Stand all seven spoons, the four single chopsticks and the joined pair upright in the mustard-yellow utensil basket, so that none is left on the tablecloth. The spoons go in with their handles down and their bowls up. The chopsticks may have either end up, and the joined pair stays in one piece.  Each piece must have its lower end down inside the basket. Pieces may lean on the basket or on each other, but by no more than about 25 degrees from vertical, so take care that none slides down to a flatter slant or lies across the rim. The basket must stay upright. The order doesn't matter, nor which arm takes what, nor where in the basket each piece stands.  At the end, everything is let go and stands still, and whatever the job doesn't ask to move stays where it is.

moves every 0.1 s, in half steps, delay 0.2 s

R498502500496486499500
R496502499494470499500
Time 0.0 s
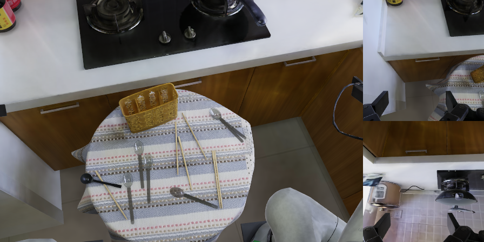C566 R622666354494553585401504490088e541620215 L384668329495586550599498514088e419625180

R492504501490456499500
R497502506488448498500
R496504514486444496500
R493508519486442496500
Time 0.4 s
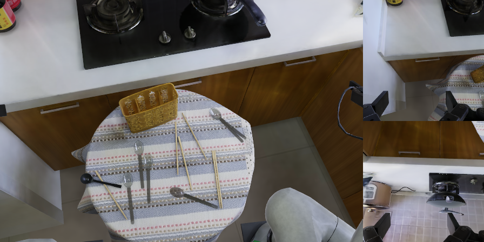C566 R619667352483554582403504477088e544618216 L384668329495586550599498514088e419625180

R487514522487440494500
R483518522487440494500
R477520521487440492500
R475522520487440492500
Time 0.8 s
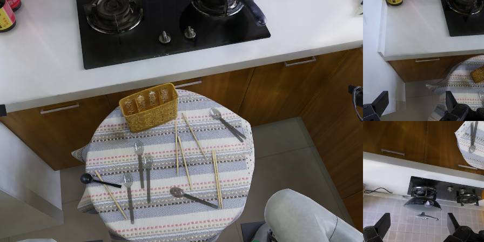C566 R616669353463559572413504452088e554609222 L384668329495586550599498514088e419625180

R471524520487440490500
R467524519488438488500
R465528519490438488500
R463530519490438488500
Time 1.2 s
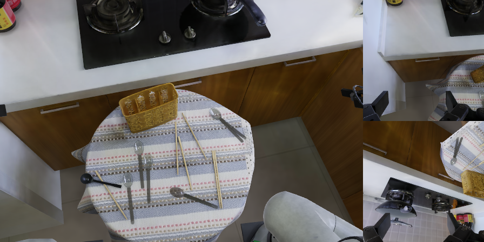C566 R611673355447564555430504429088e566602231 L384668329495586550599498514088e419625180

R461532516492440489500
R459534516492440489500
R457536518494440487500
R453538519494438485500
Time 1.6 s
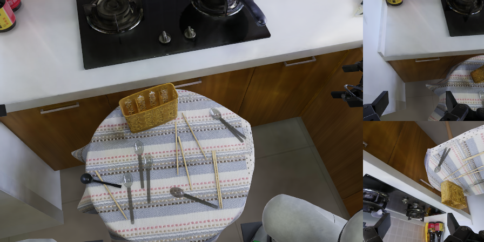C566 R604678357437569536453504412088e574598241 L384668329495586550599498514088e419625180

R450540521494438485493
R446542520494438485493
R446542520496438485490
R446544520496438485500
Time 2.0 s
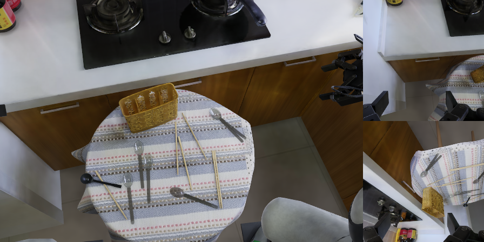C566 R596684359434573516480504402084e579597250 L384668329495586550599498514088e419625180

R446544520498438486493
R446546520498438486500
R446546520500438486493
R444546520500438486500
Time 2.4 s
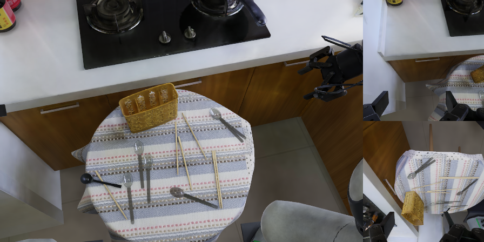C566 R586692361437578497509504400076e581596260 L384668329495586550599498514088e419625180

R444548522502438486493
R446548524502438486500
R447550526504440486493
R449552531506440485500
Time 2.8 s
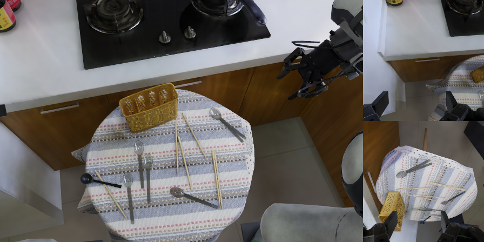C566 R576699363445581481537503407069e581597270 L384668329495586550599498514088e419625180

R449554533508440485493
R447554532508440487500
R447554532510440487500
R449554533510440489500
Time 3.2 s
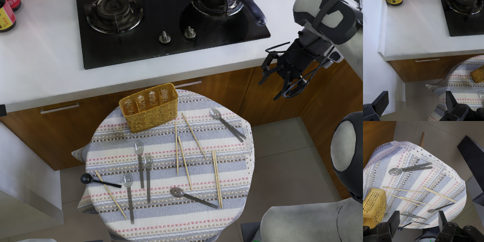C566 R567707366458585469562502422062e580598278 L384668329495586550599498514088e419625180

R451554533512440490500
R451554533511440492500
R452552533511440492500
R452552533511440492500
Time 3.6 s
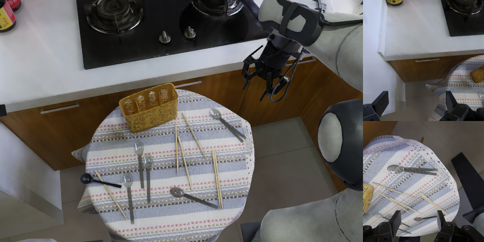C566 R558715368472588462582502443060e578601286 L384668329495586550599498514088e419625180

R452550533513440494500
R452550533513440494500
R455550532513440496500
R457548532513440496500
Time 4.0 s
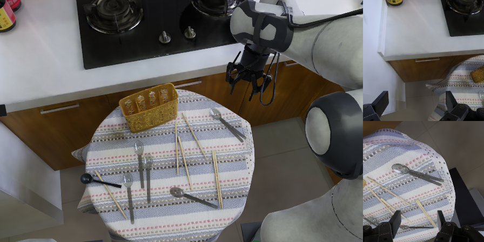C566 R550723371485591461595502468060e575603292 L384668329495586550599498514088e419625180

R459548530514440498500
R461546531514440498500
R463546529514440498500
R466544527514440500500
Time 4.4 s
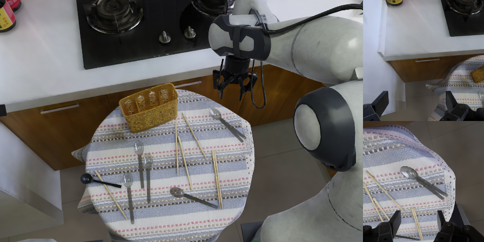C566 R543731374497594465600502497060e572605297 L384668329495586550599498514088e419625180

R468542523514440500500
R470542522514440502500
R475540516514440502500
R480540513512440502500
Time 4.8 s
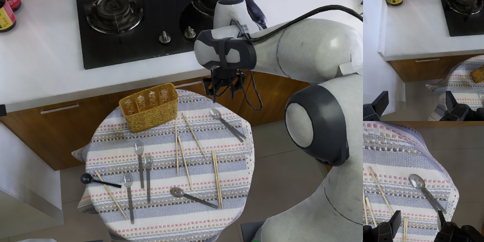C566 R538737376506596472597502525060e569607300 L384668329495586550599498514088e419625180

R485536508512442504500
R489534506512442504500
R493528503512450504500
R496522501510456503500
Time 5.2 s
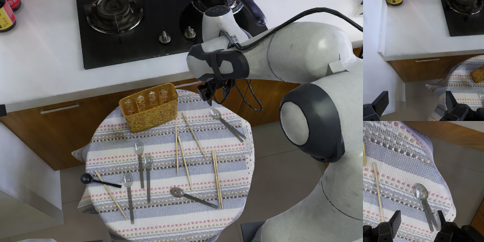C566 R535743379511597479586502551060e568609302 L384668329495586550599498514088e419625180

R498532500508466503500
R500538500506476501500
R502538500504484501500
R502540500502488500500
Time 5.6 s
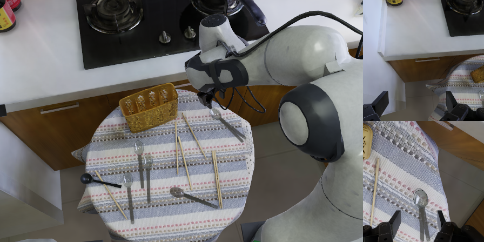C566 R534747379512598485574501567060e568609303 L384668329495586550599498514088e419625180

R502536502502492500500
R501532504502492498500
R503526505502494498500
R503522507504496499500
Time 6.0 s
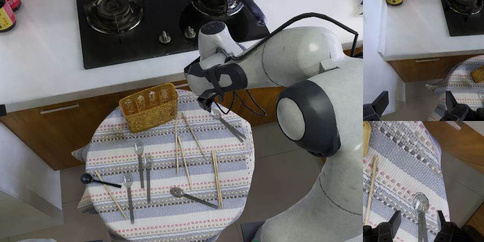C566 R533753378512598486572502569060e567611305 L384668329495586550599498514088e419625180

R503520507
R505520507
R505520505
R505514505
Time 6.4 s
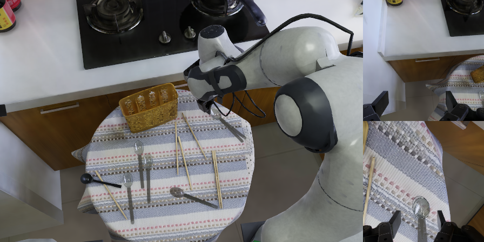C566 R533756378511598486571502570060e567612307 L384668329495586550599498514088e419625180

R505510505
R503504505
R503502505
R503502505
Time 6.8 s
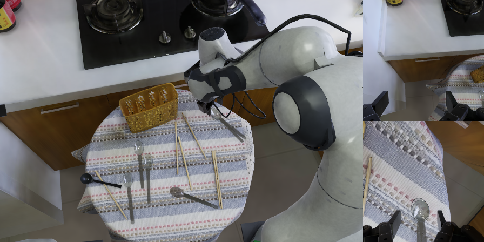C566 R533758378511598486571502570060e567613308 L384668329495586550599498514088e419625180

R503502505
R503502505
R504502503
hold
hold
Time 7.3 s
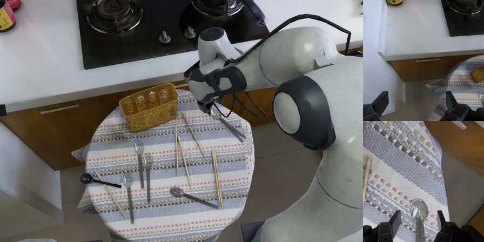C566 R534758379512598487571501571060e567613308 L384668329495586550599498514088e419625180

hold
hold
hold
hold
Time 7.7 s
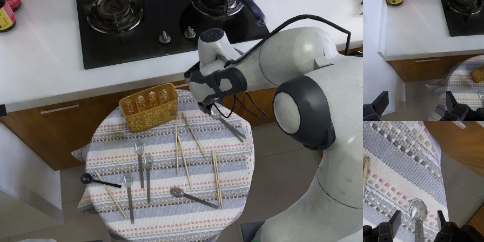C566 R534759379512598488571500571060e567613308 L384668329495586550599498514088e419625180

R501498494
R503500490
R506502485
R506506487
R505508491
R505510495
R502512498
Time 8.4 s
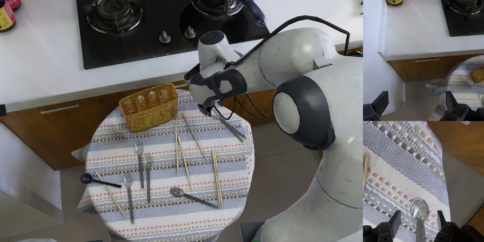C566 R534760377512598488571500571060e567613308 L384668329495586550599498514088e419625180

R500514500
R500518500
R498520500
R500520500
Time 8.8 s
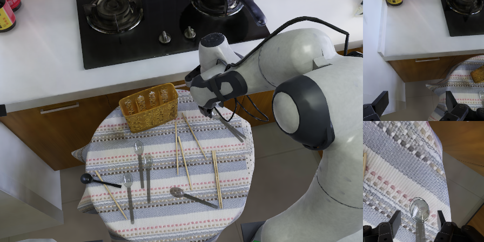C566 R535761377513598488570500571060e567613308 L384668329495586550599498514088e419625180

R500522502
R500522502
R500518502
R498516502
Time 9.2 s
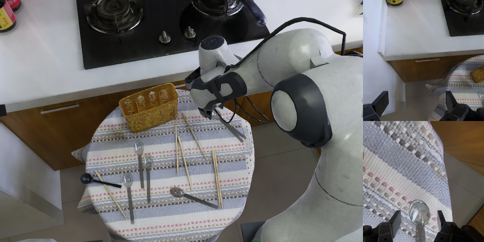C566 R535764377513598488570500571060e567615310 L384668329495586550599498514088e419625180

R497514504
R497512504
R497514504
R499514506
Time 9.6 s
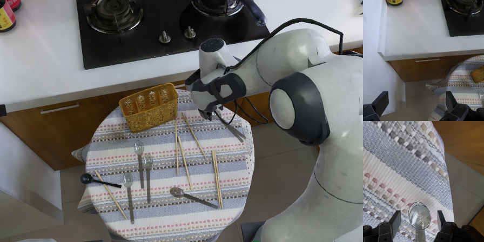C566 R535766376512598488570500571060e567615311 L384668329495586550599498514088e419625180

R499514506
R499514506
R497514506
R497514506
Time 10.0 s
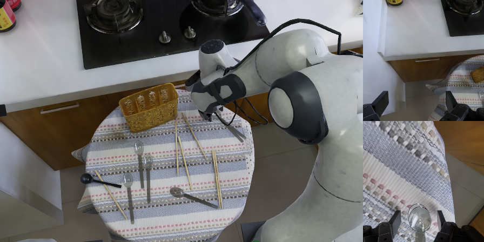C566 R535767376512598488570500571060e566616312 L384668329495586550599498514088e419625180

R497514506
R497514508
R497516508
R497518508
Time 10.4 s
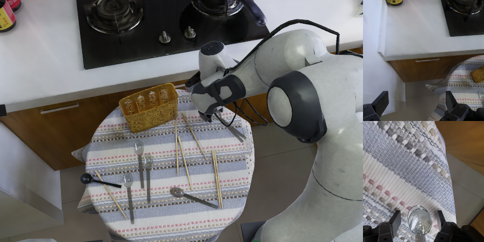C566 R535769376512598488570500571060e566617312 L384668329495586550599498514088e419625180

R497522508
R500500500
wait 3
R499494504
R497488508
R497490508
R497490508
R497492508
R497492508
R497492508498500500460
R497492508498500500460
R497492508498500500460
R501496504498502500460
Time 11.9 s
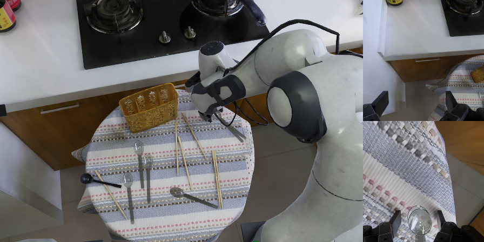C566 R535768376513599488570499571052e566617312 L384668329495586550599498514088e419625180

R502494502496502499466
R504494503496502499466
R502494500496502499466
R502494500
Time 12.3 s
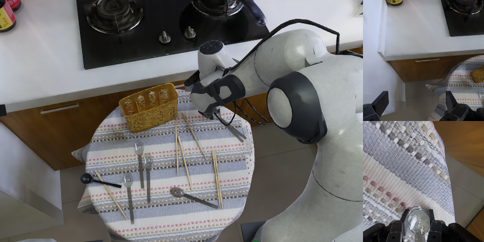C566 R534768377513599489570499571034e566616312 L384668329495586550599498514088e419625180

R502494500
R502494500
R502494500
R502494500
R500494502
R497496504
R496498501
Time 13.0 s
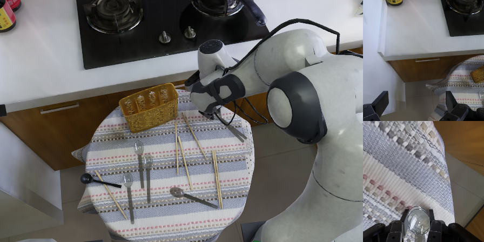C566 R535767376513598488570499571034e566616312 L384668329495586550599498514088e419625180

R496500499
R496500497
R496500497
R496500497
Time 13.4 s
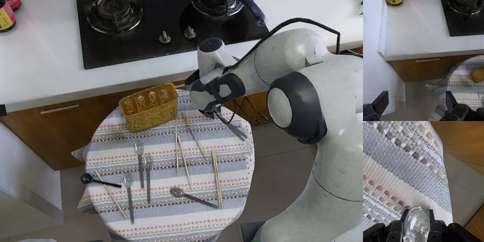C566 R535767377514598488571499571034e566616312 L384668329495586550599498514088e419625180

R496500497
R496502497
R494502497
R494502497
R494502497
R494502497
R494502497
R494500497
R496500497
R496500497
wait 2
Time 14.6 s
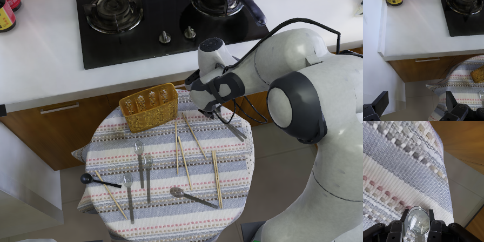C566 R535767377513598487571500570034e566616312 L384668329495586550599498514088e419625180

hold
hold
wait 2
R500476500 L502504498490490499500
R500452500 L503508496480480497500
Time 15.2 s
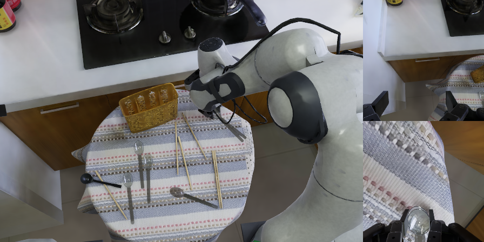C566 R535767377513598487571500570034e566616312 L384668329495586550599498514088e419625180

R500422500507492507490 L509518493470472496500
R502396502514484512490 L509522493464468495500
R508402499514482512490 L504518499470472496500
R514398490518480515490 L508526499471472494500
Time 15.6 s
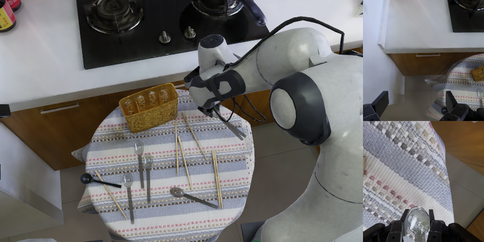C566 R533762378510599487570502572034e567615310 L385671328493590543598497522088e419623183

R513400484521476519490 L515534496471472490500
R511410483521478519490 L517534493473474490500
R513406484523476522490 L526542490472472488500
R512402486523474524490 L530548488472470486500
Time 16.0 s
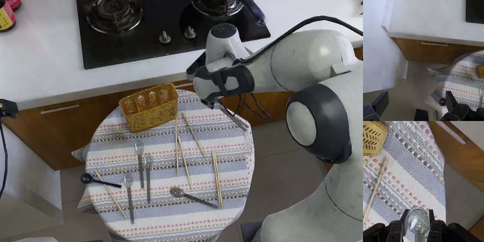C566 R532749379501600494561504579034e570607299 L387676327490595529594499535088e421616190

R512414488521478519490 L530542490476474486500
R514412490521476521490 L534552489474472484491
R511408492521474523490 L539562486472470482491
R511424494519478519490 L534552487476474484491
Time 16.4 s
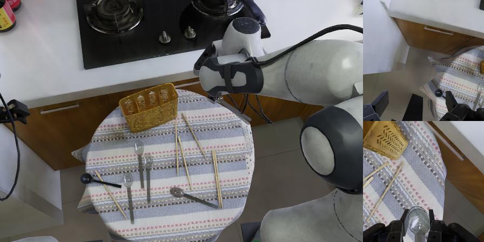C566 R532736378488599501550506586034e572601287 L391684325492598516588499547088e422611197

R503422490517478519490 L534560487476474484491
R490422484515478520490 L538566488476472482492
R486428484513480520490 L537562485478472483492
R476426484511480522490 L539570484476472482492
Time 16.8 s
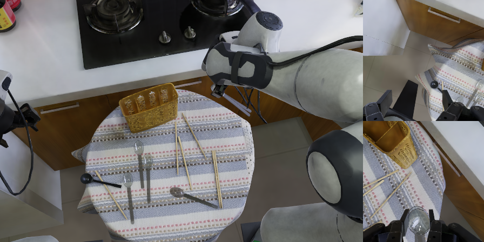C566 R531725379474596506538504593034e571598277 L396693323498600504582499558075e422607204

R464426484511478522490 L541576482477472480493
R456428485509478522490 L539574482479474481493
R441428487509478524490 L539576484481474481500
R433428490506480525490 L536574489483472481500
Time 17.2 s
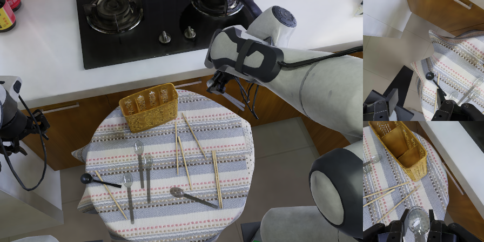C566 R525715377461592506526504597034e571597271 L401704320507600494574499568063e420603212

R426430493506480525490 L536576491485472481500
R446446496505486519490 L527558494488478486500
R444450496504486517490 L525558494490478486500
R438452495503486519490 L527560494490476484500
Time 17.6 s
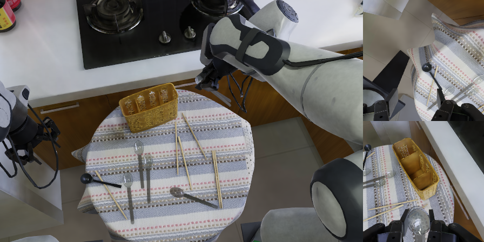C566 R515706375449586503514504599034e571597268 L407714318517597486565500576063e418600220

R426448495503482523490 L529568492489474482500
R441458499501486518490 L523556493490478484500
R439462501499486518490 L521558493491478482500
R433464502499486518490 L523558495491476482500
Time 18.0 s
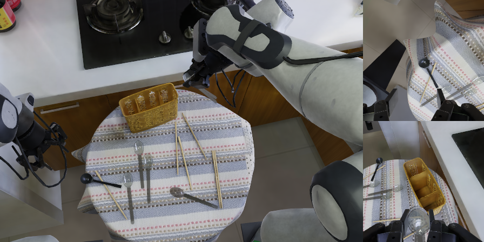C566 R504700373440580500504504600034e570597268 L411723316525595482558500582063e416598227

R420464504499484522490 L523564495489474480500
R434474508497488518490 L519554495491478482500
R430476508497486518490 L517554496491478482500
R424476507495484519490 L517554496493478481500
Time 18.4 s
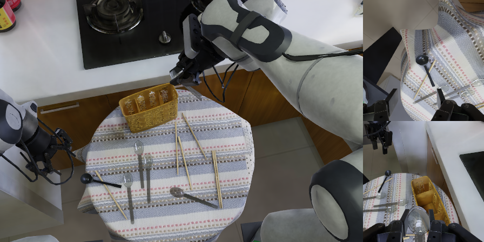C566 R494693371433574494495503600034e570597270 L414731315535592480549500587063e413597236

R414472505495482521490 L519558497493476477500
R430480510495486517490 L514548498495482481500
R426480509495486519490 L510548498495482481500
R422480508493484521490 L510544500497482481500
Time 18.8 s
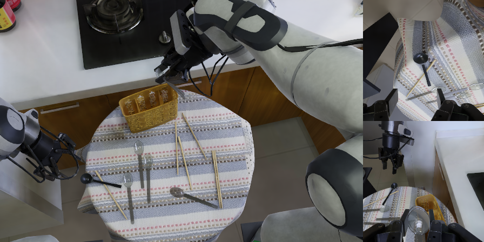C566 R483688369426566487486504599034e569598274 L417738314545587480539501592063e410596245

R412476505492480523490 L510544501497480479500
R434484510493486517490 L506534503498484484500
R429484512491484519490 L501530504498486486500
R424482509488480525490 L501526506498486486500
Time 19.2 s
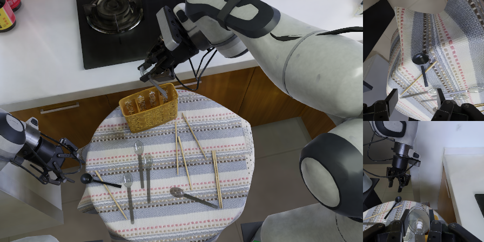C566 R472684368421557478476504597034e569600281 L419744313554582481531501595063e406597253

R430484508488480523490 L500522510500486486500
R430486510486476526490 L499538510502490488500
R431490512484474528490 L499554510501492490500
R445494514484476528490 L499570510501494492500
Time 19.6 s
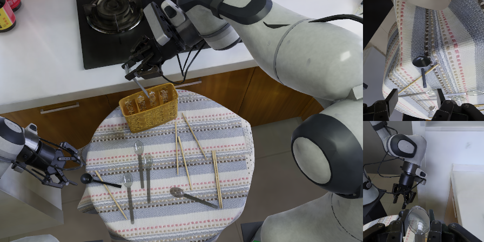C566 R463680366418547467465504594034e568603290 L419748312559579483525502597063e404598259

R459502518484478524490 L499578510501496494500
R473508518488486514490 L499566510
R483526518491490509490 L499544510
R488538514493494505490 L500522512
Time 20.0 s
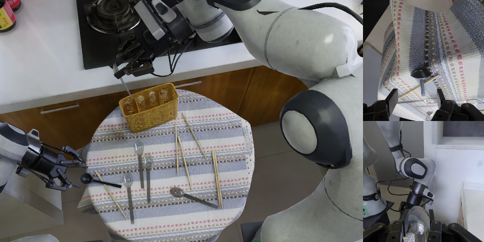C566 R456677366417532454453505588034e567609301 L419757312562577484523501597063e401601268

R493536509496496501490 L500508512
R495540507 L500500512
R495540505 L501498508
R495538505 L503498507
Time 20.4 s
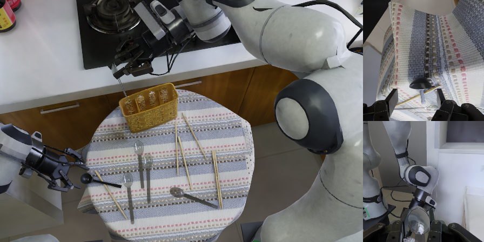C566 R454680367417527450450504586034e566613307 L419761313562576483523503597063e399604274

R495538505497500493490 L503498507
R495540505497500493490 L503498507
R495542505499500494490 L503498507
R495544505499500494490 L503498507
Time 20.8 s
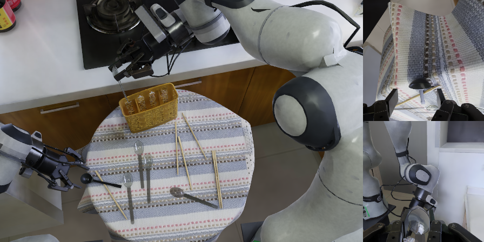C566 R454682367417526450449504586034e566614309 L419761313562576483523502597063e399604274

R495542507499502492490 L501500504
R495536507499502492490
R495532507499502492490
R495528507501502492490
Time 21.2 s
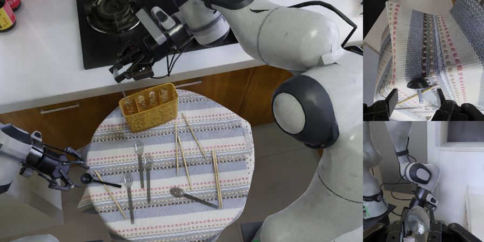C566 R454684367417525449449505586034e566615310 L419761314563576485522501597063e399604274

R495528507501502492490
R495528507501502492490
R495528507499502492490
R495528507499502492490
R497526506499502492490
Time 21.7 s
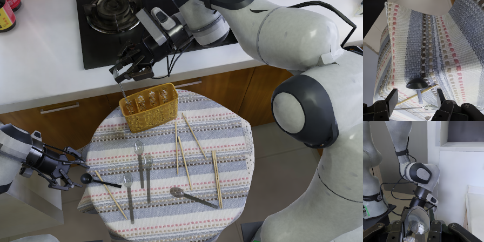C566 R454685367417525449449504586034e566615310 L419761314563576485522500597063e399604274

R497524506501502492490
R497522506501502492490
R497520506501502492490
R497520506501500492490
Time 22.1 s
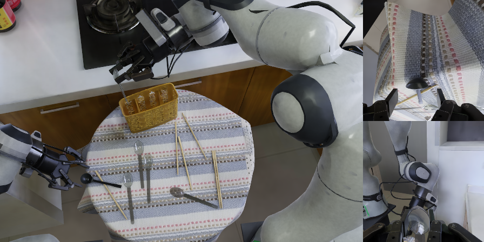C566 R454685367417525450449505586034e566615311 L419761314563576485522500597063e399604274

R497520506501500492490
R497520506501500492490
R497520506501500492490
R499520506501500492490
R499520504499500492490
R502518502499500494490
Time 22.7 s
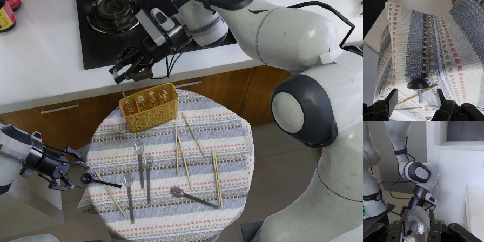C566 R454686367417525450449505586034e566615311 L419761314563576485522500597063e399604274

R504514503499500494490
R505512505499500494490
R506512503499500494490
R506510503499500494490
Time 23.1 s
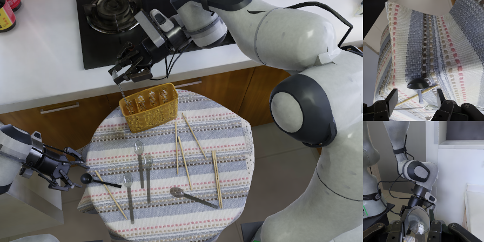C566 R453687367417525450450505586034e566616311 L419761314563576485522500597063e399604274

R506510503499500494490
R506510503499500494490
R506510503499500494490
R506510503499500494490 L500506500
R504510503501500494490 L500512502
R502508502 L500518500
R500504500 L502524500
L502528498
L502528498
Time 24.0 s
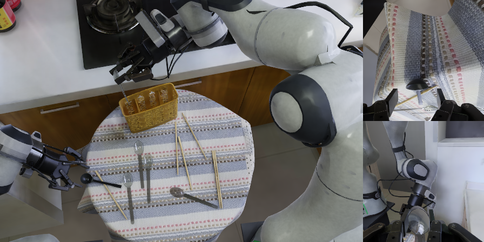C566 R454688368417527450450506586034e566616311 L419761314563577486522499598063e399604275

L502526498
L500524502
L499520504
L499516506
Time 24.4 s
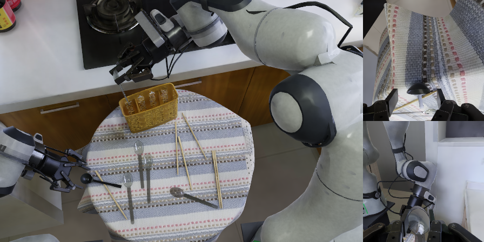C566 R454688368418527450450506586034e566616311 L419764313563577486522500598063e398605277

L501512508
L501510508
L500510510
L499510510
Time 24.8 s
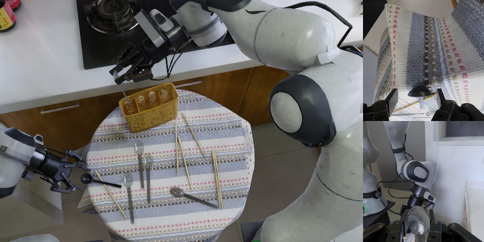C566 R454688368418528450450506586034e566616311 L419765313563577486522500598063e398605278

L499510510
L499510510
L499510510
L499510510
L499510508
L501508506
L502506502
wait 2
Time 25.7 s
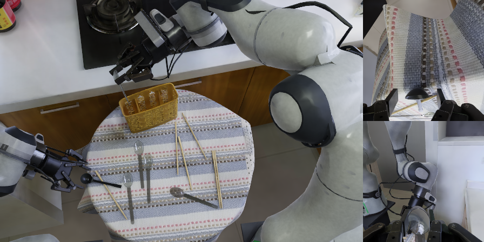C566 R454688368418528450450506586034e565616311 L419766314563576486522500598063e398606279

hold
L500496500
L500496500
L500496500
L500496500
L500496498
L500496498
L500496498
L500496498
L500496498
L500496498500500500460
L500496498500500500460
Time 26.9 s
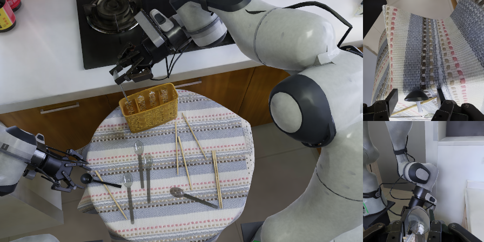C566 R454688368418528450450506586034e565616311 L419766314563576485522500597063e397607280

L500496498500500500460
L500496498500500500460
L501498494500500500464
L501498494500500500464
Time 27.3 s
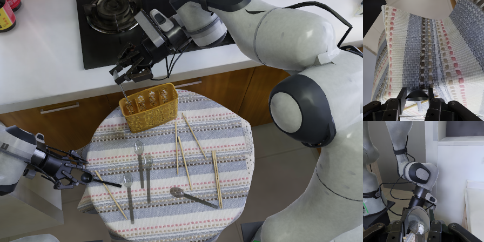C566 R454688368418528450450506586034e565616311 L419766314563576486522500598037e397607280

L501498494500500500463
L501498494
L501498494
L501498496
L501498496
L501498496
L501498496
L501498496
L501498496
L501498496
L501498496
L501498496
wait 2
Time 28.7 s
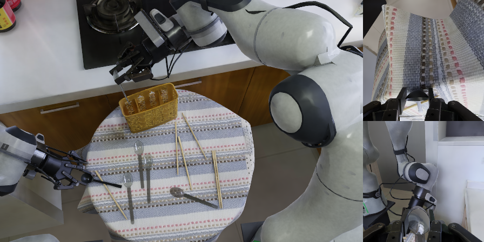C566 R454688368418528450450506586034e566616311 L419766314563576485522500597037e397607280

hold
L499498504
L497498506
L497498506
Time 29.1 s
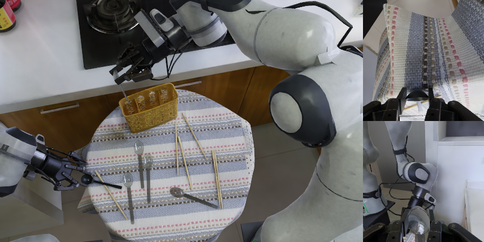C566 R454688368418528450450506586034e566616311 L419766313563576485522500597037e397606280

L499498506
L499498504
L499498504
L499498504
L499498504
L499498504
L499498504
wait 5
R502512500
R504524503498498500490
R504548503
R501568504
R495590505
R491604505
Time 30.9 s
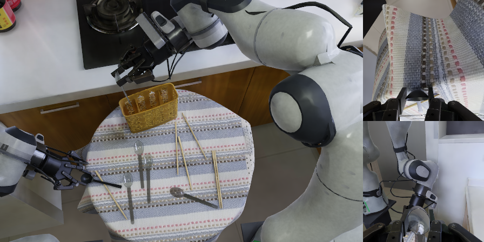C566 R455691367418528450450508586034e566616311 L419766314563576486522500597037e397606279

R491596507
R489598506
R491598509
R491584509
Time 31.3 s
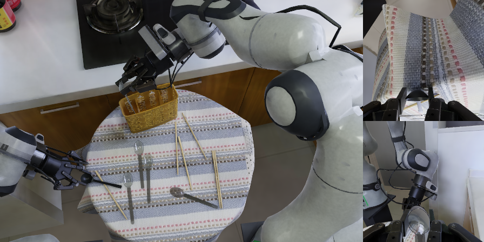C566 R456703367418529450450509586034e565620316 L419766314563576486522500597037e397606279

R489580508
R488578510
R488568512503498505490
R486560514503498505490
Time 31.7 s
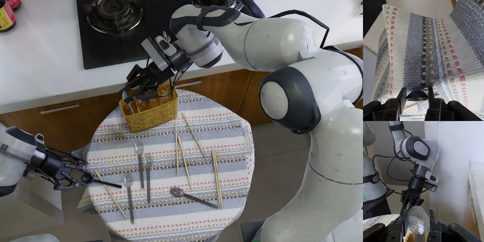C566 R456716366418529450450509586034e564625320 L419766314563576486522500597037e397606279

R486540514503498505490
R485524516503498507490
R485514516503498507515
R485510516503498505515
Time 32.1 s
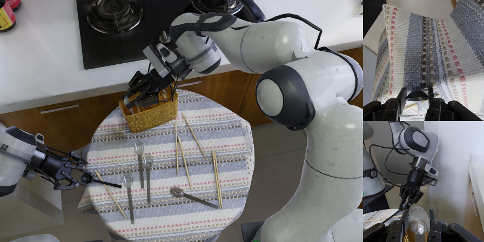C566 R456722366418529450451510586034e564628323 L419766314563576486522500598037e397606279

R486510514503498505515
R486510512503498505511
R486510512503498505500
R486510512503498505500
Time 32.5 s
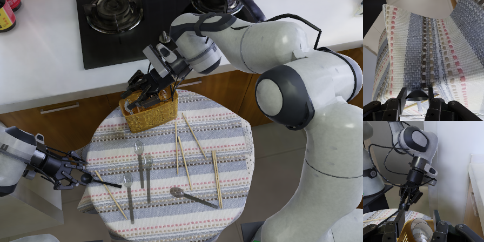C566 R456723366418529450451509586048e564629323 L419766314563576486522500598037e397606279

R486510512503498505500
R488510512503498505500
R488510510503498505500
R491510509
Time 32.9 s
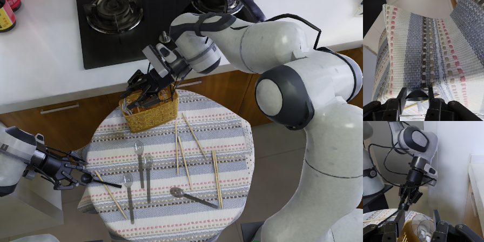C566 R456723366418529450451509586048e564629323 L419766314563576486522500598037e397606279

R495510507
R495508505
R497506506
R503488509
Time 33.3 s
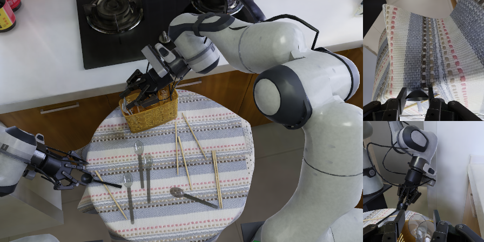C566 R455723367418528450450508586048e563630324 L419766314563576486522500598037e398606279

R508470511
R518448515 L498476500
R528428516 L498452500
R532426503503502492500 L498430500501512506490
R531432493507508481500 L497414495504526515490
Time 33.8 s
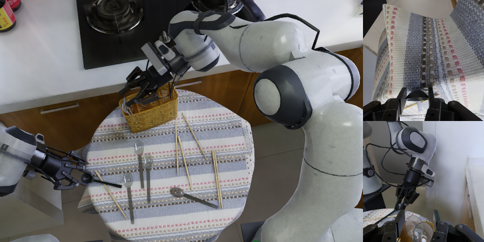C566 R455720369418528451450506587048e564628323 L420765314563576486521500598037e398605277

R533450469513514470500 L497406493507538521490
R536472449518520460500 L501402490510544526490
R543492428519522452500 L508406489512548526490
R552502413520524450500 L510410489512550528490
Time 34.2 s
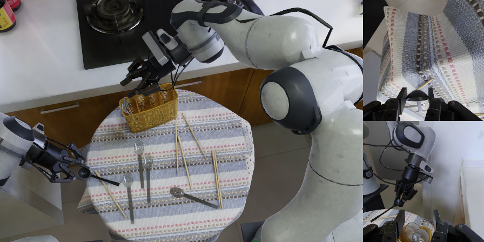C566 R457713372418536456454505589048e564622317 L420755317557580480532500595037e402601269

R559512402518524448500 L513416494514550528490
R568522395518526448500 L516420500514550528490
R575530394516524450500 L519426507516550527490
R577534394513524453500 L518430513516548525490
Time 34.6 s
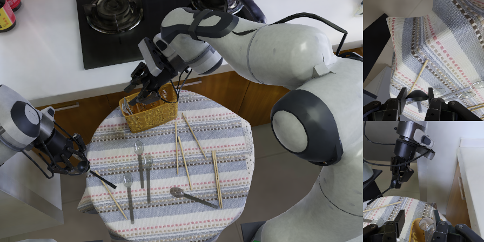C566 R461713363424557469465505594048e563609300 L423743318542587474554500584037e408597255

R568528413510520463500 L512444514513538518490
R567530417507520465500 L511448518513536518490
R567534419508520463500 L513450522513536518490
R562534424505518466500 L511454522512534516490
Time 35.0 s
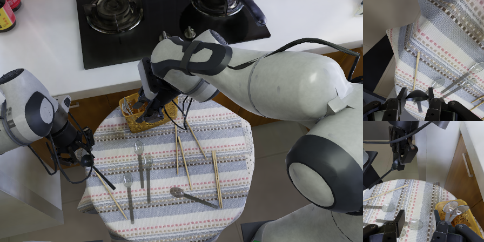C566 R469717350437575482477504597048e564601281 L428733321526593474572499570037e412596244

R561536418505518464506 L518450527512536516490
R564536415505520464506 L520448531514536516490
R563534420505520466506 L518450531514534516490
R567536419505520464500 L521450534516536517490
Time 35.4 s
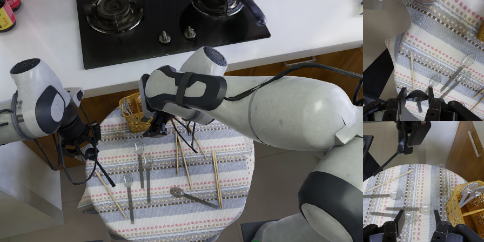C566 R474722341447584487484505599051e564598272 L432728325518596477581499559037e413596241

R569538417506520462500 L523448536516538517490
R566536425505520464500 L521452534516536515490
R566538425505520464500 L525450538518540513490
R570540424506522462500 L528450541518542513490
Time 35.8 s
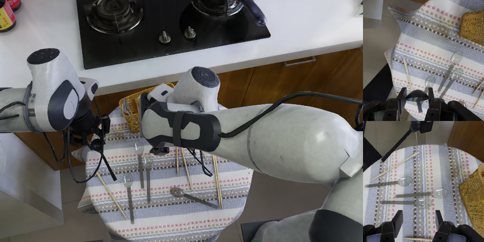C566 R480728330461592492493505600054e564597263 L438721330510598483589499546037e414596238

R566538435505520466500 L522454540517538511490
R568540436505522464500 L529452547521540511490
R572544438504522460500 L533452551523544512490
R566536451503520466500 L525460546521538509490
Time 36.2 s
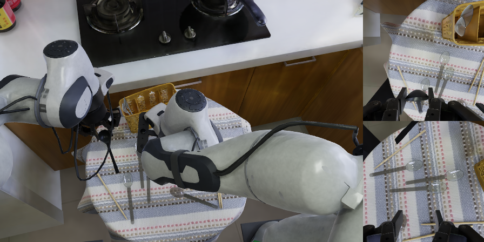C566 R485734319476597495501505600054e564597256 L445715335504599490595499531037e415597237

R566538451501522464500 L533458551521542509490
R568540450500524460500 L536456558525544508490
R562532463499520464500 L527464551521538507490
R558534462498522461500 L534462556521540505490
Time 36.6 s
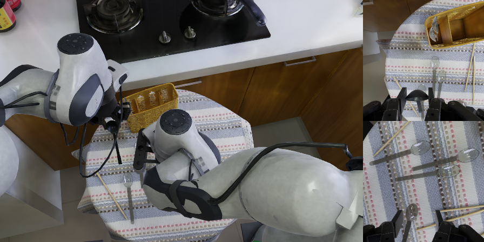C566 R490740310492600497510503599054e563598253 L451709341501600498599500514037e416597236

R554536464496522459500 L539460561523544506490
R543528472495520467500 L530468553521536505490
R527528472489520468500 L538466558521540505490
R520528475485522467500 L545466561524544504490
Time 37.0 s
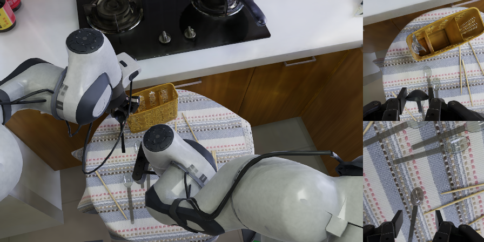C566 R499745304513599499520498598054e560598254 L459703348501599510600499495037e416597236

R513524480485520476500 L534474554519536505490
R501522478483520481500 L542474559520540503490
R499520480480518483500 L547474566522544501490
R503534482484516483500 L558470573525550498490
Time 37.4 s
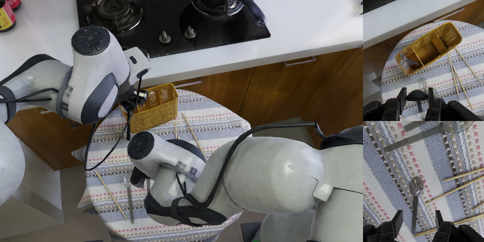C566 R501748303525597498526496596054e559599263 L464698353504598519598500481037e416597236

R500550484486512488500 L563470576525554496490
R502570484487510492500 L563472576525554494490
R503584480489508492500 L564474574524554491490
R501566478491506495500 L562478570522554487490
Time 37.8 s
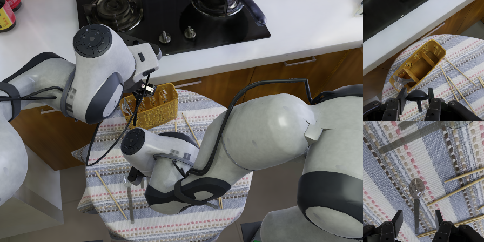C566 R501752303530595493531497595054e560601281 L472692360511595529592502460037e416597237

R497542479492504497500 L561478566520554485490
R496518485494504497500 L555480563521552483490
R499504496 L554482561521552483490
L548484556521552483490
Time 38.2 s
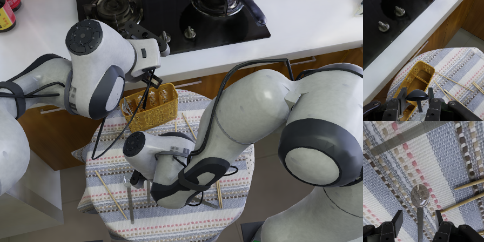C566 R501761301532594488533501595054e558607295 L481687368526590536578502438037e415596241

R504500499 L545486553519552483490
R507500497 L539488548519552481490
R509500497 L535488548519550481490
R508500499 L528494541517548480490
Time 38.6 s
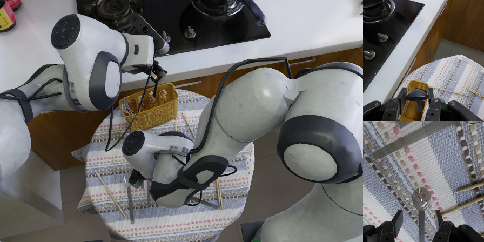C566 R501761301531594488533501594054e558608296 L487684373544583535560501420037e414596246

R508500499 L523496532513546482490
R508500499 L516498527510538485490
R508500499 L513500524508532487490
R508500499 L509524522505522491490
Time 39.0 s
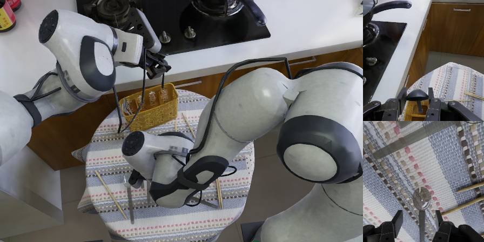C566 R500761300531594488533501594054e558608296 L491682376560575529541502409037e414597251

R508500499 L507544519505516495490
R506500499 L506558517504510499490
L506556517502508500490
L502552516
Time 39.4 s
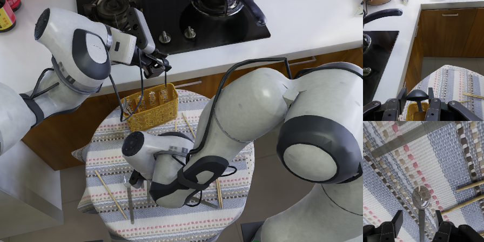C566 R501761300532594488534501594054e558608296 L492684377566571524532503405037e414597254

L500544516
L499536518
L497534518
L497532518
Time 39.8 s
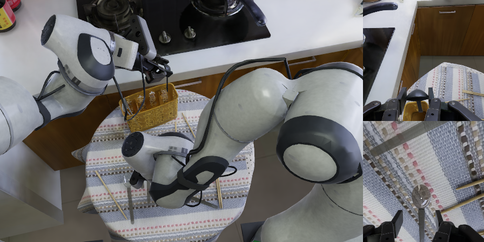C566 R502761300533594488534500594054e558608296 L492690377567571522530501405037e416598257

L497534518
L496534516
L496530516
L494526515
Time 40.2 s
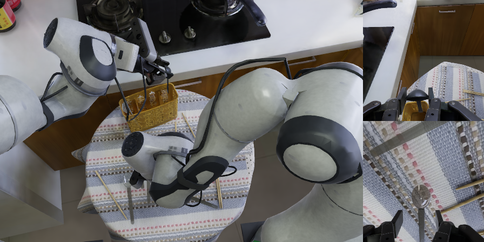C566 R502761300533594488534500594054e558608296 L493693377567571522530501404037e416598259

L494520513
L494518513
L494516513
L494516513
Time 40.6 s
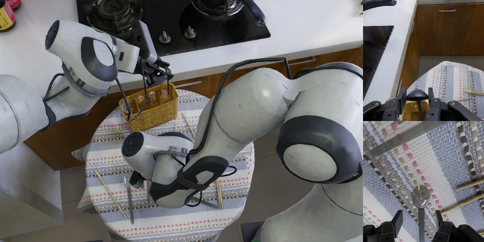C566 R502761300533594488534500594054e558608296 L493694377567571522530501404037e417599260

L494516513
L494516513
L496516512
L497512508
L499506506
L501500504
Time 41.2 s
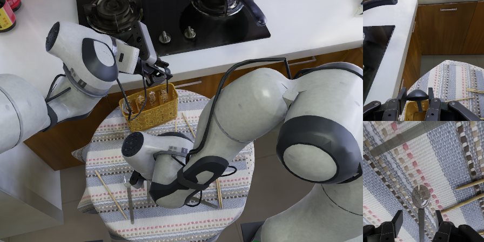C566 R502761300533594488534500594054e558608296 L492696378567571523529503404037e417599261

L501496504
L501496504
L501496504
L501496504
L501496504
L502496502
L502496502
L502496502
L502496502
L502496502
L502496502
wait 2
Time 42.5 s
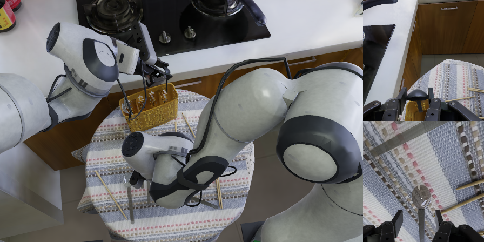C566 R502761300533594488534500594054e558608296 L492696379566571523529504404037e417599261

hold
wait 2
R500510502
R500518502
R498524502
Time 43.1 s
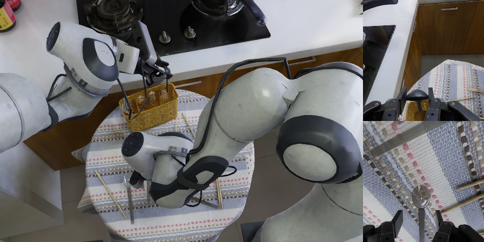C566 R502761300533594488534500594054e558608297 L492696379566571523529504404037e417599261

R494526499
R492526497500504502500
R490524499
R490518499
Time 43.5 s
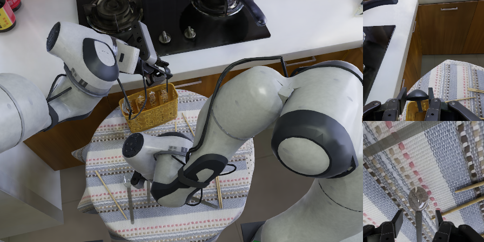C566 R502764301534593488533500594054e557610299 L492696379566571523529504404037e417599261

R490514499
R490512499
R490508499
R490506497
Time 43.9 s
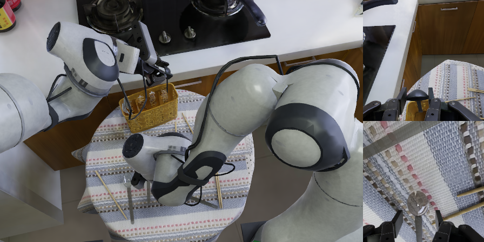C566 R502766301535593487534500594054e556612302 L492696379566571523529504404037e417599261

R490504497
R490502499
R490502499
R492502499
R492502499
R492502499
R492502499
R492502499
R494502497
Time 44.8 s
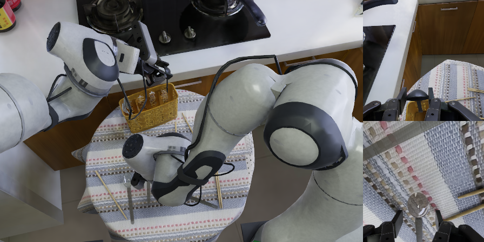C566 R502767301534593487534500594054e555612302 L492696379566571523529504404037e417599261

hold
hold
R502502498
R504502499
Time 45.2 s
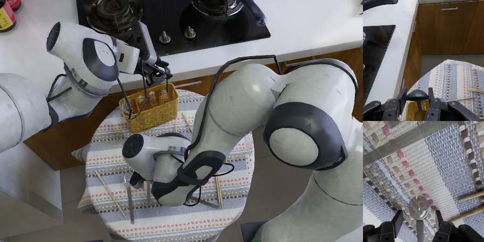C566 R501767301533594488534500594054e555612302 L492696379566571523529504404037e417599261

R504502499
R505502497500500500460
R505502497500500500460
R503500496500500500460
R503500496500500500461
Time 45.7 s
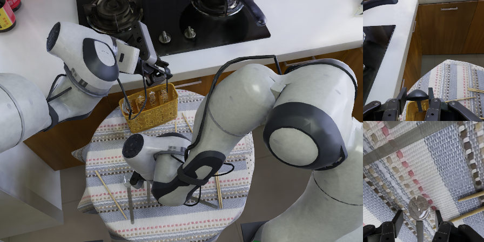C566 R501767301533594488535500594046e555612302 L492696379566571523529504404037e417599261

R505500497500500500467
R504500499500500500467
R504500499500500500467
R504500499
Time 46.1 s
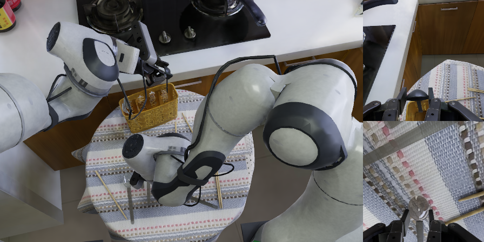C566 R501767301533594488535500594032e555612302 L492696379566571523529504404037e417599261

R504500499
R504500499
R504500499
R504500499
R504500499
R504500499
R504500499
R504500499
R504500499
R504500499
R504500499
R504500499 L504510499500498498490
R504500499 L508518499501498496490
L506540499
L502558500
L498582502
L494598501505500505490
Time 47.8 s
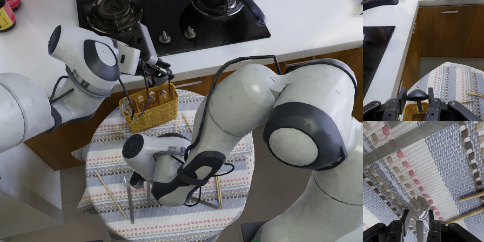C566 R501767301533594488535500594033e555612302 L494698379568569523531501405037e418600263

L494582501505500505490
L492586501505500505490
L492586501507502505490
L491566503507502505490
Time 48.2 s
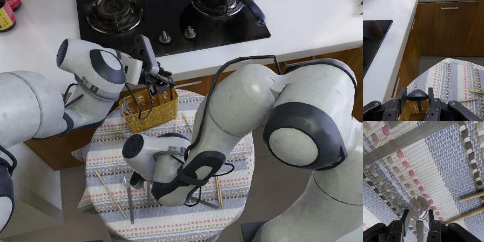C566 R501767301533594488535500594033e555612302 L494710378569569522531500405037e420602269

L491566503507500507490
L491564505505500505490
L493556507505500505490
L493550507505500505490
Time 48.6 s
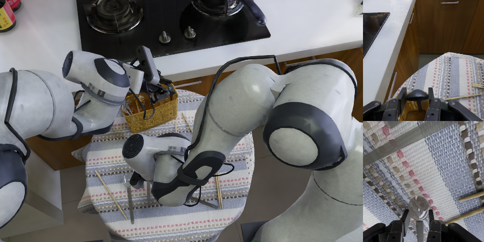C566 R501767301533594488535500594033e555612302 L494720378569569522530500405037e422604274

L495534509507500505490
L495520509507500505490
L495510509507500505515
L495506507507500507515
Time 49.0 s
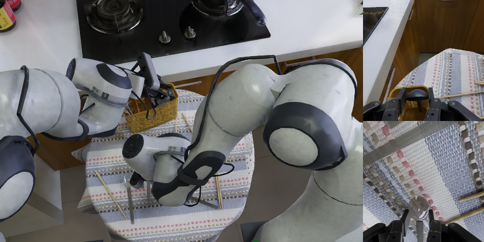C566 R501767301533594488535500594033e555612302 L494726378569569522530500405037e423606278

L493506507507500507515
L493506505505500507511
L493506505505502505500
L493508505505502505500
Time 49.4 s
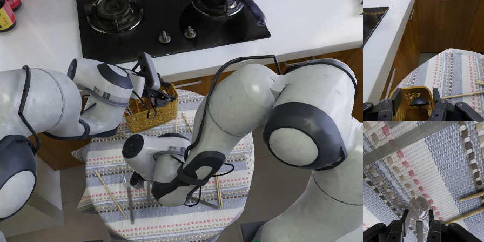C566 R501767301533594488535500594033e555612302 L494726378569569523531501405052e423606278

L491508505505502505500
L493508503505502505500
L493508503505502505500
L493508503505502505500
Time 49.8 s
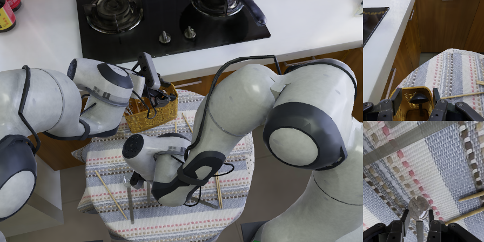C566 R501767301533594488535500594033e555612302 L494726378569569523531501405052e423606278

L493508503505502505500
L493508503505502505500
L493508503503500505500
L492488501
L488468498
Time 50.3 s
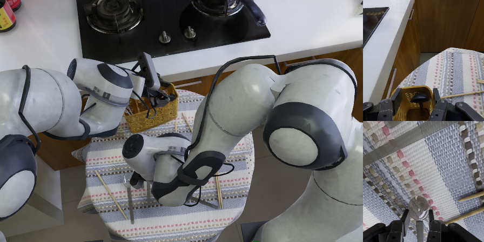C566 R501767301533594488535500594033e555612302 L494726379569569523530502405052e423606278

L485442494
L477420488
R503478509 L465404493
R501456518 L454398495
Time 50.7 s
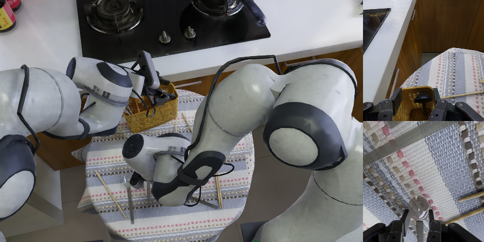C566 R501767301533594488535500594033e555612302 L493724380568569525530504405052e423606277

R499440544 L435414500
R496426566 L422432506
R496420582 L416450509493502503500
R491418588501496504490 L413462515493502503500
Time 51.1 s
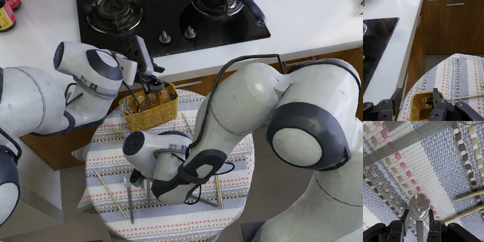C566 R501765304532594488535501594033e557611301 L488711384568568527531506405052e420603272

R485418585502494510490 L416468524494502501500
R487428571502492512490 L428472521494502501500
R487426571503488519490 L439478517494504501500
R483424572506484527490 L447486514493504503500
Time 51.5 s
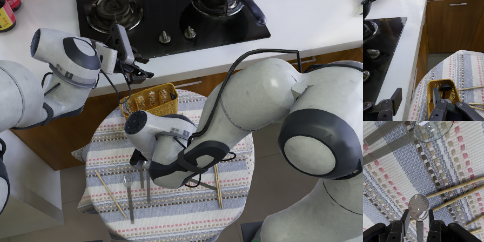C566 R500757316529595490533500594033e561607297 L475706390568568527531506405052e416602271

R484428566506484529490 L460492510493504503500
R493424570510484530490 L473498504493502503500
R499424571510482530490 L486502498493502503500
R500424569512482528490 L495504493493504503500
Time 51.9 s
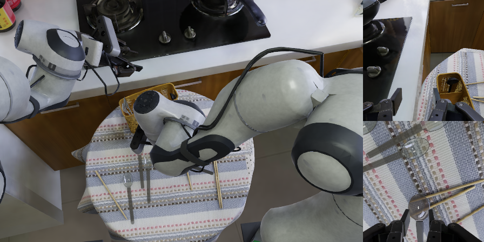C566 R497750327516598492527503596032e564603290 L467703393568568527531506405052e414602271

R499420573512482528490 L497504491493504503500
R497418572512482528490 L497504491493504503500
R493416572512482530490 L497504491493504503500
R491414571510482530490 L497504491493504503500
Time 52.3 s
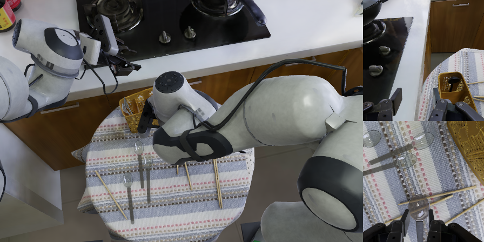C566 R496741337499600495519505598032e564599278 L467703394568568527532506405052e414602271

R489412571507482531490 L497504491493504503500
R483408570505482533490 L495502493493502503500
R472402567503482537490 L497500495
R464398561500480538490
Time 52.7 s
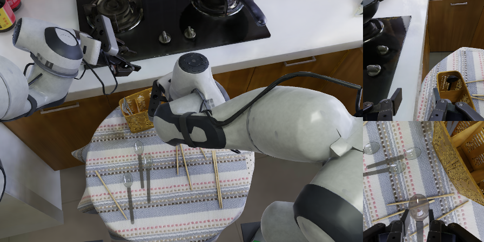C566 R498731348485599499511502599032e562598269 L466704393568569525530505405052e414602272

R461396555498478538490
R460392553496478540490
R458390550496478542490
R456392548494478542490
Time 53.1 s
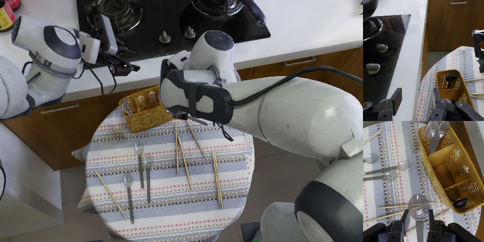C566 R498721358470595500503501600032e564598268 L466704393568569524530504405052e414602272

R454390550493476545490
R452390551493476547490
R452400549491476547490
R453400554490476551490
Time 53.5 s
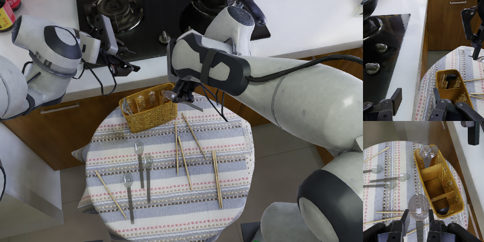C566 R497709366456590496494502600032e566598270 L466704393568570524530503405052e414602272

R453398558488474555490
R456410552489478549490
R457406554488476553490
R455400554487474557490
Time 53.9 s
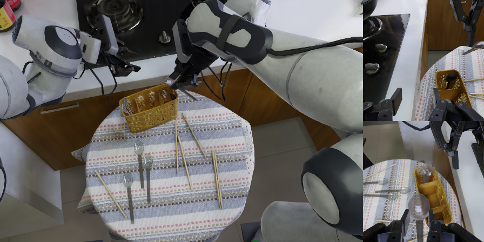C566 R496699372442581488485504599032e569598275 L466704393568570524530503405052e414602272

R456398552484470562490
R460398553482470566490
R465408547482472566490
R469420544482474564490
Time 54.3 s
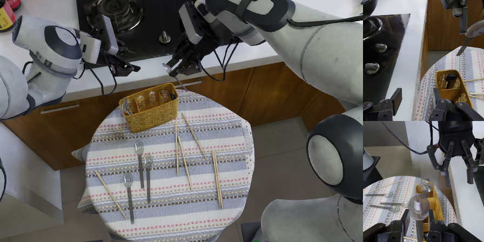C566 R494690377430568477474507596032e574601286 L466704393568570524530503405052e414602272

R473432534485478556490
R474440526488480551490
R475466520492486539490
R477484517497490532490
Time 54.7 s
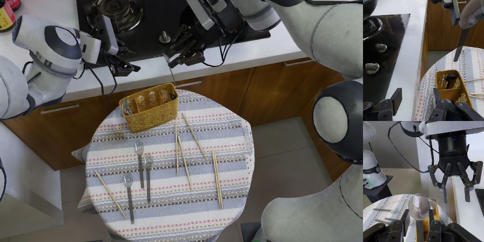C566 R492686381420547463462509592032e580608301 L466704393568570524530503405052e414602272

R480494515500492526490
R480488513501494522490
R480486513501496518490
R481484515504496517490
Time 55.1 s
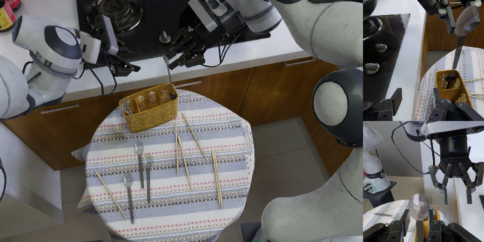C566 R492690381418541459459510591032e583612307 L466704393568570524530503405052e414602272

R481484515506498517490
R481486517506498515490
R481488517506498515490
R481490515504498513490
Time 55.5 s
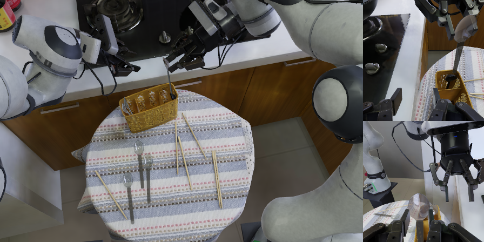C566 R492693381418539458458510590032e584613309 L466704393568570524530503405052e414602272

R482492513504498513490
R484490514506498513490
R484486514506498513490
R484480512506498511490
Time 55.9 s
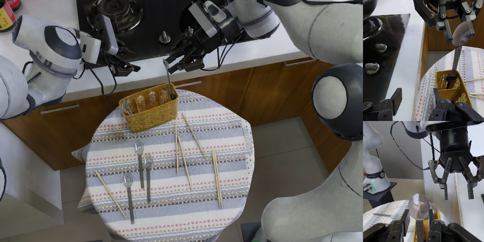C566 R492695381417538458459510591032e584614310 L466704393568570524530503405052e414602272

R484478512506498511490
R484476512506498511490
R484476512506498511490
R486474512506496511490
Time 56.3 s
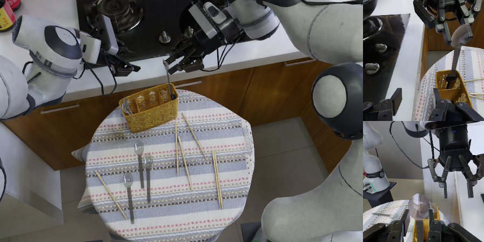C566 R491696381417538458459509591032e584615311 L466704393568570524530503405052e414602272

R486474512506496511490
R486474512504498511490
R488474512502498510490
R488474512502498510490
R488474512502498510490
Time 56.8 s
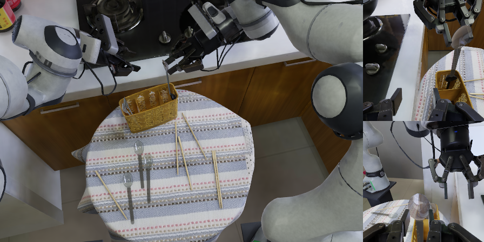C566 R491696381417538458458508590032e584615311 L466703393568570524530504405052e414602272

R488474512502498510490
R488474512502498510490
R488474512502500510490
R488476512501500508490
R491482507499500508490
R493486505499500506490
R495486503499500506490
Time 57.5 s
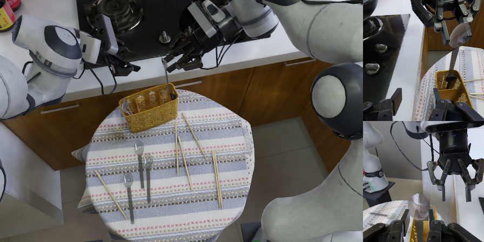C566 R490694382417537459458506590032e584615311 L466703393568570524530504405052e414602272

R495486503499500506490
R497496504497500508490 L499502494499512506500
R501506504496500512490 L498502490496526514500
R501526504496500512490 L499500478495538517500
R499546504497500510490 L500496472493544519500
R497566504497500508490 L499498465495544519500
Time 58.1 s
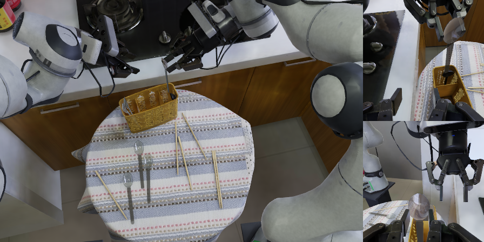C566 R491695382417537459458505590032e584616312 L466704391565574519523505403052e414602272

R495582503497500506490 L498502457495544519500
R493572503 L501504466496534514500
R494578501 L502506458498534514500
R498582502 L504506448500538514500
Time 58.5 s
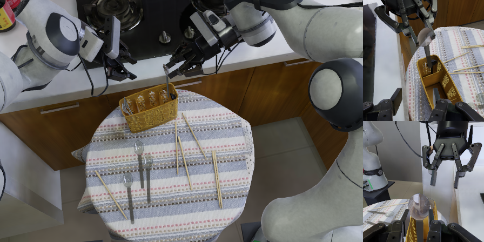C566 R491705382415533458457506590032e585620316 L465704384559581504501504400052e414602271

R500568502 L506502450502534512500
R502568502 L505502438504540513500
R502568500 L503504424504544517500
R502560502 L500512405505550519500
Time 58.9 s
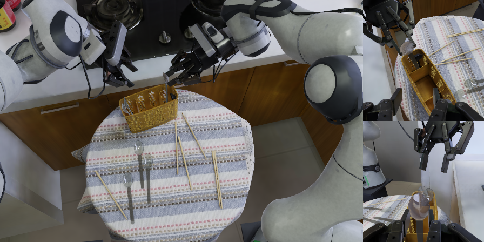C566 R490716382414531459458506591032e586625321 L464705378551586495485503401052e414602270

R502552502 L500518395507552519500
R501532504 L500526393509554520500
R501518506504496499490 L498530392509554520500
R501506506504496499515 L497538400511554518505
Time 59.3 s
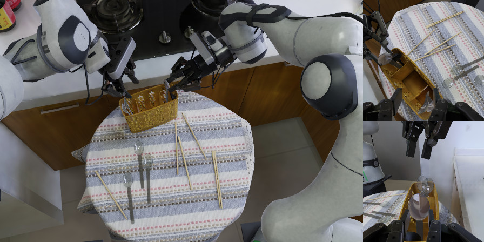C566 R490724382414531459459507591032e586629324 L464707367539591487463502407052e414600266

R503504505505496497515 L496546408513554518505
R504502503505496497515 L496556422518554517505
R504504501505496497511 L496564433518554515500
R510486503505496497500 L498574447520554515500
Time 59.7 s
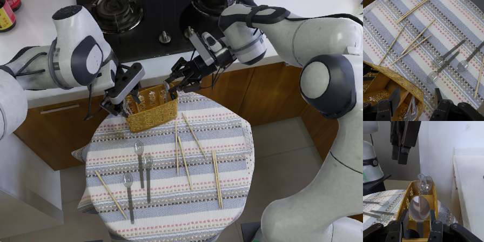C566 R490725382414531459459506591042e586630325 L464713353524596483440500420057e414598260

R515470506505496497500 L498580459520554513500
R523446510505496497500 L500586476520554513500
R531426509503496496500 L500592486521554511500
R542410502 L503598496521552511500
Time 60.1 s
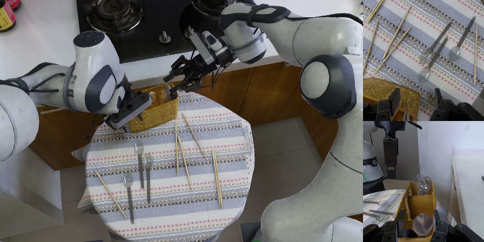C566 R490724384414531459459505591047e586630325 L463724345511599488422501438057e415598257

R549404499499496496500 L504606501521552509500
R541426496499498494500 L506584503513538506500
R555436494499498494500 L508576501510536503500
R568444492499498496500 L507570505512536504500
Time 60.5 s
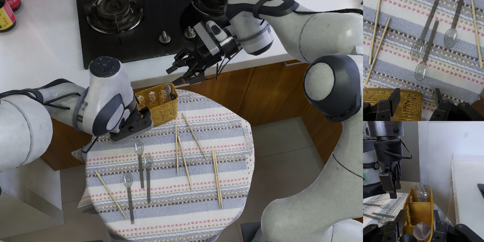C566 R495713386414531459458503591047e587626321 L462738344502600499408501460057e418599260

R571452488497496495500 L507560505512532504500
R584458491497496495500 L508558503510530503500
R590464491497496493500 L506552501508528503500
R574472491497496493500 L506542501506522501500
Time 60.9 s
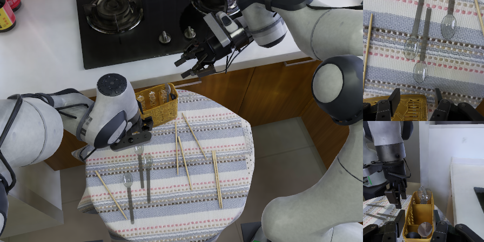C566 R501707387414531460458503591047e589623319 L462744344500600505404501473057e419600265

R566478492497496493500 L504550503504516501500
R556482490497496493500 L502556502502512500500
R546484489499496494500 L502556502500508500500
R534486489499496494500 L502556502
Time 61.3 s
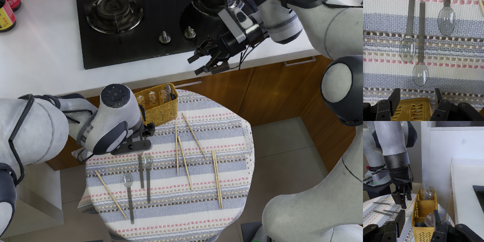C566 R511705388414531460459503591047e593622317 L463749344499600509402501482057e421602268

R524486487499496494500 L503552505
R518488487499496494500 L503546505
R517488484499494494500 L503540507
R517488484499494494500 L505538509
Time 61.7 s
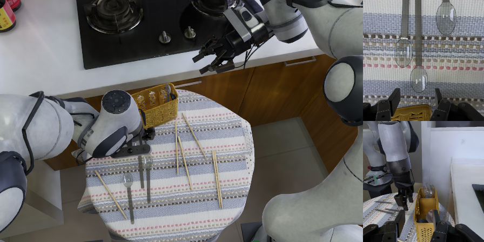C566 R515704389414531460459504591047e594622316 L463755344499600509401501485057e422603273

R514488486499496494500 L505536509
R514488486499496494500 L504536511
R514490486499496494500 L504532511
R514490486499496494500 L504528511
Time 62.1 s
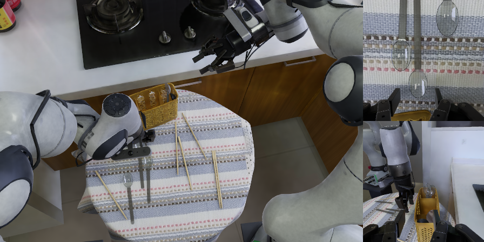C566 R515704388414531460459504591047e594622316 L462759343499600509401501485057e423605275

R514490486499496494500 L506522513
R514490486499496494500 L506518513
R514490486499496494500 L506516513
R514488488 L504516513
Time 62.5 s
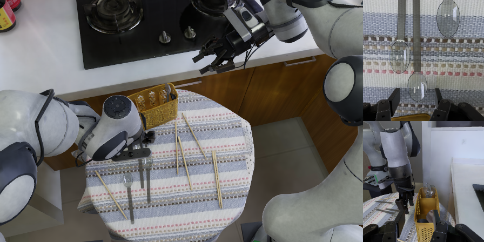C566 R515704388414531460459504591047e594622316 L462760343499600509401501485057e424606277

R509490491 L504516513
R505494495 L504516511
R501500494 L505514509
R501502494 L503512509
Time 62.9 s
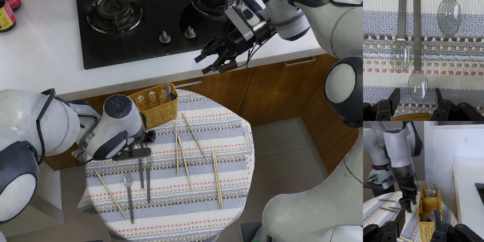C566 R516703387415533458457505590047e594621315 L463761344499600509401501485057e424606277

R501502494 L503510507
R499502496 L503510507
R499502496 L503510507
R499502496 L503510507
R499502496 L503510509
R499502496 L503510507
R499502496 L501508506
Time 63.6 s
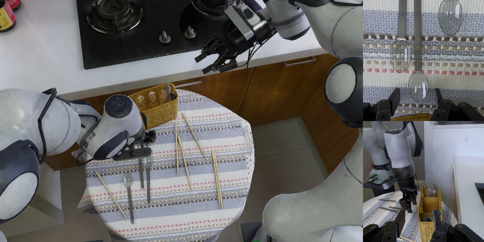C566 R517702387415533458457505590047e594620315 L463761344499600509401501485057e424606278

R499502496 L501506504
R499502496 L502504502
R499502496
hold
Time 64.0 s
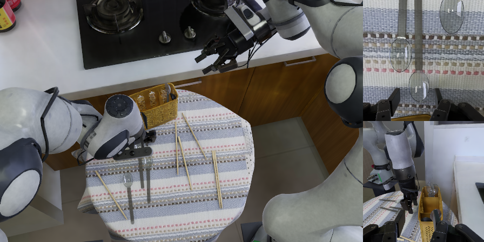C566 R517702387416533458457505590047e594620315 L463762344499600509401501485057e425607279

hold
hold
hold
hold
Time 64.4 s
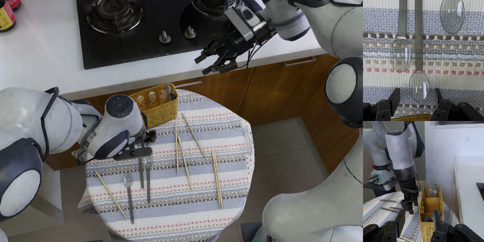C566 R516703387416533458457506590047e594620315 L463762344499600509401501485057e425607279

hold
hold
hold
hold
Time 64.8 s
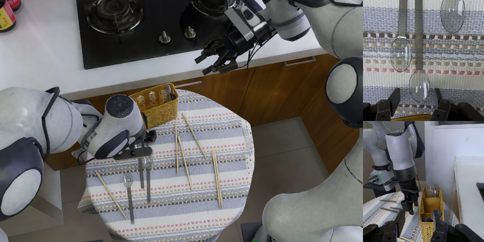C566 R517703386415533458457505590048e594620315 L463763345499600509401501485057e425607279

hold
L498504502
L496510501
L495514503
L496518501
L498520502
L500518500
L502518500
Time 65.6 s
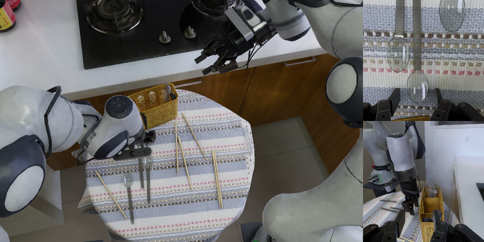C566 R517703386415533458457505590048e594620315 L462764345499600509401501485057e426608280

L502518500
L502516500
L502514502
L500512502
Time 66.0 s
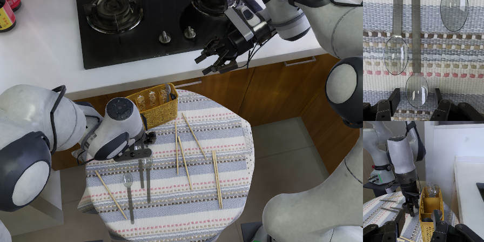C566 R517703387415533458457505590048e594620315 L462767345499600509401501485057e427609282

L500512502
L500514500
L500516500
L500520500
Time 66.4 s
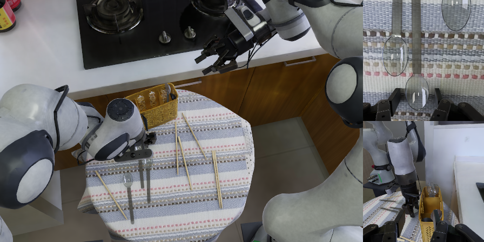C566 R517703387415533458457505590048e594620315 L463768345499600509401501485057e427610283

L500522500
L500526500
L500500500
hold
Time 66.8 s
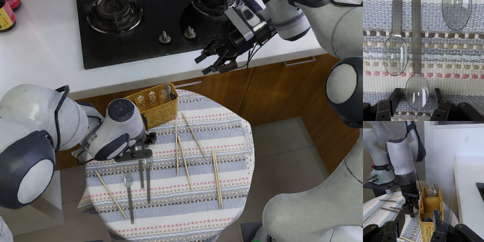C566 R517703387415533458457505590048e594620315 L463768345499600509401500485057e427610283

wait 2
L498494498
L495490495
L495490495
L495492495
L495492495
L495492495
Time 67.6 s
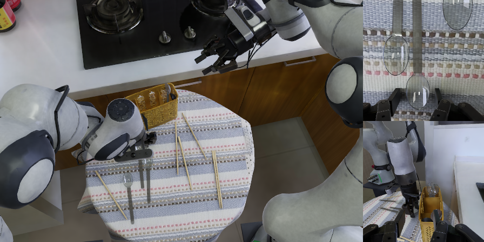C566 R517703387415533458457505590048e594620315 L463768345499600509401501485057e427610283

L495492495498500502460
L495492495498500502460
L495492495498500502460
L495492491498502502460
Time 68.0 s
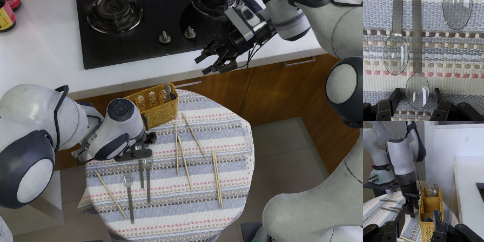C566 R517703387415533458457505590048e594620315 L463768345499600509401501484048e427610283

L496494489498502502468
L496494489498502502468
L493494491498500502468
L493494491
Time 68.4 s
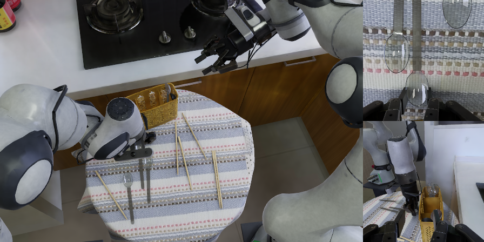C566 R517703387415533458457505590048e594620315 L463767346499600510401501484032e427610283

L493494491
L493494491
L493494491
L493494491
L493494491
L495494493
L495494493
L495494493
L495494493
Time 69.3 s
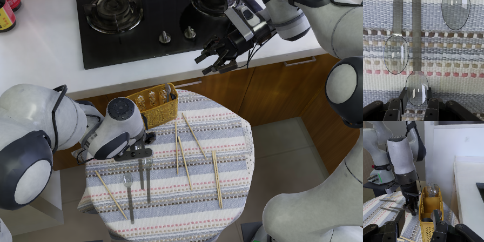C566 R516703387415533458457505590048e594620315 L463767345499600509401500484032e427610283

L495494493
L495494493
L497494495
L497494495
L498494498
L498494498
L500494498
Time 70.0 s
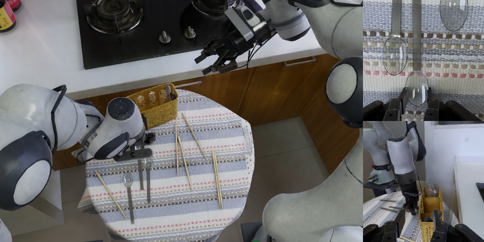C566 R516703387415533458457505590048e594620315 L462767345498600508401499484032e427610283

L500494498
L500494498
L500494498
L500494498
L500494500
L500496500
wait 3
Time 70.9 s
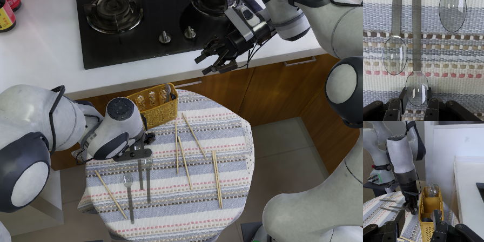C566 R516703387415533458457505590048e594620315 L462766344498600509401500484032e426609282

hold
L500476500
L502452500
L500412502510500500490
L498380502522500501490
L496354497536500503490
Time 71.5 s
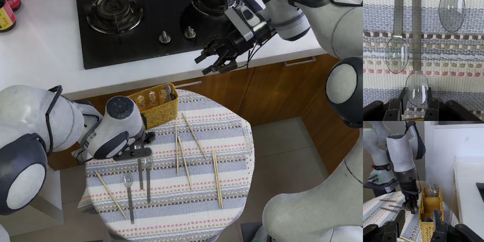C566 R516703387415533458457505590048e594620315 L462764345499600509401500485032e425607279

L493340493545500507490
L496334489551498508490
L498334490554496506490
L501338496556496504490
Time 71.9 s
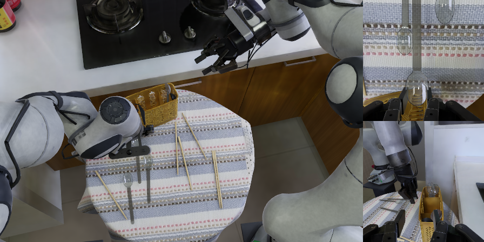C566 R516703387415533458457505590048e594620315 L462745347497597525401501486032e419600263

L504344503556496504490
L513352518558498505490
L521358534558498505490
L535366552558498503490
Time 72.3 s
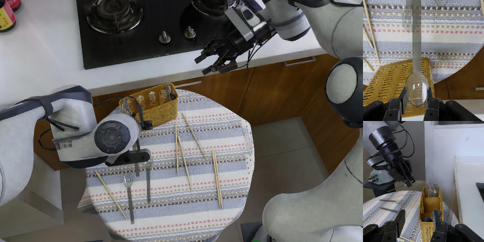C566 R516703387415533458457505590048e594620315 L463722346493586550401501486032e411596241

L545372565556498502490
L561378580557498500490
L573382592557500500490
L582390599557500500490
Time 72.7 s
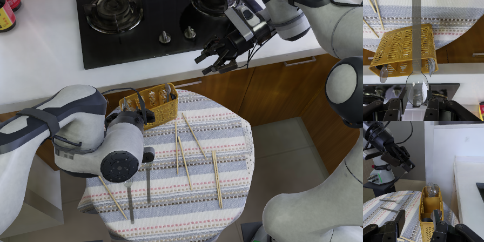C566 R516703387415533458457505590048e594620315 L465703351489568572401501485032e409597228

L590402603555502500490
L596420603553502498490
L598436604549504497490
L596452598549504495490
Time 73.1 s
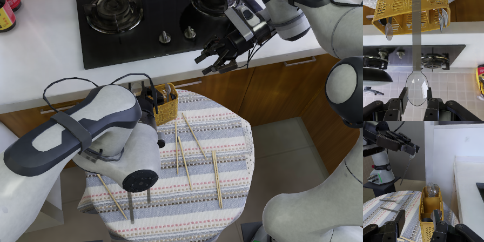C566 R516703387415533458457505590048e594620315 L471685362485542590401501483032e413598228

L591462593547504495490
L581476577543506494490
L575488566539506496490
L561498550531506495490
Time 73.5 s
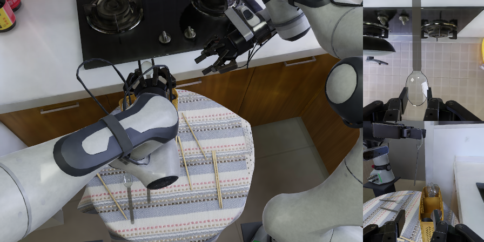C566 R517703387415533458457505590048e594620315 L478674373482514597402502482032e418597239

L555506539525508494490
L550532530515508492490
L547552523509510491490
L546564519503510490490
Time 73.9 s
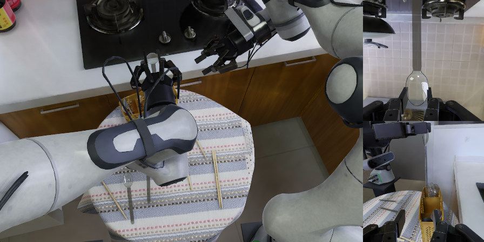C566 R517703387415533458457505590048e594620315 L481671377481497598402502481032e422598250

L546564519501510490490
L544558517501510492490
L544550515501510492490
L545544513499510492490
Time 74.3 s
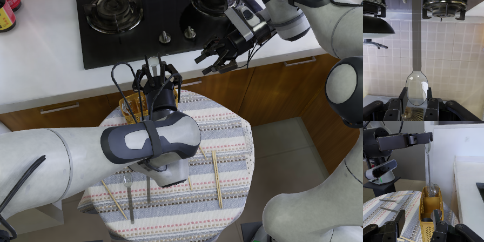C566 R516703387415533458457505590048e594620315 L481677378481494598402503481032e424599256

L547542511499510492490
L547538511499510492490
L547538511501510490490
L547540513501510490490
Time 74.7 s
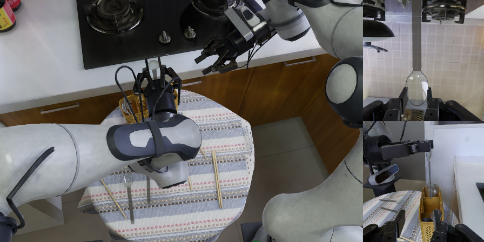C566 R516703387415533458457505590048e594620315 L481681378481494598402503481032e426600260

L547536513501510492490
L547532513499510492490
L545526513499510492490
L547522513500510490490
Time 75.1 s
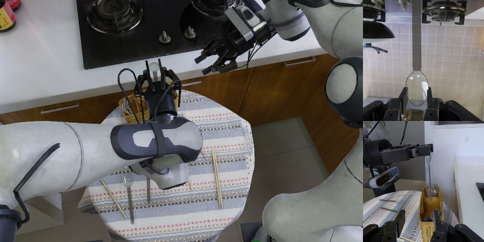C566 R516703387415533458457505590048e594620315 L481683378481494598402503481032e426601262

L545520513500510490490
L545520513499510492490
L545520513499510492490
L545520513499510492490
L545520513499510492490
L545520513499510492490
L545520513499510492490
L539522512499510492490
L526520512499506494490
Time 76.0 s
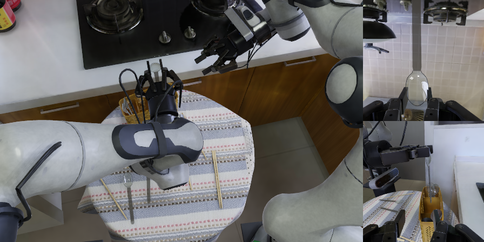C566 R516703387415533458457505590048e594620315 L483684378482494598402504482032e427601263

L511514510
L503506507
hold
hold
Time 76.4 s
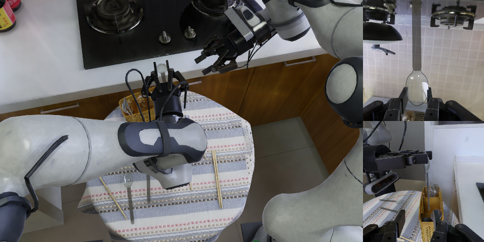C566 R516703387415533458457505590048e594620315 L487686380485495599401506485032e428602266

hold
hold
hold
L500508502500500498490
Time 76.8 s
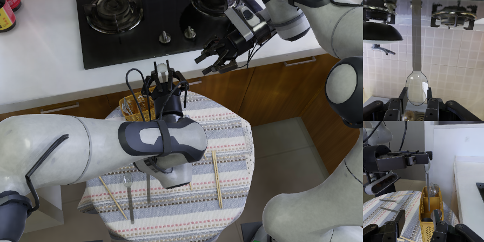C566 R516703387415533458457505590048e594620315 L487686380485495599401507485032e428602266

L500518502501500494490
L500540502
L500558500
L500582500
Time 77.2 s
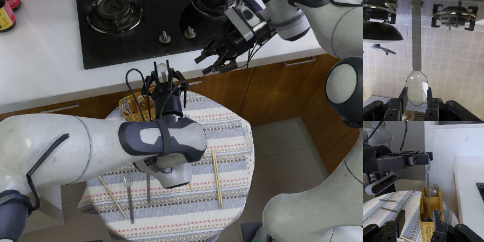C566 R516703387415533458457505590048e594620315 L487687380485494599401509486032e429603268

L500598500
L502584502
L501586504
L503586505
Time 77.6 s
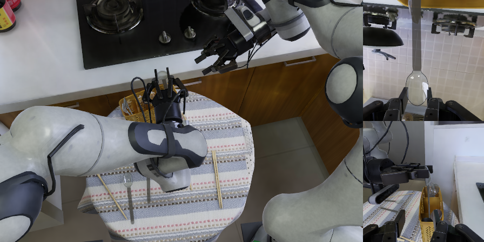C566 R516703387415533458457505590048e594620315 L487697380486494599401510486032e431607274

L503570505
L502570502
L502570502
L502560502
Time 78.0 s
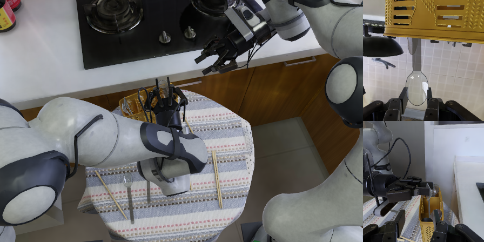C566 R516703387415533458457505590048e594620315 L487709380486495599401509486032e435613283

L502552502
L502532502
L502514502
L500502502500498500515
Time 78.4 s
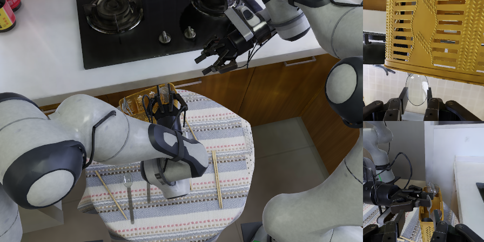C566 R516703387415533458457505590048e594620315 L487719380486495599401509486032e439619289

L500494502500500500515
L498494500500500500515
L498496500500500502510
L496498497
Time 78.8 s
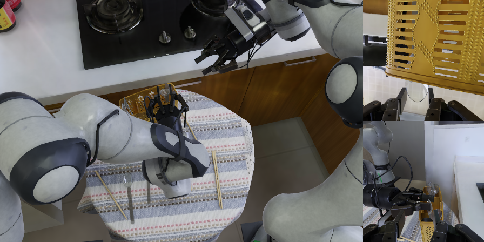C566 R516703387415533458457505590048e594620315 L487720380485495599401510486047e440620290

L496498497
L496498497
L496498497
L496498497
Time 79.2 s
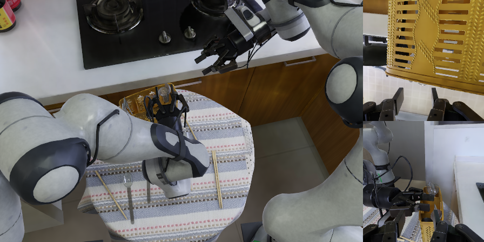C566 R516703387415533458457505590048e594620315 L487720380485495599401510486047e440620290

L496498497
L496498497
L496498497
L496498497
L498482490
L499466482
L501442470
L502422458
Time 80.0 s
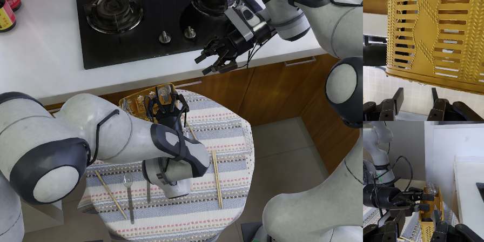C566 R516703387415533458457505590048e594620315 L487720380485494599401509486047e439620290

L494424457486500498500
L486436459470498497500
L474456458456500495500
L462466456448500494500
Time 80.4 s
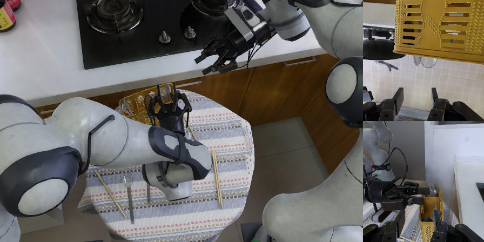C566 R516703387415533458457505590048e594620315 L490713377487496599401509487047e437615284

L452482444444500494500
L445494433444500494500
L443506421444500494500
L444516413444500494500
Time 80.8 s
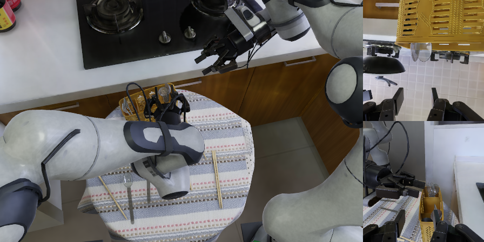C566 R516703387415533458457505590048e594620315 L487710372488521597401507487047e429604269

L445524409447500492500
L445528411447500492500
L456518431461498492500
L458518433463498492506
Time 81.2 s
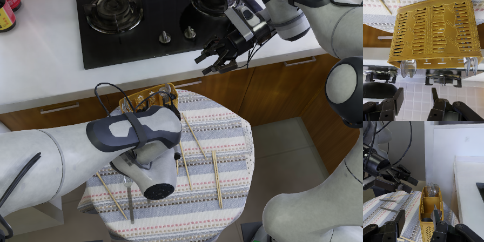C566 R516703387415533458457505590048e594620315 L481715361490548587401504487047e422598253

L460524431463496490506
L465522436465498491506
L463524436465498491500
L462526432463498490500
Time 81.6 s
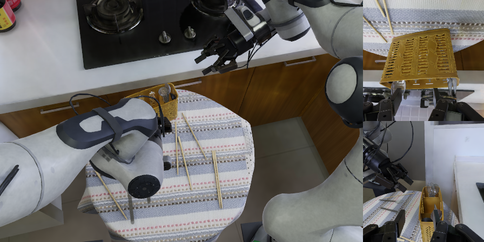C566 R516703387415533458457505590048e594620315 L475721351491565575401503486053e419597245

L465522438467498491500
L465524436465498491500
L465526434463496488500
L472520441467498489500
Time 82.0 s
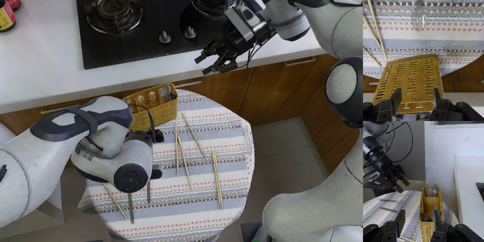C566 R516703387415533458457505590048e594620315 L469728341492579561401501486053e417597242

L473524437465498489500
L476526434463498488500
L484520445470498487500
L482524443468498487500
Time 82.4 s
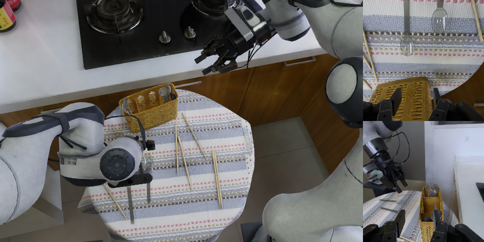C566 R516703387415533458457505590048e594620315 L462735332493590543401499485053e414596241

L481530440462498486500
L481536440453498487500
L478540442449498488500
L485538453449496490500
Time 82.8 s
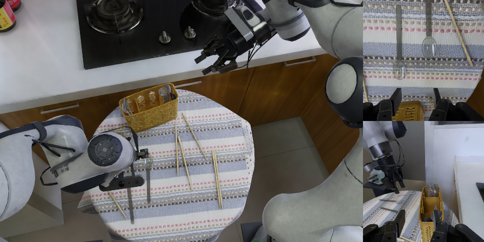C566 R516703387415533458457505590048e594620315 L458741323496597524401500485053e410596243

L493538465451496491500
L502532484456496493500
L510526501462496494500
L514534512474496498500
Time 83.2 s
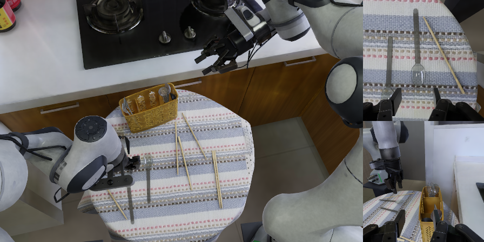C566 R516703387415533458457505590048e594620315 L453747314501600498401501485053e407596247

L516542517482496497500
L516542517490496499500
L516540517494496499500
L515534520
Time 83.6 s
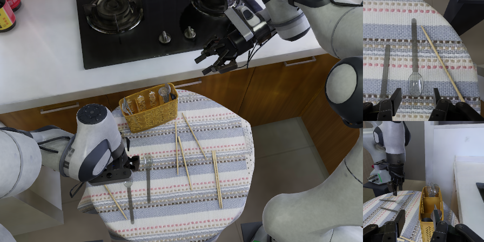C566 R516703387415533458457505590048e594620315 L453751312502599485401500485053e413597254

L517530523501494496500
L517526523501494496500
L517524521503494496500
L517522521503496496500
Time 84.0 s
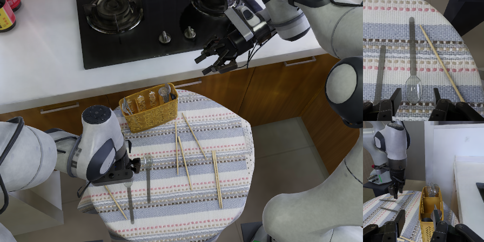C566 R516703387415533458457505590048e594620315 L453756312501598482401499486053e418599259

L519522521503496496500
L519520519503496496500
L519516521503494496500
L519510521503494496500
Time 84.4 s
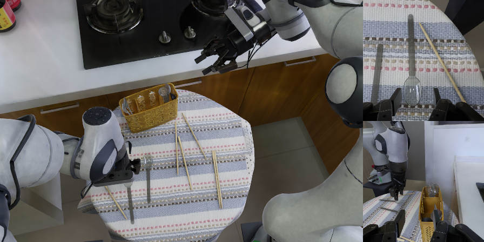C566 R516703387415533458457505590048e594620315 L452759312501598481401499486053e421600262

L519506521505494497500
L519504519505496497500
L517504519505496497500
L518504517503496496500
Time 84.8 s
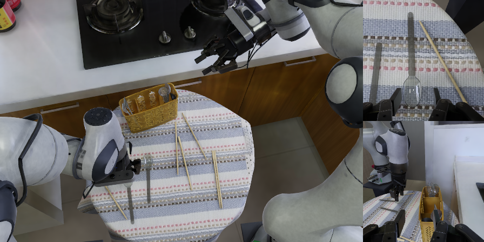C566 R516703387415533458457505590048e594620315 L452760312501598481401498485053e422600263

L518504517503494496500
L518504517503494496500
L518504517503494496500
L518504517503494496500
L518504517503496496500
L514504516
L508504511
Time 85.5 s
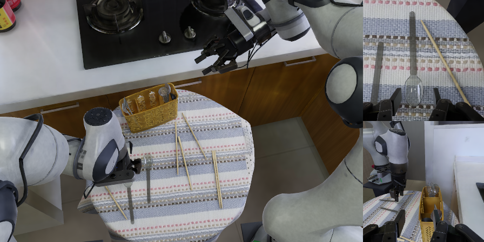C566 R516703387415533458457505590048e594620315 L453760313502598482401499485053e423600263

L507502509
L505500507
L505500507
L505500507
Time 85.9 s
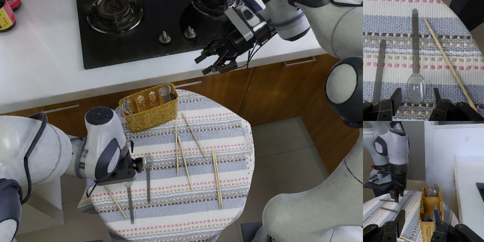C566 R516703387415533458457505590048e594620315 L454761314502598482401500484053e424601264

L505500507
L505500507
L505500505
L503500505
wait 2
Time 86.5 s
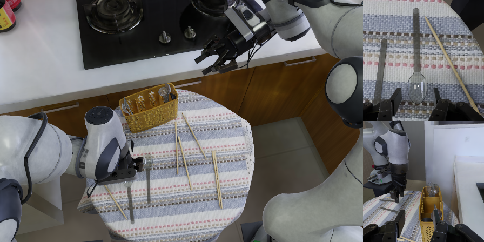C566 R516703387415533458457505590048e594620315 L454761314503598482401500484053e424601264

hold
L502510502
L502516502
L500522502
L499524504500498502500
L499524504
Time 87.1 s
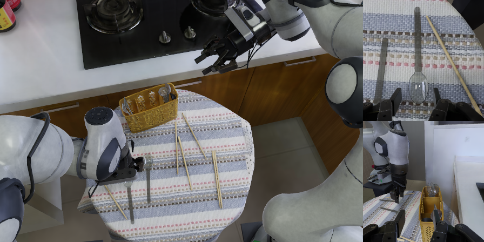C566 R516703387415533458457505590048e594620315 L455762314504598483401501484053e425601265

L499520506
L499516506
L497514504
L497508504e494504515
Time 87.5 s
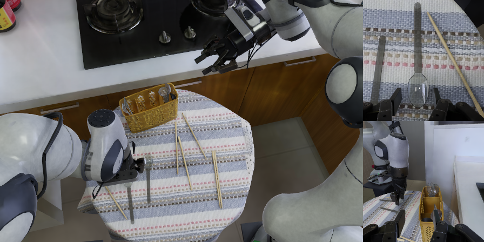C566 R516703387415533458457505590048e594620315 L455765314503598483401500483053e428603267

L497504504e488500510
L495500503
L491498507
L489496506
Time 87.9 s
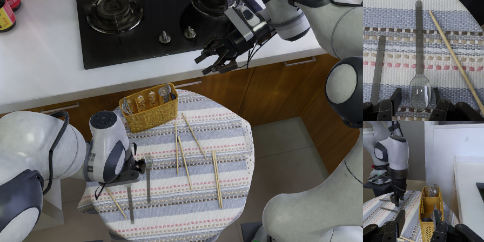C566 R516703387415533458457505590048e594620315 L456767314503598482401500483053e429604269

L491496505
L491496503
L491496503
L491496503
L491496505
L491496505
L491496505
L491496503
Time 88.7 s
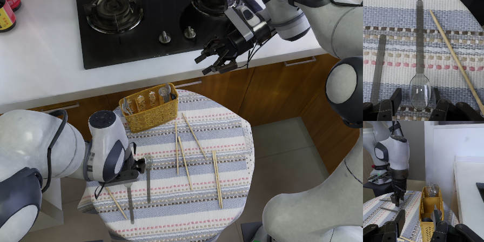C566 R516703387415533458457505590048e594620315 L456767314504598482402501483053e428604269

L491496503
L494496501
L496496501
L496496499
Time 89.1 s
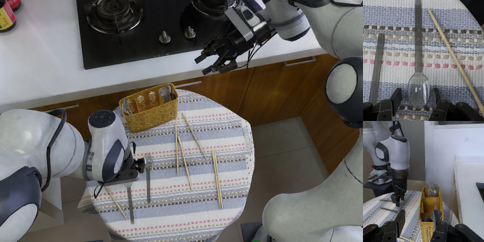C566 R516703387415533458457505590048e594620315 L455767315504598482401501483053e428604270

L496496499
L498496500
L498496500
L498496500
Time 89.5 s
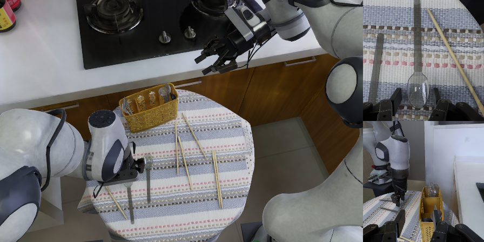C566 R516703387415533458457505590048e594620315 L455767315503598482401500484053e428604270

L498496500
L498496500
L498496500
hold
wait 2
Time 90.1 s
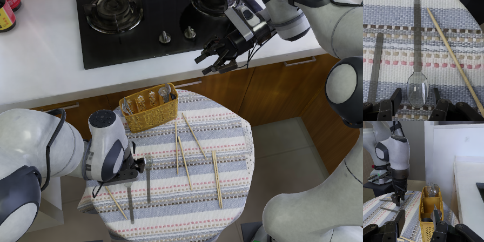C566 R516703387415533458457505590048e594620315 L455767315503598482401500483053e428604270

hold
L500496498500500498460
L500496498500500498460
L500496498500500498460
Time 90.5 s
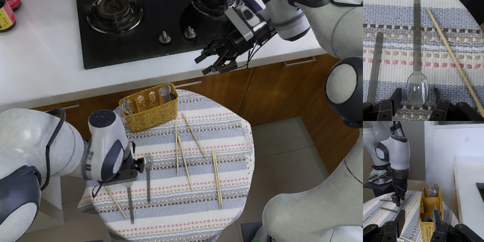C566 R516703387415533458457505590048e594620315 L455767315503598482401500483053e428604270

L500496498500500498464
L500498498500500500467
L500498498500500500467
L500498498500500500467
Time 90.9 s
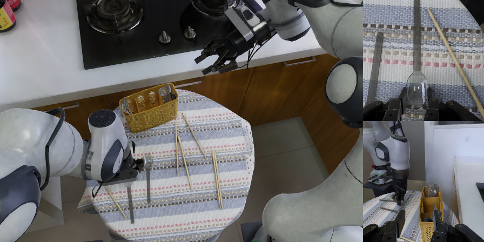C566 R516703387415533458457505590048e594620315 L455767315503598482402500483033e428604270

hold
hold
hold
hold
hold
hold
hold
L499498496
L499500496
L499500496
L499500496
L499500496
L499500496
L499500496
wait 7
L500474500
L500450500
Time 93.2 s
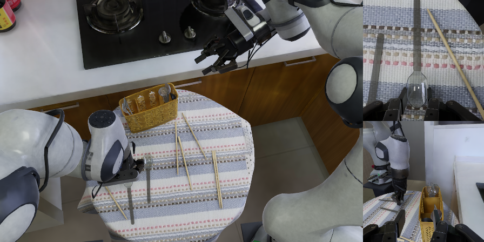C566 R516703387415533458457505590048e594620315 L455766315503598483402500483033e427603269

L500410502512494500490
L502380502522488501490
L501356504536482503490
L503344505542478504490
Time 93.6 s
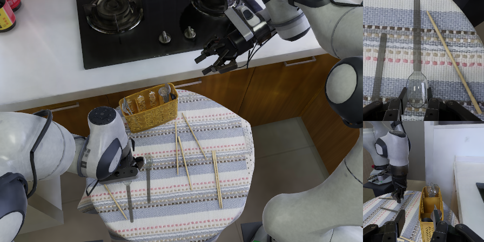C566 R516703387415533458457505590048e594620315 L454760316501599485402498482033e422601264

L502342514548476505490
L498344528549476507490
L493352547551476512490
L491360559550476516490
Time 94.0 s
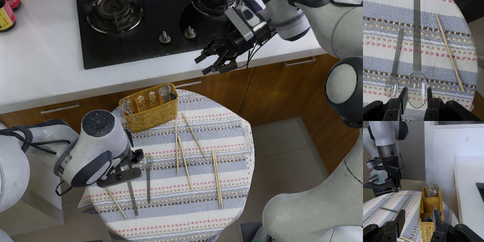C566 R516703387415533458457505590048e594620315 L457739318498600506404500471033e406597243

L493368572548476519490
L496374580547474521490
L502378591547474523490
L510380597545474525490
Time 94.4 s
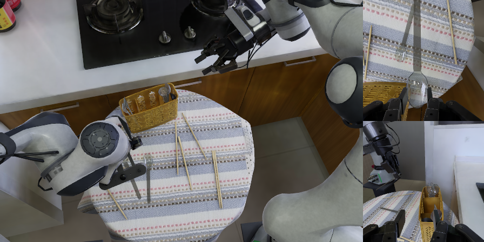C566 R516703387415533458457505590048e594620315 L456719324489595530409502459033e400599223

L513388599542476527490
L517392600541476526490
L523402601538476528490
L529414600536476528490
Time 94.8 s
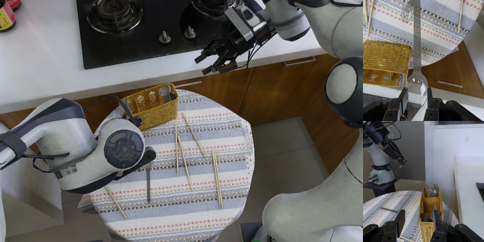C566 R516703387415533458457505590048e594620315 L454701336472582550415503447033e405600216

L538430599532476529490
L542444597530476529490
L546458594526476528490
L547468592524476526490
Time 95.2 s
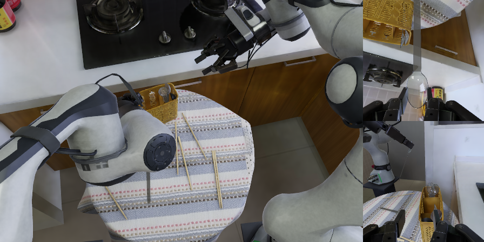C566 R516703387415533458457505590048e594620315 L452684347452562562423504436033e413600218

L548478584522476526490
L547488578520476525490
L545502565518478525490
L544514555515478522490
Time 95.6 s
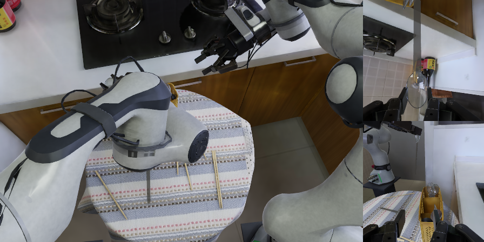C566 R516703387415533458457505590048e594620315 L453673356434537565431505427033e421598233

L540530544507482517490
L537538534502484512490
L535566525495490505490
L532582517490494500490
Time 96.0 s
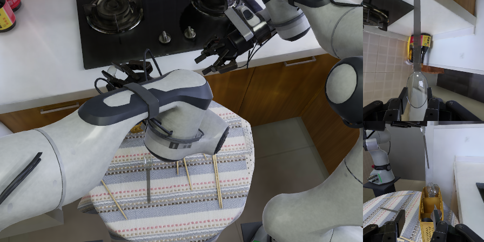C566 R516703387415533458457505590048e594620315 L455668362422514561440507420033e425599255

L530590515488498496490
L526580512488498496490
L525572512488498496490
L523568512486500496490
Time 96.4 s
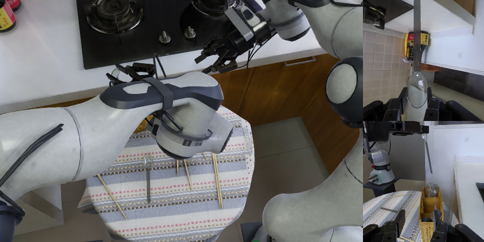C566 R516703387415533458457505590048e594620315 L456673363420512559441508419033e427602265

L523564512486500496490
L523562512486500496490
L523562512486500498490
L521564509486500498490
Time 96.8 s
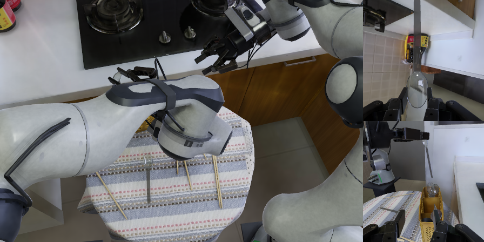C566 R516703387415533458457505590048e594620315 L456678363420512559442508419033e428603268

L521564509486500498490
L521560509488498498490
L521552509488498498490
L521548507488498496490
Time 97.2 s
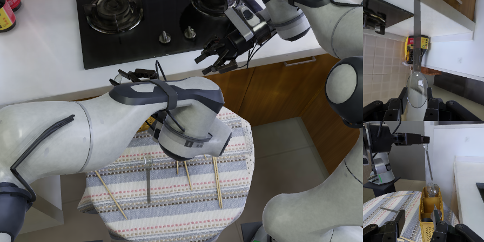C566 R516703387415533458457505590048e594620315 L456680364420512559441508419033e429604270

L521544509486500496490
L521542509486500496490
L521540509486500496490
L521540509486500496490
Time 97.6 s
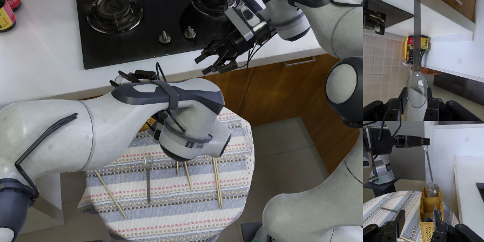C566 R516703387415533458457505590048e594620315 L456682363420512559442508419033e429605272

L521540509486500496490
L521540509486500496490
L521540509486500496490
L519540509486500496490
L517536507488500498490
L512526504490500499490
L508514501492500501490
L506506499
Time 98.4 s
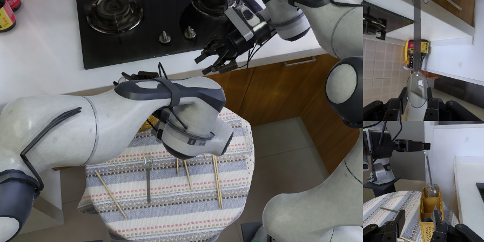C566 R516703387415533458457505590048e594620315 L458685365420515558442506419033e430606274

L504502499
L503502496
L503502496
L503502496
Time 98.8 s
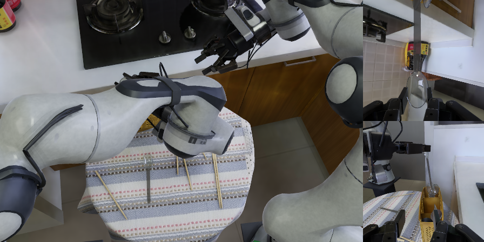C566 R516703387415533458457505590048e594620315 L458686365420516558442506419033e430607275

L503502496
L502502498
L500502498
L500504498
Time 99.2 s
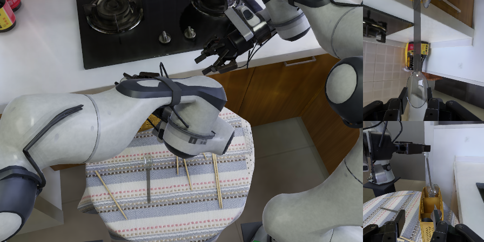C566 R516703387415533458457505590048e594620315 L458686365420516558442505419033e430607275

L500504498
L500504498
L500504498
L499514496496500497490
L499522496497500495490
L499544496497500495490
L497562495
L497586495
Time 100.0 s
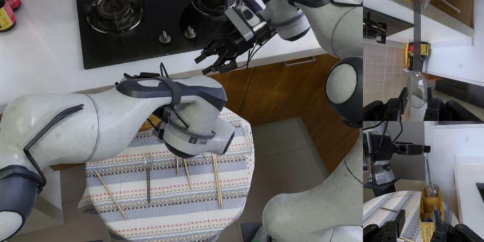C566 R516703387415533458457505590048e594620315 L459687365420516558441504419033e430607276

L496602497
L496588497
L498588502
L499586504
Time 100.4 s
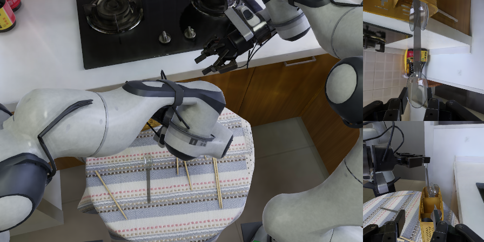C566 R516703387415533458457505590048e594620315 L458700364420519557442502419033e432611282

L499568504
L501566504
L501564504
L501554506
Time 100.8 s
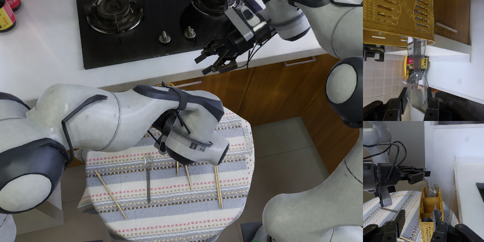C566 R516703387415533458457505590048e594620315 L458711364420519557442501419033e435616287

L501546506
L501528504
L501512504
L499500504506500499515
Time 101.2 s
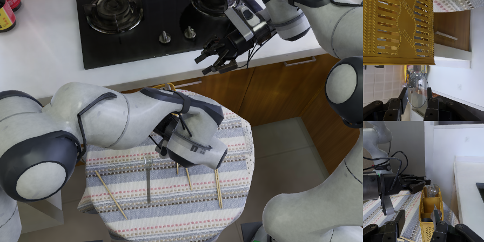C566 R516703387415533458457505590048e594620315 L458719364420519557442501419033e437620291

L499494504506500499515
L497492504506500499515
L498494502506500499510
L498494502
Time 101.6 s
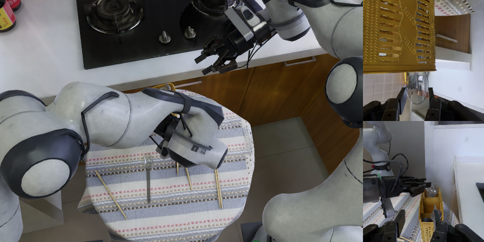C566 R516703387415533458457505590048e594620315 L459721364420520557442502419042e438621293

L498494502
L498494500
L498494500
L498494500
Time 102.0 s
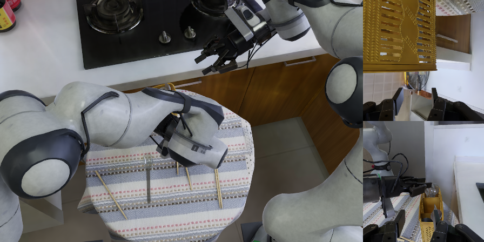C566 R516703387415533458457505590048e594620315 L459721364420520557442503418047e438621293

L498496500
L496496499
L496496499
L496496499
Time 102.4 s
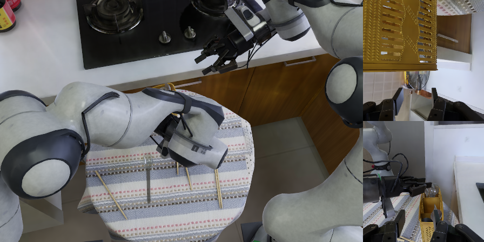C566 R516703387415533458457505590048e594620315 L459720364420519557442503419047e438621292

L503480494
L509464491
L519440485
L525422480
L507418481496492497500
L487424482491484495500
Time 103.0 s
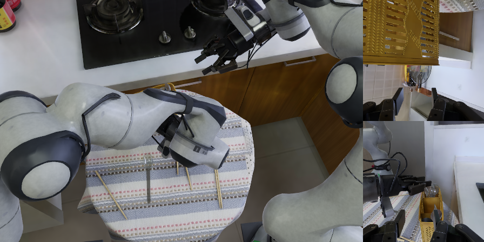C566 R516703387415533458457505590048e594620315 L460717364421518558442505419047e438620291

L463440488486468488500
L449456492483458481500
L435470500481450477500
L428480505480446473500
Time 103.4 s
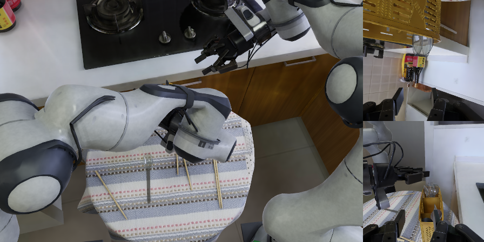C566 R516703387415533458457505590048e594620315 L461707363417520553447506415047e437616287

L422484506482444471500
L422486504484444471500
L423486502486446470500
L425486503486448470500
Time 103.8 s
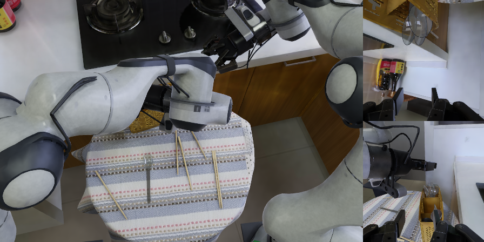C566 R516703387415533458457505590048e594620315 L451703366410532530471507405047e433615288

R498480498505490493500 L425486501489448468500e453496515
R497460493508478485500 L425488503491448468500
R487446480516468476500 L427490501495446467500
R476444470519460468500 L431492502497446467500
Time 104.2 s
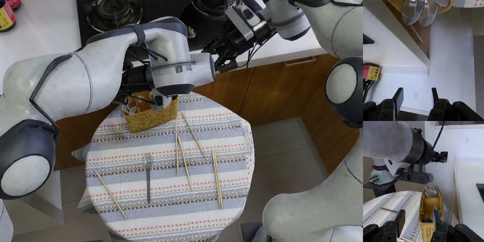C566 R516701387416533457456505590048e593620315 L438702369410544505497506400047e428615291

R462454454523458465500 L437496501499446465500
R454468442525456465500 L443498502501446466500
R449488434527458468500 L453500501505446468500
R450504428527458470500 L461502502507448469500
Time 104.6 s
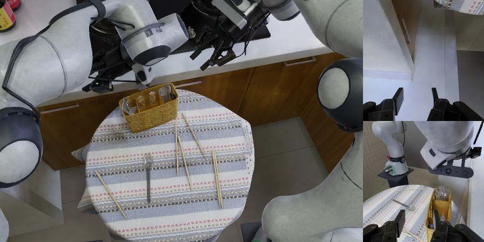C566 R513693382430546446440503580048e588617313 L426700371418555483523505403047e421616293

R466512444520470477500 L480506499506460475500
R468524443521472479500 L490508499506462477500
R469536441521472479500 L496510499508462477500
R470542443523474481500 L500512500508464477500
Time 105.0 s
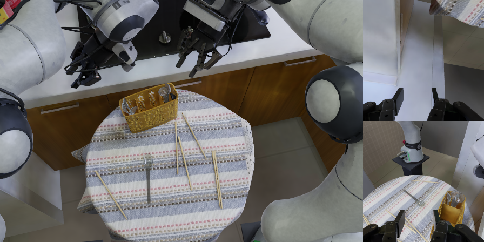C566 R504690373448560440426503567048e580613309 L417698372430564469545505411047e416616294

R463552438525472484507 L502512502507466479500
R459558435529472484507 L506512503507470479500
R462562433529470484506 L510512503507470479500
R463568434530470486500 L514514502507476481500
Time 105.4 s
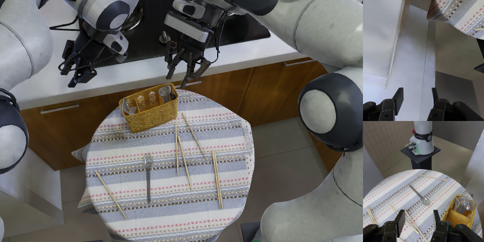C566 R497693364460568439418504558051e575611306 L415698372440570461558505419047e413616295

R465572436530470486500 L516512504507480483500
R467576438530470488500 L516512504504482484500
R481562455526476492500 L518512503504486486500
R482566457526476492500 L518512503502488486500
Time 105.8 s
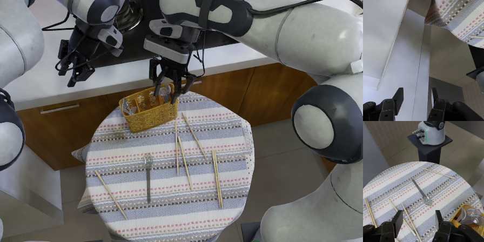C566 R489701355472577442412503547054e571609302 L414698372446573458566505425047e412616295

R484570459526476492500 L518512503502492488500
R480578457528472492500 L516512502502492488500
R483566463523476493500 L516512504502492488500
R483570463523476495500 L516510504502494488500
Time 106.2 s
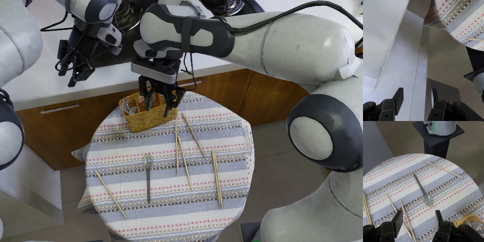C566 R483709348481583447408503538054e567608299 L414699372448574457568505427047e411616295

R483574465525476496500 L516510504502494488500
R481584465527472496500 L516510502502494488500
R484570469523476497500 L516510502502494488500
R482574469523476497500 L516510502502494488500
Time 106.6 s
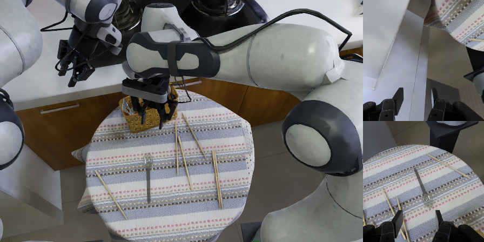C566 R479719342488588453404503529054e564607298 L414699372448574457568505427047e411616295

R480580473522474499500 L516510502502494488500
R476592472524472500500 L516510502502494488500
R480578475518476499500 L512508504501494490500
R478584474520476501500 L508504503501496494500
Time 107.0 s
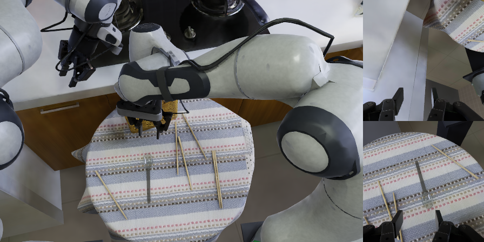C566 R477728338495592462402502519054e561608298 L415699372450575457568504427047e411616295

R479590481522474501500 L504502501
R480588485524476502500 L506502501
R484584483522476501500 L506504499
R486576486522476501500 L506504501
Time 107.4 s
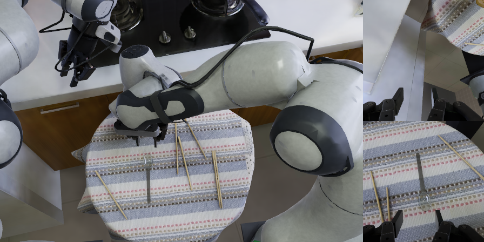C566 R474739334499596470400501507054e558609299 L415699372453576456570503429047e411616295

R491572493516480502500 L506504501
R493570495512486502500 L506502499
R494560497508490501500 L506502499
R492556497506494503500 L506502499
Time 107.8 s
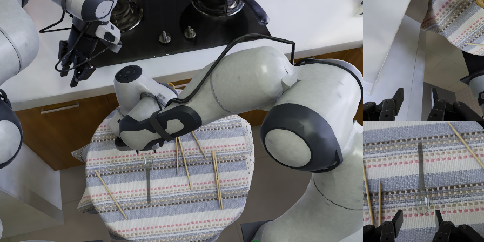C566 R473748332502598479400501497054e555612302 L415700372453577456570503429047e411616295

R490550497504496503500 L506502499
R491544495 L506502499
R491538495 L506502501
R491536495504496503500 L504502501
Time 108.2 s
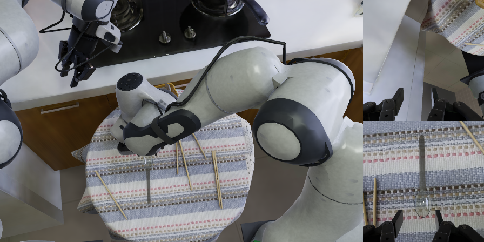C566 R473755333502598480400501495054e553614305 L416700372453577456570502429047e411616295

R488534496504496503500
R488532496504496503500
R489530494
R488524496
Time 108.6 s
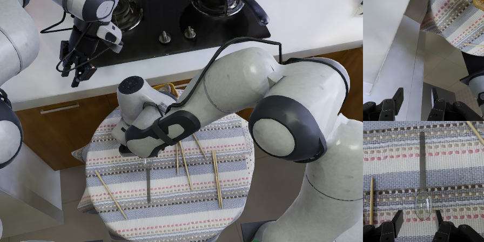C566 R473758333502598481400501495054e553616306 L416700372453577456570502429047e411616295

R486520496
R486516496
R486514496
R486512496
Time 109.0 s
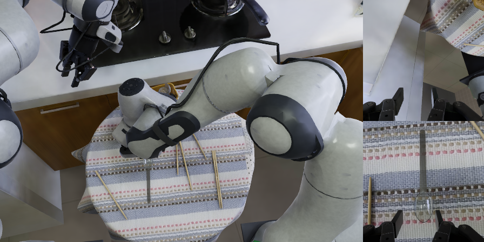C566 R474760333502598480400501495054e552617307 L416700372453577456570502429047e410616295

R488512496
R488512496
R492510497
R492510499
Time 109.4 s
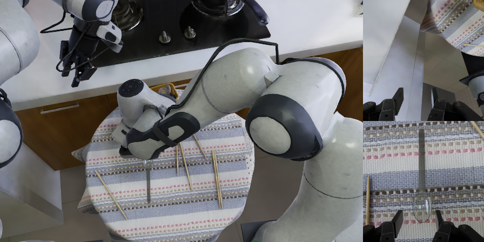C566 R473761332502598481400501494054e552617308 L416700372453577456570502429047e410617296

R492508499
R492508499
R492508499
R492508499
R492508499
R492508497
R495506495
R496504497
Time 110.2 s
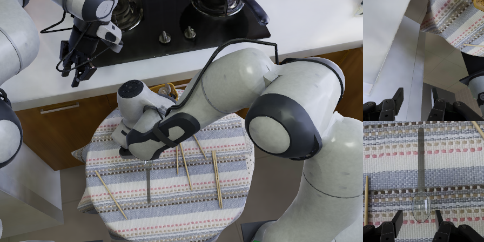C566 R473761333502598482400501494054e552617308 L416700372453577456570502429047e410617296

hold
hold
hold
hold
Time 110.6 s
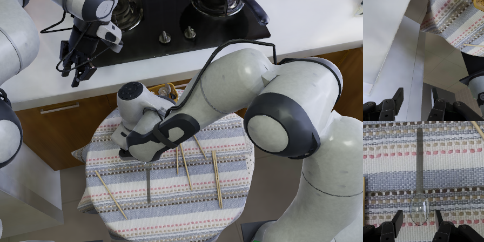C566 R472762332501598482400500493054e551618309 L416700372453577456570502429047e410617296

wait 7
R502508498
R502514498
R501520496
R501524496
R499528496
R497526495
R497524495
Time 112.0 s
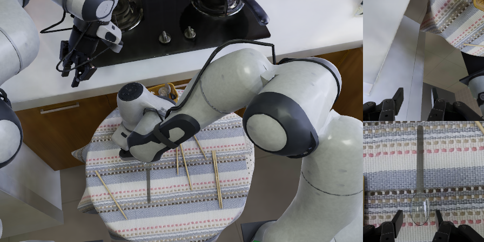C566 R472764332502598482400501493054e551619309 L416700372453577456570502429047e410617296

R496520497
R496514499
R496510499
R496506499
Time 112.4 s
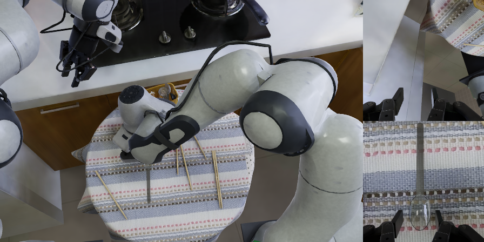C566 R472766332502598482400501493054e550620310 L416700372453577456570502429047e410617296

R496506499
R496504499
R496504499
R496504499
R496504499
R496506499
R496506499
R498504502
R498504502
hold
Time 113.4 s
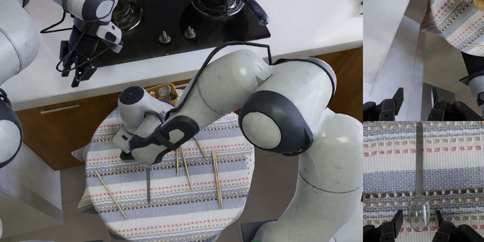C566 R472767331502598482400501493054e550621311 L416700372453577456570502429047e410617296

hold
hold
hold
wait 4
R500500500500500500460
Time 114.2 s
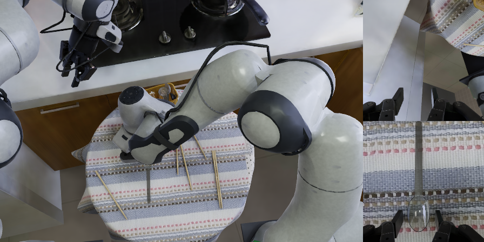C566 R472767332502598482400500494054e550621311 L416700372453577456570502429047e410617296

R500498500500500500460
R500498500500500500460
R500498500500500500462
R500500500500500500467
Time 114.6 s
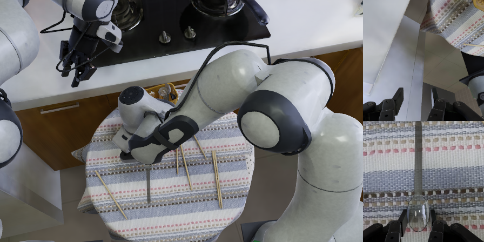C566 R472767332502598482400500494036e550621311 L416700372453577456570502429047e410617296

R500500498500500500467
R502500498500500500467
R502500498
R502500500
R502500500
R502500498
R500500498
R500500498
R502500498
R502500500
R502474500 L500480500
R502450500 L500460500
R502420500508502501490 L500462500
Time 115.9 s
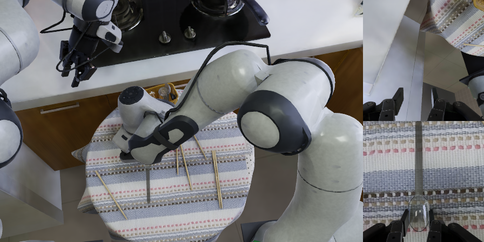C566 R472767332501598482400500494033e550621311 L416700372453577456570502429047e410617296

R507394497516504500490 L500472502
R517382494520506499490 L500484500
R528376492527506496490 L498494498
R538378490531506495490 L498496498
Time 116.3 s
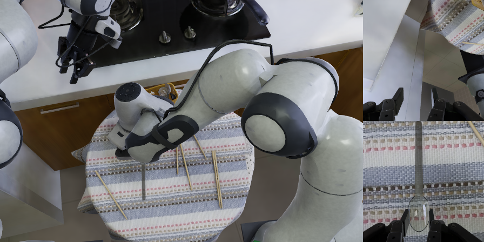C566 R467760334498599487400498494033e551618307 L416696373454577456571503430047e411616295

R542380492533508495490 L498496498
R542408492527506494490 L498496498
R539412498529508494490 L498496498
R534414503531508495490 L498496498
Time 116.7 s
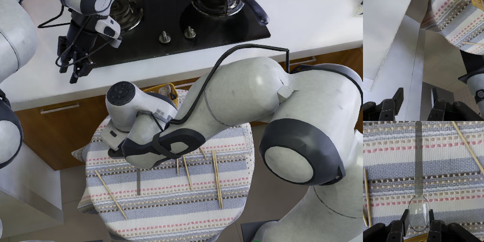C566 R466744335497600501400497496033e554608295 L416695373454577456571503430047e411616295

R529406510535508495490 L498496498
R529426506527506496490 L498496498
R531422511529506494490 L496496497
R530418517533506493490 L496496497
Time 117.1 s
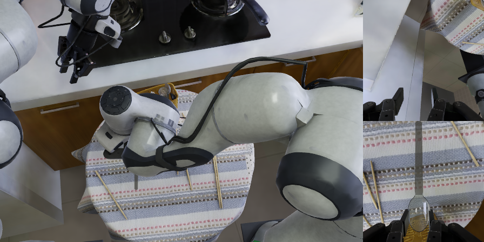C566 R466732337496599515400497499033e556603283 L417695373454577456571502429047e411616295

R527412520535508493490 L496498497
R525406524539510494490 L496500497
R522400530542510492490 L496502497
R520406529540510492490 L496502497
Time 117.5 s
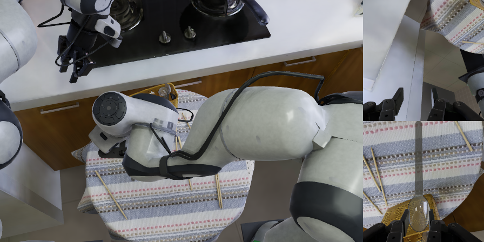C566 R465721341496596529400496501033e558600275 L417695373453577456570502429047e411616295

R515404535542510492490 L496502497
R510404540543512494490 L496502497
R510416538539510494490
R508416540539512494490
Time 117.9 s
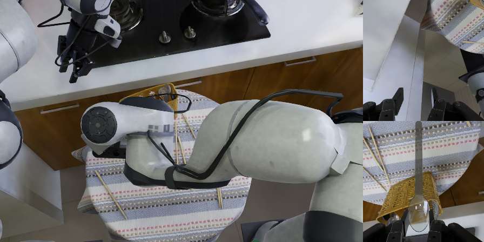C566 R464708346499588548400496503033e560598268 L416695373453577456570502429047e411616295

R508412544544512492490
R508426538537512494490
R504424539539512494490
R501422545544512492490
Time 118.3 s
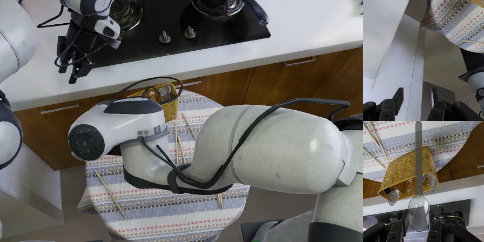C566 R462697352502576565400496507033e560598265 L416695372453576456570502429047e411616295

R499420548550514491490
R493428547552514492490
R490442541550514491490
R488454539550514491490
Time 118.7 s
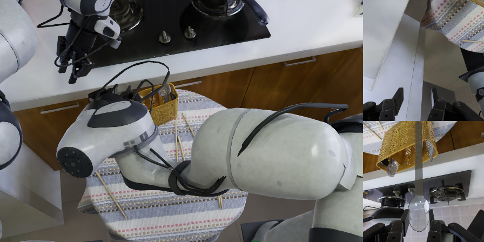C566 R462684359507558581401496511033e559599266 L416695372453576456570502429047e411616295

R491468531546514491490
R492476523542514492490
R496488514533512493490
R499492508528510492490
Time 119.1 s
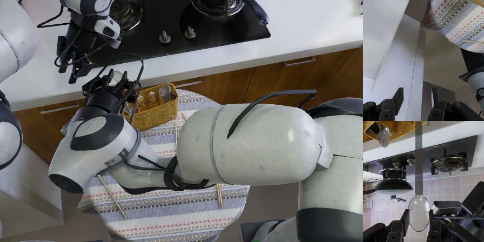C566 R460675364513533594401495515033e555601273 L416695372453577456570502429047e411616295

R503518505517508493490
R508536503509506493490
R510548503505506495490
R511542506503506494490
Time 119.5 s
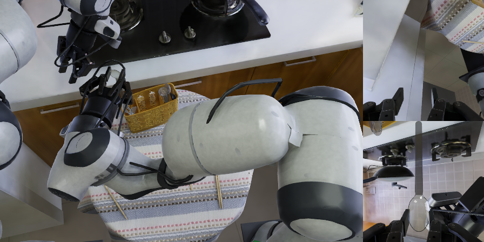C566 R459676365516519597402494518033e550604280 L416695372453577456570502429047e411616295

R514536504503504494490
R512528502501504496490
R512522502501504496490
R514516500503504494490
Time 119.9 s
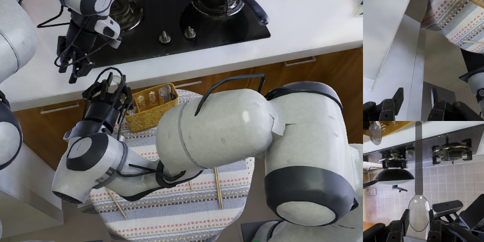C566 R458683366517519597402494518033e547606284 L416695372453577456570502429047e411616295

R514514500503504494490
R514516500503504494490
R514518500503504494490
R514514500503504494490
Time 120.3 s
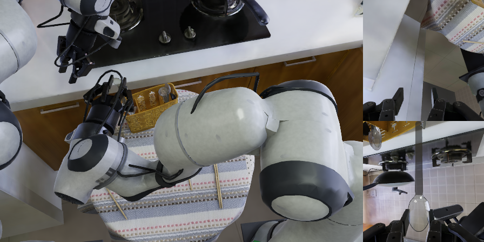C566 R458686366517519597402494518033e545607286 L416695372453577456570502429047e411616295

R516508500503504494490
R516502500503504494490
R516498500503504494490
R516496500503504494490
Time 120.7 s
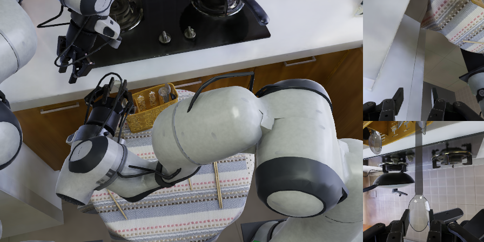C566 R458688366517519597402494518033e544608287 L416695372453577456570502429047e411616295

R514496500503504494490
R512498500503504494490
R510500500
R506500499
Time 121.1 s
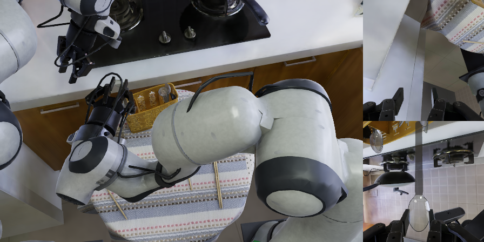C566 R459688366518518597402494519033e544608287 L416695372453577456570502429047e411616295

R506500499
R506500501
R506500501
R506500501
R504500501
R504500499
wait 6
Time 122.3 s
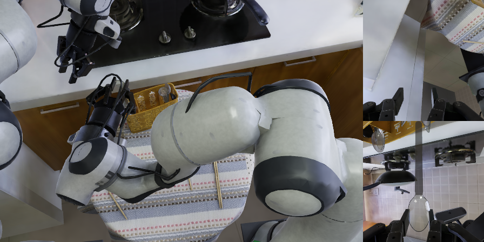C566 R460688366519517597402495520033e544609287 L416695372453577456570502429047e411616295

hold
hold
hold
R502504510492498499490 L502480500
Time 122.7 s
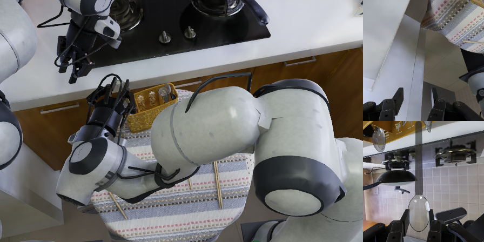C566 R460688366519517597402496520033e544609287 L416695372453577456570502429047e411616295

R501508522486498498490 L502460500
R501512533480498499490 L502460500
R502512539476500500490 L500462498
R503524533477502503490 L503472496
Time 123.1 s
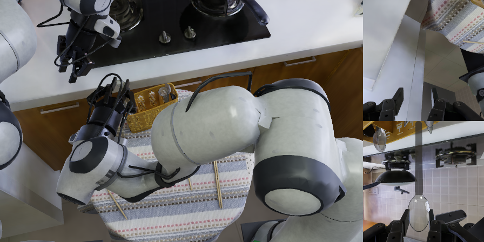C566 R460689367519518597402498519033e544609287 L416694373453577457570502429047e411616295

R505538521481502503490 L503480494
R503564507485502504490 L503484492
R502590498487502504490 L503486492
R501592496489502504490 L503486492
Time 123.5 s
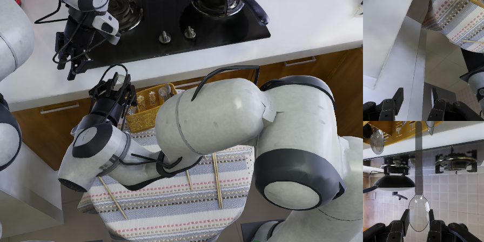C566 R460692372518524595402501519033e545609289 L416692373453578457570503428047e411615294

R497600495493502505490 L503486492
R494598499497502506490 L503486492
R492574501499502506490 L503486492
R491568503501502506490 L503486494
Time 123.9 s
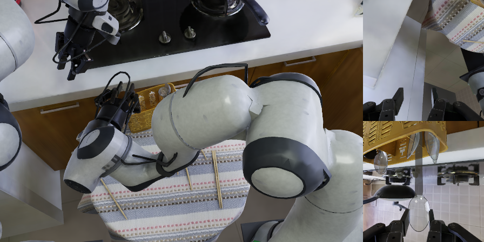C566 R461705371519529594402503519033e542613294 L416692373453577457570503428047e411615294

R490562502501502508490 L504488499
R489550504501502508490 L502492500
R491544505501502508490
R491526507501502506490
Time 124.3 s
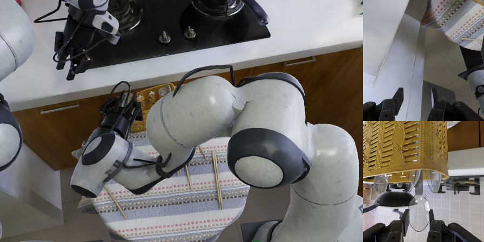C566 R461716371519529594402503519033e538618298 L416690372453577456570502429047e411615294

R489512506503500507490
R489502506503500507515
R489496504503502509515
R491496503501502508515
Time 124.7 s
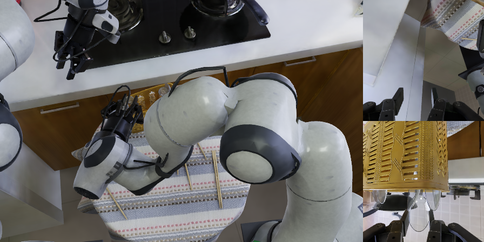C566 R461721371519529594402504519033e536620300 L416690372453577456570502429047e411615294

R491496503501502508511
R493498503501502506500
R493498503501502506500
R493498503501502506500
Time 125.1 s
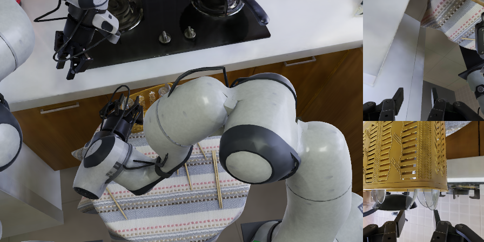C566 R461721371519529594402503519048e536620300 L416690372453577456570502429047e411615294

R493498503501502506500
R493498503501502506500
R495500503501502506500
R496502501
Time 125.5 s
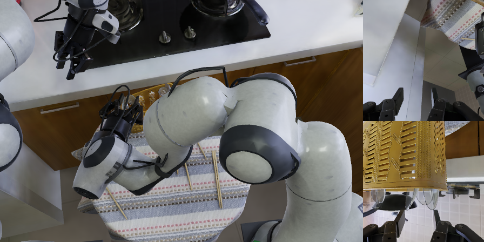C566 R461720371519529594402502519048e536620300 L416690372453577456570502429047e411615294

hold
hold
R499486494
R498468488
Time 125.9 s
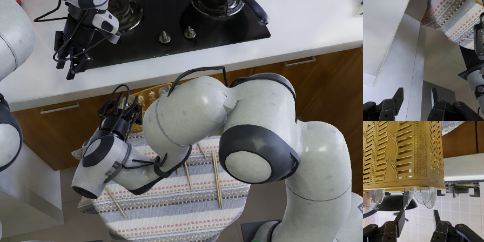C566 R460720371519529594402500520048e536620300 L416690372453577456570502429047e411615294

R495444477
R497424469
R511422467494512499500
R527430470490526499500
R541446472486540500500
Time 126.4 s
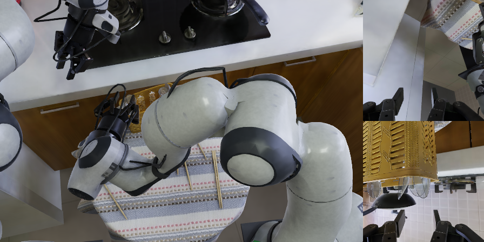C566 R458715370518528594402498520048e536619298 L416690372453577456570502429047e411615294

R547462473484548502500
R553476472480552501500
R555486470479554503500
R561496469477554505500
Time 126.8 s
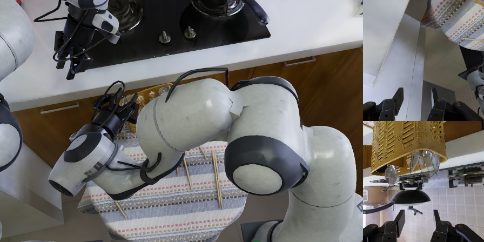C566 R463707367535531589407497537048e536617295 L416690372453577456570502429047e411615294

R564504465477556507500
R570506462478556509500
R575508461482558511500
R581508458484558514500
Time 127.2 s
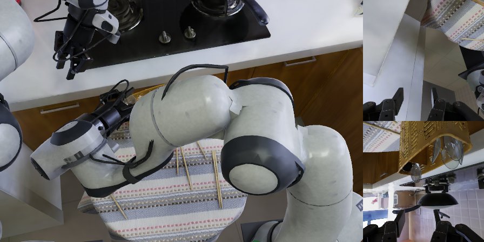C566 R472704363556538574420499561048e535619296 L416690372453577456570502429047e411615294

R586510456484558514500
R590510455485558516500
R592510455485558516500
R594508454487558518496
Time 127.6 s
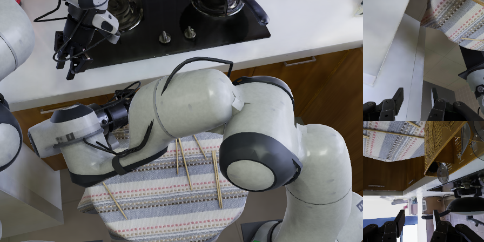C566 R484705358572544554440499580048e535619297 L416690372453577456570502429047e411615294

R596504452489558519500
R572496462494542515500
R575496461496540514500
R580500451496542514500
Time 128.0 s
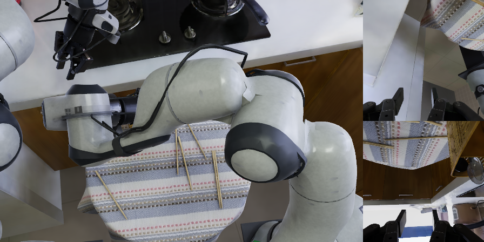C566 R497708353580551530465500594044e539619300 L416690372453577456570502429047e411615294

R568502454496534512500
R575506457498538514495
R580512453500542516495
R588520451499550520494
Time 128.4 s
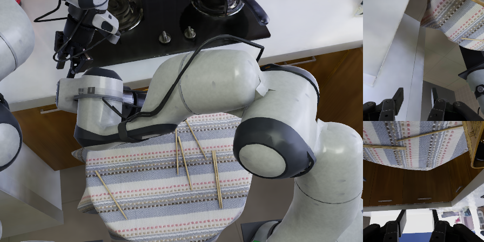C566 R505708350583555513484501599044e543616301 L416690372453577456570502429047e411615294

R593524449501552520500
R590528451503554521500
R586530452505556521500
R576534451507556521500
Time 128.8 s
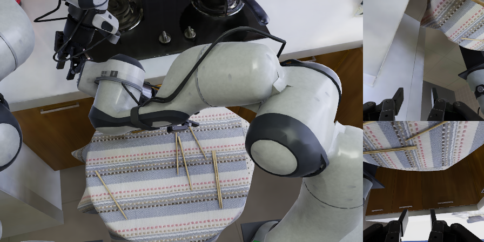C566 R516712345580559493507501600038e549613300 L416690372453577456570502429047e411615294

R570536454507556521500
R559540456509556520500
R551542459509558520500
R536546463511558518500
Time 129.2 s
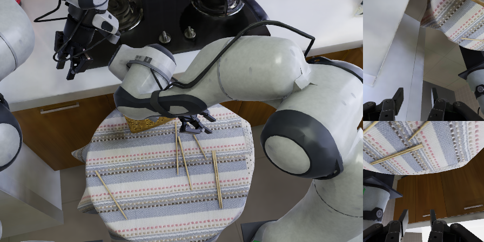C566 R527718341571565474534501594038e556609298 L416690372453577456570502429047e411615294

R527548466513558518500
R514550472513558518500
R508550475514560516500
R501552478516560517500
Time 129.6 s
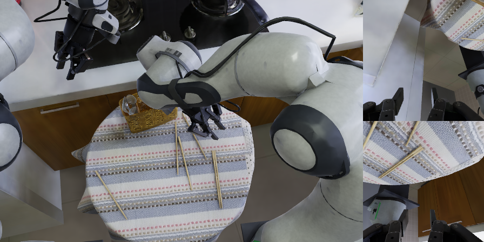C566 R533725338558570459558500581038e561608298 L416690372453577456570502429047e411615294

R499552482516560515500
R496552483516560515500
R496552483516560513500
R496550485519560511500
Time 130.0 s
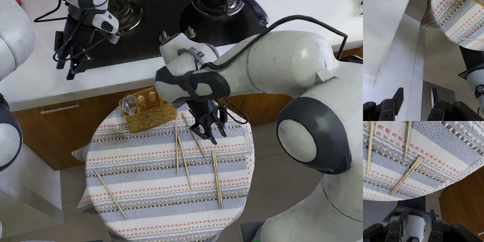C566 R533734337541576449578499562038e564608299 L416690372453577456570502429047e411615294

R496548487519562511500
R496544487519560509500
R498538488519558509500
R500526490517552507500
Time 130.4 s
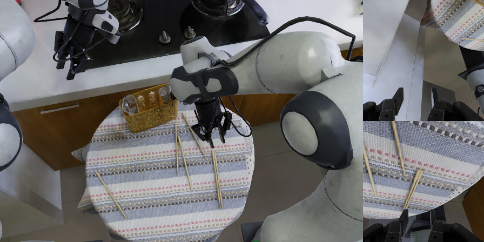C566 R533744337524580445592499539038e567608300 L416690372453577456570502429047e411615294

R501516490517546505500
R501520492516534504500
R501526492514526504500
R501524492510518503500
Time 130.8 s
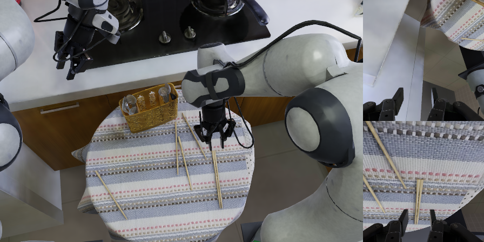C566 R532750336510583446598499518038e569608300 L416690372453577456570502429047e411615294

R499526494508514503500
R497526495505512505500
R496526499505512505500
R496526499503510505500
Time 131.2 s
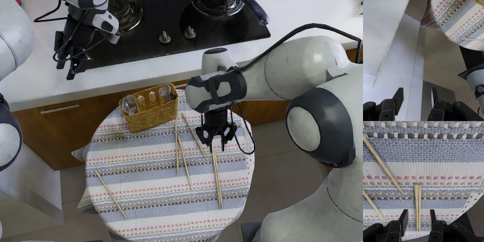C566 R533754336508585448599498512038e569608300 L416690372453577456570502429047e411615294

R496526499503510505500
R496524499504508503500
R496524501504508503500
R498520502506508503500
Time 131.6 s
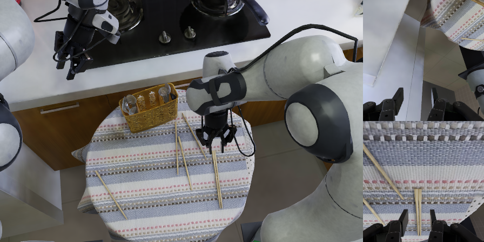C566 R533758335507585448599499511038e569609302 L416690372453577456570502429047e411615294

R497514504506506503500
R499508504506506501500
R499504504506506501500
R499502504506506501500
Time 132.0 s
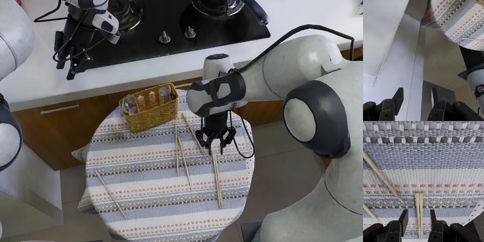C566 R533760335506585448599500510038e570610304 L416690372453577456570502429047e411615294

R501502504506506501500
R501502504506504501500
R501502504506504501500
R501502504506504501500
R499508504506504501500
R499514506506504501500
R500516502504504501500
R500520500
R502524500
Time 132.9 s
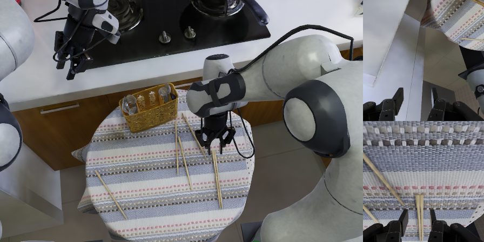C566 R532761335505585448600500509038e570610304 L416690372453577456570502429047e411615294

R502522500
R502522502
R502522502
R503518505
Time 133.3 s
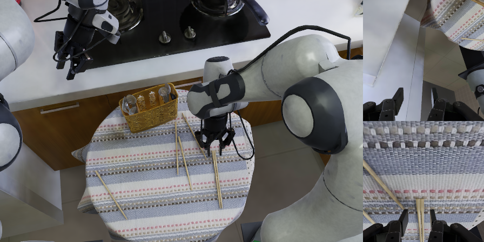C566 R532763335504585448600500509038e570611306 L416690372453577456570502429047e411615294

R503516505
R503516507
R503514507
R503514507
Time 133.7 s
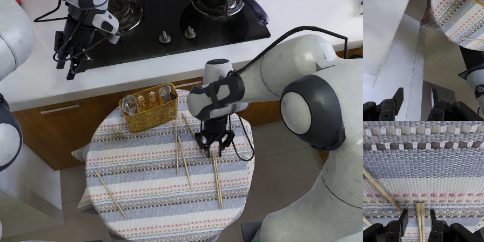C566 R532766335504585448600501508038e570613308 L416690372453577456570502429047e411615294

R503514507
R503516509
R503516509
R503518509
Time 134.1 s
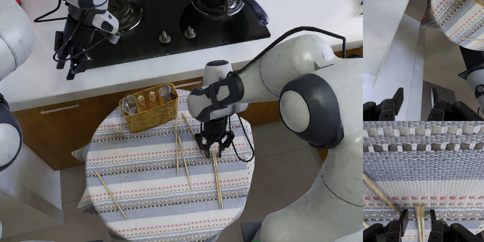C566 R532767334504585448600501508038e569613309 L416690372453577456570502429047e411615294

R503522509
R500500500500500500500
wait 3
R500500500500500500462
R500498500500500500462
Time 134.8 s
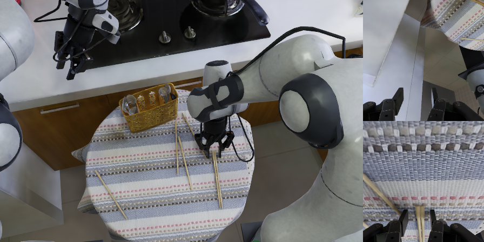C566 R532767334504585448600500508038e569613309 L416690372453577456570502429047e411615294

R500498500500500500463
R500500498500500500478
R502500498500500500488
R502500498500500500488
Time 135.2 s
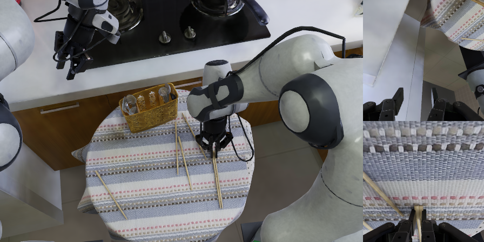C566 R532767335504585448600500508012e569613309 L416690372453577456570502429047e411615294

R502476498500500500488 L503504496500486498500
R502450498 L503508490502472498500
R502422498508494501490 L508520477503460494500
R500394502516486502490 L512532463501452492500
R500396502518486503490 L511530465499460492500
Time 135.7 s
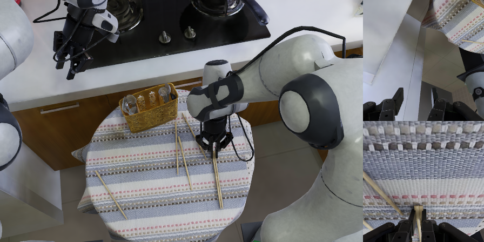C566 R532766334505585447600500509012e569612307 L416690372455577455574505433047e411615294

R503390494524480504490 L511540455499462494500
R507388491529478506490 L517550444501460494500
R508402487527478506490 L517550444501464494500
R504400488529478508490 L514556431503464494500
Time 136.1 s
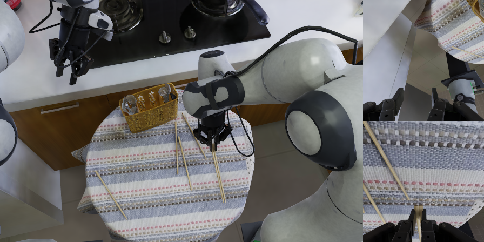C566 R530754337509589455598499517012e568606297 L417694368467579448587503450047e408615294

R499400492531476511490 L512556419505462497500
R497410493529478510490 L510550419505464497500
R492414499531476511490 L509550412507464497493
R488416502530476513490 L510554408507462497493
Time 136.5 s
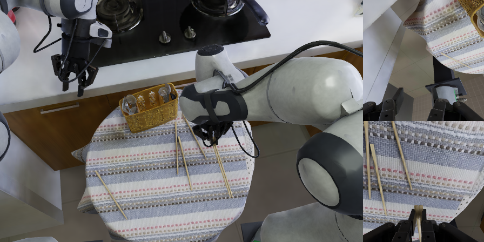C566 R529741338511594468596499529012e568600280 L420703362478579443594502466047e406614292

R483420506530476515490 L510556408506462499493
R480420509530476515490 L508560404506462499500
R478422511530476517490 L510562404506462499500
R476422513530476517490 L510564404508460499500
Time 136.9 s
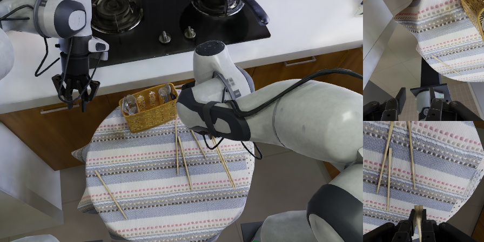C566 R527730340510598482591498541012e567597264 L422711352489581442598501483040e405609286

R474424514530476519490 L510564404508458499495
R473424516529474521490 L510564406508458499495
R475426516529474521490 L508562410508458499495
R473426520529474523490 L507564412508458499500
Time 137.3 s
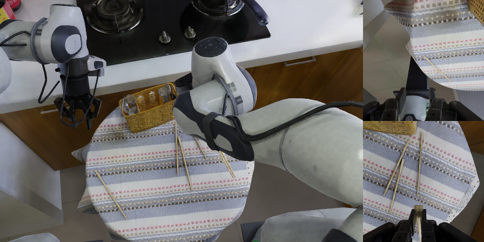C566 R522719343506600495585498553012e568597252 L425722341499582442600502500038e405606280

R468424522529474523490 L509566416508456499500
R471430520525476522490 L508558422508460501500
R464428523527474524490 L505560426510456501500
R460424526528470529490 L507562430510452501500
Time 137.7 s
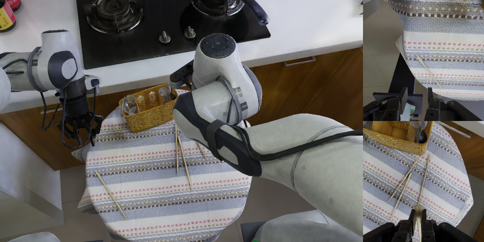C566 R517709348497600508577497564012e571598244 L427733331510583444598501519035e406603275

R468438522523476524490 L503548442510460501500
R466434521522474526490 L498544449508458503500
R460430524524472528490 L496542457508458503500
R466442521520476525490 L497530469508464503500
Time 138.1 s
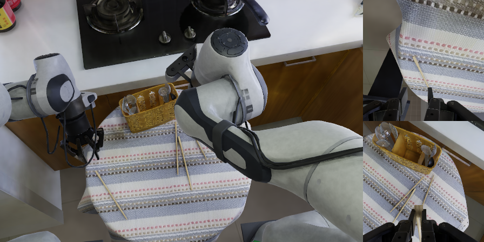C566 R511700352486597517568497573012e574598240 L429743323519584449593501537035e406602272

R462436525522474530490 L494524475508468503500
R457430528523470532490 L493518479508470503500
R466442521518476527490 L494508485506476501500
R464440525518474529490 L492522487506480501500
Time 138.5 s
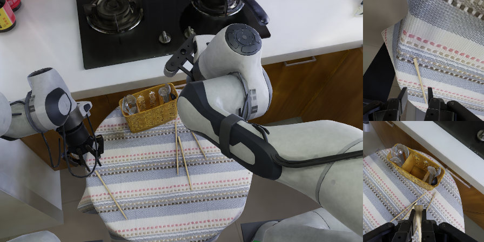C566 R505693357472593523557497582012e577598240 L430749319526585454586501551035e406602271

R455434530519472533490 L492538489506484501500
R446426538520466539490 L491558491504488501500
R443426544520464541490 L496576489502490500500
R444432546518464541490 L497564491500492498500
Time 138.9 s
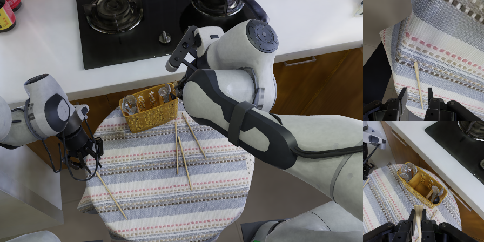C566 R499685360454585526543496590012e582598243 L429754319528587458583501556035e405602273

R444438550516464541490 L497546491498492498500
R446446548514464543490 L495524493
R449448545512462542490 L494510497
R455450542510462544490 L493502503
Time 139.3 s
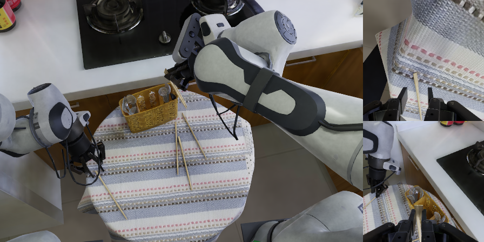C566 R493677364436573522528496596012e586597248 L430761318529586459581500558035e403605278

R459452540510462544490 L493500503
R466456535508464544490 L494502501
R473462532506468541490 L492502501
R477470529505474535490 L492502499
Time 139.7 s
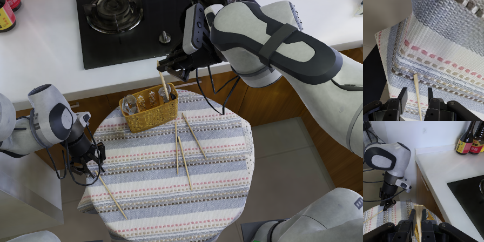C566 R488672367419558509508497600012e585597257 L430761318530586459581500558035e403605278

R482474528506480529490 L492502499
R484500524505488521490 L492502501
R487518522506494515490 L492502499
R489530519504498511490 L492502499
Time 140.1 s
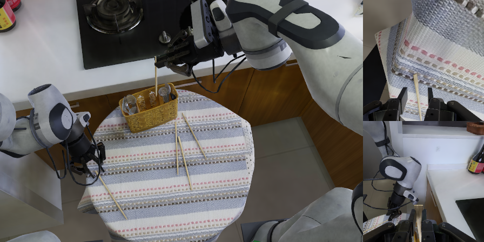C566 R486670368411545496494496600012e581597266 L430761318530586459581500558035e403605278

R491524517502500510490 L492502499
R494518515502502510490 L492502499
R496512516502502510490 L492502499
R496506514505504509490 L494502499
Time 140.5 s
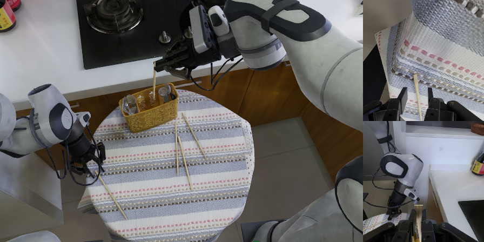C566 R485677369410544494491496600012e578597270 L429761318530586459581500558035e403605278

R498504514505504509490
R498504512505504509490
R498506512503504509490 L505500497
R500508510503504509490 L505500497
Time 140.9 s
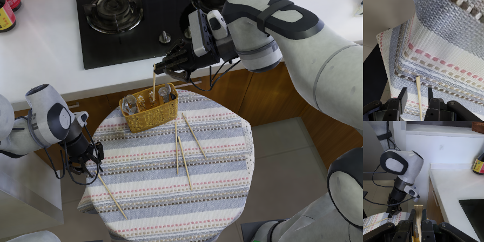C566 R484680369410543493491496599012e576597272 L428762318530586459580500560035e402605278

R500504510503504509490 L505500497
R500498510503504509490
R500492510503504509490
R500488510503504509490
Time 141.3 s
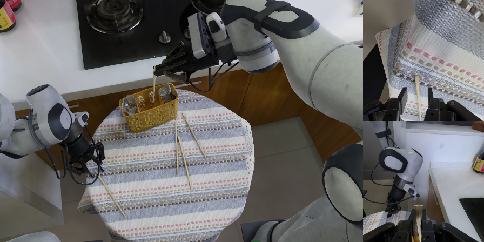C566 R484683369410543493490496599012e575597274 L429762318530586459580500560035e403605278

R500486510503504509490
R500486510503504509490
R500486510503504509490
R500486510503504509490
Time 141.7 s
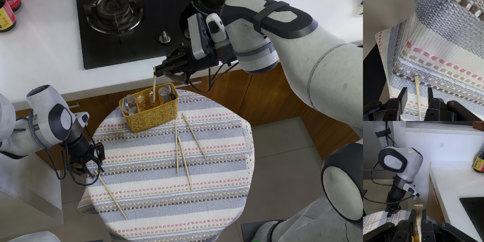C566 R484683369410544493490496599012e575598274 L429762318530586459580500560035e403605278

R500486510503504509490
R501488508503504509490
R503492505503502507490
R502496500
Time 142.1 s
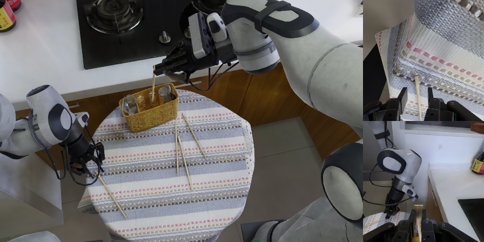C566 R484682370409542494492495600012e575598274 L429762318530586459580500560035e403605278

hold
hold
hold
L498504498
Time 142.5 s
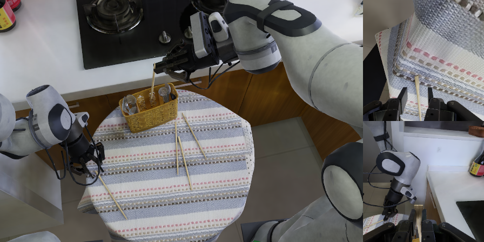C566 R484681371409540495492494600012e575598274 L429762318530586459580500560035e403605278

L498510498
L498512498
L498516498
L500520498
L500522500
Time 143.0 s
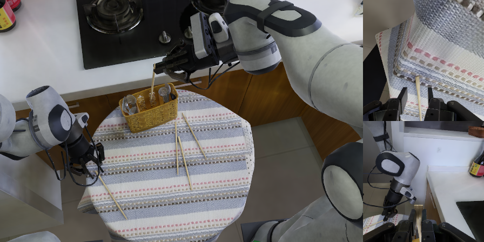C566 R484682371408540495492494600012e575598274 L429762317530587460580500560035e403605278

L502524500
L504526501
L504528503
L506530503
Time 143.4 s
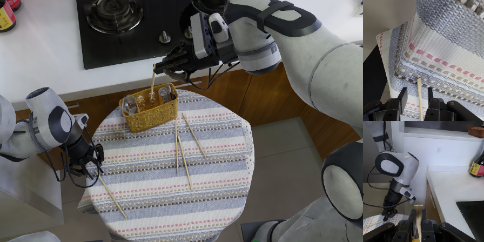C566 R484682371408540495492494600012e575598274 L428763317530587461580500560035e403605279

L506530503
L506530503
L506530503
L506528503
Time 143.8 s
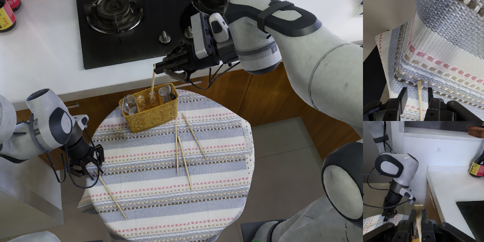C566 R484682371408540495492494600012e575598274 L428765317530587461580500560035e402606280

L505528505
L503528505
L503530505
L503530505
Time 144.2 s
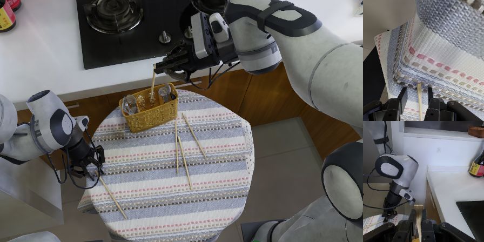C566 R484682371408540495492494600012e575598274 L428766317530587461580500560035e402607281

L505532505
L505536505
L505538505
L505542505
L500500500500500500500
hold
L500498500
hold
L500498500500500500465
L500496500500500500465
L500498500500500500466
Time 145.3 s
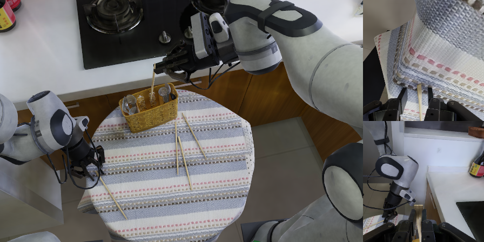C566 R484681370408540495492494600012e575597274 L428767317530587461580500561035e402607281

L501498496500500500482
L501498496498500500495
L501498496498500500495
L500498498500500500495
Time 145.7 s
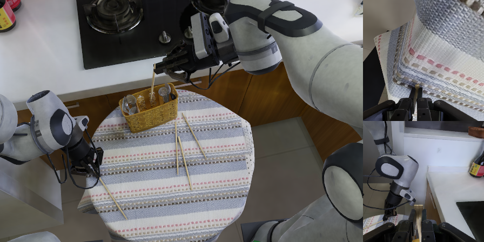C566 R484681370408539495492494600012e575597274 L428766317530587461580499561006e402606281

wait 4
R502514502 L500472498
R502526502 L502448500
R502550502 L500420498503510505495
R501570504 L501400496509518509495
R499564508 L501418494509518509495
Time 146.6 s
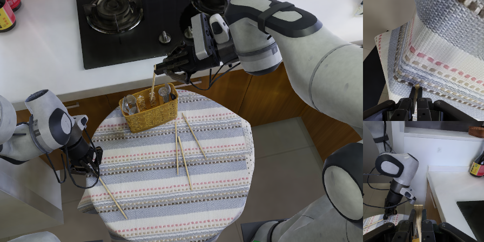C566 R485682370408539495492494600012e575598274 L428764317530587462579499561006e403605278

R496580512 L499420492512522512495
R494592515 L500424490514528514495
R494592515 L499432492514528514495
R494604513 L500426498516532517495
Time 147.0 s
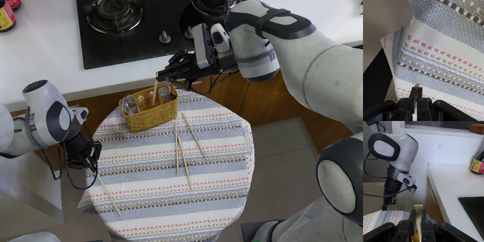C566 R485690369408539496493494600012e573598276 L429752318524591465584498554006e409600265

R494608513 L498420502518534517495
R494596511 L496428501516532517495
R494592511 L495420507520536517495
R494588511 L496414512523540520495
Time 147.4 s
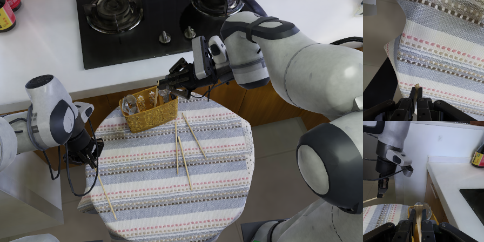C566 R485703369408540497493494600012e568600282 L431742319516595472591498542006e415597250

R494564513 L495432509518534517495
R494554515 L498426514522534517495
R494546515 L501422518524538518495
R491532517 L498440514518530515495
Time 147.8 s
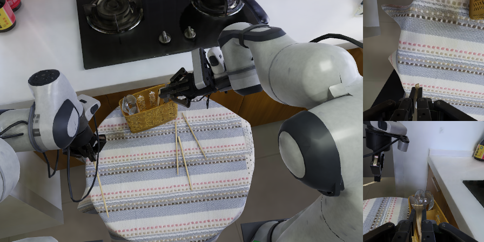C566 R486714368409540496493494600012e564603288 L433731322507598481596498527006e420597236

R491524517 L503432519520534515495
R491518517 L507428523522536513495
R491514517 L501442520518530513495
R492514515498498500515 L506434527521532511495
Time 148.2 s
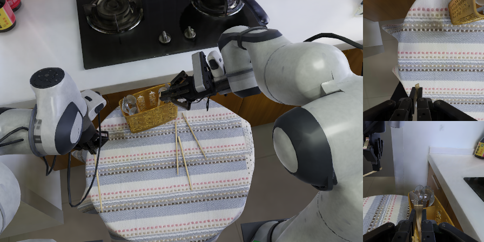C566 R486717368408540496493494600012e563604291 L435722325502600493599499511006e422599224

R494512513498500500515 L511428534525536512495
R497508508500500500515 L506444529519528509495
R497502504500500500508 L512436538523532508495
L515430545527536506495
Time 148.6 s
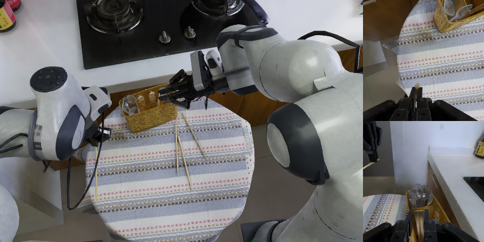C566 R485718370408540495493494600024e561605293 L438714328500600504600500496006e422602215

R506480501 L522424554532542505495
R514464500 L528418557534544503495
R522440499 L532418557534544501495
R531420497 L534422558535544499495
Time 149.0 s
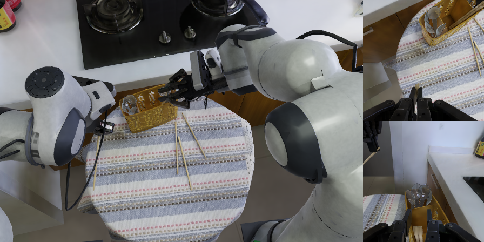C566 R485718371408540496493494600027e561605293 L443705334502598518598502478006e420604209

R535420469497488491500 L536426558533544495495
R537428443496478483500 L538430556531544493495
R539448415499470478500 L537440550528542490495
R540466397500468474500 L536448544522538489495
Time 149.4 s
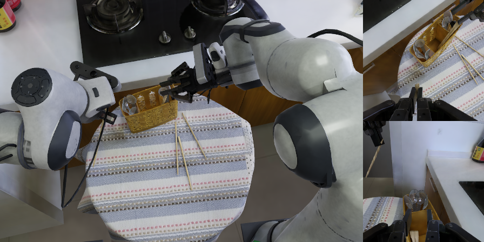C566 R487711372408540494491493599027e564604290 L448693342510593534590506457006e415605206

R541480391500468474500 L533460537518532489495
R540492381500472476500 L533466537516530488495
R541496377502472476500 L533470537516528488495
R543500373504474476500 L534472540514528488495
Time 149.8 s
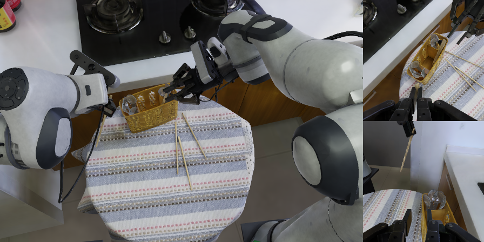C566 R491707362415549481475493597027e569600283 L453685348523587543581508441006e408604206

R538498397503480480500 L527482534509522491495
R540500399505482481500 L529484537507522491495
R542504397505482481500 L530486541509522491495
R545510389507480479500 L533482548510526489495
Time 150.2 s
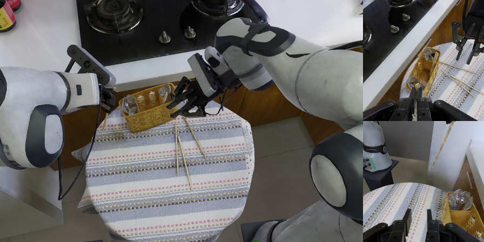C566 R494708348422556471462495592027e573598277 L456680350534582547573509432006e402604208

R540508409507484481500 L528486545507520491495
R540510407509484479500 L529486547507522491495
R543512403511482479500 L531482549508522489495
R546516396512480477500 L533478551510526487495
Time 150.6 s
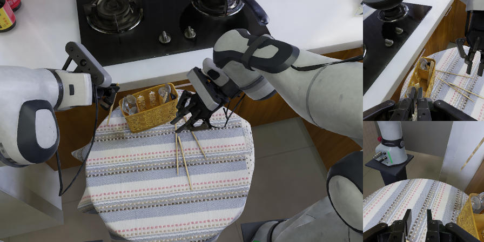C566 R498709335430561463451496587027e577597269 L459677352545576547564509424006e396603211

R541512413511484481500 L527484549505520491495
R542516411513482480500 L527484551507522491495
R544520410515480478500 L526482553507522491495
R547528402518476476500 L528480555510526487495
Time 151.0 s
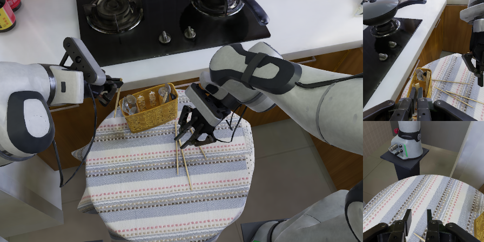C566 R501711325437566459443497582027e580596264 L461674355555570545556509418006e390603216

R540520423515482480500 L523486548505520493495
R539530427519476479500 L525486548506526489495
R541540427524470477500 L527480549508532485495
R535554443528462474500 L529478551509540479495
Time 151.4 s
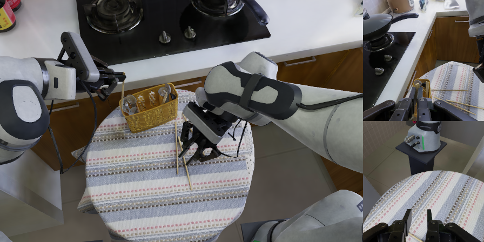C566 R505715313447572455433498574027e582596257 L464671357565563542547510412006e385602222

R529562456532456475500 L524478552512544477495
R522564475534452475505 L521482550510542477495
R520568489536452477505 L517484549509540481495
R516574498536450479505 L512490544506532487495
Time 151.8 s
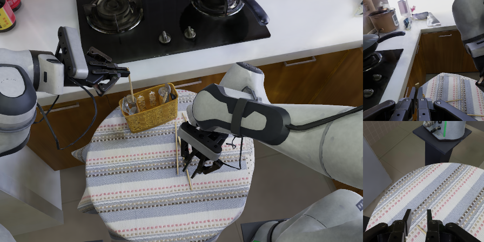C566 R508722306463581454421498561027e582596255 L467668359580551531530510405006e380602230

R516578502535450481500 L508496542505526491495
R516580502535448483500 L506532539504516499495
R516578504535448485500 L504566537502510502495
R514556504526462488500 L503564533501506506495
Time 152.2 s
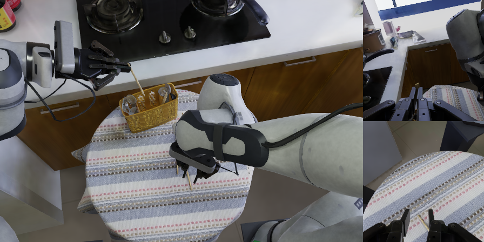C566 R509731305481590462409498541033e578596257 L468665360590539518515511402006e379602238

R514552504528462490500 L501574531500504510495
R513550506531458493500 L500578528500502510495
R513554508535452493500 L500560526499500508495
R512556502537450496500 L498546524499500508495
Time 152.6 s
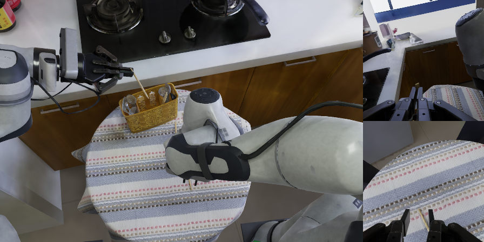C566 R509740305492595470402499522033e573596260 L469673362591537516512512402006e383600244

R510552501537450497500 L497528522499502508495
R510548501536450499500 L497516522499502508495
R508536501532456501500 L495510521501502508495
R506528501528462502500 L494510523501502508495
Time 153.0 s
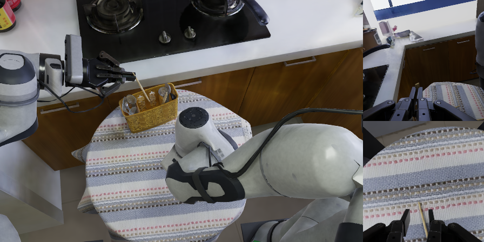C566 R510748305500599484400499500033e570597262 L469678362591538516512512401006e386599247

R506532501522472501500 L494510523501502508495
R506538501516480502500 L494510523501500508495
R506538501512488502500 L494510523499500508495
R504538501508494501500 L494510523499500508495
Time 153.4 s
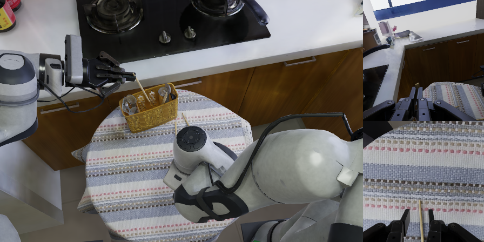C566 R510753305501600495402500482033e567597264 L469679362591538516512512401006e386599247

R504536503506496501500 L494510523499500508495
R502530502506498501500 L494510523499500508495
R500526502506498501500 L494510523499500508495
R496522501506498503500 L495510521499500508495
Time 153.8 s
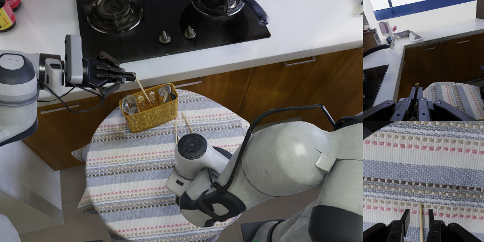C566 R511758305501600497402501479033e562598269 L469679362591538516512512401006e386599247

R494518501506498503500 L495510517499502508495
R494518501506498503500 L498510512
R493514503 L499506506
R493510503 L497504504
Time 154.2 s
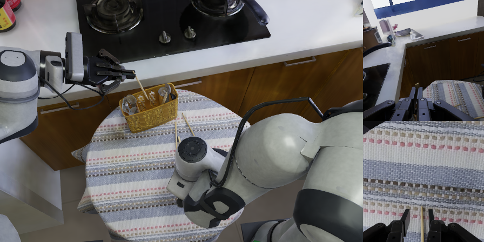C566 R512762305502600498402501479033e559599273 L469679364590539516512513402006e388599248

R493504505 L498502502
R493500507
R495498507
R495496507
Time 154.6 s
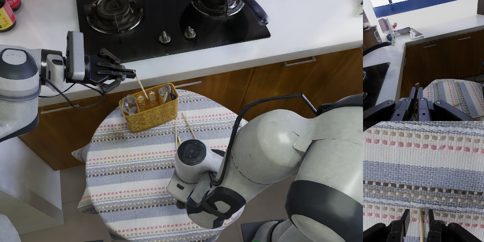C566 R511764305502600498402502479033e558600275 L469679365590540516512513402006e389599249

R495496507 L496502499
R495496507 L496504499
R495496505 L496504499
R495498505 L496504497
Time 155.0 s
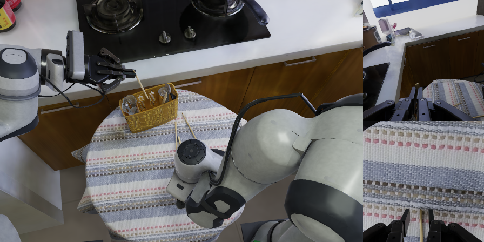C566 R511764305502600498402501479033e558600275 L469679365590540516512513402006e389599249

R497498506 L498502498
R497498506 L498502498
R497498506
R495498505 L498502498
R495498505 L498502498
R497498504 L498502498
L498502498
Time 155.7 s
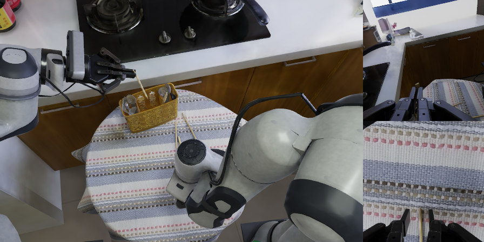C566 R511764305502600499402501479033e558600275 L469679365590540516512513401006e390599249

hold
hold
hold
hold
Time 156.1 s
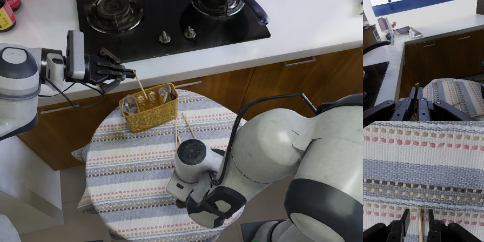C566 R511764306501600499402501479033e558600275 L469680365590541515511512401006e390599249

hold
hold
R503500494
R503500494
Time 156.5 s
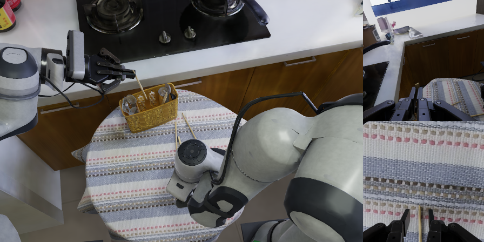C566 R510764306501600500402501478033e558600276 L469680365590541515511512401006e390599249

R503500494
R501500496
R501498496
R503504496
R503510494
R503514494
R503518494
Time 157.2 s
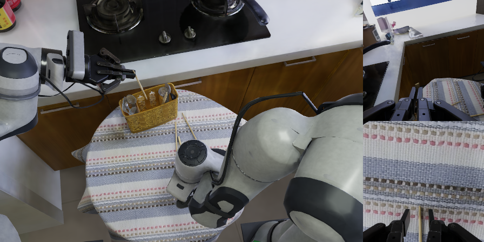C566 R511764306501600500402501478033e558600276 L469680365590541515511512401006e390599249

R501520496
R501518496
R498516498
R496514499
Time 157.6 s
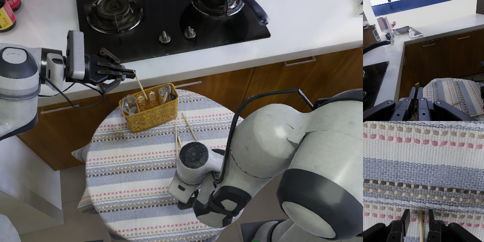C566 R512766305500600500402500478033e556601278 L469680365590541515511512401006e390599249

R494512501
R500500500
hold
hold
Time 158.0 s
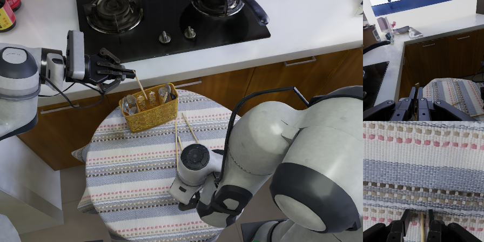C566 R512768305500600501402500478033e555602280 L469680365590541515511512401006e390599249

hold
R500500500500500500467
R500498500500500500467
R500498500500500500468
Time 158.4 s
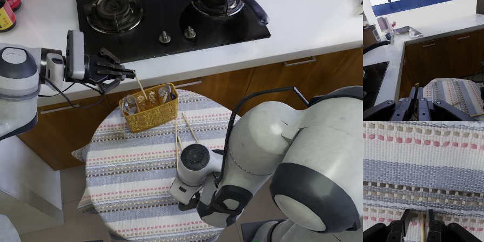C566 R512768305500600501402500478032e555602280 L469680365590541515511512401006e390599249

R502500498500500500483
hold
hold
R502476498 L498512498502498498495
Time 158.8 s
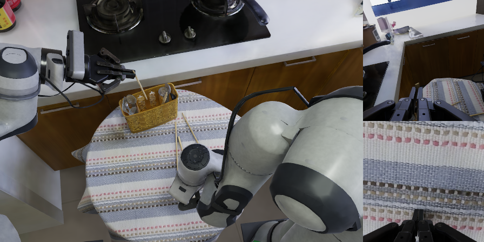C566 R512768305500600501402500478003e555602280 L469680365590541515511512401006e390599249

R502450498 L496522497
R504420499494506497497 L496540497
R510394503489508494497 L498554500
R513386506491510495497 L500558502
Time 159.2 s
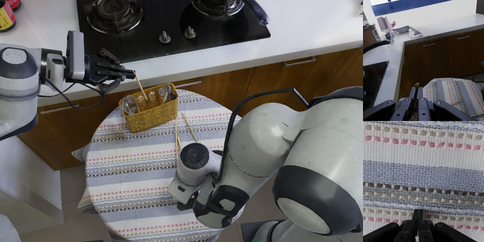C566 R511766304499600499402499480003e556601278 L469681365590541515511512401006e390599249

R502378510486514496497 L501566504
R497378510482518497497 L505574507
R489380508476520498497 L505580509
R481382517472522500497 L507584509
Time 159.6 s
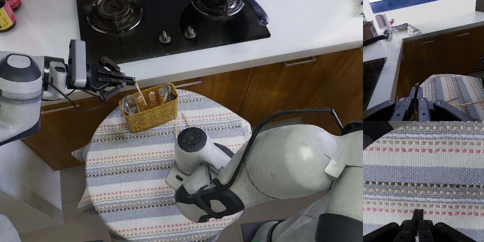C566 R512754305503600493401502486003e565597265 L468688364590542514511512401006e394598252

R474384524469522501497 L506584511
R470388528469524503497 L506584511
R463392533469524505497 L506576513506496501495
R458394534469524505497 L504566515506496501495
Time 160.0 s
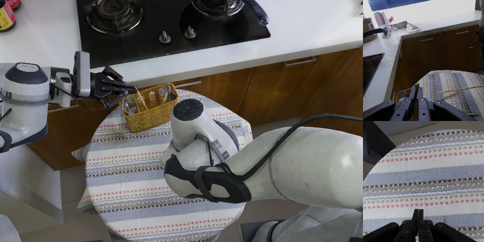C566 R511737309505598479400505499003e572596258 L468700363590541514510511401006e404598259

R454396536467524505497 L502558514506496499495
R460422524473520506497 L502536516506496499495
R453428527473520506497 L497528520508496499495
R449432533471522506497 L497518522508496499495
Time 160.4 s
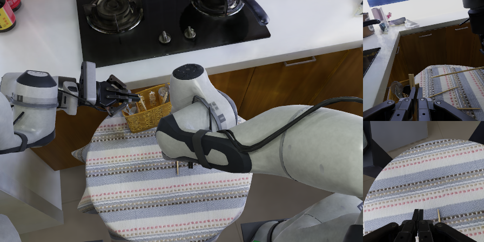C566 R509725314502595469401505509003e573596259 L469709362590542513510510401006e413600264

R443424540467524507497 L497516522509494497495
R448434535473518506497 L495512521509494497495
R447432543471518508497 L495508519509494497495
R443430544470520510497 L497502520509496497495
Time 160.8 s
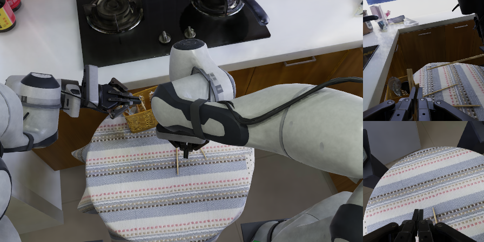C566 R505716319497592460402505519003e571597264 L469712362590542513510510401006e417601267

R438422549468524509497 L497498520509496497495
R445432542472518510497 L499496520509494497495
R444432546472518510497 L497498520509494497515
R440430550472520512497 L497498518509494497515
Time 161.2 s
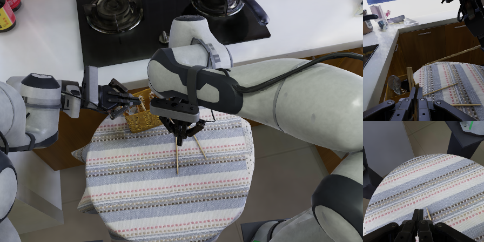C566 R501708326491587451404506528003e568598271 L469713362590542513509510401006e418601268

R435422557470522514497 L497498518509494497515
R444432546474518512497 L497498518509496497505
R444430552474518512497 L499498518509496497500
R441430554472520514497 L499498518508496499500
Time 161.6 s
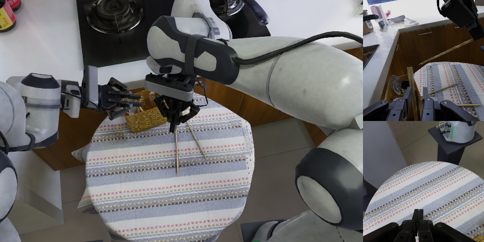C566 R495701333484581444407507537003e565600279 L469713363590542513510510401021e418601268

R434422561469522516497 L497500518508494499500
R446432550476516515497 L499500518508494499500
R445432556475516516497 L494490515508494499500
R441430558473518518497 L490478515508494499500
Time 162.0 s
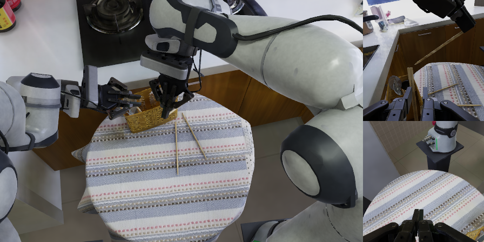C566 R490694341475575439412508546003e563602287 L469713363590541513510510401021e418601268

R438422563471522520497 L486466514508494499500
R431412579468528523497 L476444511508494499500
R426406590466532527497 L469422505506496499500
R425404596463534531497 L462406500507496497500
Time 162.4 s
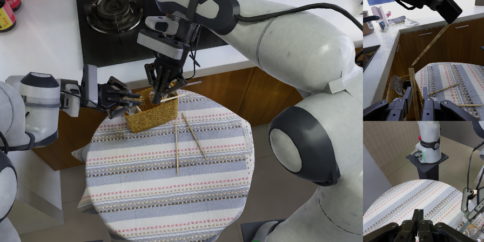C566 R484688349464567435417509555003e561606295 L469712363590542513510511401021e417601267

R429406596463534533497 L456394499505494495500
R436414585465532533497 L438404495505494493500
R442420574469530532497 L425418489505494495500
R453430554475522529497 L429440487505494495500
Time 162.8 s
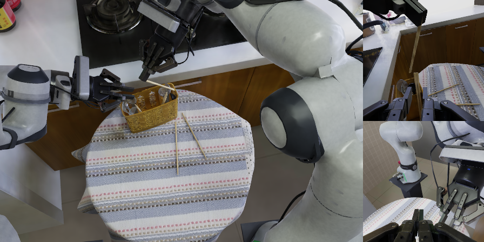C566 R475678362444551435429510570003e561611304 L464703364589543513509511401021e408599262

R457430546477524531497 L425456485505494495500
R455428544477528533497 L422466480503496494500
R459432540477532535497 L428476479503498496500
R467442533478532535497 L436478480503498494500
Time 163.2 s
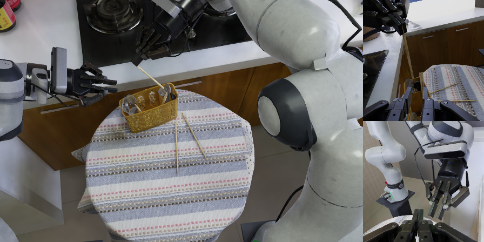C566 R469673371429536439439512578003e562615309 L452695364589543515511512401021e397598255

R477452519483528532497 L462480484503498494500
R482458509486524528497 L484482487503498494500
R488482500492518523497 L500484488503500494500
R491500495499512518497 L504486488501500494500
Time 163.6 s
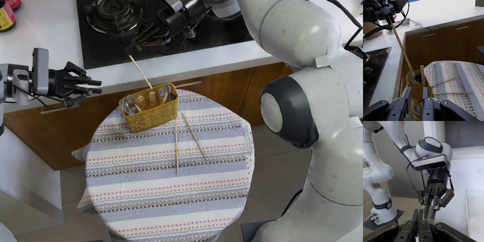C566 R466669377418520447449515585003e563615310 L442694363589543516511513401021e394598252

R493508493502508514497 L504486488501500494500
R493502495504506515497 L503486490501500494500
R490496499504506515497 L503488490503500494500
R490492502504506515497 L503488490503500494500e468504481
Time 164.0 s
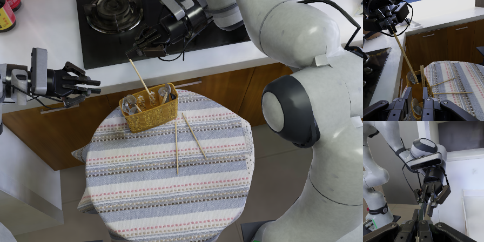C566 R465674376415516450453516587003e563615310 L442693363589543516511512401021e394598252

R489490504504504515497 L503488492e468504481
R489490504504504515497 L503488492503498494500
R489490506504504515497 L505486493503498494500
R487490506504504515497 L507486493503500494500
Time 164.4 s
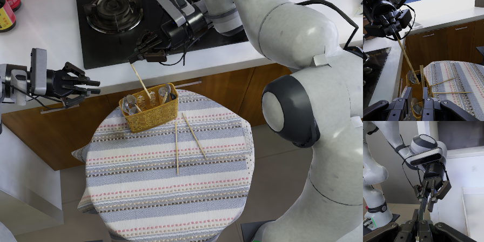C566 R466678376414516451453516587003e563616310 L442693363589543515511512401021e393598252

R487490506504504515497 L507486493
R487484506504504515497 L509486493
R489478508504504513497 L509486493
R489472508504504513497 L509486493
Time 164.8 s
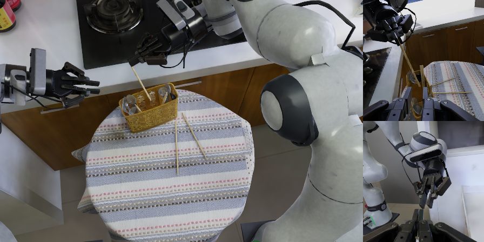C566 R466681375414516451453516587003e563616311 L441693363589543515511512401021e393598252

R489470508504504513497 L507486493
R489468508504504513497 L507486493
R489468506504504513497 L507488493
R491472507502502510497 L505490495
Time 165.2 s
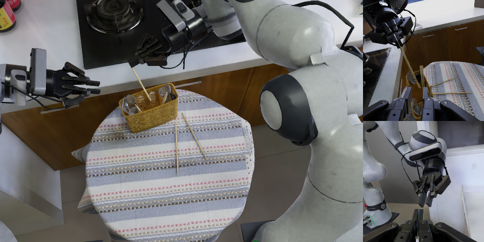C566 R466682376414516451453515587003e563617311 L442693362589542515511512401021e393598252

R491476505502502510497 L505492495
R491476505502502510497 L505494495
R491476505502502510497 L505494493
R493478505503502509497 L505494493
R493478505503502509497 L505494493
R495482503501502506497 L505494495
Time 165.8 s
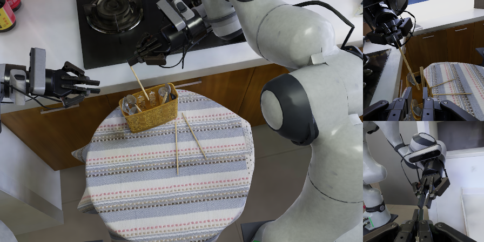C566 R465680376414514452453514587003e563617311 L442692362590542515511513401021e392598251

R495482503501502506497 L505494495
R495484503501502506497 L505494495
R495484503501502506497 L505496497
R496486501 L503496496
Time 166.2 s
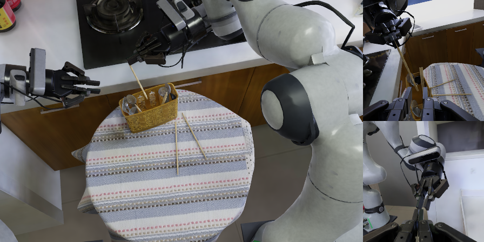C566 R465680376413513452454514588003e564617311 L442692362590541515511513401021e392598251

R498486502 L502498498
R498486502
R498486502
R496486501
R496486501
R498488500
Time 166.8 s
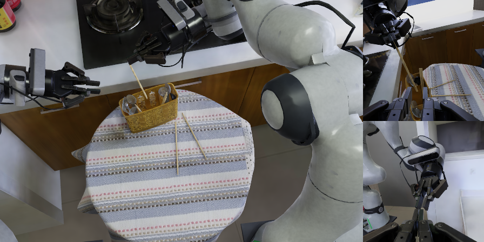C566 R465679376413513452454513588003e564617311 L442692362590541515511513401021e391599251

R498490500
R498490500
R498490500
R498490500
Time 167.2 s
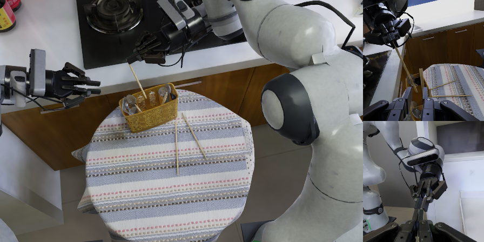C566 R464679376413512452454513588003e564617311 L442692362590540516511513402021e390599250

R500492500
R500494498
R500496498
R500496498
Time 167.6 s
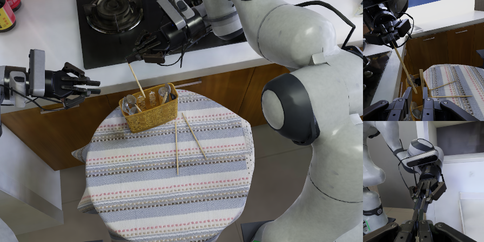C566 R464678377413511453454512588003e564617311 L442692361590540516512513402021e389599250

hold
R504508499
R506520499
R507542497
R504562499
R502586498
R500602500
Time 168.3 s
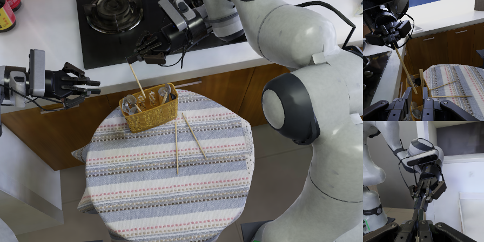C566 R465681376412511453454511588003e564617313 L442692361590540516512513402021e389599250

R498588500
R498590502
R498592502
R500574502
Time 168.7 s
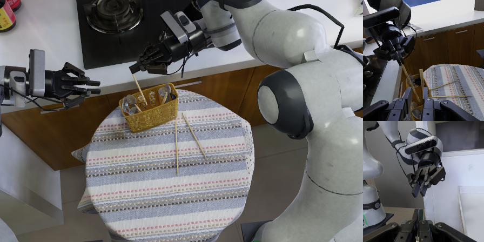C566 R465692376412510454455512588003e563621316 L442692361590540516512513402021e389599250

R500572502
R500572502
R499564504
R499558504
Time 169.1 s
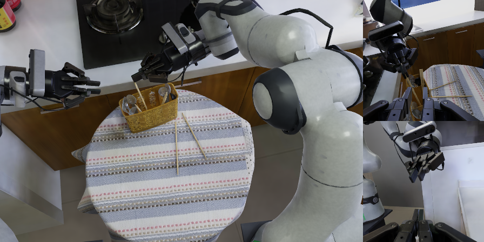C566 R465703376412510454455512589003e562625320 L442692361590540516512513402021e389599250

R499540506502494498497
R499526508502494498497
R499516508503494496515
R499512506503494496515
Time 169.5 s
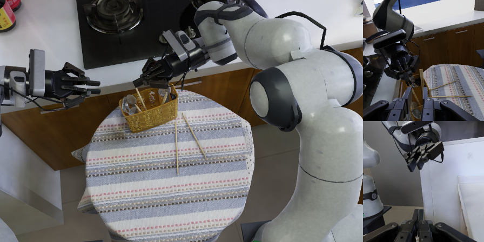C566 R465710375411509455456512589003e562628322 L442692361590540516512513402021e389599250

R499510504503494496515
R502512502503494496505
R502512502503494496500
R502512502503494496500
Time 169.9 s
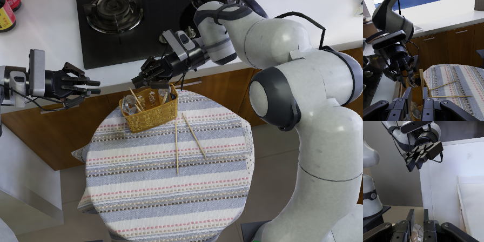C566 R465709376411509455456512589018e562628322 L442692361590540516512513402021e389599250

R502512502503494496500
R502512502503494496500
R502514500503494496500
R502512500501496496500
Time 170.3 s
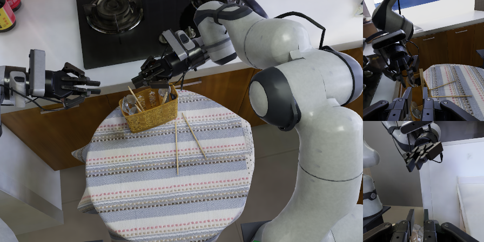C566 R465709376411509454456512589018e562629323 L442692361590540516512513402021e389599250

R502510500
R502508498
R502506498
R508488501
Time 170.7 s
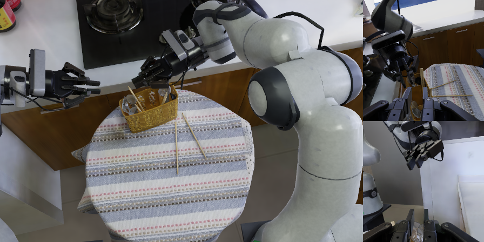C566 R465710376412510454455511588018e562629323 L442692362590541516512513402021e390599250

R515470506
R525448510
R533428509
R533430497502488488500
R527438484507480479500
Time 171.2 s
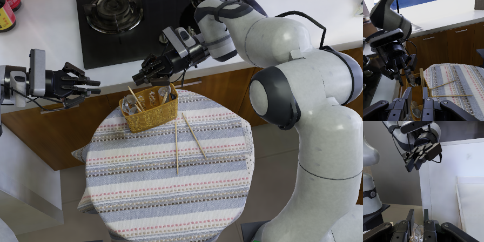C566 R466708379412510454455510589018e562629323 L442692362590541516512513402021e390599250

R521458467514472472500
R518474458519466467500
R520492446522464465500
R521504440524464463500
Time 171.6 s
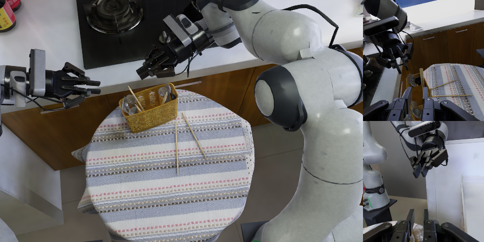C566 R470701378417519447448509585018e564626321 L442692362590541516512513402021e390599250

R529516432525464465500
R533524426525464465500
R540534421529464466500
R545540416531466468500
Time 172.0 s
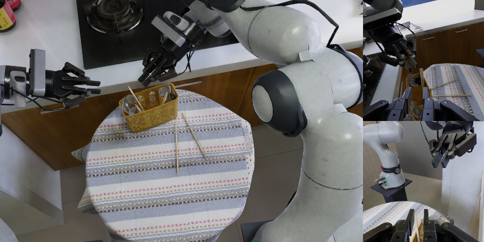C566 R473703371433539437434507575018e561623317 L442692362590541516512513402021e390599250

R548548412534468473507
R551552407534468475507
R546540420527476480507
R548540420527478482500
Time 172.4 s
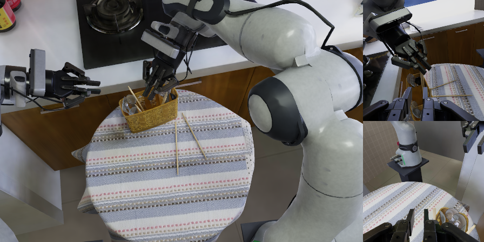C566 R477709362452557433422507562022e558619312 L442692362590541516512513402021e390599250

R552542421529478484500
R552538427526480486500
R552542421528478486507
R553546417531476484507
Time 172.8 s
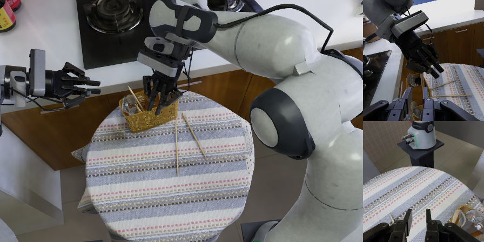C566 R481717353465569436415506553025e557614305 L442692362590541516512513402021e390599250

R548542422528478486507
R549544416530476486500
R553548417532474489500
R552540427530478490500
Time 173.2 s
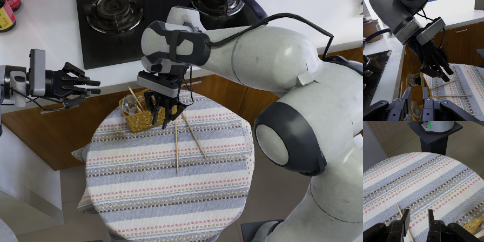C566 R485724344477579443410506544032e557609298 L442692362590541516512513402021e390599250

R554544423532476491500
R556548424534474491500
R551538433529478492500
R551542431531476493500
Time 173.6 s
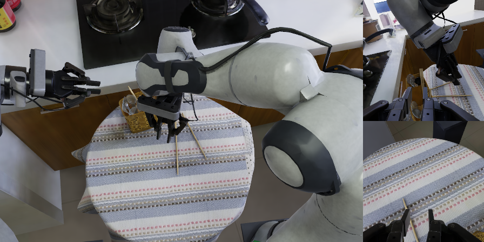C566 R488733336487587453406504533032e557605291 L442692362590540516511513402021e390599250

R555546431537472494500
R555552433541470494500
R555552431545468495500
R554546439545468497500
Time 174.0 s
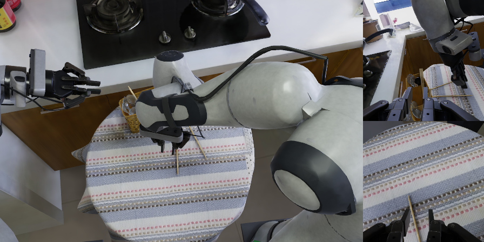C566 R492741329495594466402502521032e558603284 L442692362590540516511513402021e390599250

R550538451543470496500
R544524464537478497500
R538514473531482499500
R533522483522490499500
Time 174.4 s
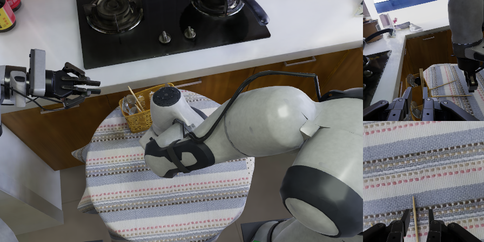C566 R495750322500599487400500502032e558601278 L442692362590540516511513402021e390599250

R530528488516496500500
R528528488510500500500
R524534489
R522536491
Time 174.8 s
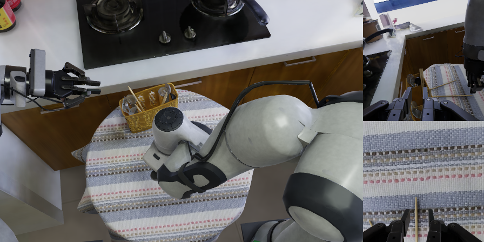C566 R497754321500600498400500494032e558601277 L442692362590540516511513402021e390599250

R519536493
R521534495500506498500
R521530495500506498500
R519526495500506498500
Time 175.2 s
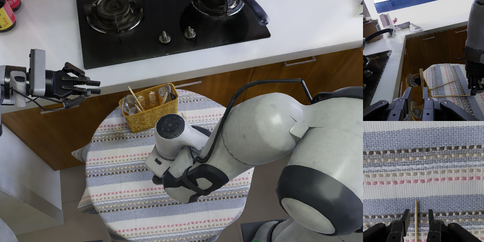C566 R497758320500600500400500493032e556602280 L442692362590540516511513402021e390599250

R517526496
R517522496
R517516496
R515510496
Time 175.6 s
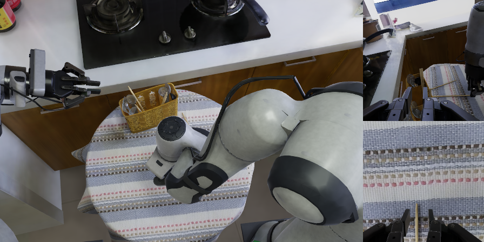C566 R497761320500600499400500494032e554603282 L442692362590540516512513402021e390599250

R512506498
R512504498
R512504498
R512504498
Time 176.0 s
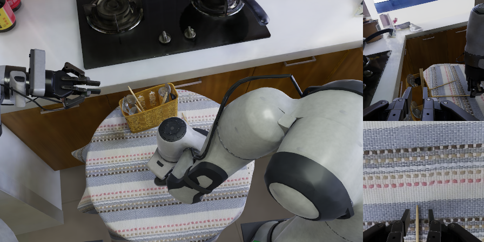C566 R498762320500600499400500494032e554604284 L442692362590540516512513402021e390599250

R512504498
R512504498
R512504498
R511502496
R509502495
R507500495
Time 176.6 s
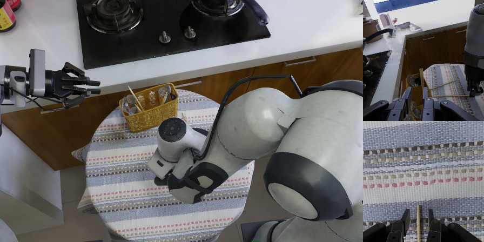C566 R498763320500600500400500495032e554604284 L442692362590540516512513402021e390599250

R507500495
R507500495
R507500495
R507500495
R507500495
R507500495
R507500497
hold
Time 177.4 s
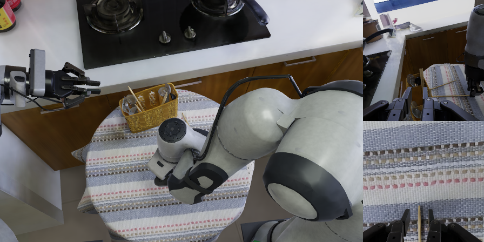C566 R499763319501600500400501496032e553604284 L442692362590540516512513402021e390599250

hold
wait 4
R500502502
R500508502
R500512502
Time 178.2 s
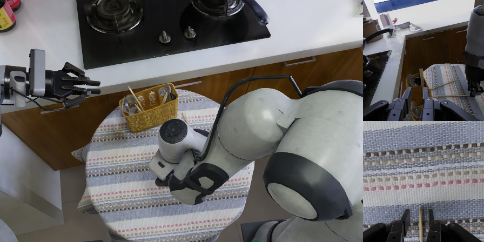C566 R499763319501600500400501496032e553604284 L442692362590540516512513402021e390599250

R500518502
R498522500
R496522499
R496522499
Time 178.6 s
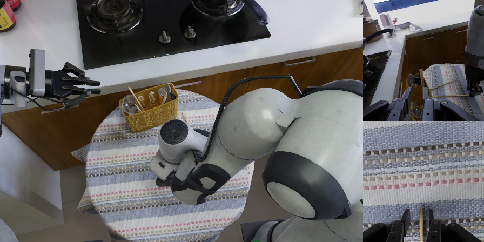C566 R500764320501600501400501496032e553604284 L442692362590540516512513402021e390599250

R496520499
R494518501
R493518503
R493518503
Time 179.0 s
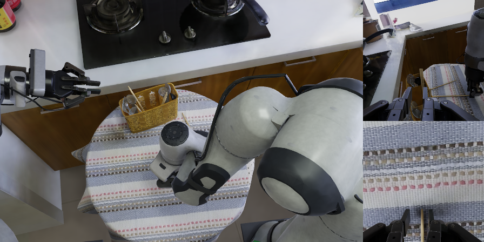C566 R500766319500600500400501496032e552605285 L442692362590540516512513402021e390599250

R493520503
R493520503
R491520505
R491520505
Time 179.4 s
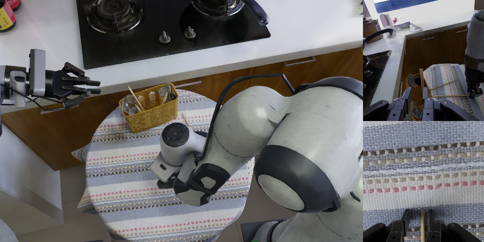C566 R500767319500600500400500496032e551605286 L442692362590540516512513402021e390599250

R491522505
R491524505
R491528503
R493530503
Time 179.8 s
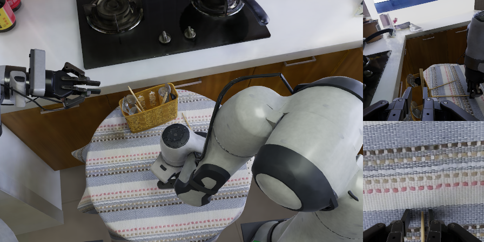C566 R500768319500600501400500496032e551606287 L442692362590540516512513402021e390599250

R500500500500500500500
hold
hold
hold
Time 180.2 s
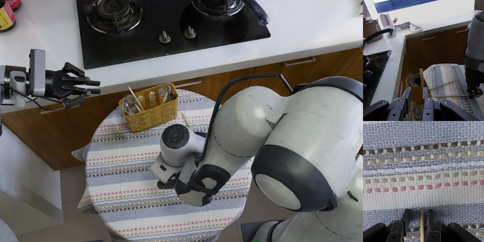C566 R500768319500600502400500496032e551606287 L442692362590540516512513402021e390599250

R500500500500500500468
R500498500500500500468
R500498500500500500469
R502498498500500500483
R504494499
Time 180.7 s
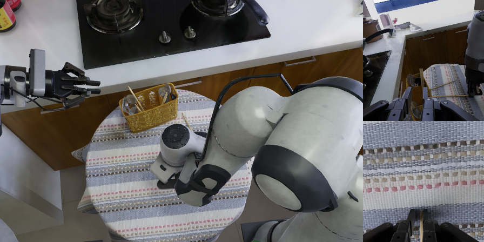C566 R500767319500600502400500495010e551606286 L442692362590540516512513402021e390599250

R504494499
R504494499
R504494499
R504494499
R504494499
R502494498
R502494500
R500496500
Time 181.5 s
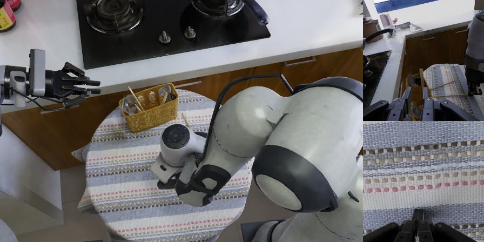C566 R500767319500600502400500495003e551606286 L442692362590540516512513402021e390599250

R500496502
R500496502
R500496502
R497496504
R497496504
R497496504
R497496504
R497496504
R497496504
hold
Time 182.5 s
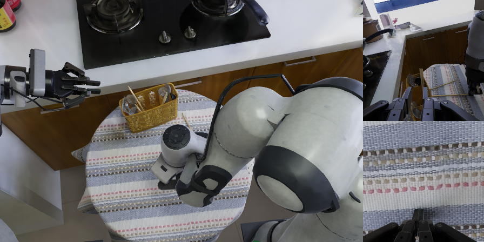C566 R501767319500600502400500495003e551605286 L442692362590540516512513402021e390599250

hold
hold
hold
hold
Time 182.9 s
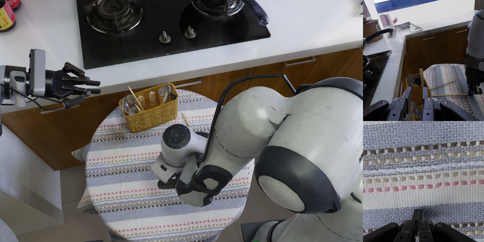C566 R500767319499600502400500496003e552605286 L442692362590540516512513402021e390599250

R502476500
R500450500
R502406500496502497497
R504372501
R504344499490508499497
R504330499484512498497
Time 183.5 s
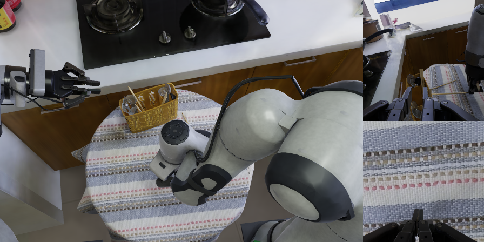C566 R500761319500600500400500496003e556603281 L442692362590540516512513402021e390599250

R501326496478516499497
R494328499473520502497
R488334500469522503497
R485338504465524505497
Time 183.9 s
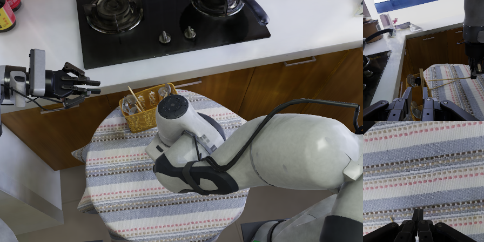C566 R502737319503600493400503503003e567597262 L442692362590540516512513402021e390599250

R481340505460526508497
R479342507458530510497
R474346514456532512497
R468352522454534511497
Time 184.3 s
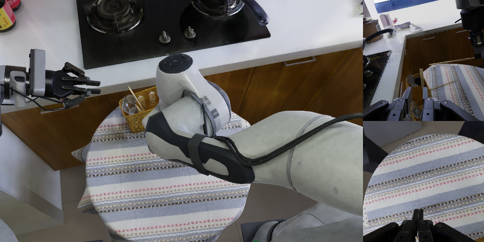C566 R502712317501597477401505515003e574596253 L442692362590540516512513402021e390599250

R457364542454536513497
R446378561452538513497
R430400589449538515497
R421416609449538515497
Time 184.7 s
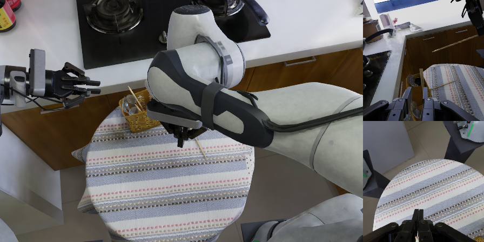C566 R501687319489590457405503532003e575596256 L442692362590540516512513402021e390599250

R417440619452534513497
R419458619456530512497
R424468614460526510497
R426474612464526511497
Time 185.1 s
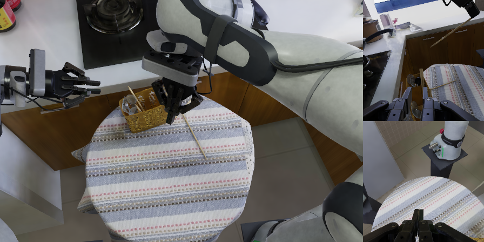C566 R494675329475579444411504545003e571597268 L442692362590540516512513402021e390599250

R429476611466526513497
R431476611468526513497
R448486587474518508497
R450492590474520508497
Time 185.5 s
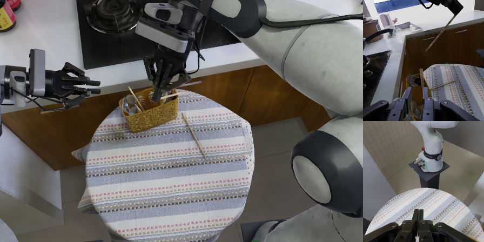C566 R485670341463568437417506555003e566601283 L442692362590540516512513402021e390599250

R445494593474522512497
R441494598472524514497
R441496608469526516497
R438502614467528517497
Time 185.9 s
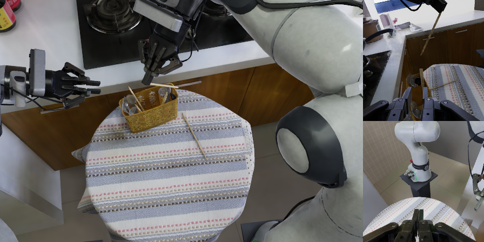C566 R479666351453559434422507562003e564605294 L442692362590540516512513402021e390599250

R446506603471524516497
R447510599469526520497
R445510597466530523497
R450510588466532525497
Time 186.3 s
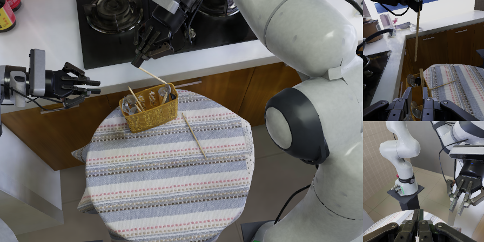C566 R472664363439545435430508571003e562611303 L442692362590540516512513402021e390599250

R455516580468534525497
R466520564473530520497
R473522546477528517497
R481546532482520509497
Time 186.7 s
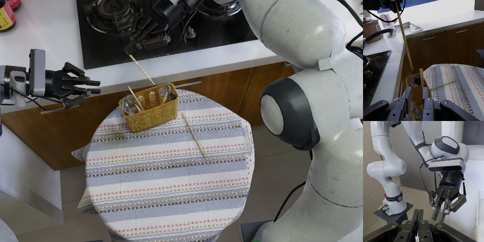C566 R467662372426527439438509578003e563615309 L442692362590540516512513402021e390599250

R484564524489516504497
R487574520493512503497
R487568520493510503497
R487564520495508503497
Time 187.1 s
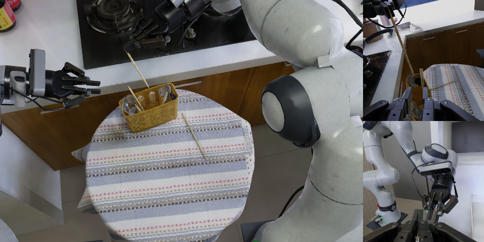C566 R466665374421520442444512582003e563616310 L442692362590540516512513402021e390599250

R488560525495508503497
R488556525495508503497
R488554525496508501497
R488552525496508501497
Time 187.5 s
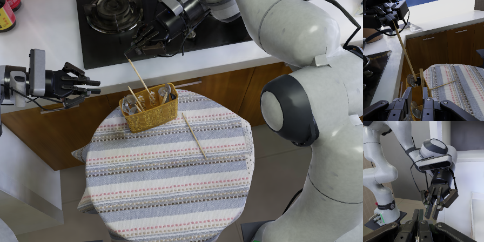C566 R465670374420519443444512582003e563616311 L442692362590540516512513402021e390599250

R488550525498506502497
R488550523498506502497
R488548523498506502497
R488544523498506502497
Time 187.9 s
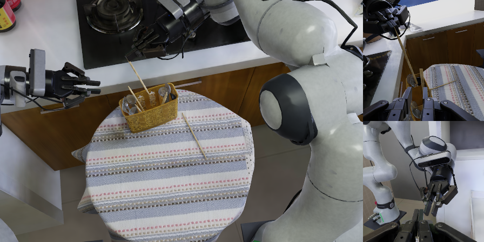C566 R465673374420518443444513582003e563617312 L442692362590540516512513402021e390599250

R490540523498506502497
R490536523498506502497
R490534523498506502497
R490534523498506502497
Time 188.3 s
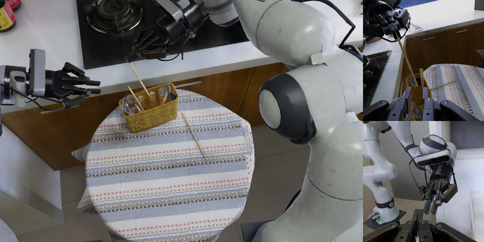C566 R465674374420518443444512582003e563618313 L442692362590540516512513402021e390599250

R490534523498506500497
R491530519496506501497
R492520515
R492510511
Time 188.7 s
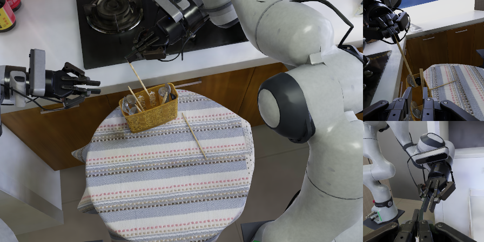C566 R465677375419518444445513583003e563618313 L442692362590540516512513402021e390599250

R494506511
R495504509
R495504509
R494514513
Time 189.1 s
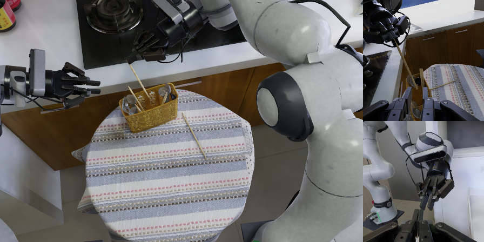C566 R465678375419517444446513583003e563619314 L442692362590540516512513402021e390599250

R494526515
R494548515
R494568513
R495588509
R497602508
R497590506
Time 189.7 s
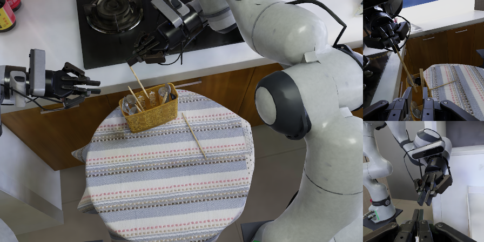C566 R464685377418517445446513583004e562622317 L442692362590540516512513402021e390599250

R499592504
R499594504
R499578504
R500578502
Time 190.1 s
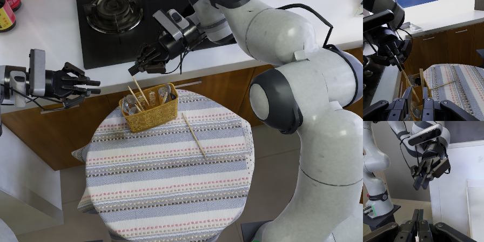C566 R464696377418516445447513584004e561626320 L442692362590540516512513402021e390599250

R502576502
R502568502
R501562504
R501544504
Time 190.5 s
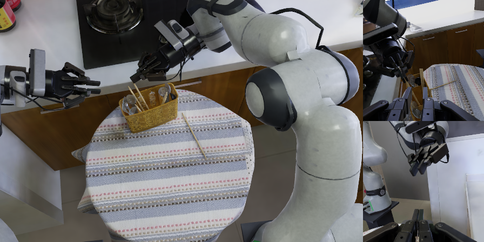C566 R464706377417515446447513584004e560630323 L442692362590540516512513402021e390599250

R501530504
R501518506505496497515
R501514506505496497515
R503514507505496497515
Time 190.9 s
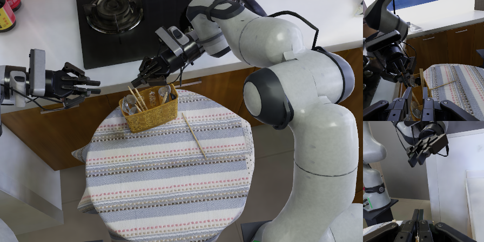C566 R464711376417514446448514584004e560633325 L442692362590540516512513402021e390599250

R503516507503496496505
R503516507
R503516505
R503516505
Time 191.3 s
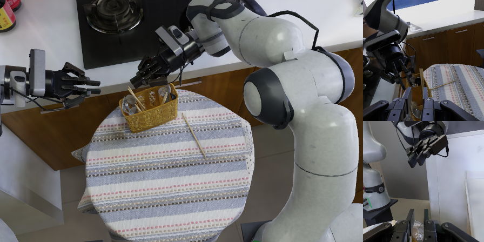C566 R464710376417514446448513584018e560633325 L442692362590540516512513402021e390599250

R503516505503496496500
R503516505503496496500
R501518504503496496500
R501518504503496496500
R501518504503496496500
R503518505503496496500
R509502509503496494500
R514484512503496494500
R524460516503496494500
R532440517501496494500
R534438505504504486500
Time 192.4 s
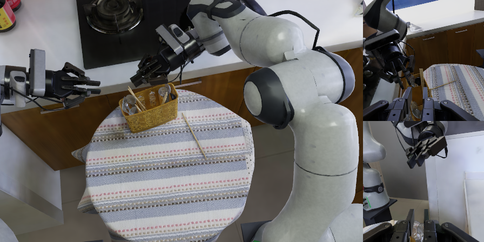C566 R464709378417515447448511585019e561632325 L442692362590540516512513402021e390599250

R531444495507514479500
R532458478510524471500
R534470463514532464500
R542478448514538460500
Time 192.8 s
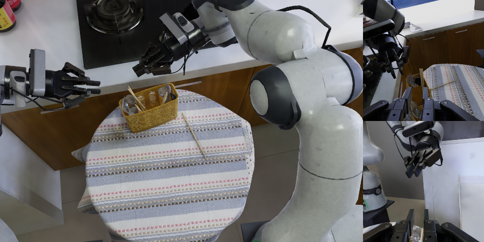C566 R467701383415518450451510587019e563628322 L442692362590540516512513402021e390599250

R547482440513542457500
R555486433510544459500
R561488432508546461500
R567494431506546462500
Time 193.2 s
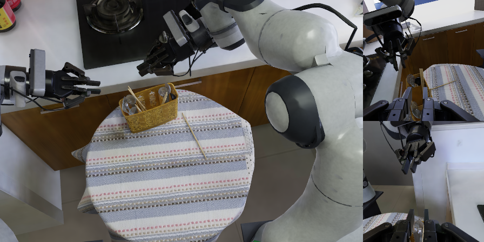C566 R471699380413536467468509594019e565613307 L442692362590540516512513402021e390599250

R571498430506548462500
R576502429503548464505
R576506427501548464505
R578510423499548465507
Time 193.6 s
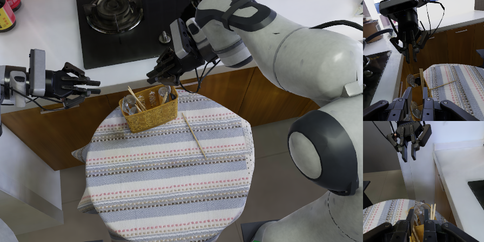C566 R479700373417555487489508599019e568602286 L442692362590540516512513402021e390599250

R580516423499546465500
R583526421497544465506
R585532422496544463500
R566522439496532473500
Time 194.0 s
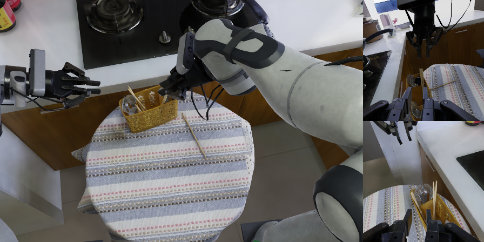C566 R488703365427569505514508599026e571597268 L442692362590540516512513402021e390599250

R564524441496530473500
R565530443494532473500
R555526456495528479500
R558532452495530477500
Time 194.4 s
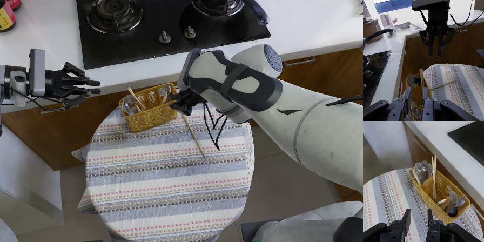C566 R497708357440579514531507595030e573596255 L442692362590540516512513402021e390599250

R564538451494532475500
R557532458493528479500
R559540456493530477500
R563546459491532476500
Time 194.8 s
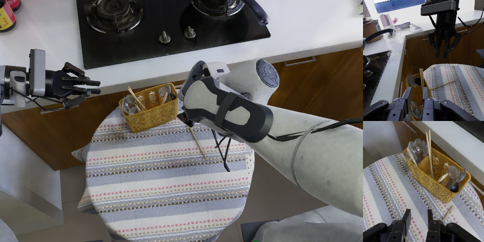C566 R504715351452586518544506589030e573597249 L442692362590540516512513402021e390599250

R556538466493530479500
R556546464491532478500
R556552466489534476500
R551544471491530480500
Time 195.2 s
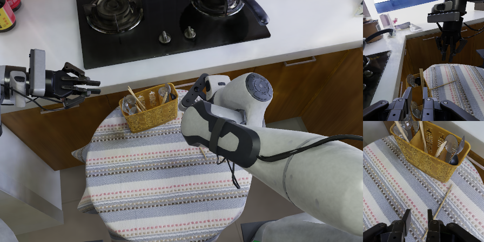C566 R510723345464592518557506582030e570598245 L442692362590540516512513402021e390599250

R551552473489530478500
R549562473487534478500
R541554480491528480500
R535566481487532482500
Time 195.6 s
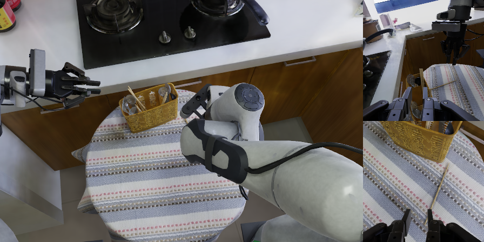C566 R516731341476596517568504573030e567598245 L442692362590540516512513402021e390599250

R533576483483534481500
R524562487484528485500
R518562491482530487500
R511562494480532487500e487498597
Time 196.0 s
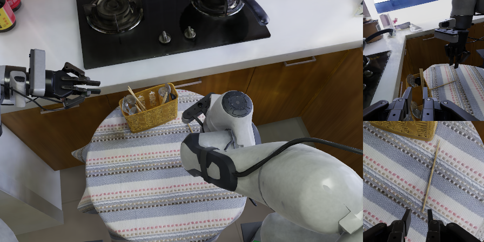C566 R522740337489599513579501562030e563598249 L442692362590540516512513402021e390599250

R504554501481532489500
R496546501481528491500
R489548504486522498500
R487548504488516500500
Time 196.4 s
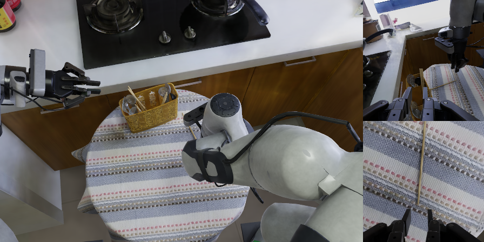C566 R525749335500600505587498550030e560598259 L442692362590540516512513402021e390599250

R485546504491512503500
R484544502493508507500
R482538499495506509500
R486534500495506507500
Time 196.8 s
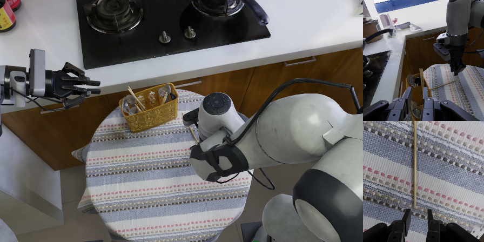C566 R526756335504600502589496545030e564599274 L442692362590540516512513402021e390599250

R490528500495506503500
R490526500
R490522502
R491522503
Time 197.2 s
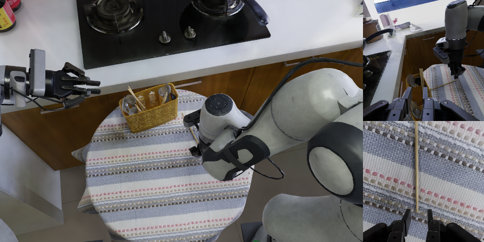C566 R525760335501600499590500543030e572601286 L442692362590540516512513402021e390599250

R495518503
R496514501
R498510502
R497506504
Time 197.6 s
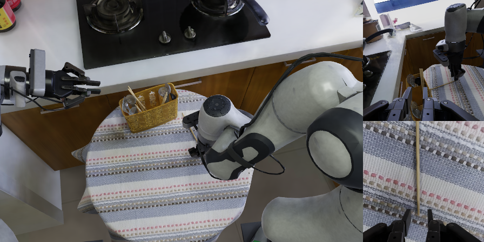C566 R524763335501600499590500543030e573602290 L442692362590540516512513402021e390599250

R497506504
R497504504
R498504502
R498504502
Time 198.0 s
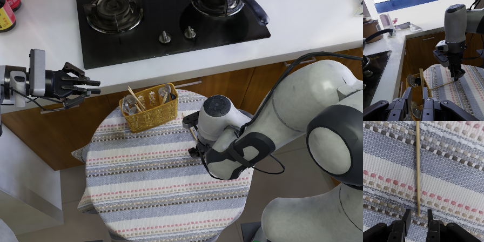C566 R524763335501600499590500543030e573603291 L442692362590540516512513402021e390599250

R498504502
R498510502
R498516502
R496520499
R496522499
R496524499
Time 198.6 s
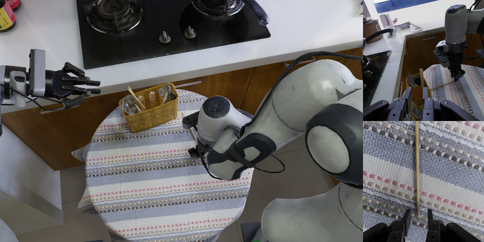C566 R524764335501600499590499543030e573603292 L442692362590540516512513402021e390599250

R496518501
R496518501
R498516502
R498516502
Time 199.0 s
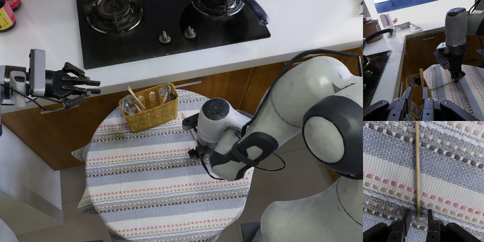C566 R524766335501600499590500543030e573605295 L442692362590540516512513402021e390599250

R498516502
R498514502
R500500500
R500500500500500500500
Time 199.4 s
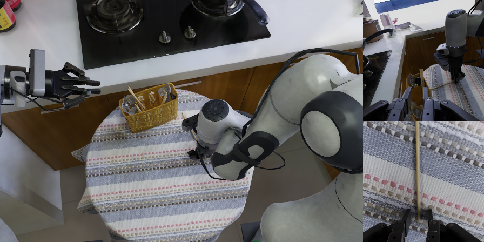C566 R524768335501600499590500543030e573606297 L442692362590540516512513402021e390599250

hold
hold
R500500500500500500471
R500498500500500500471
R500498500500500500471
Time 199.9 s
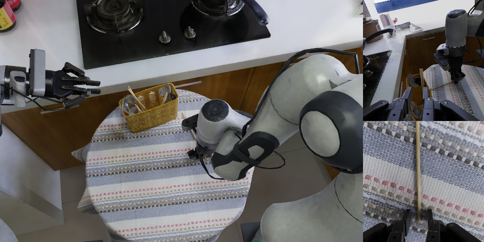C566 R524768335501600500590500543029e573606297 L442692362590540516512513402021e390599250

R504500499500500500486
R504500499
R504500499
R504500499
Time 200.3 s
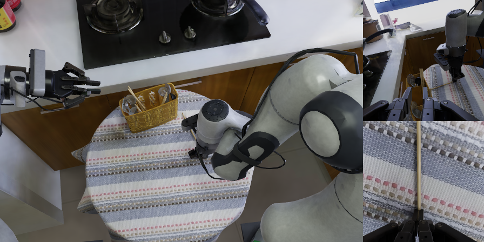C566 R523768335500600500590500543004e573606297 L442692362590540516512513402021e390599250

R504500499
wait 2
R504474499
R504448499
R506406499498502498497
R520372499500504490497
R535346495493512479497e362458206
R540324492486518472497e361476204
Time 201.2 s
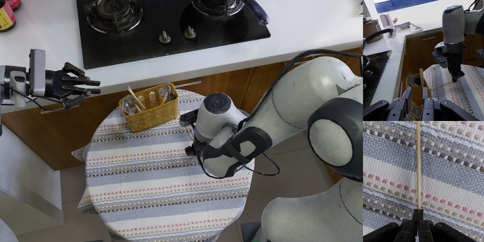C566 R519762336494600496591507542004e573603291 L442692362590540516512513402021e390599250

R528344492491516476497e383490246
R498322502487520480497e412504291
R481318505484522483497
R476320511474530488497
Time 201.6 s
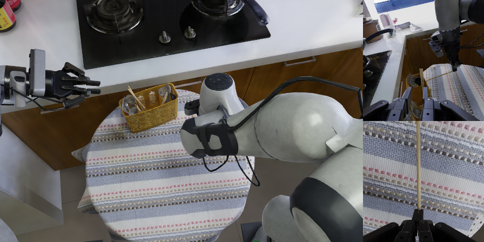C566 R525746335503599487594502534004e561598267 L442692362590540516512513402021e390599250

R471326516467538491497
R464338525460542496497
R463346533458542496497
R461360543454540497497
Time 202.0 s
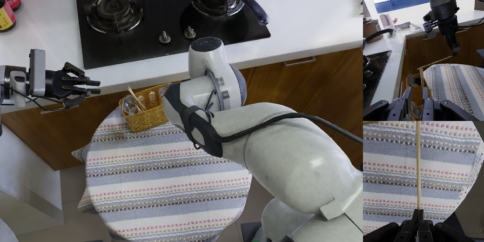C566 R522721336509597476598496521004e556599253 L442692362590540516512513402021e390599250

R454370548452540499497
R447382555449540500497
R443390558449540502497
R440398564448540506497
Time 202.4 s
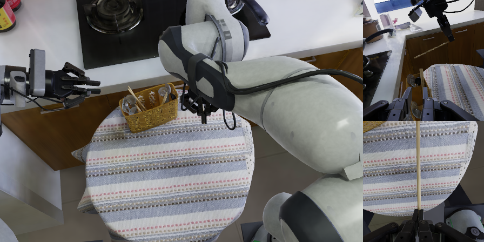C566 R518701340504591458600496501004e561599266 L442692362590540516512513402021e390599250

R441404566450538507497
R441414568450536507497
R441422566452536507497
R438430565452536509497
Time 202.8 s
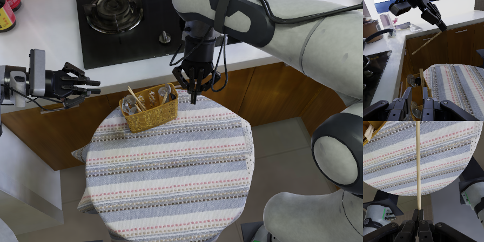C566 R510686348490579440598497480004e575603290 L442692362590540516512513402021e390599250

R434432563452536511497
R432434561453536515497
R434436559453536515497
R436442559455536517497
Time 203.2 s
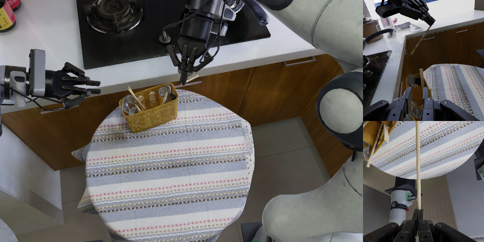C566 R502679358473565429592496462004e582613308 L442692362590540516512513402021e390599250

R439446557455536519497
R441452556456536522497
R441458556460538522497
R443464554462538525497
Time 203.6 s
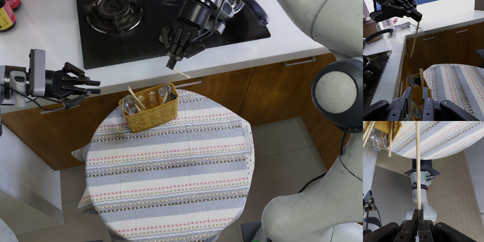C566 R494672367454547425584495445004e585621318 L442692362590540516512513402021e390599250

R446468550464538525497
R453472543464538527497
R460478536463540529497
R466482527465540529497e529488484
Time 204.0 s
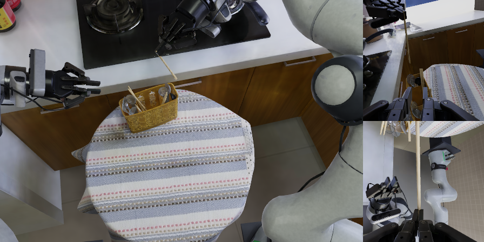C566 R486669376434528430572495431004e588626321 L442692362590540516512513402021e390599250

R471482520467540531497e530482478
R478486511473536530497
R483488504477536529497
R489488494482530524497
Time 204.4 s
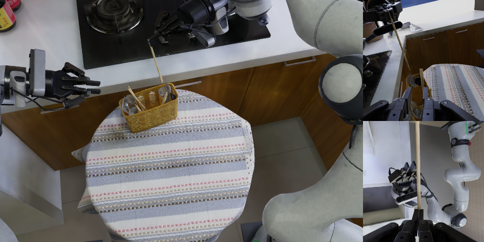C566 R481667382419505442558492419004e592627321 L442692362590540516512513402021e390599250

R492488489487526518497
R494510485492516511497
R494526485495510505497
R492534489498508502497
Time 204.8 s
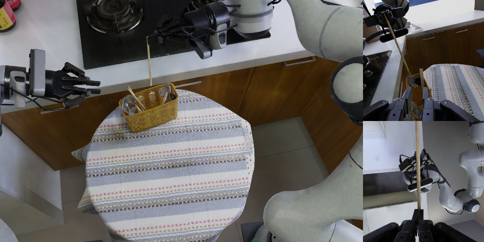C566 R480667384412489454547491412004e596626320 L442692362590540516512513402021e390599250

R493528493497506504497
R494522497497504504497
R494518499497504506497
R492516501497502506497
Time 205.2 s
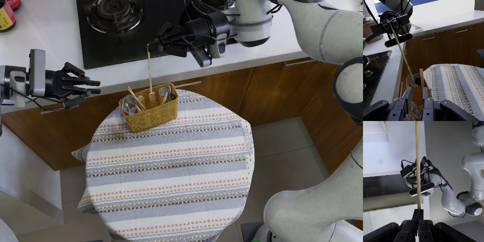C566 R480674382410489457544490411004e597626319 L442692362590540516512513402021e390599250

R490514500497502506497
R490514500
R488516500
R488516498
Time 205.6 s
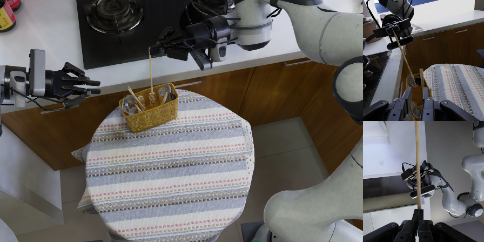C566 R480677382410488458543490410004e597627320 L442692362590540516512513402021e390599250

R488512498
R488508498
R488502496
R490500497
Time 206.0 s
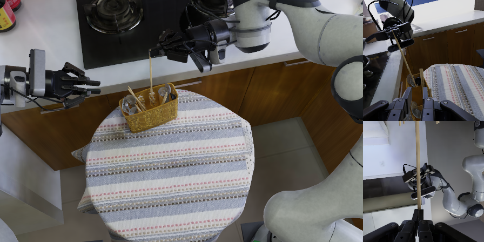C566 R480679383410488458543490410004e598628321 L442692362590540516512513402021e390599250

R490500497
R490500497
R490500497
R490500497
R490498499
R492498499
R496498501
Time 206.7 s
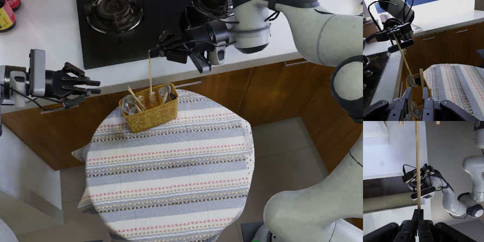C566 R480679382410487458543490410004e597629321 L442692362590540516512513402021e390599250

R497498504
R499498504
R499496504
R499496504
R499496504
R499496504
R499496504
R499496504
R499496504
R499496504
R499496504
R499496504
hold
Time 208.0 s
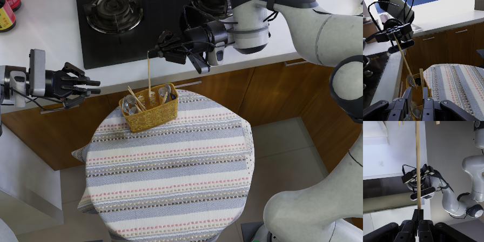C566 R479679382410487458543490411004e597629322 L442692362590540516512513402021e390599250

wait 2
R502510502
R504520503
R504542503
R502560500
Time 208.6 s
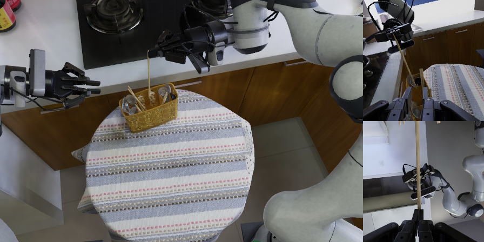C566 R479680382410487458543490410004e597629322 L442692362590540516512513402021e390599250

R500580498
R499596496
R499580494
R501584494504494499497
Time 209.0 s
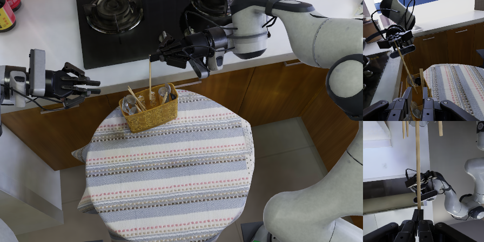C566 R479687383409485460541489410004e597633324 L442692362590540516512513402021e390599250

R503588496505494497497
R505572497507494495497
R503570496505494495497
R503566494505492497497
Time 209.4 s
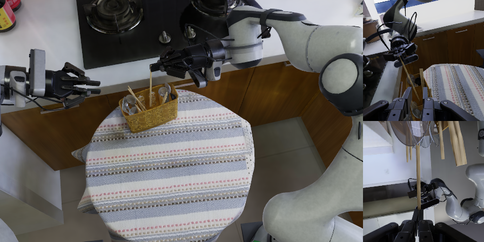C566 R479699383409484461540489409004e597639328 L442692362590540516512513402021e390599250

R503560494505492495497
R503554494507492497497
R503536494507492497497
R503522494507492497497
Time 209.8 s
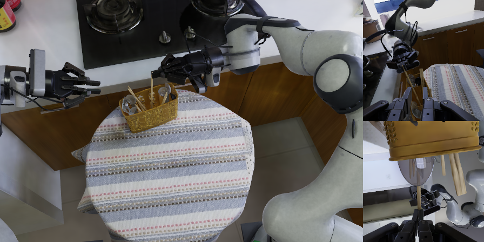C566 R479708383409484461540489409004e597644331 L442692362590540516512513402021e390599250

R505512495505492495515
R505508493505492495515
R505508491505492495515
R505508491505492495505
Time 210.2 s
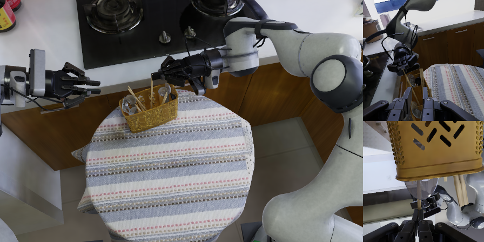C566 R479711383409484462540489409009e597647332 L442692362590540516512513402021e390599250

R506508489505492495500
R506508489505492495500
R506508489505492495500
R506508489505492495500
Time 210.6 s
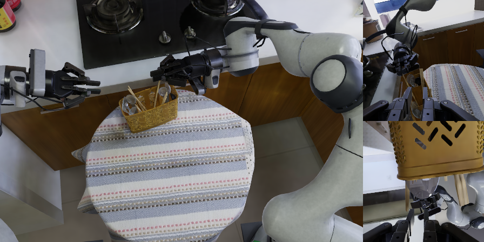C566 R479710383409484462540489409018e597647332 L442692362590540516512513402021e390599250

R506508489505492495500
R503506492505494495500
R503502496
hold
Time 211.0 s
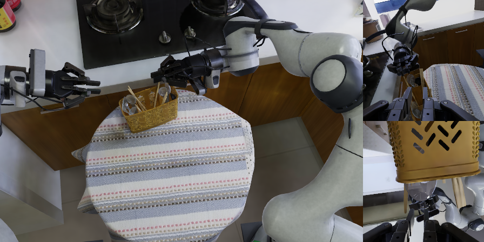C566 R479712383410486460542490410018e597647332 L442692362590540516512513402021e390599250

hold
R506482501
R514466504
R525442508
R537424510
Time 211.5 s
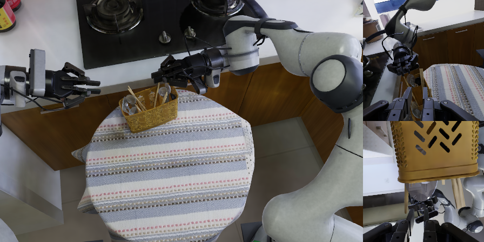C566 R480712383410487459542491410018e597647332 L442692362590540516512513402021e390599250

R530416503501496492500
R517416493504496486500
R501432482510496471500
R490448472518494460500
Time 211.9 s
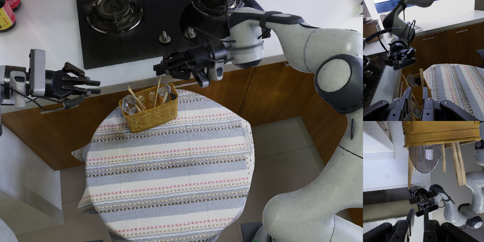C566 R482704386410487459543492410018e598643330 L442692362590540516512513402021e390599250

R485466465522496449500
R479480462525496443500
R478488458527498441500
R476492458527498441500e425388410
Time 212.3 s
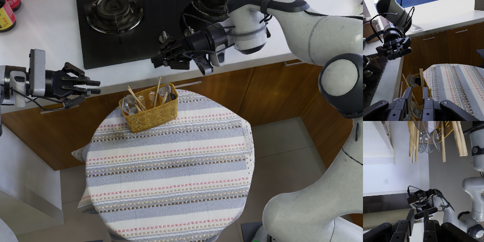C566 R480695386410504456544493411018e594632325 L442692362590540516512513402021e390599250

R478496458527498441500
R480502461527500441500
R483504465529500442500
R485506467529502442500
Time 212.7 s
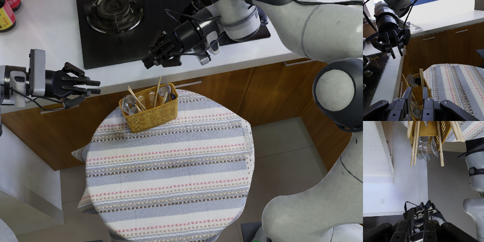C566 R474691382417532455545494411018e585619315 L442692362590540516512513402021e390599250

R486506470529502442500
R486506470529504444500
R488506472528504446500
R490506474528504446500
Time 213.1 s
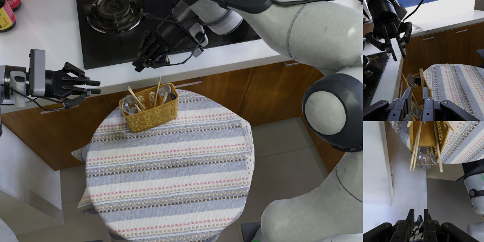C566 R468690378430560461546495411018e576611306 L442692362590540516512513402021e390599250

R491506476528504446500
R493504481528504448500
R492500485528504450500
R493498491525504453500
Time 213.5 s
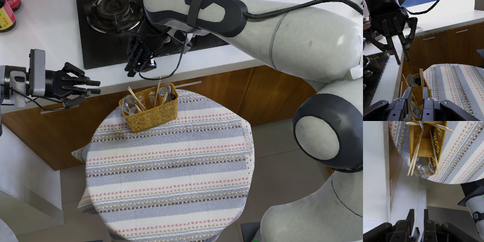C566 R464691373449581471546496411018e568607299 L442692362590540516512513402021e390599250

R499498496518504464500
R502498498517504468500
R508500501515504468500
R510500500513504468500
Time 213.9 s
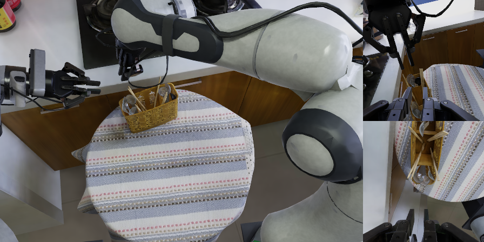C566 R460691370469593483545499411018e563606295 L442692362590540516512513402021e390599250

R505500495516504462500
R501500496519504456500
R500502498517504456500
R498504500514504460500
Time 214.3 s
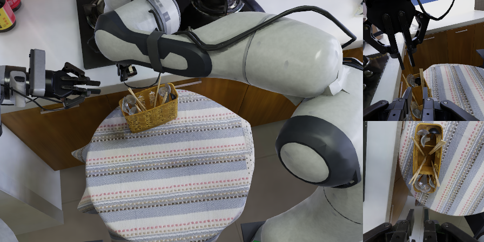C566 R460690370485599493545501411018e559606295 L442692362590540516512513402021e390599250

R501508506511504469500
R506510511508504475500
R510510512502504484500
R513506510500504490500
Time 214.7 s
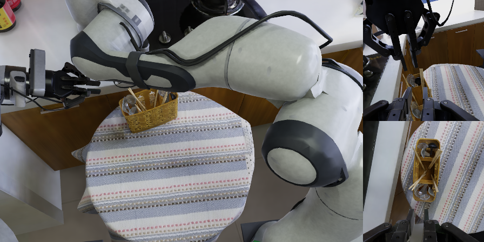C566 R458690368504600504545502411018e554609296 L442692362590540516512513402021e390599250

R513504508497504493500
R515502506497504493500
R514502504497504493500
R512504502497504493500
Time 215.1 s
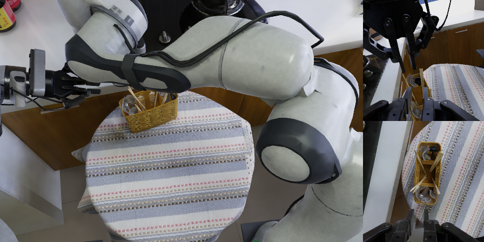C566 R458690369507600505545501411018e552610297 L442692362590540516512513402021e390599250

R512506502499504494500
R510506501499504494500
R510506501499504496500
R512506502497504495500
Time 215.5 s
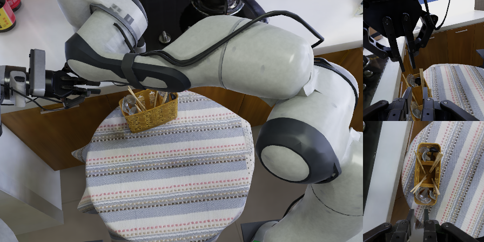C566 R458690370507600505545501411018e552610297 L442692362590540516512513402021e390599250

R512506502497504495500
R512506502497504495500
R512506502497504495500
R510506501497504495500
R510506501497504495500
R508504501
R506504501
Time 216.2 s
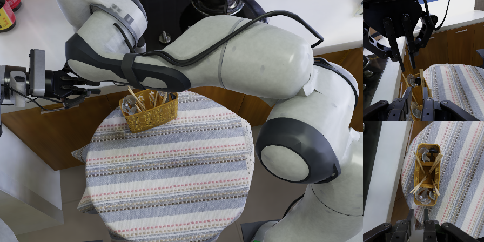C566 R459690370508600505544501410018e552610297 L442692362590540516512513402021e390599250

R506502499
R506502499
R506502499
R506502499
R506502499
R504502501
hold
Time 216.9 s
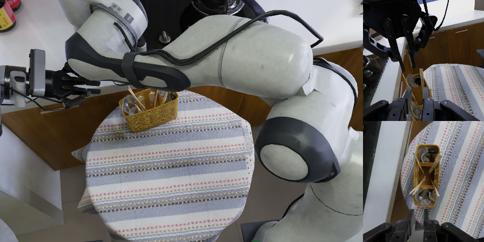C566 R459691370509600504544500410018e552610297 L442692362590540516512513402021e390599250

hold
hold
hold
hold
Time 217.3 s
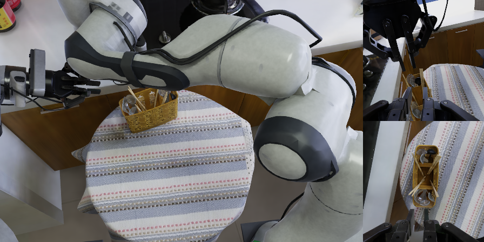C566 R459691370509600504543499410018e551611298 L442692362590540516512513402021e390599250

hold
hold
hold
hold
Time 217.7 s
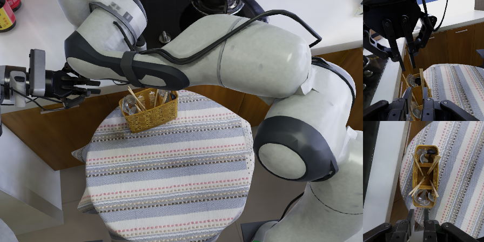C566 R459691370509600503543499410018e551611298 L442692362590540516512513402021e390599250

done
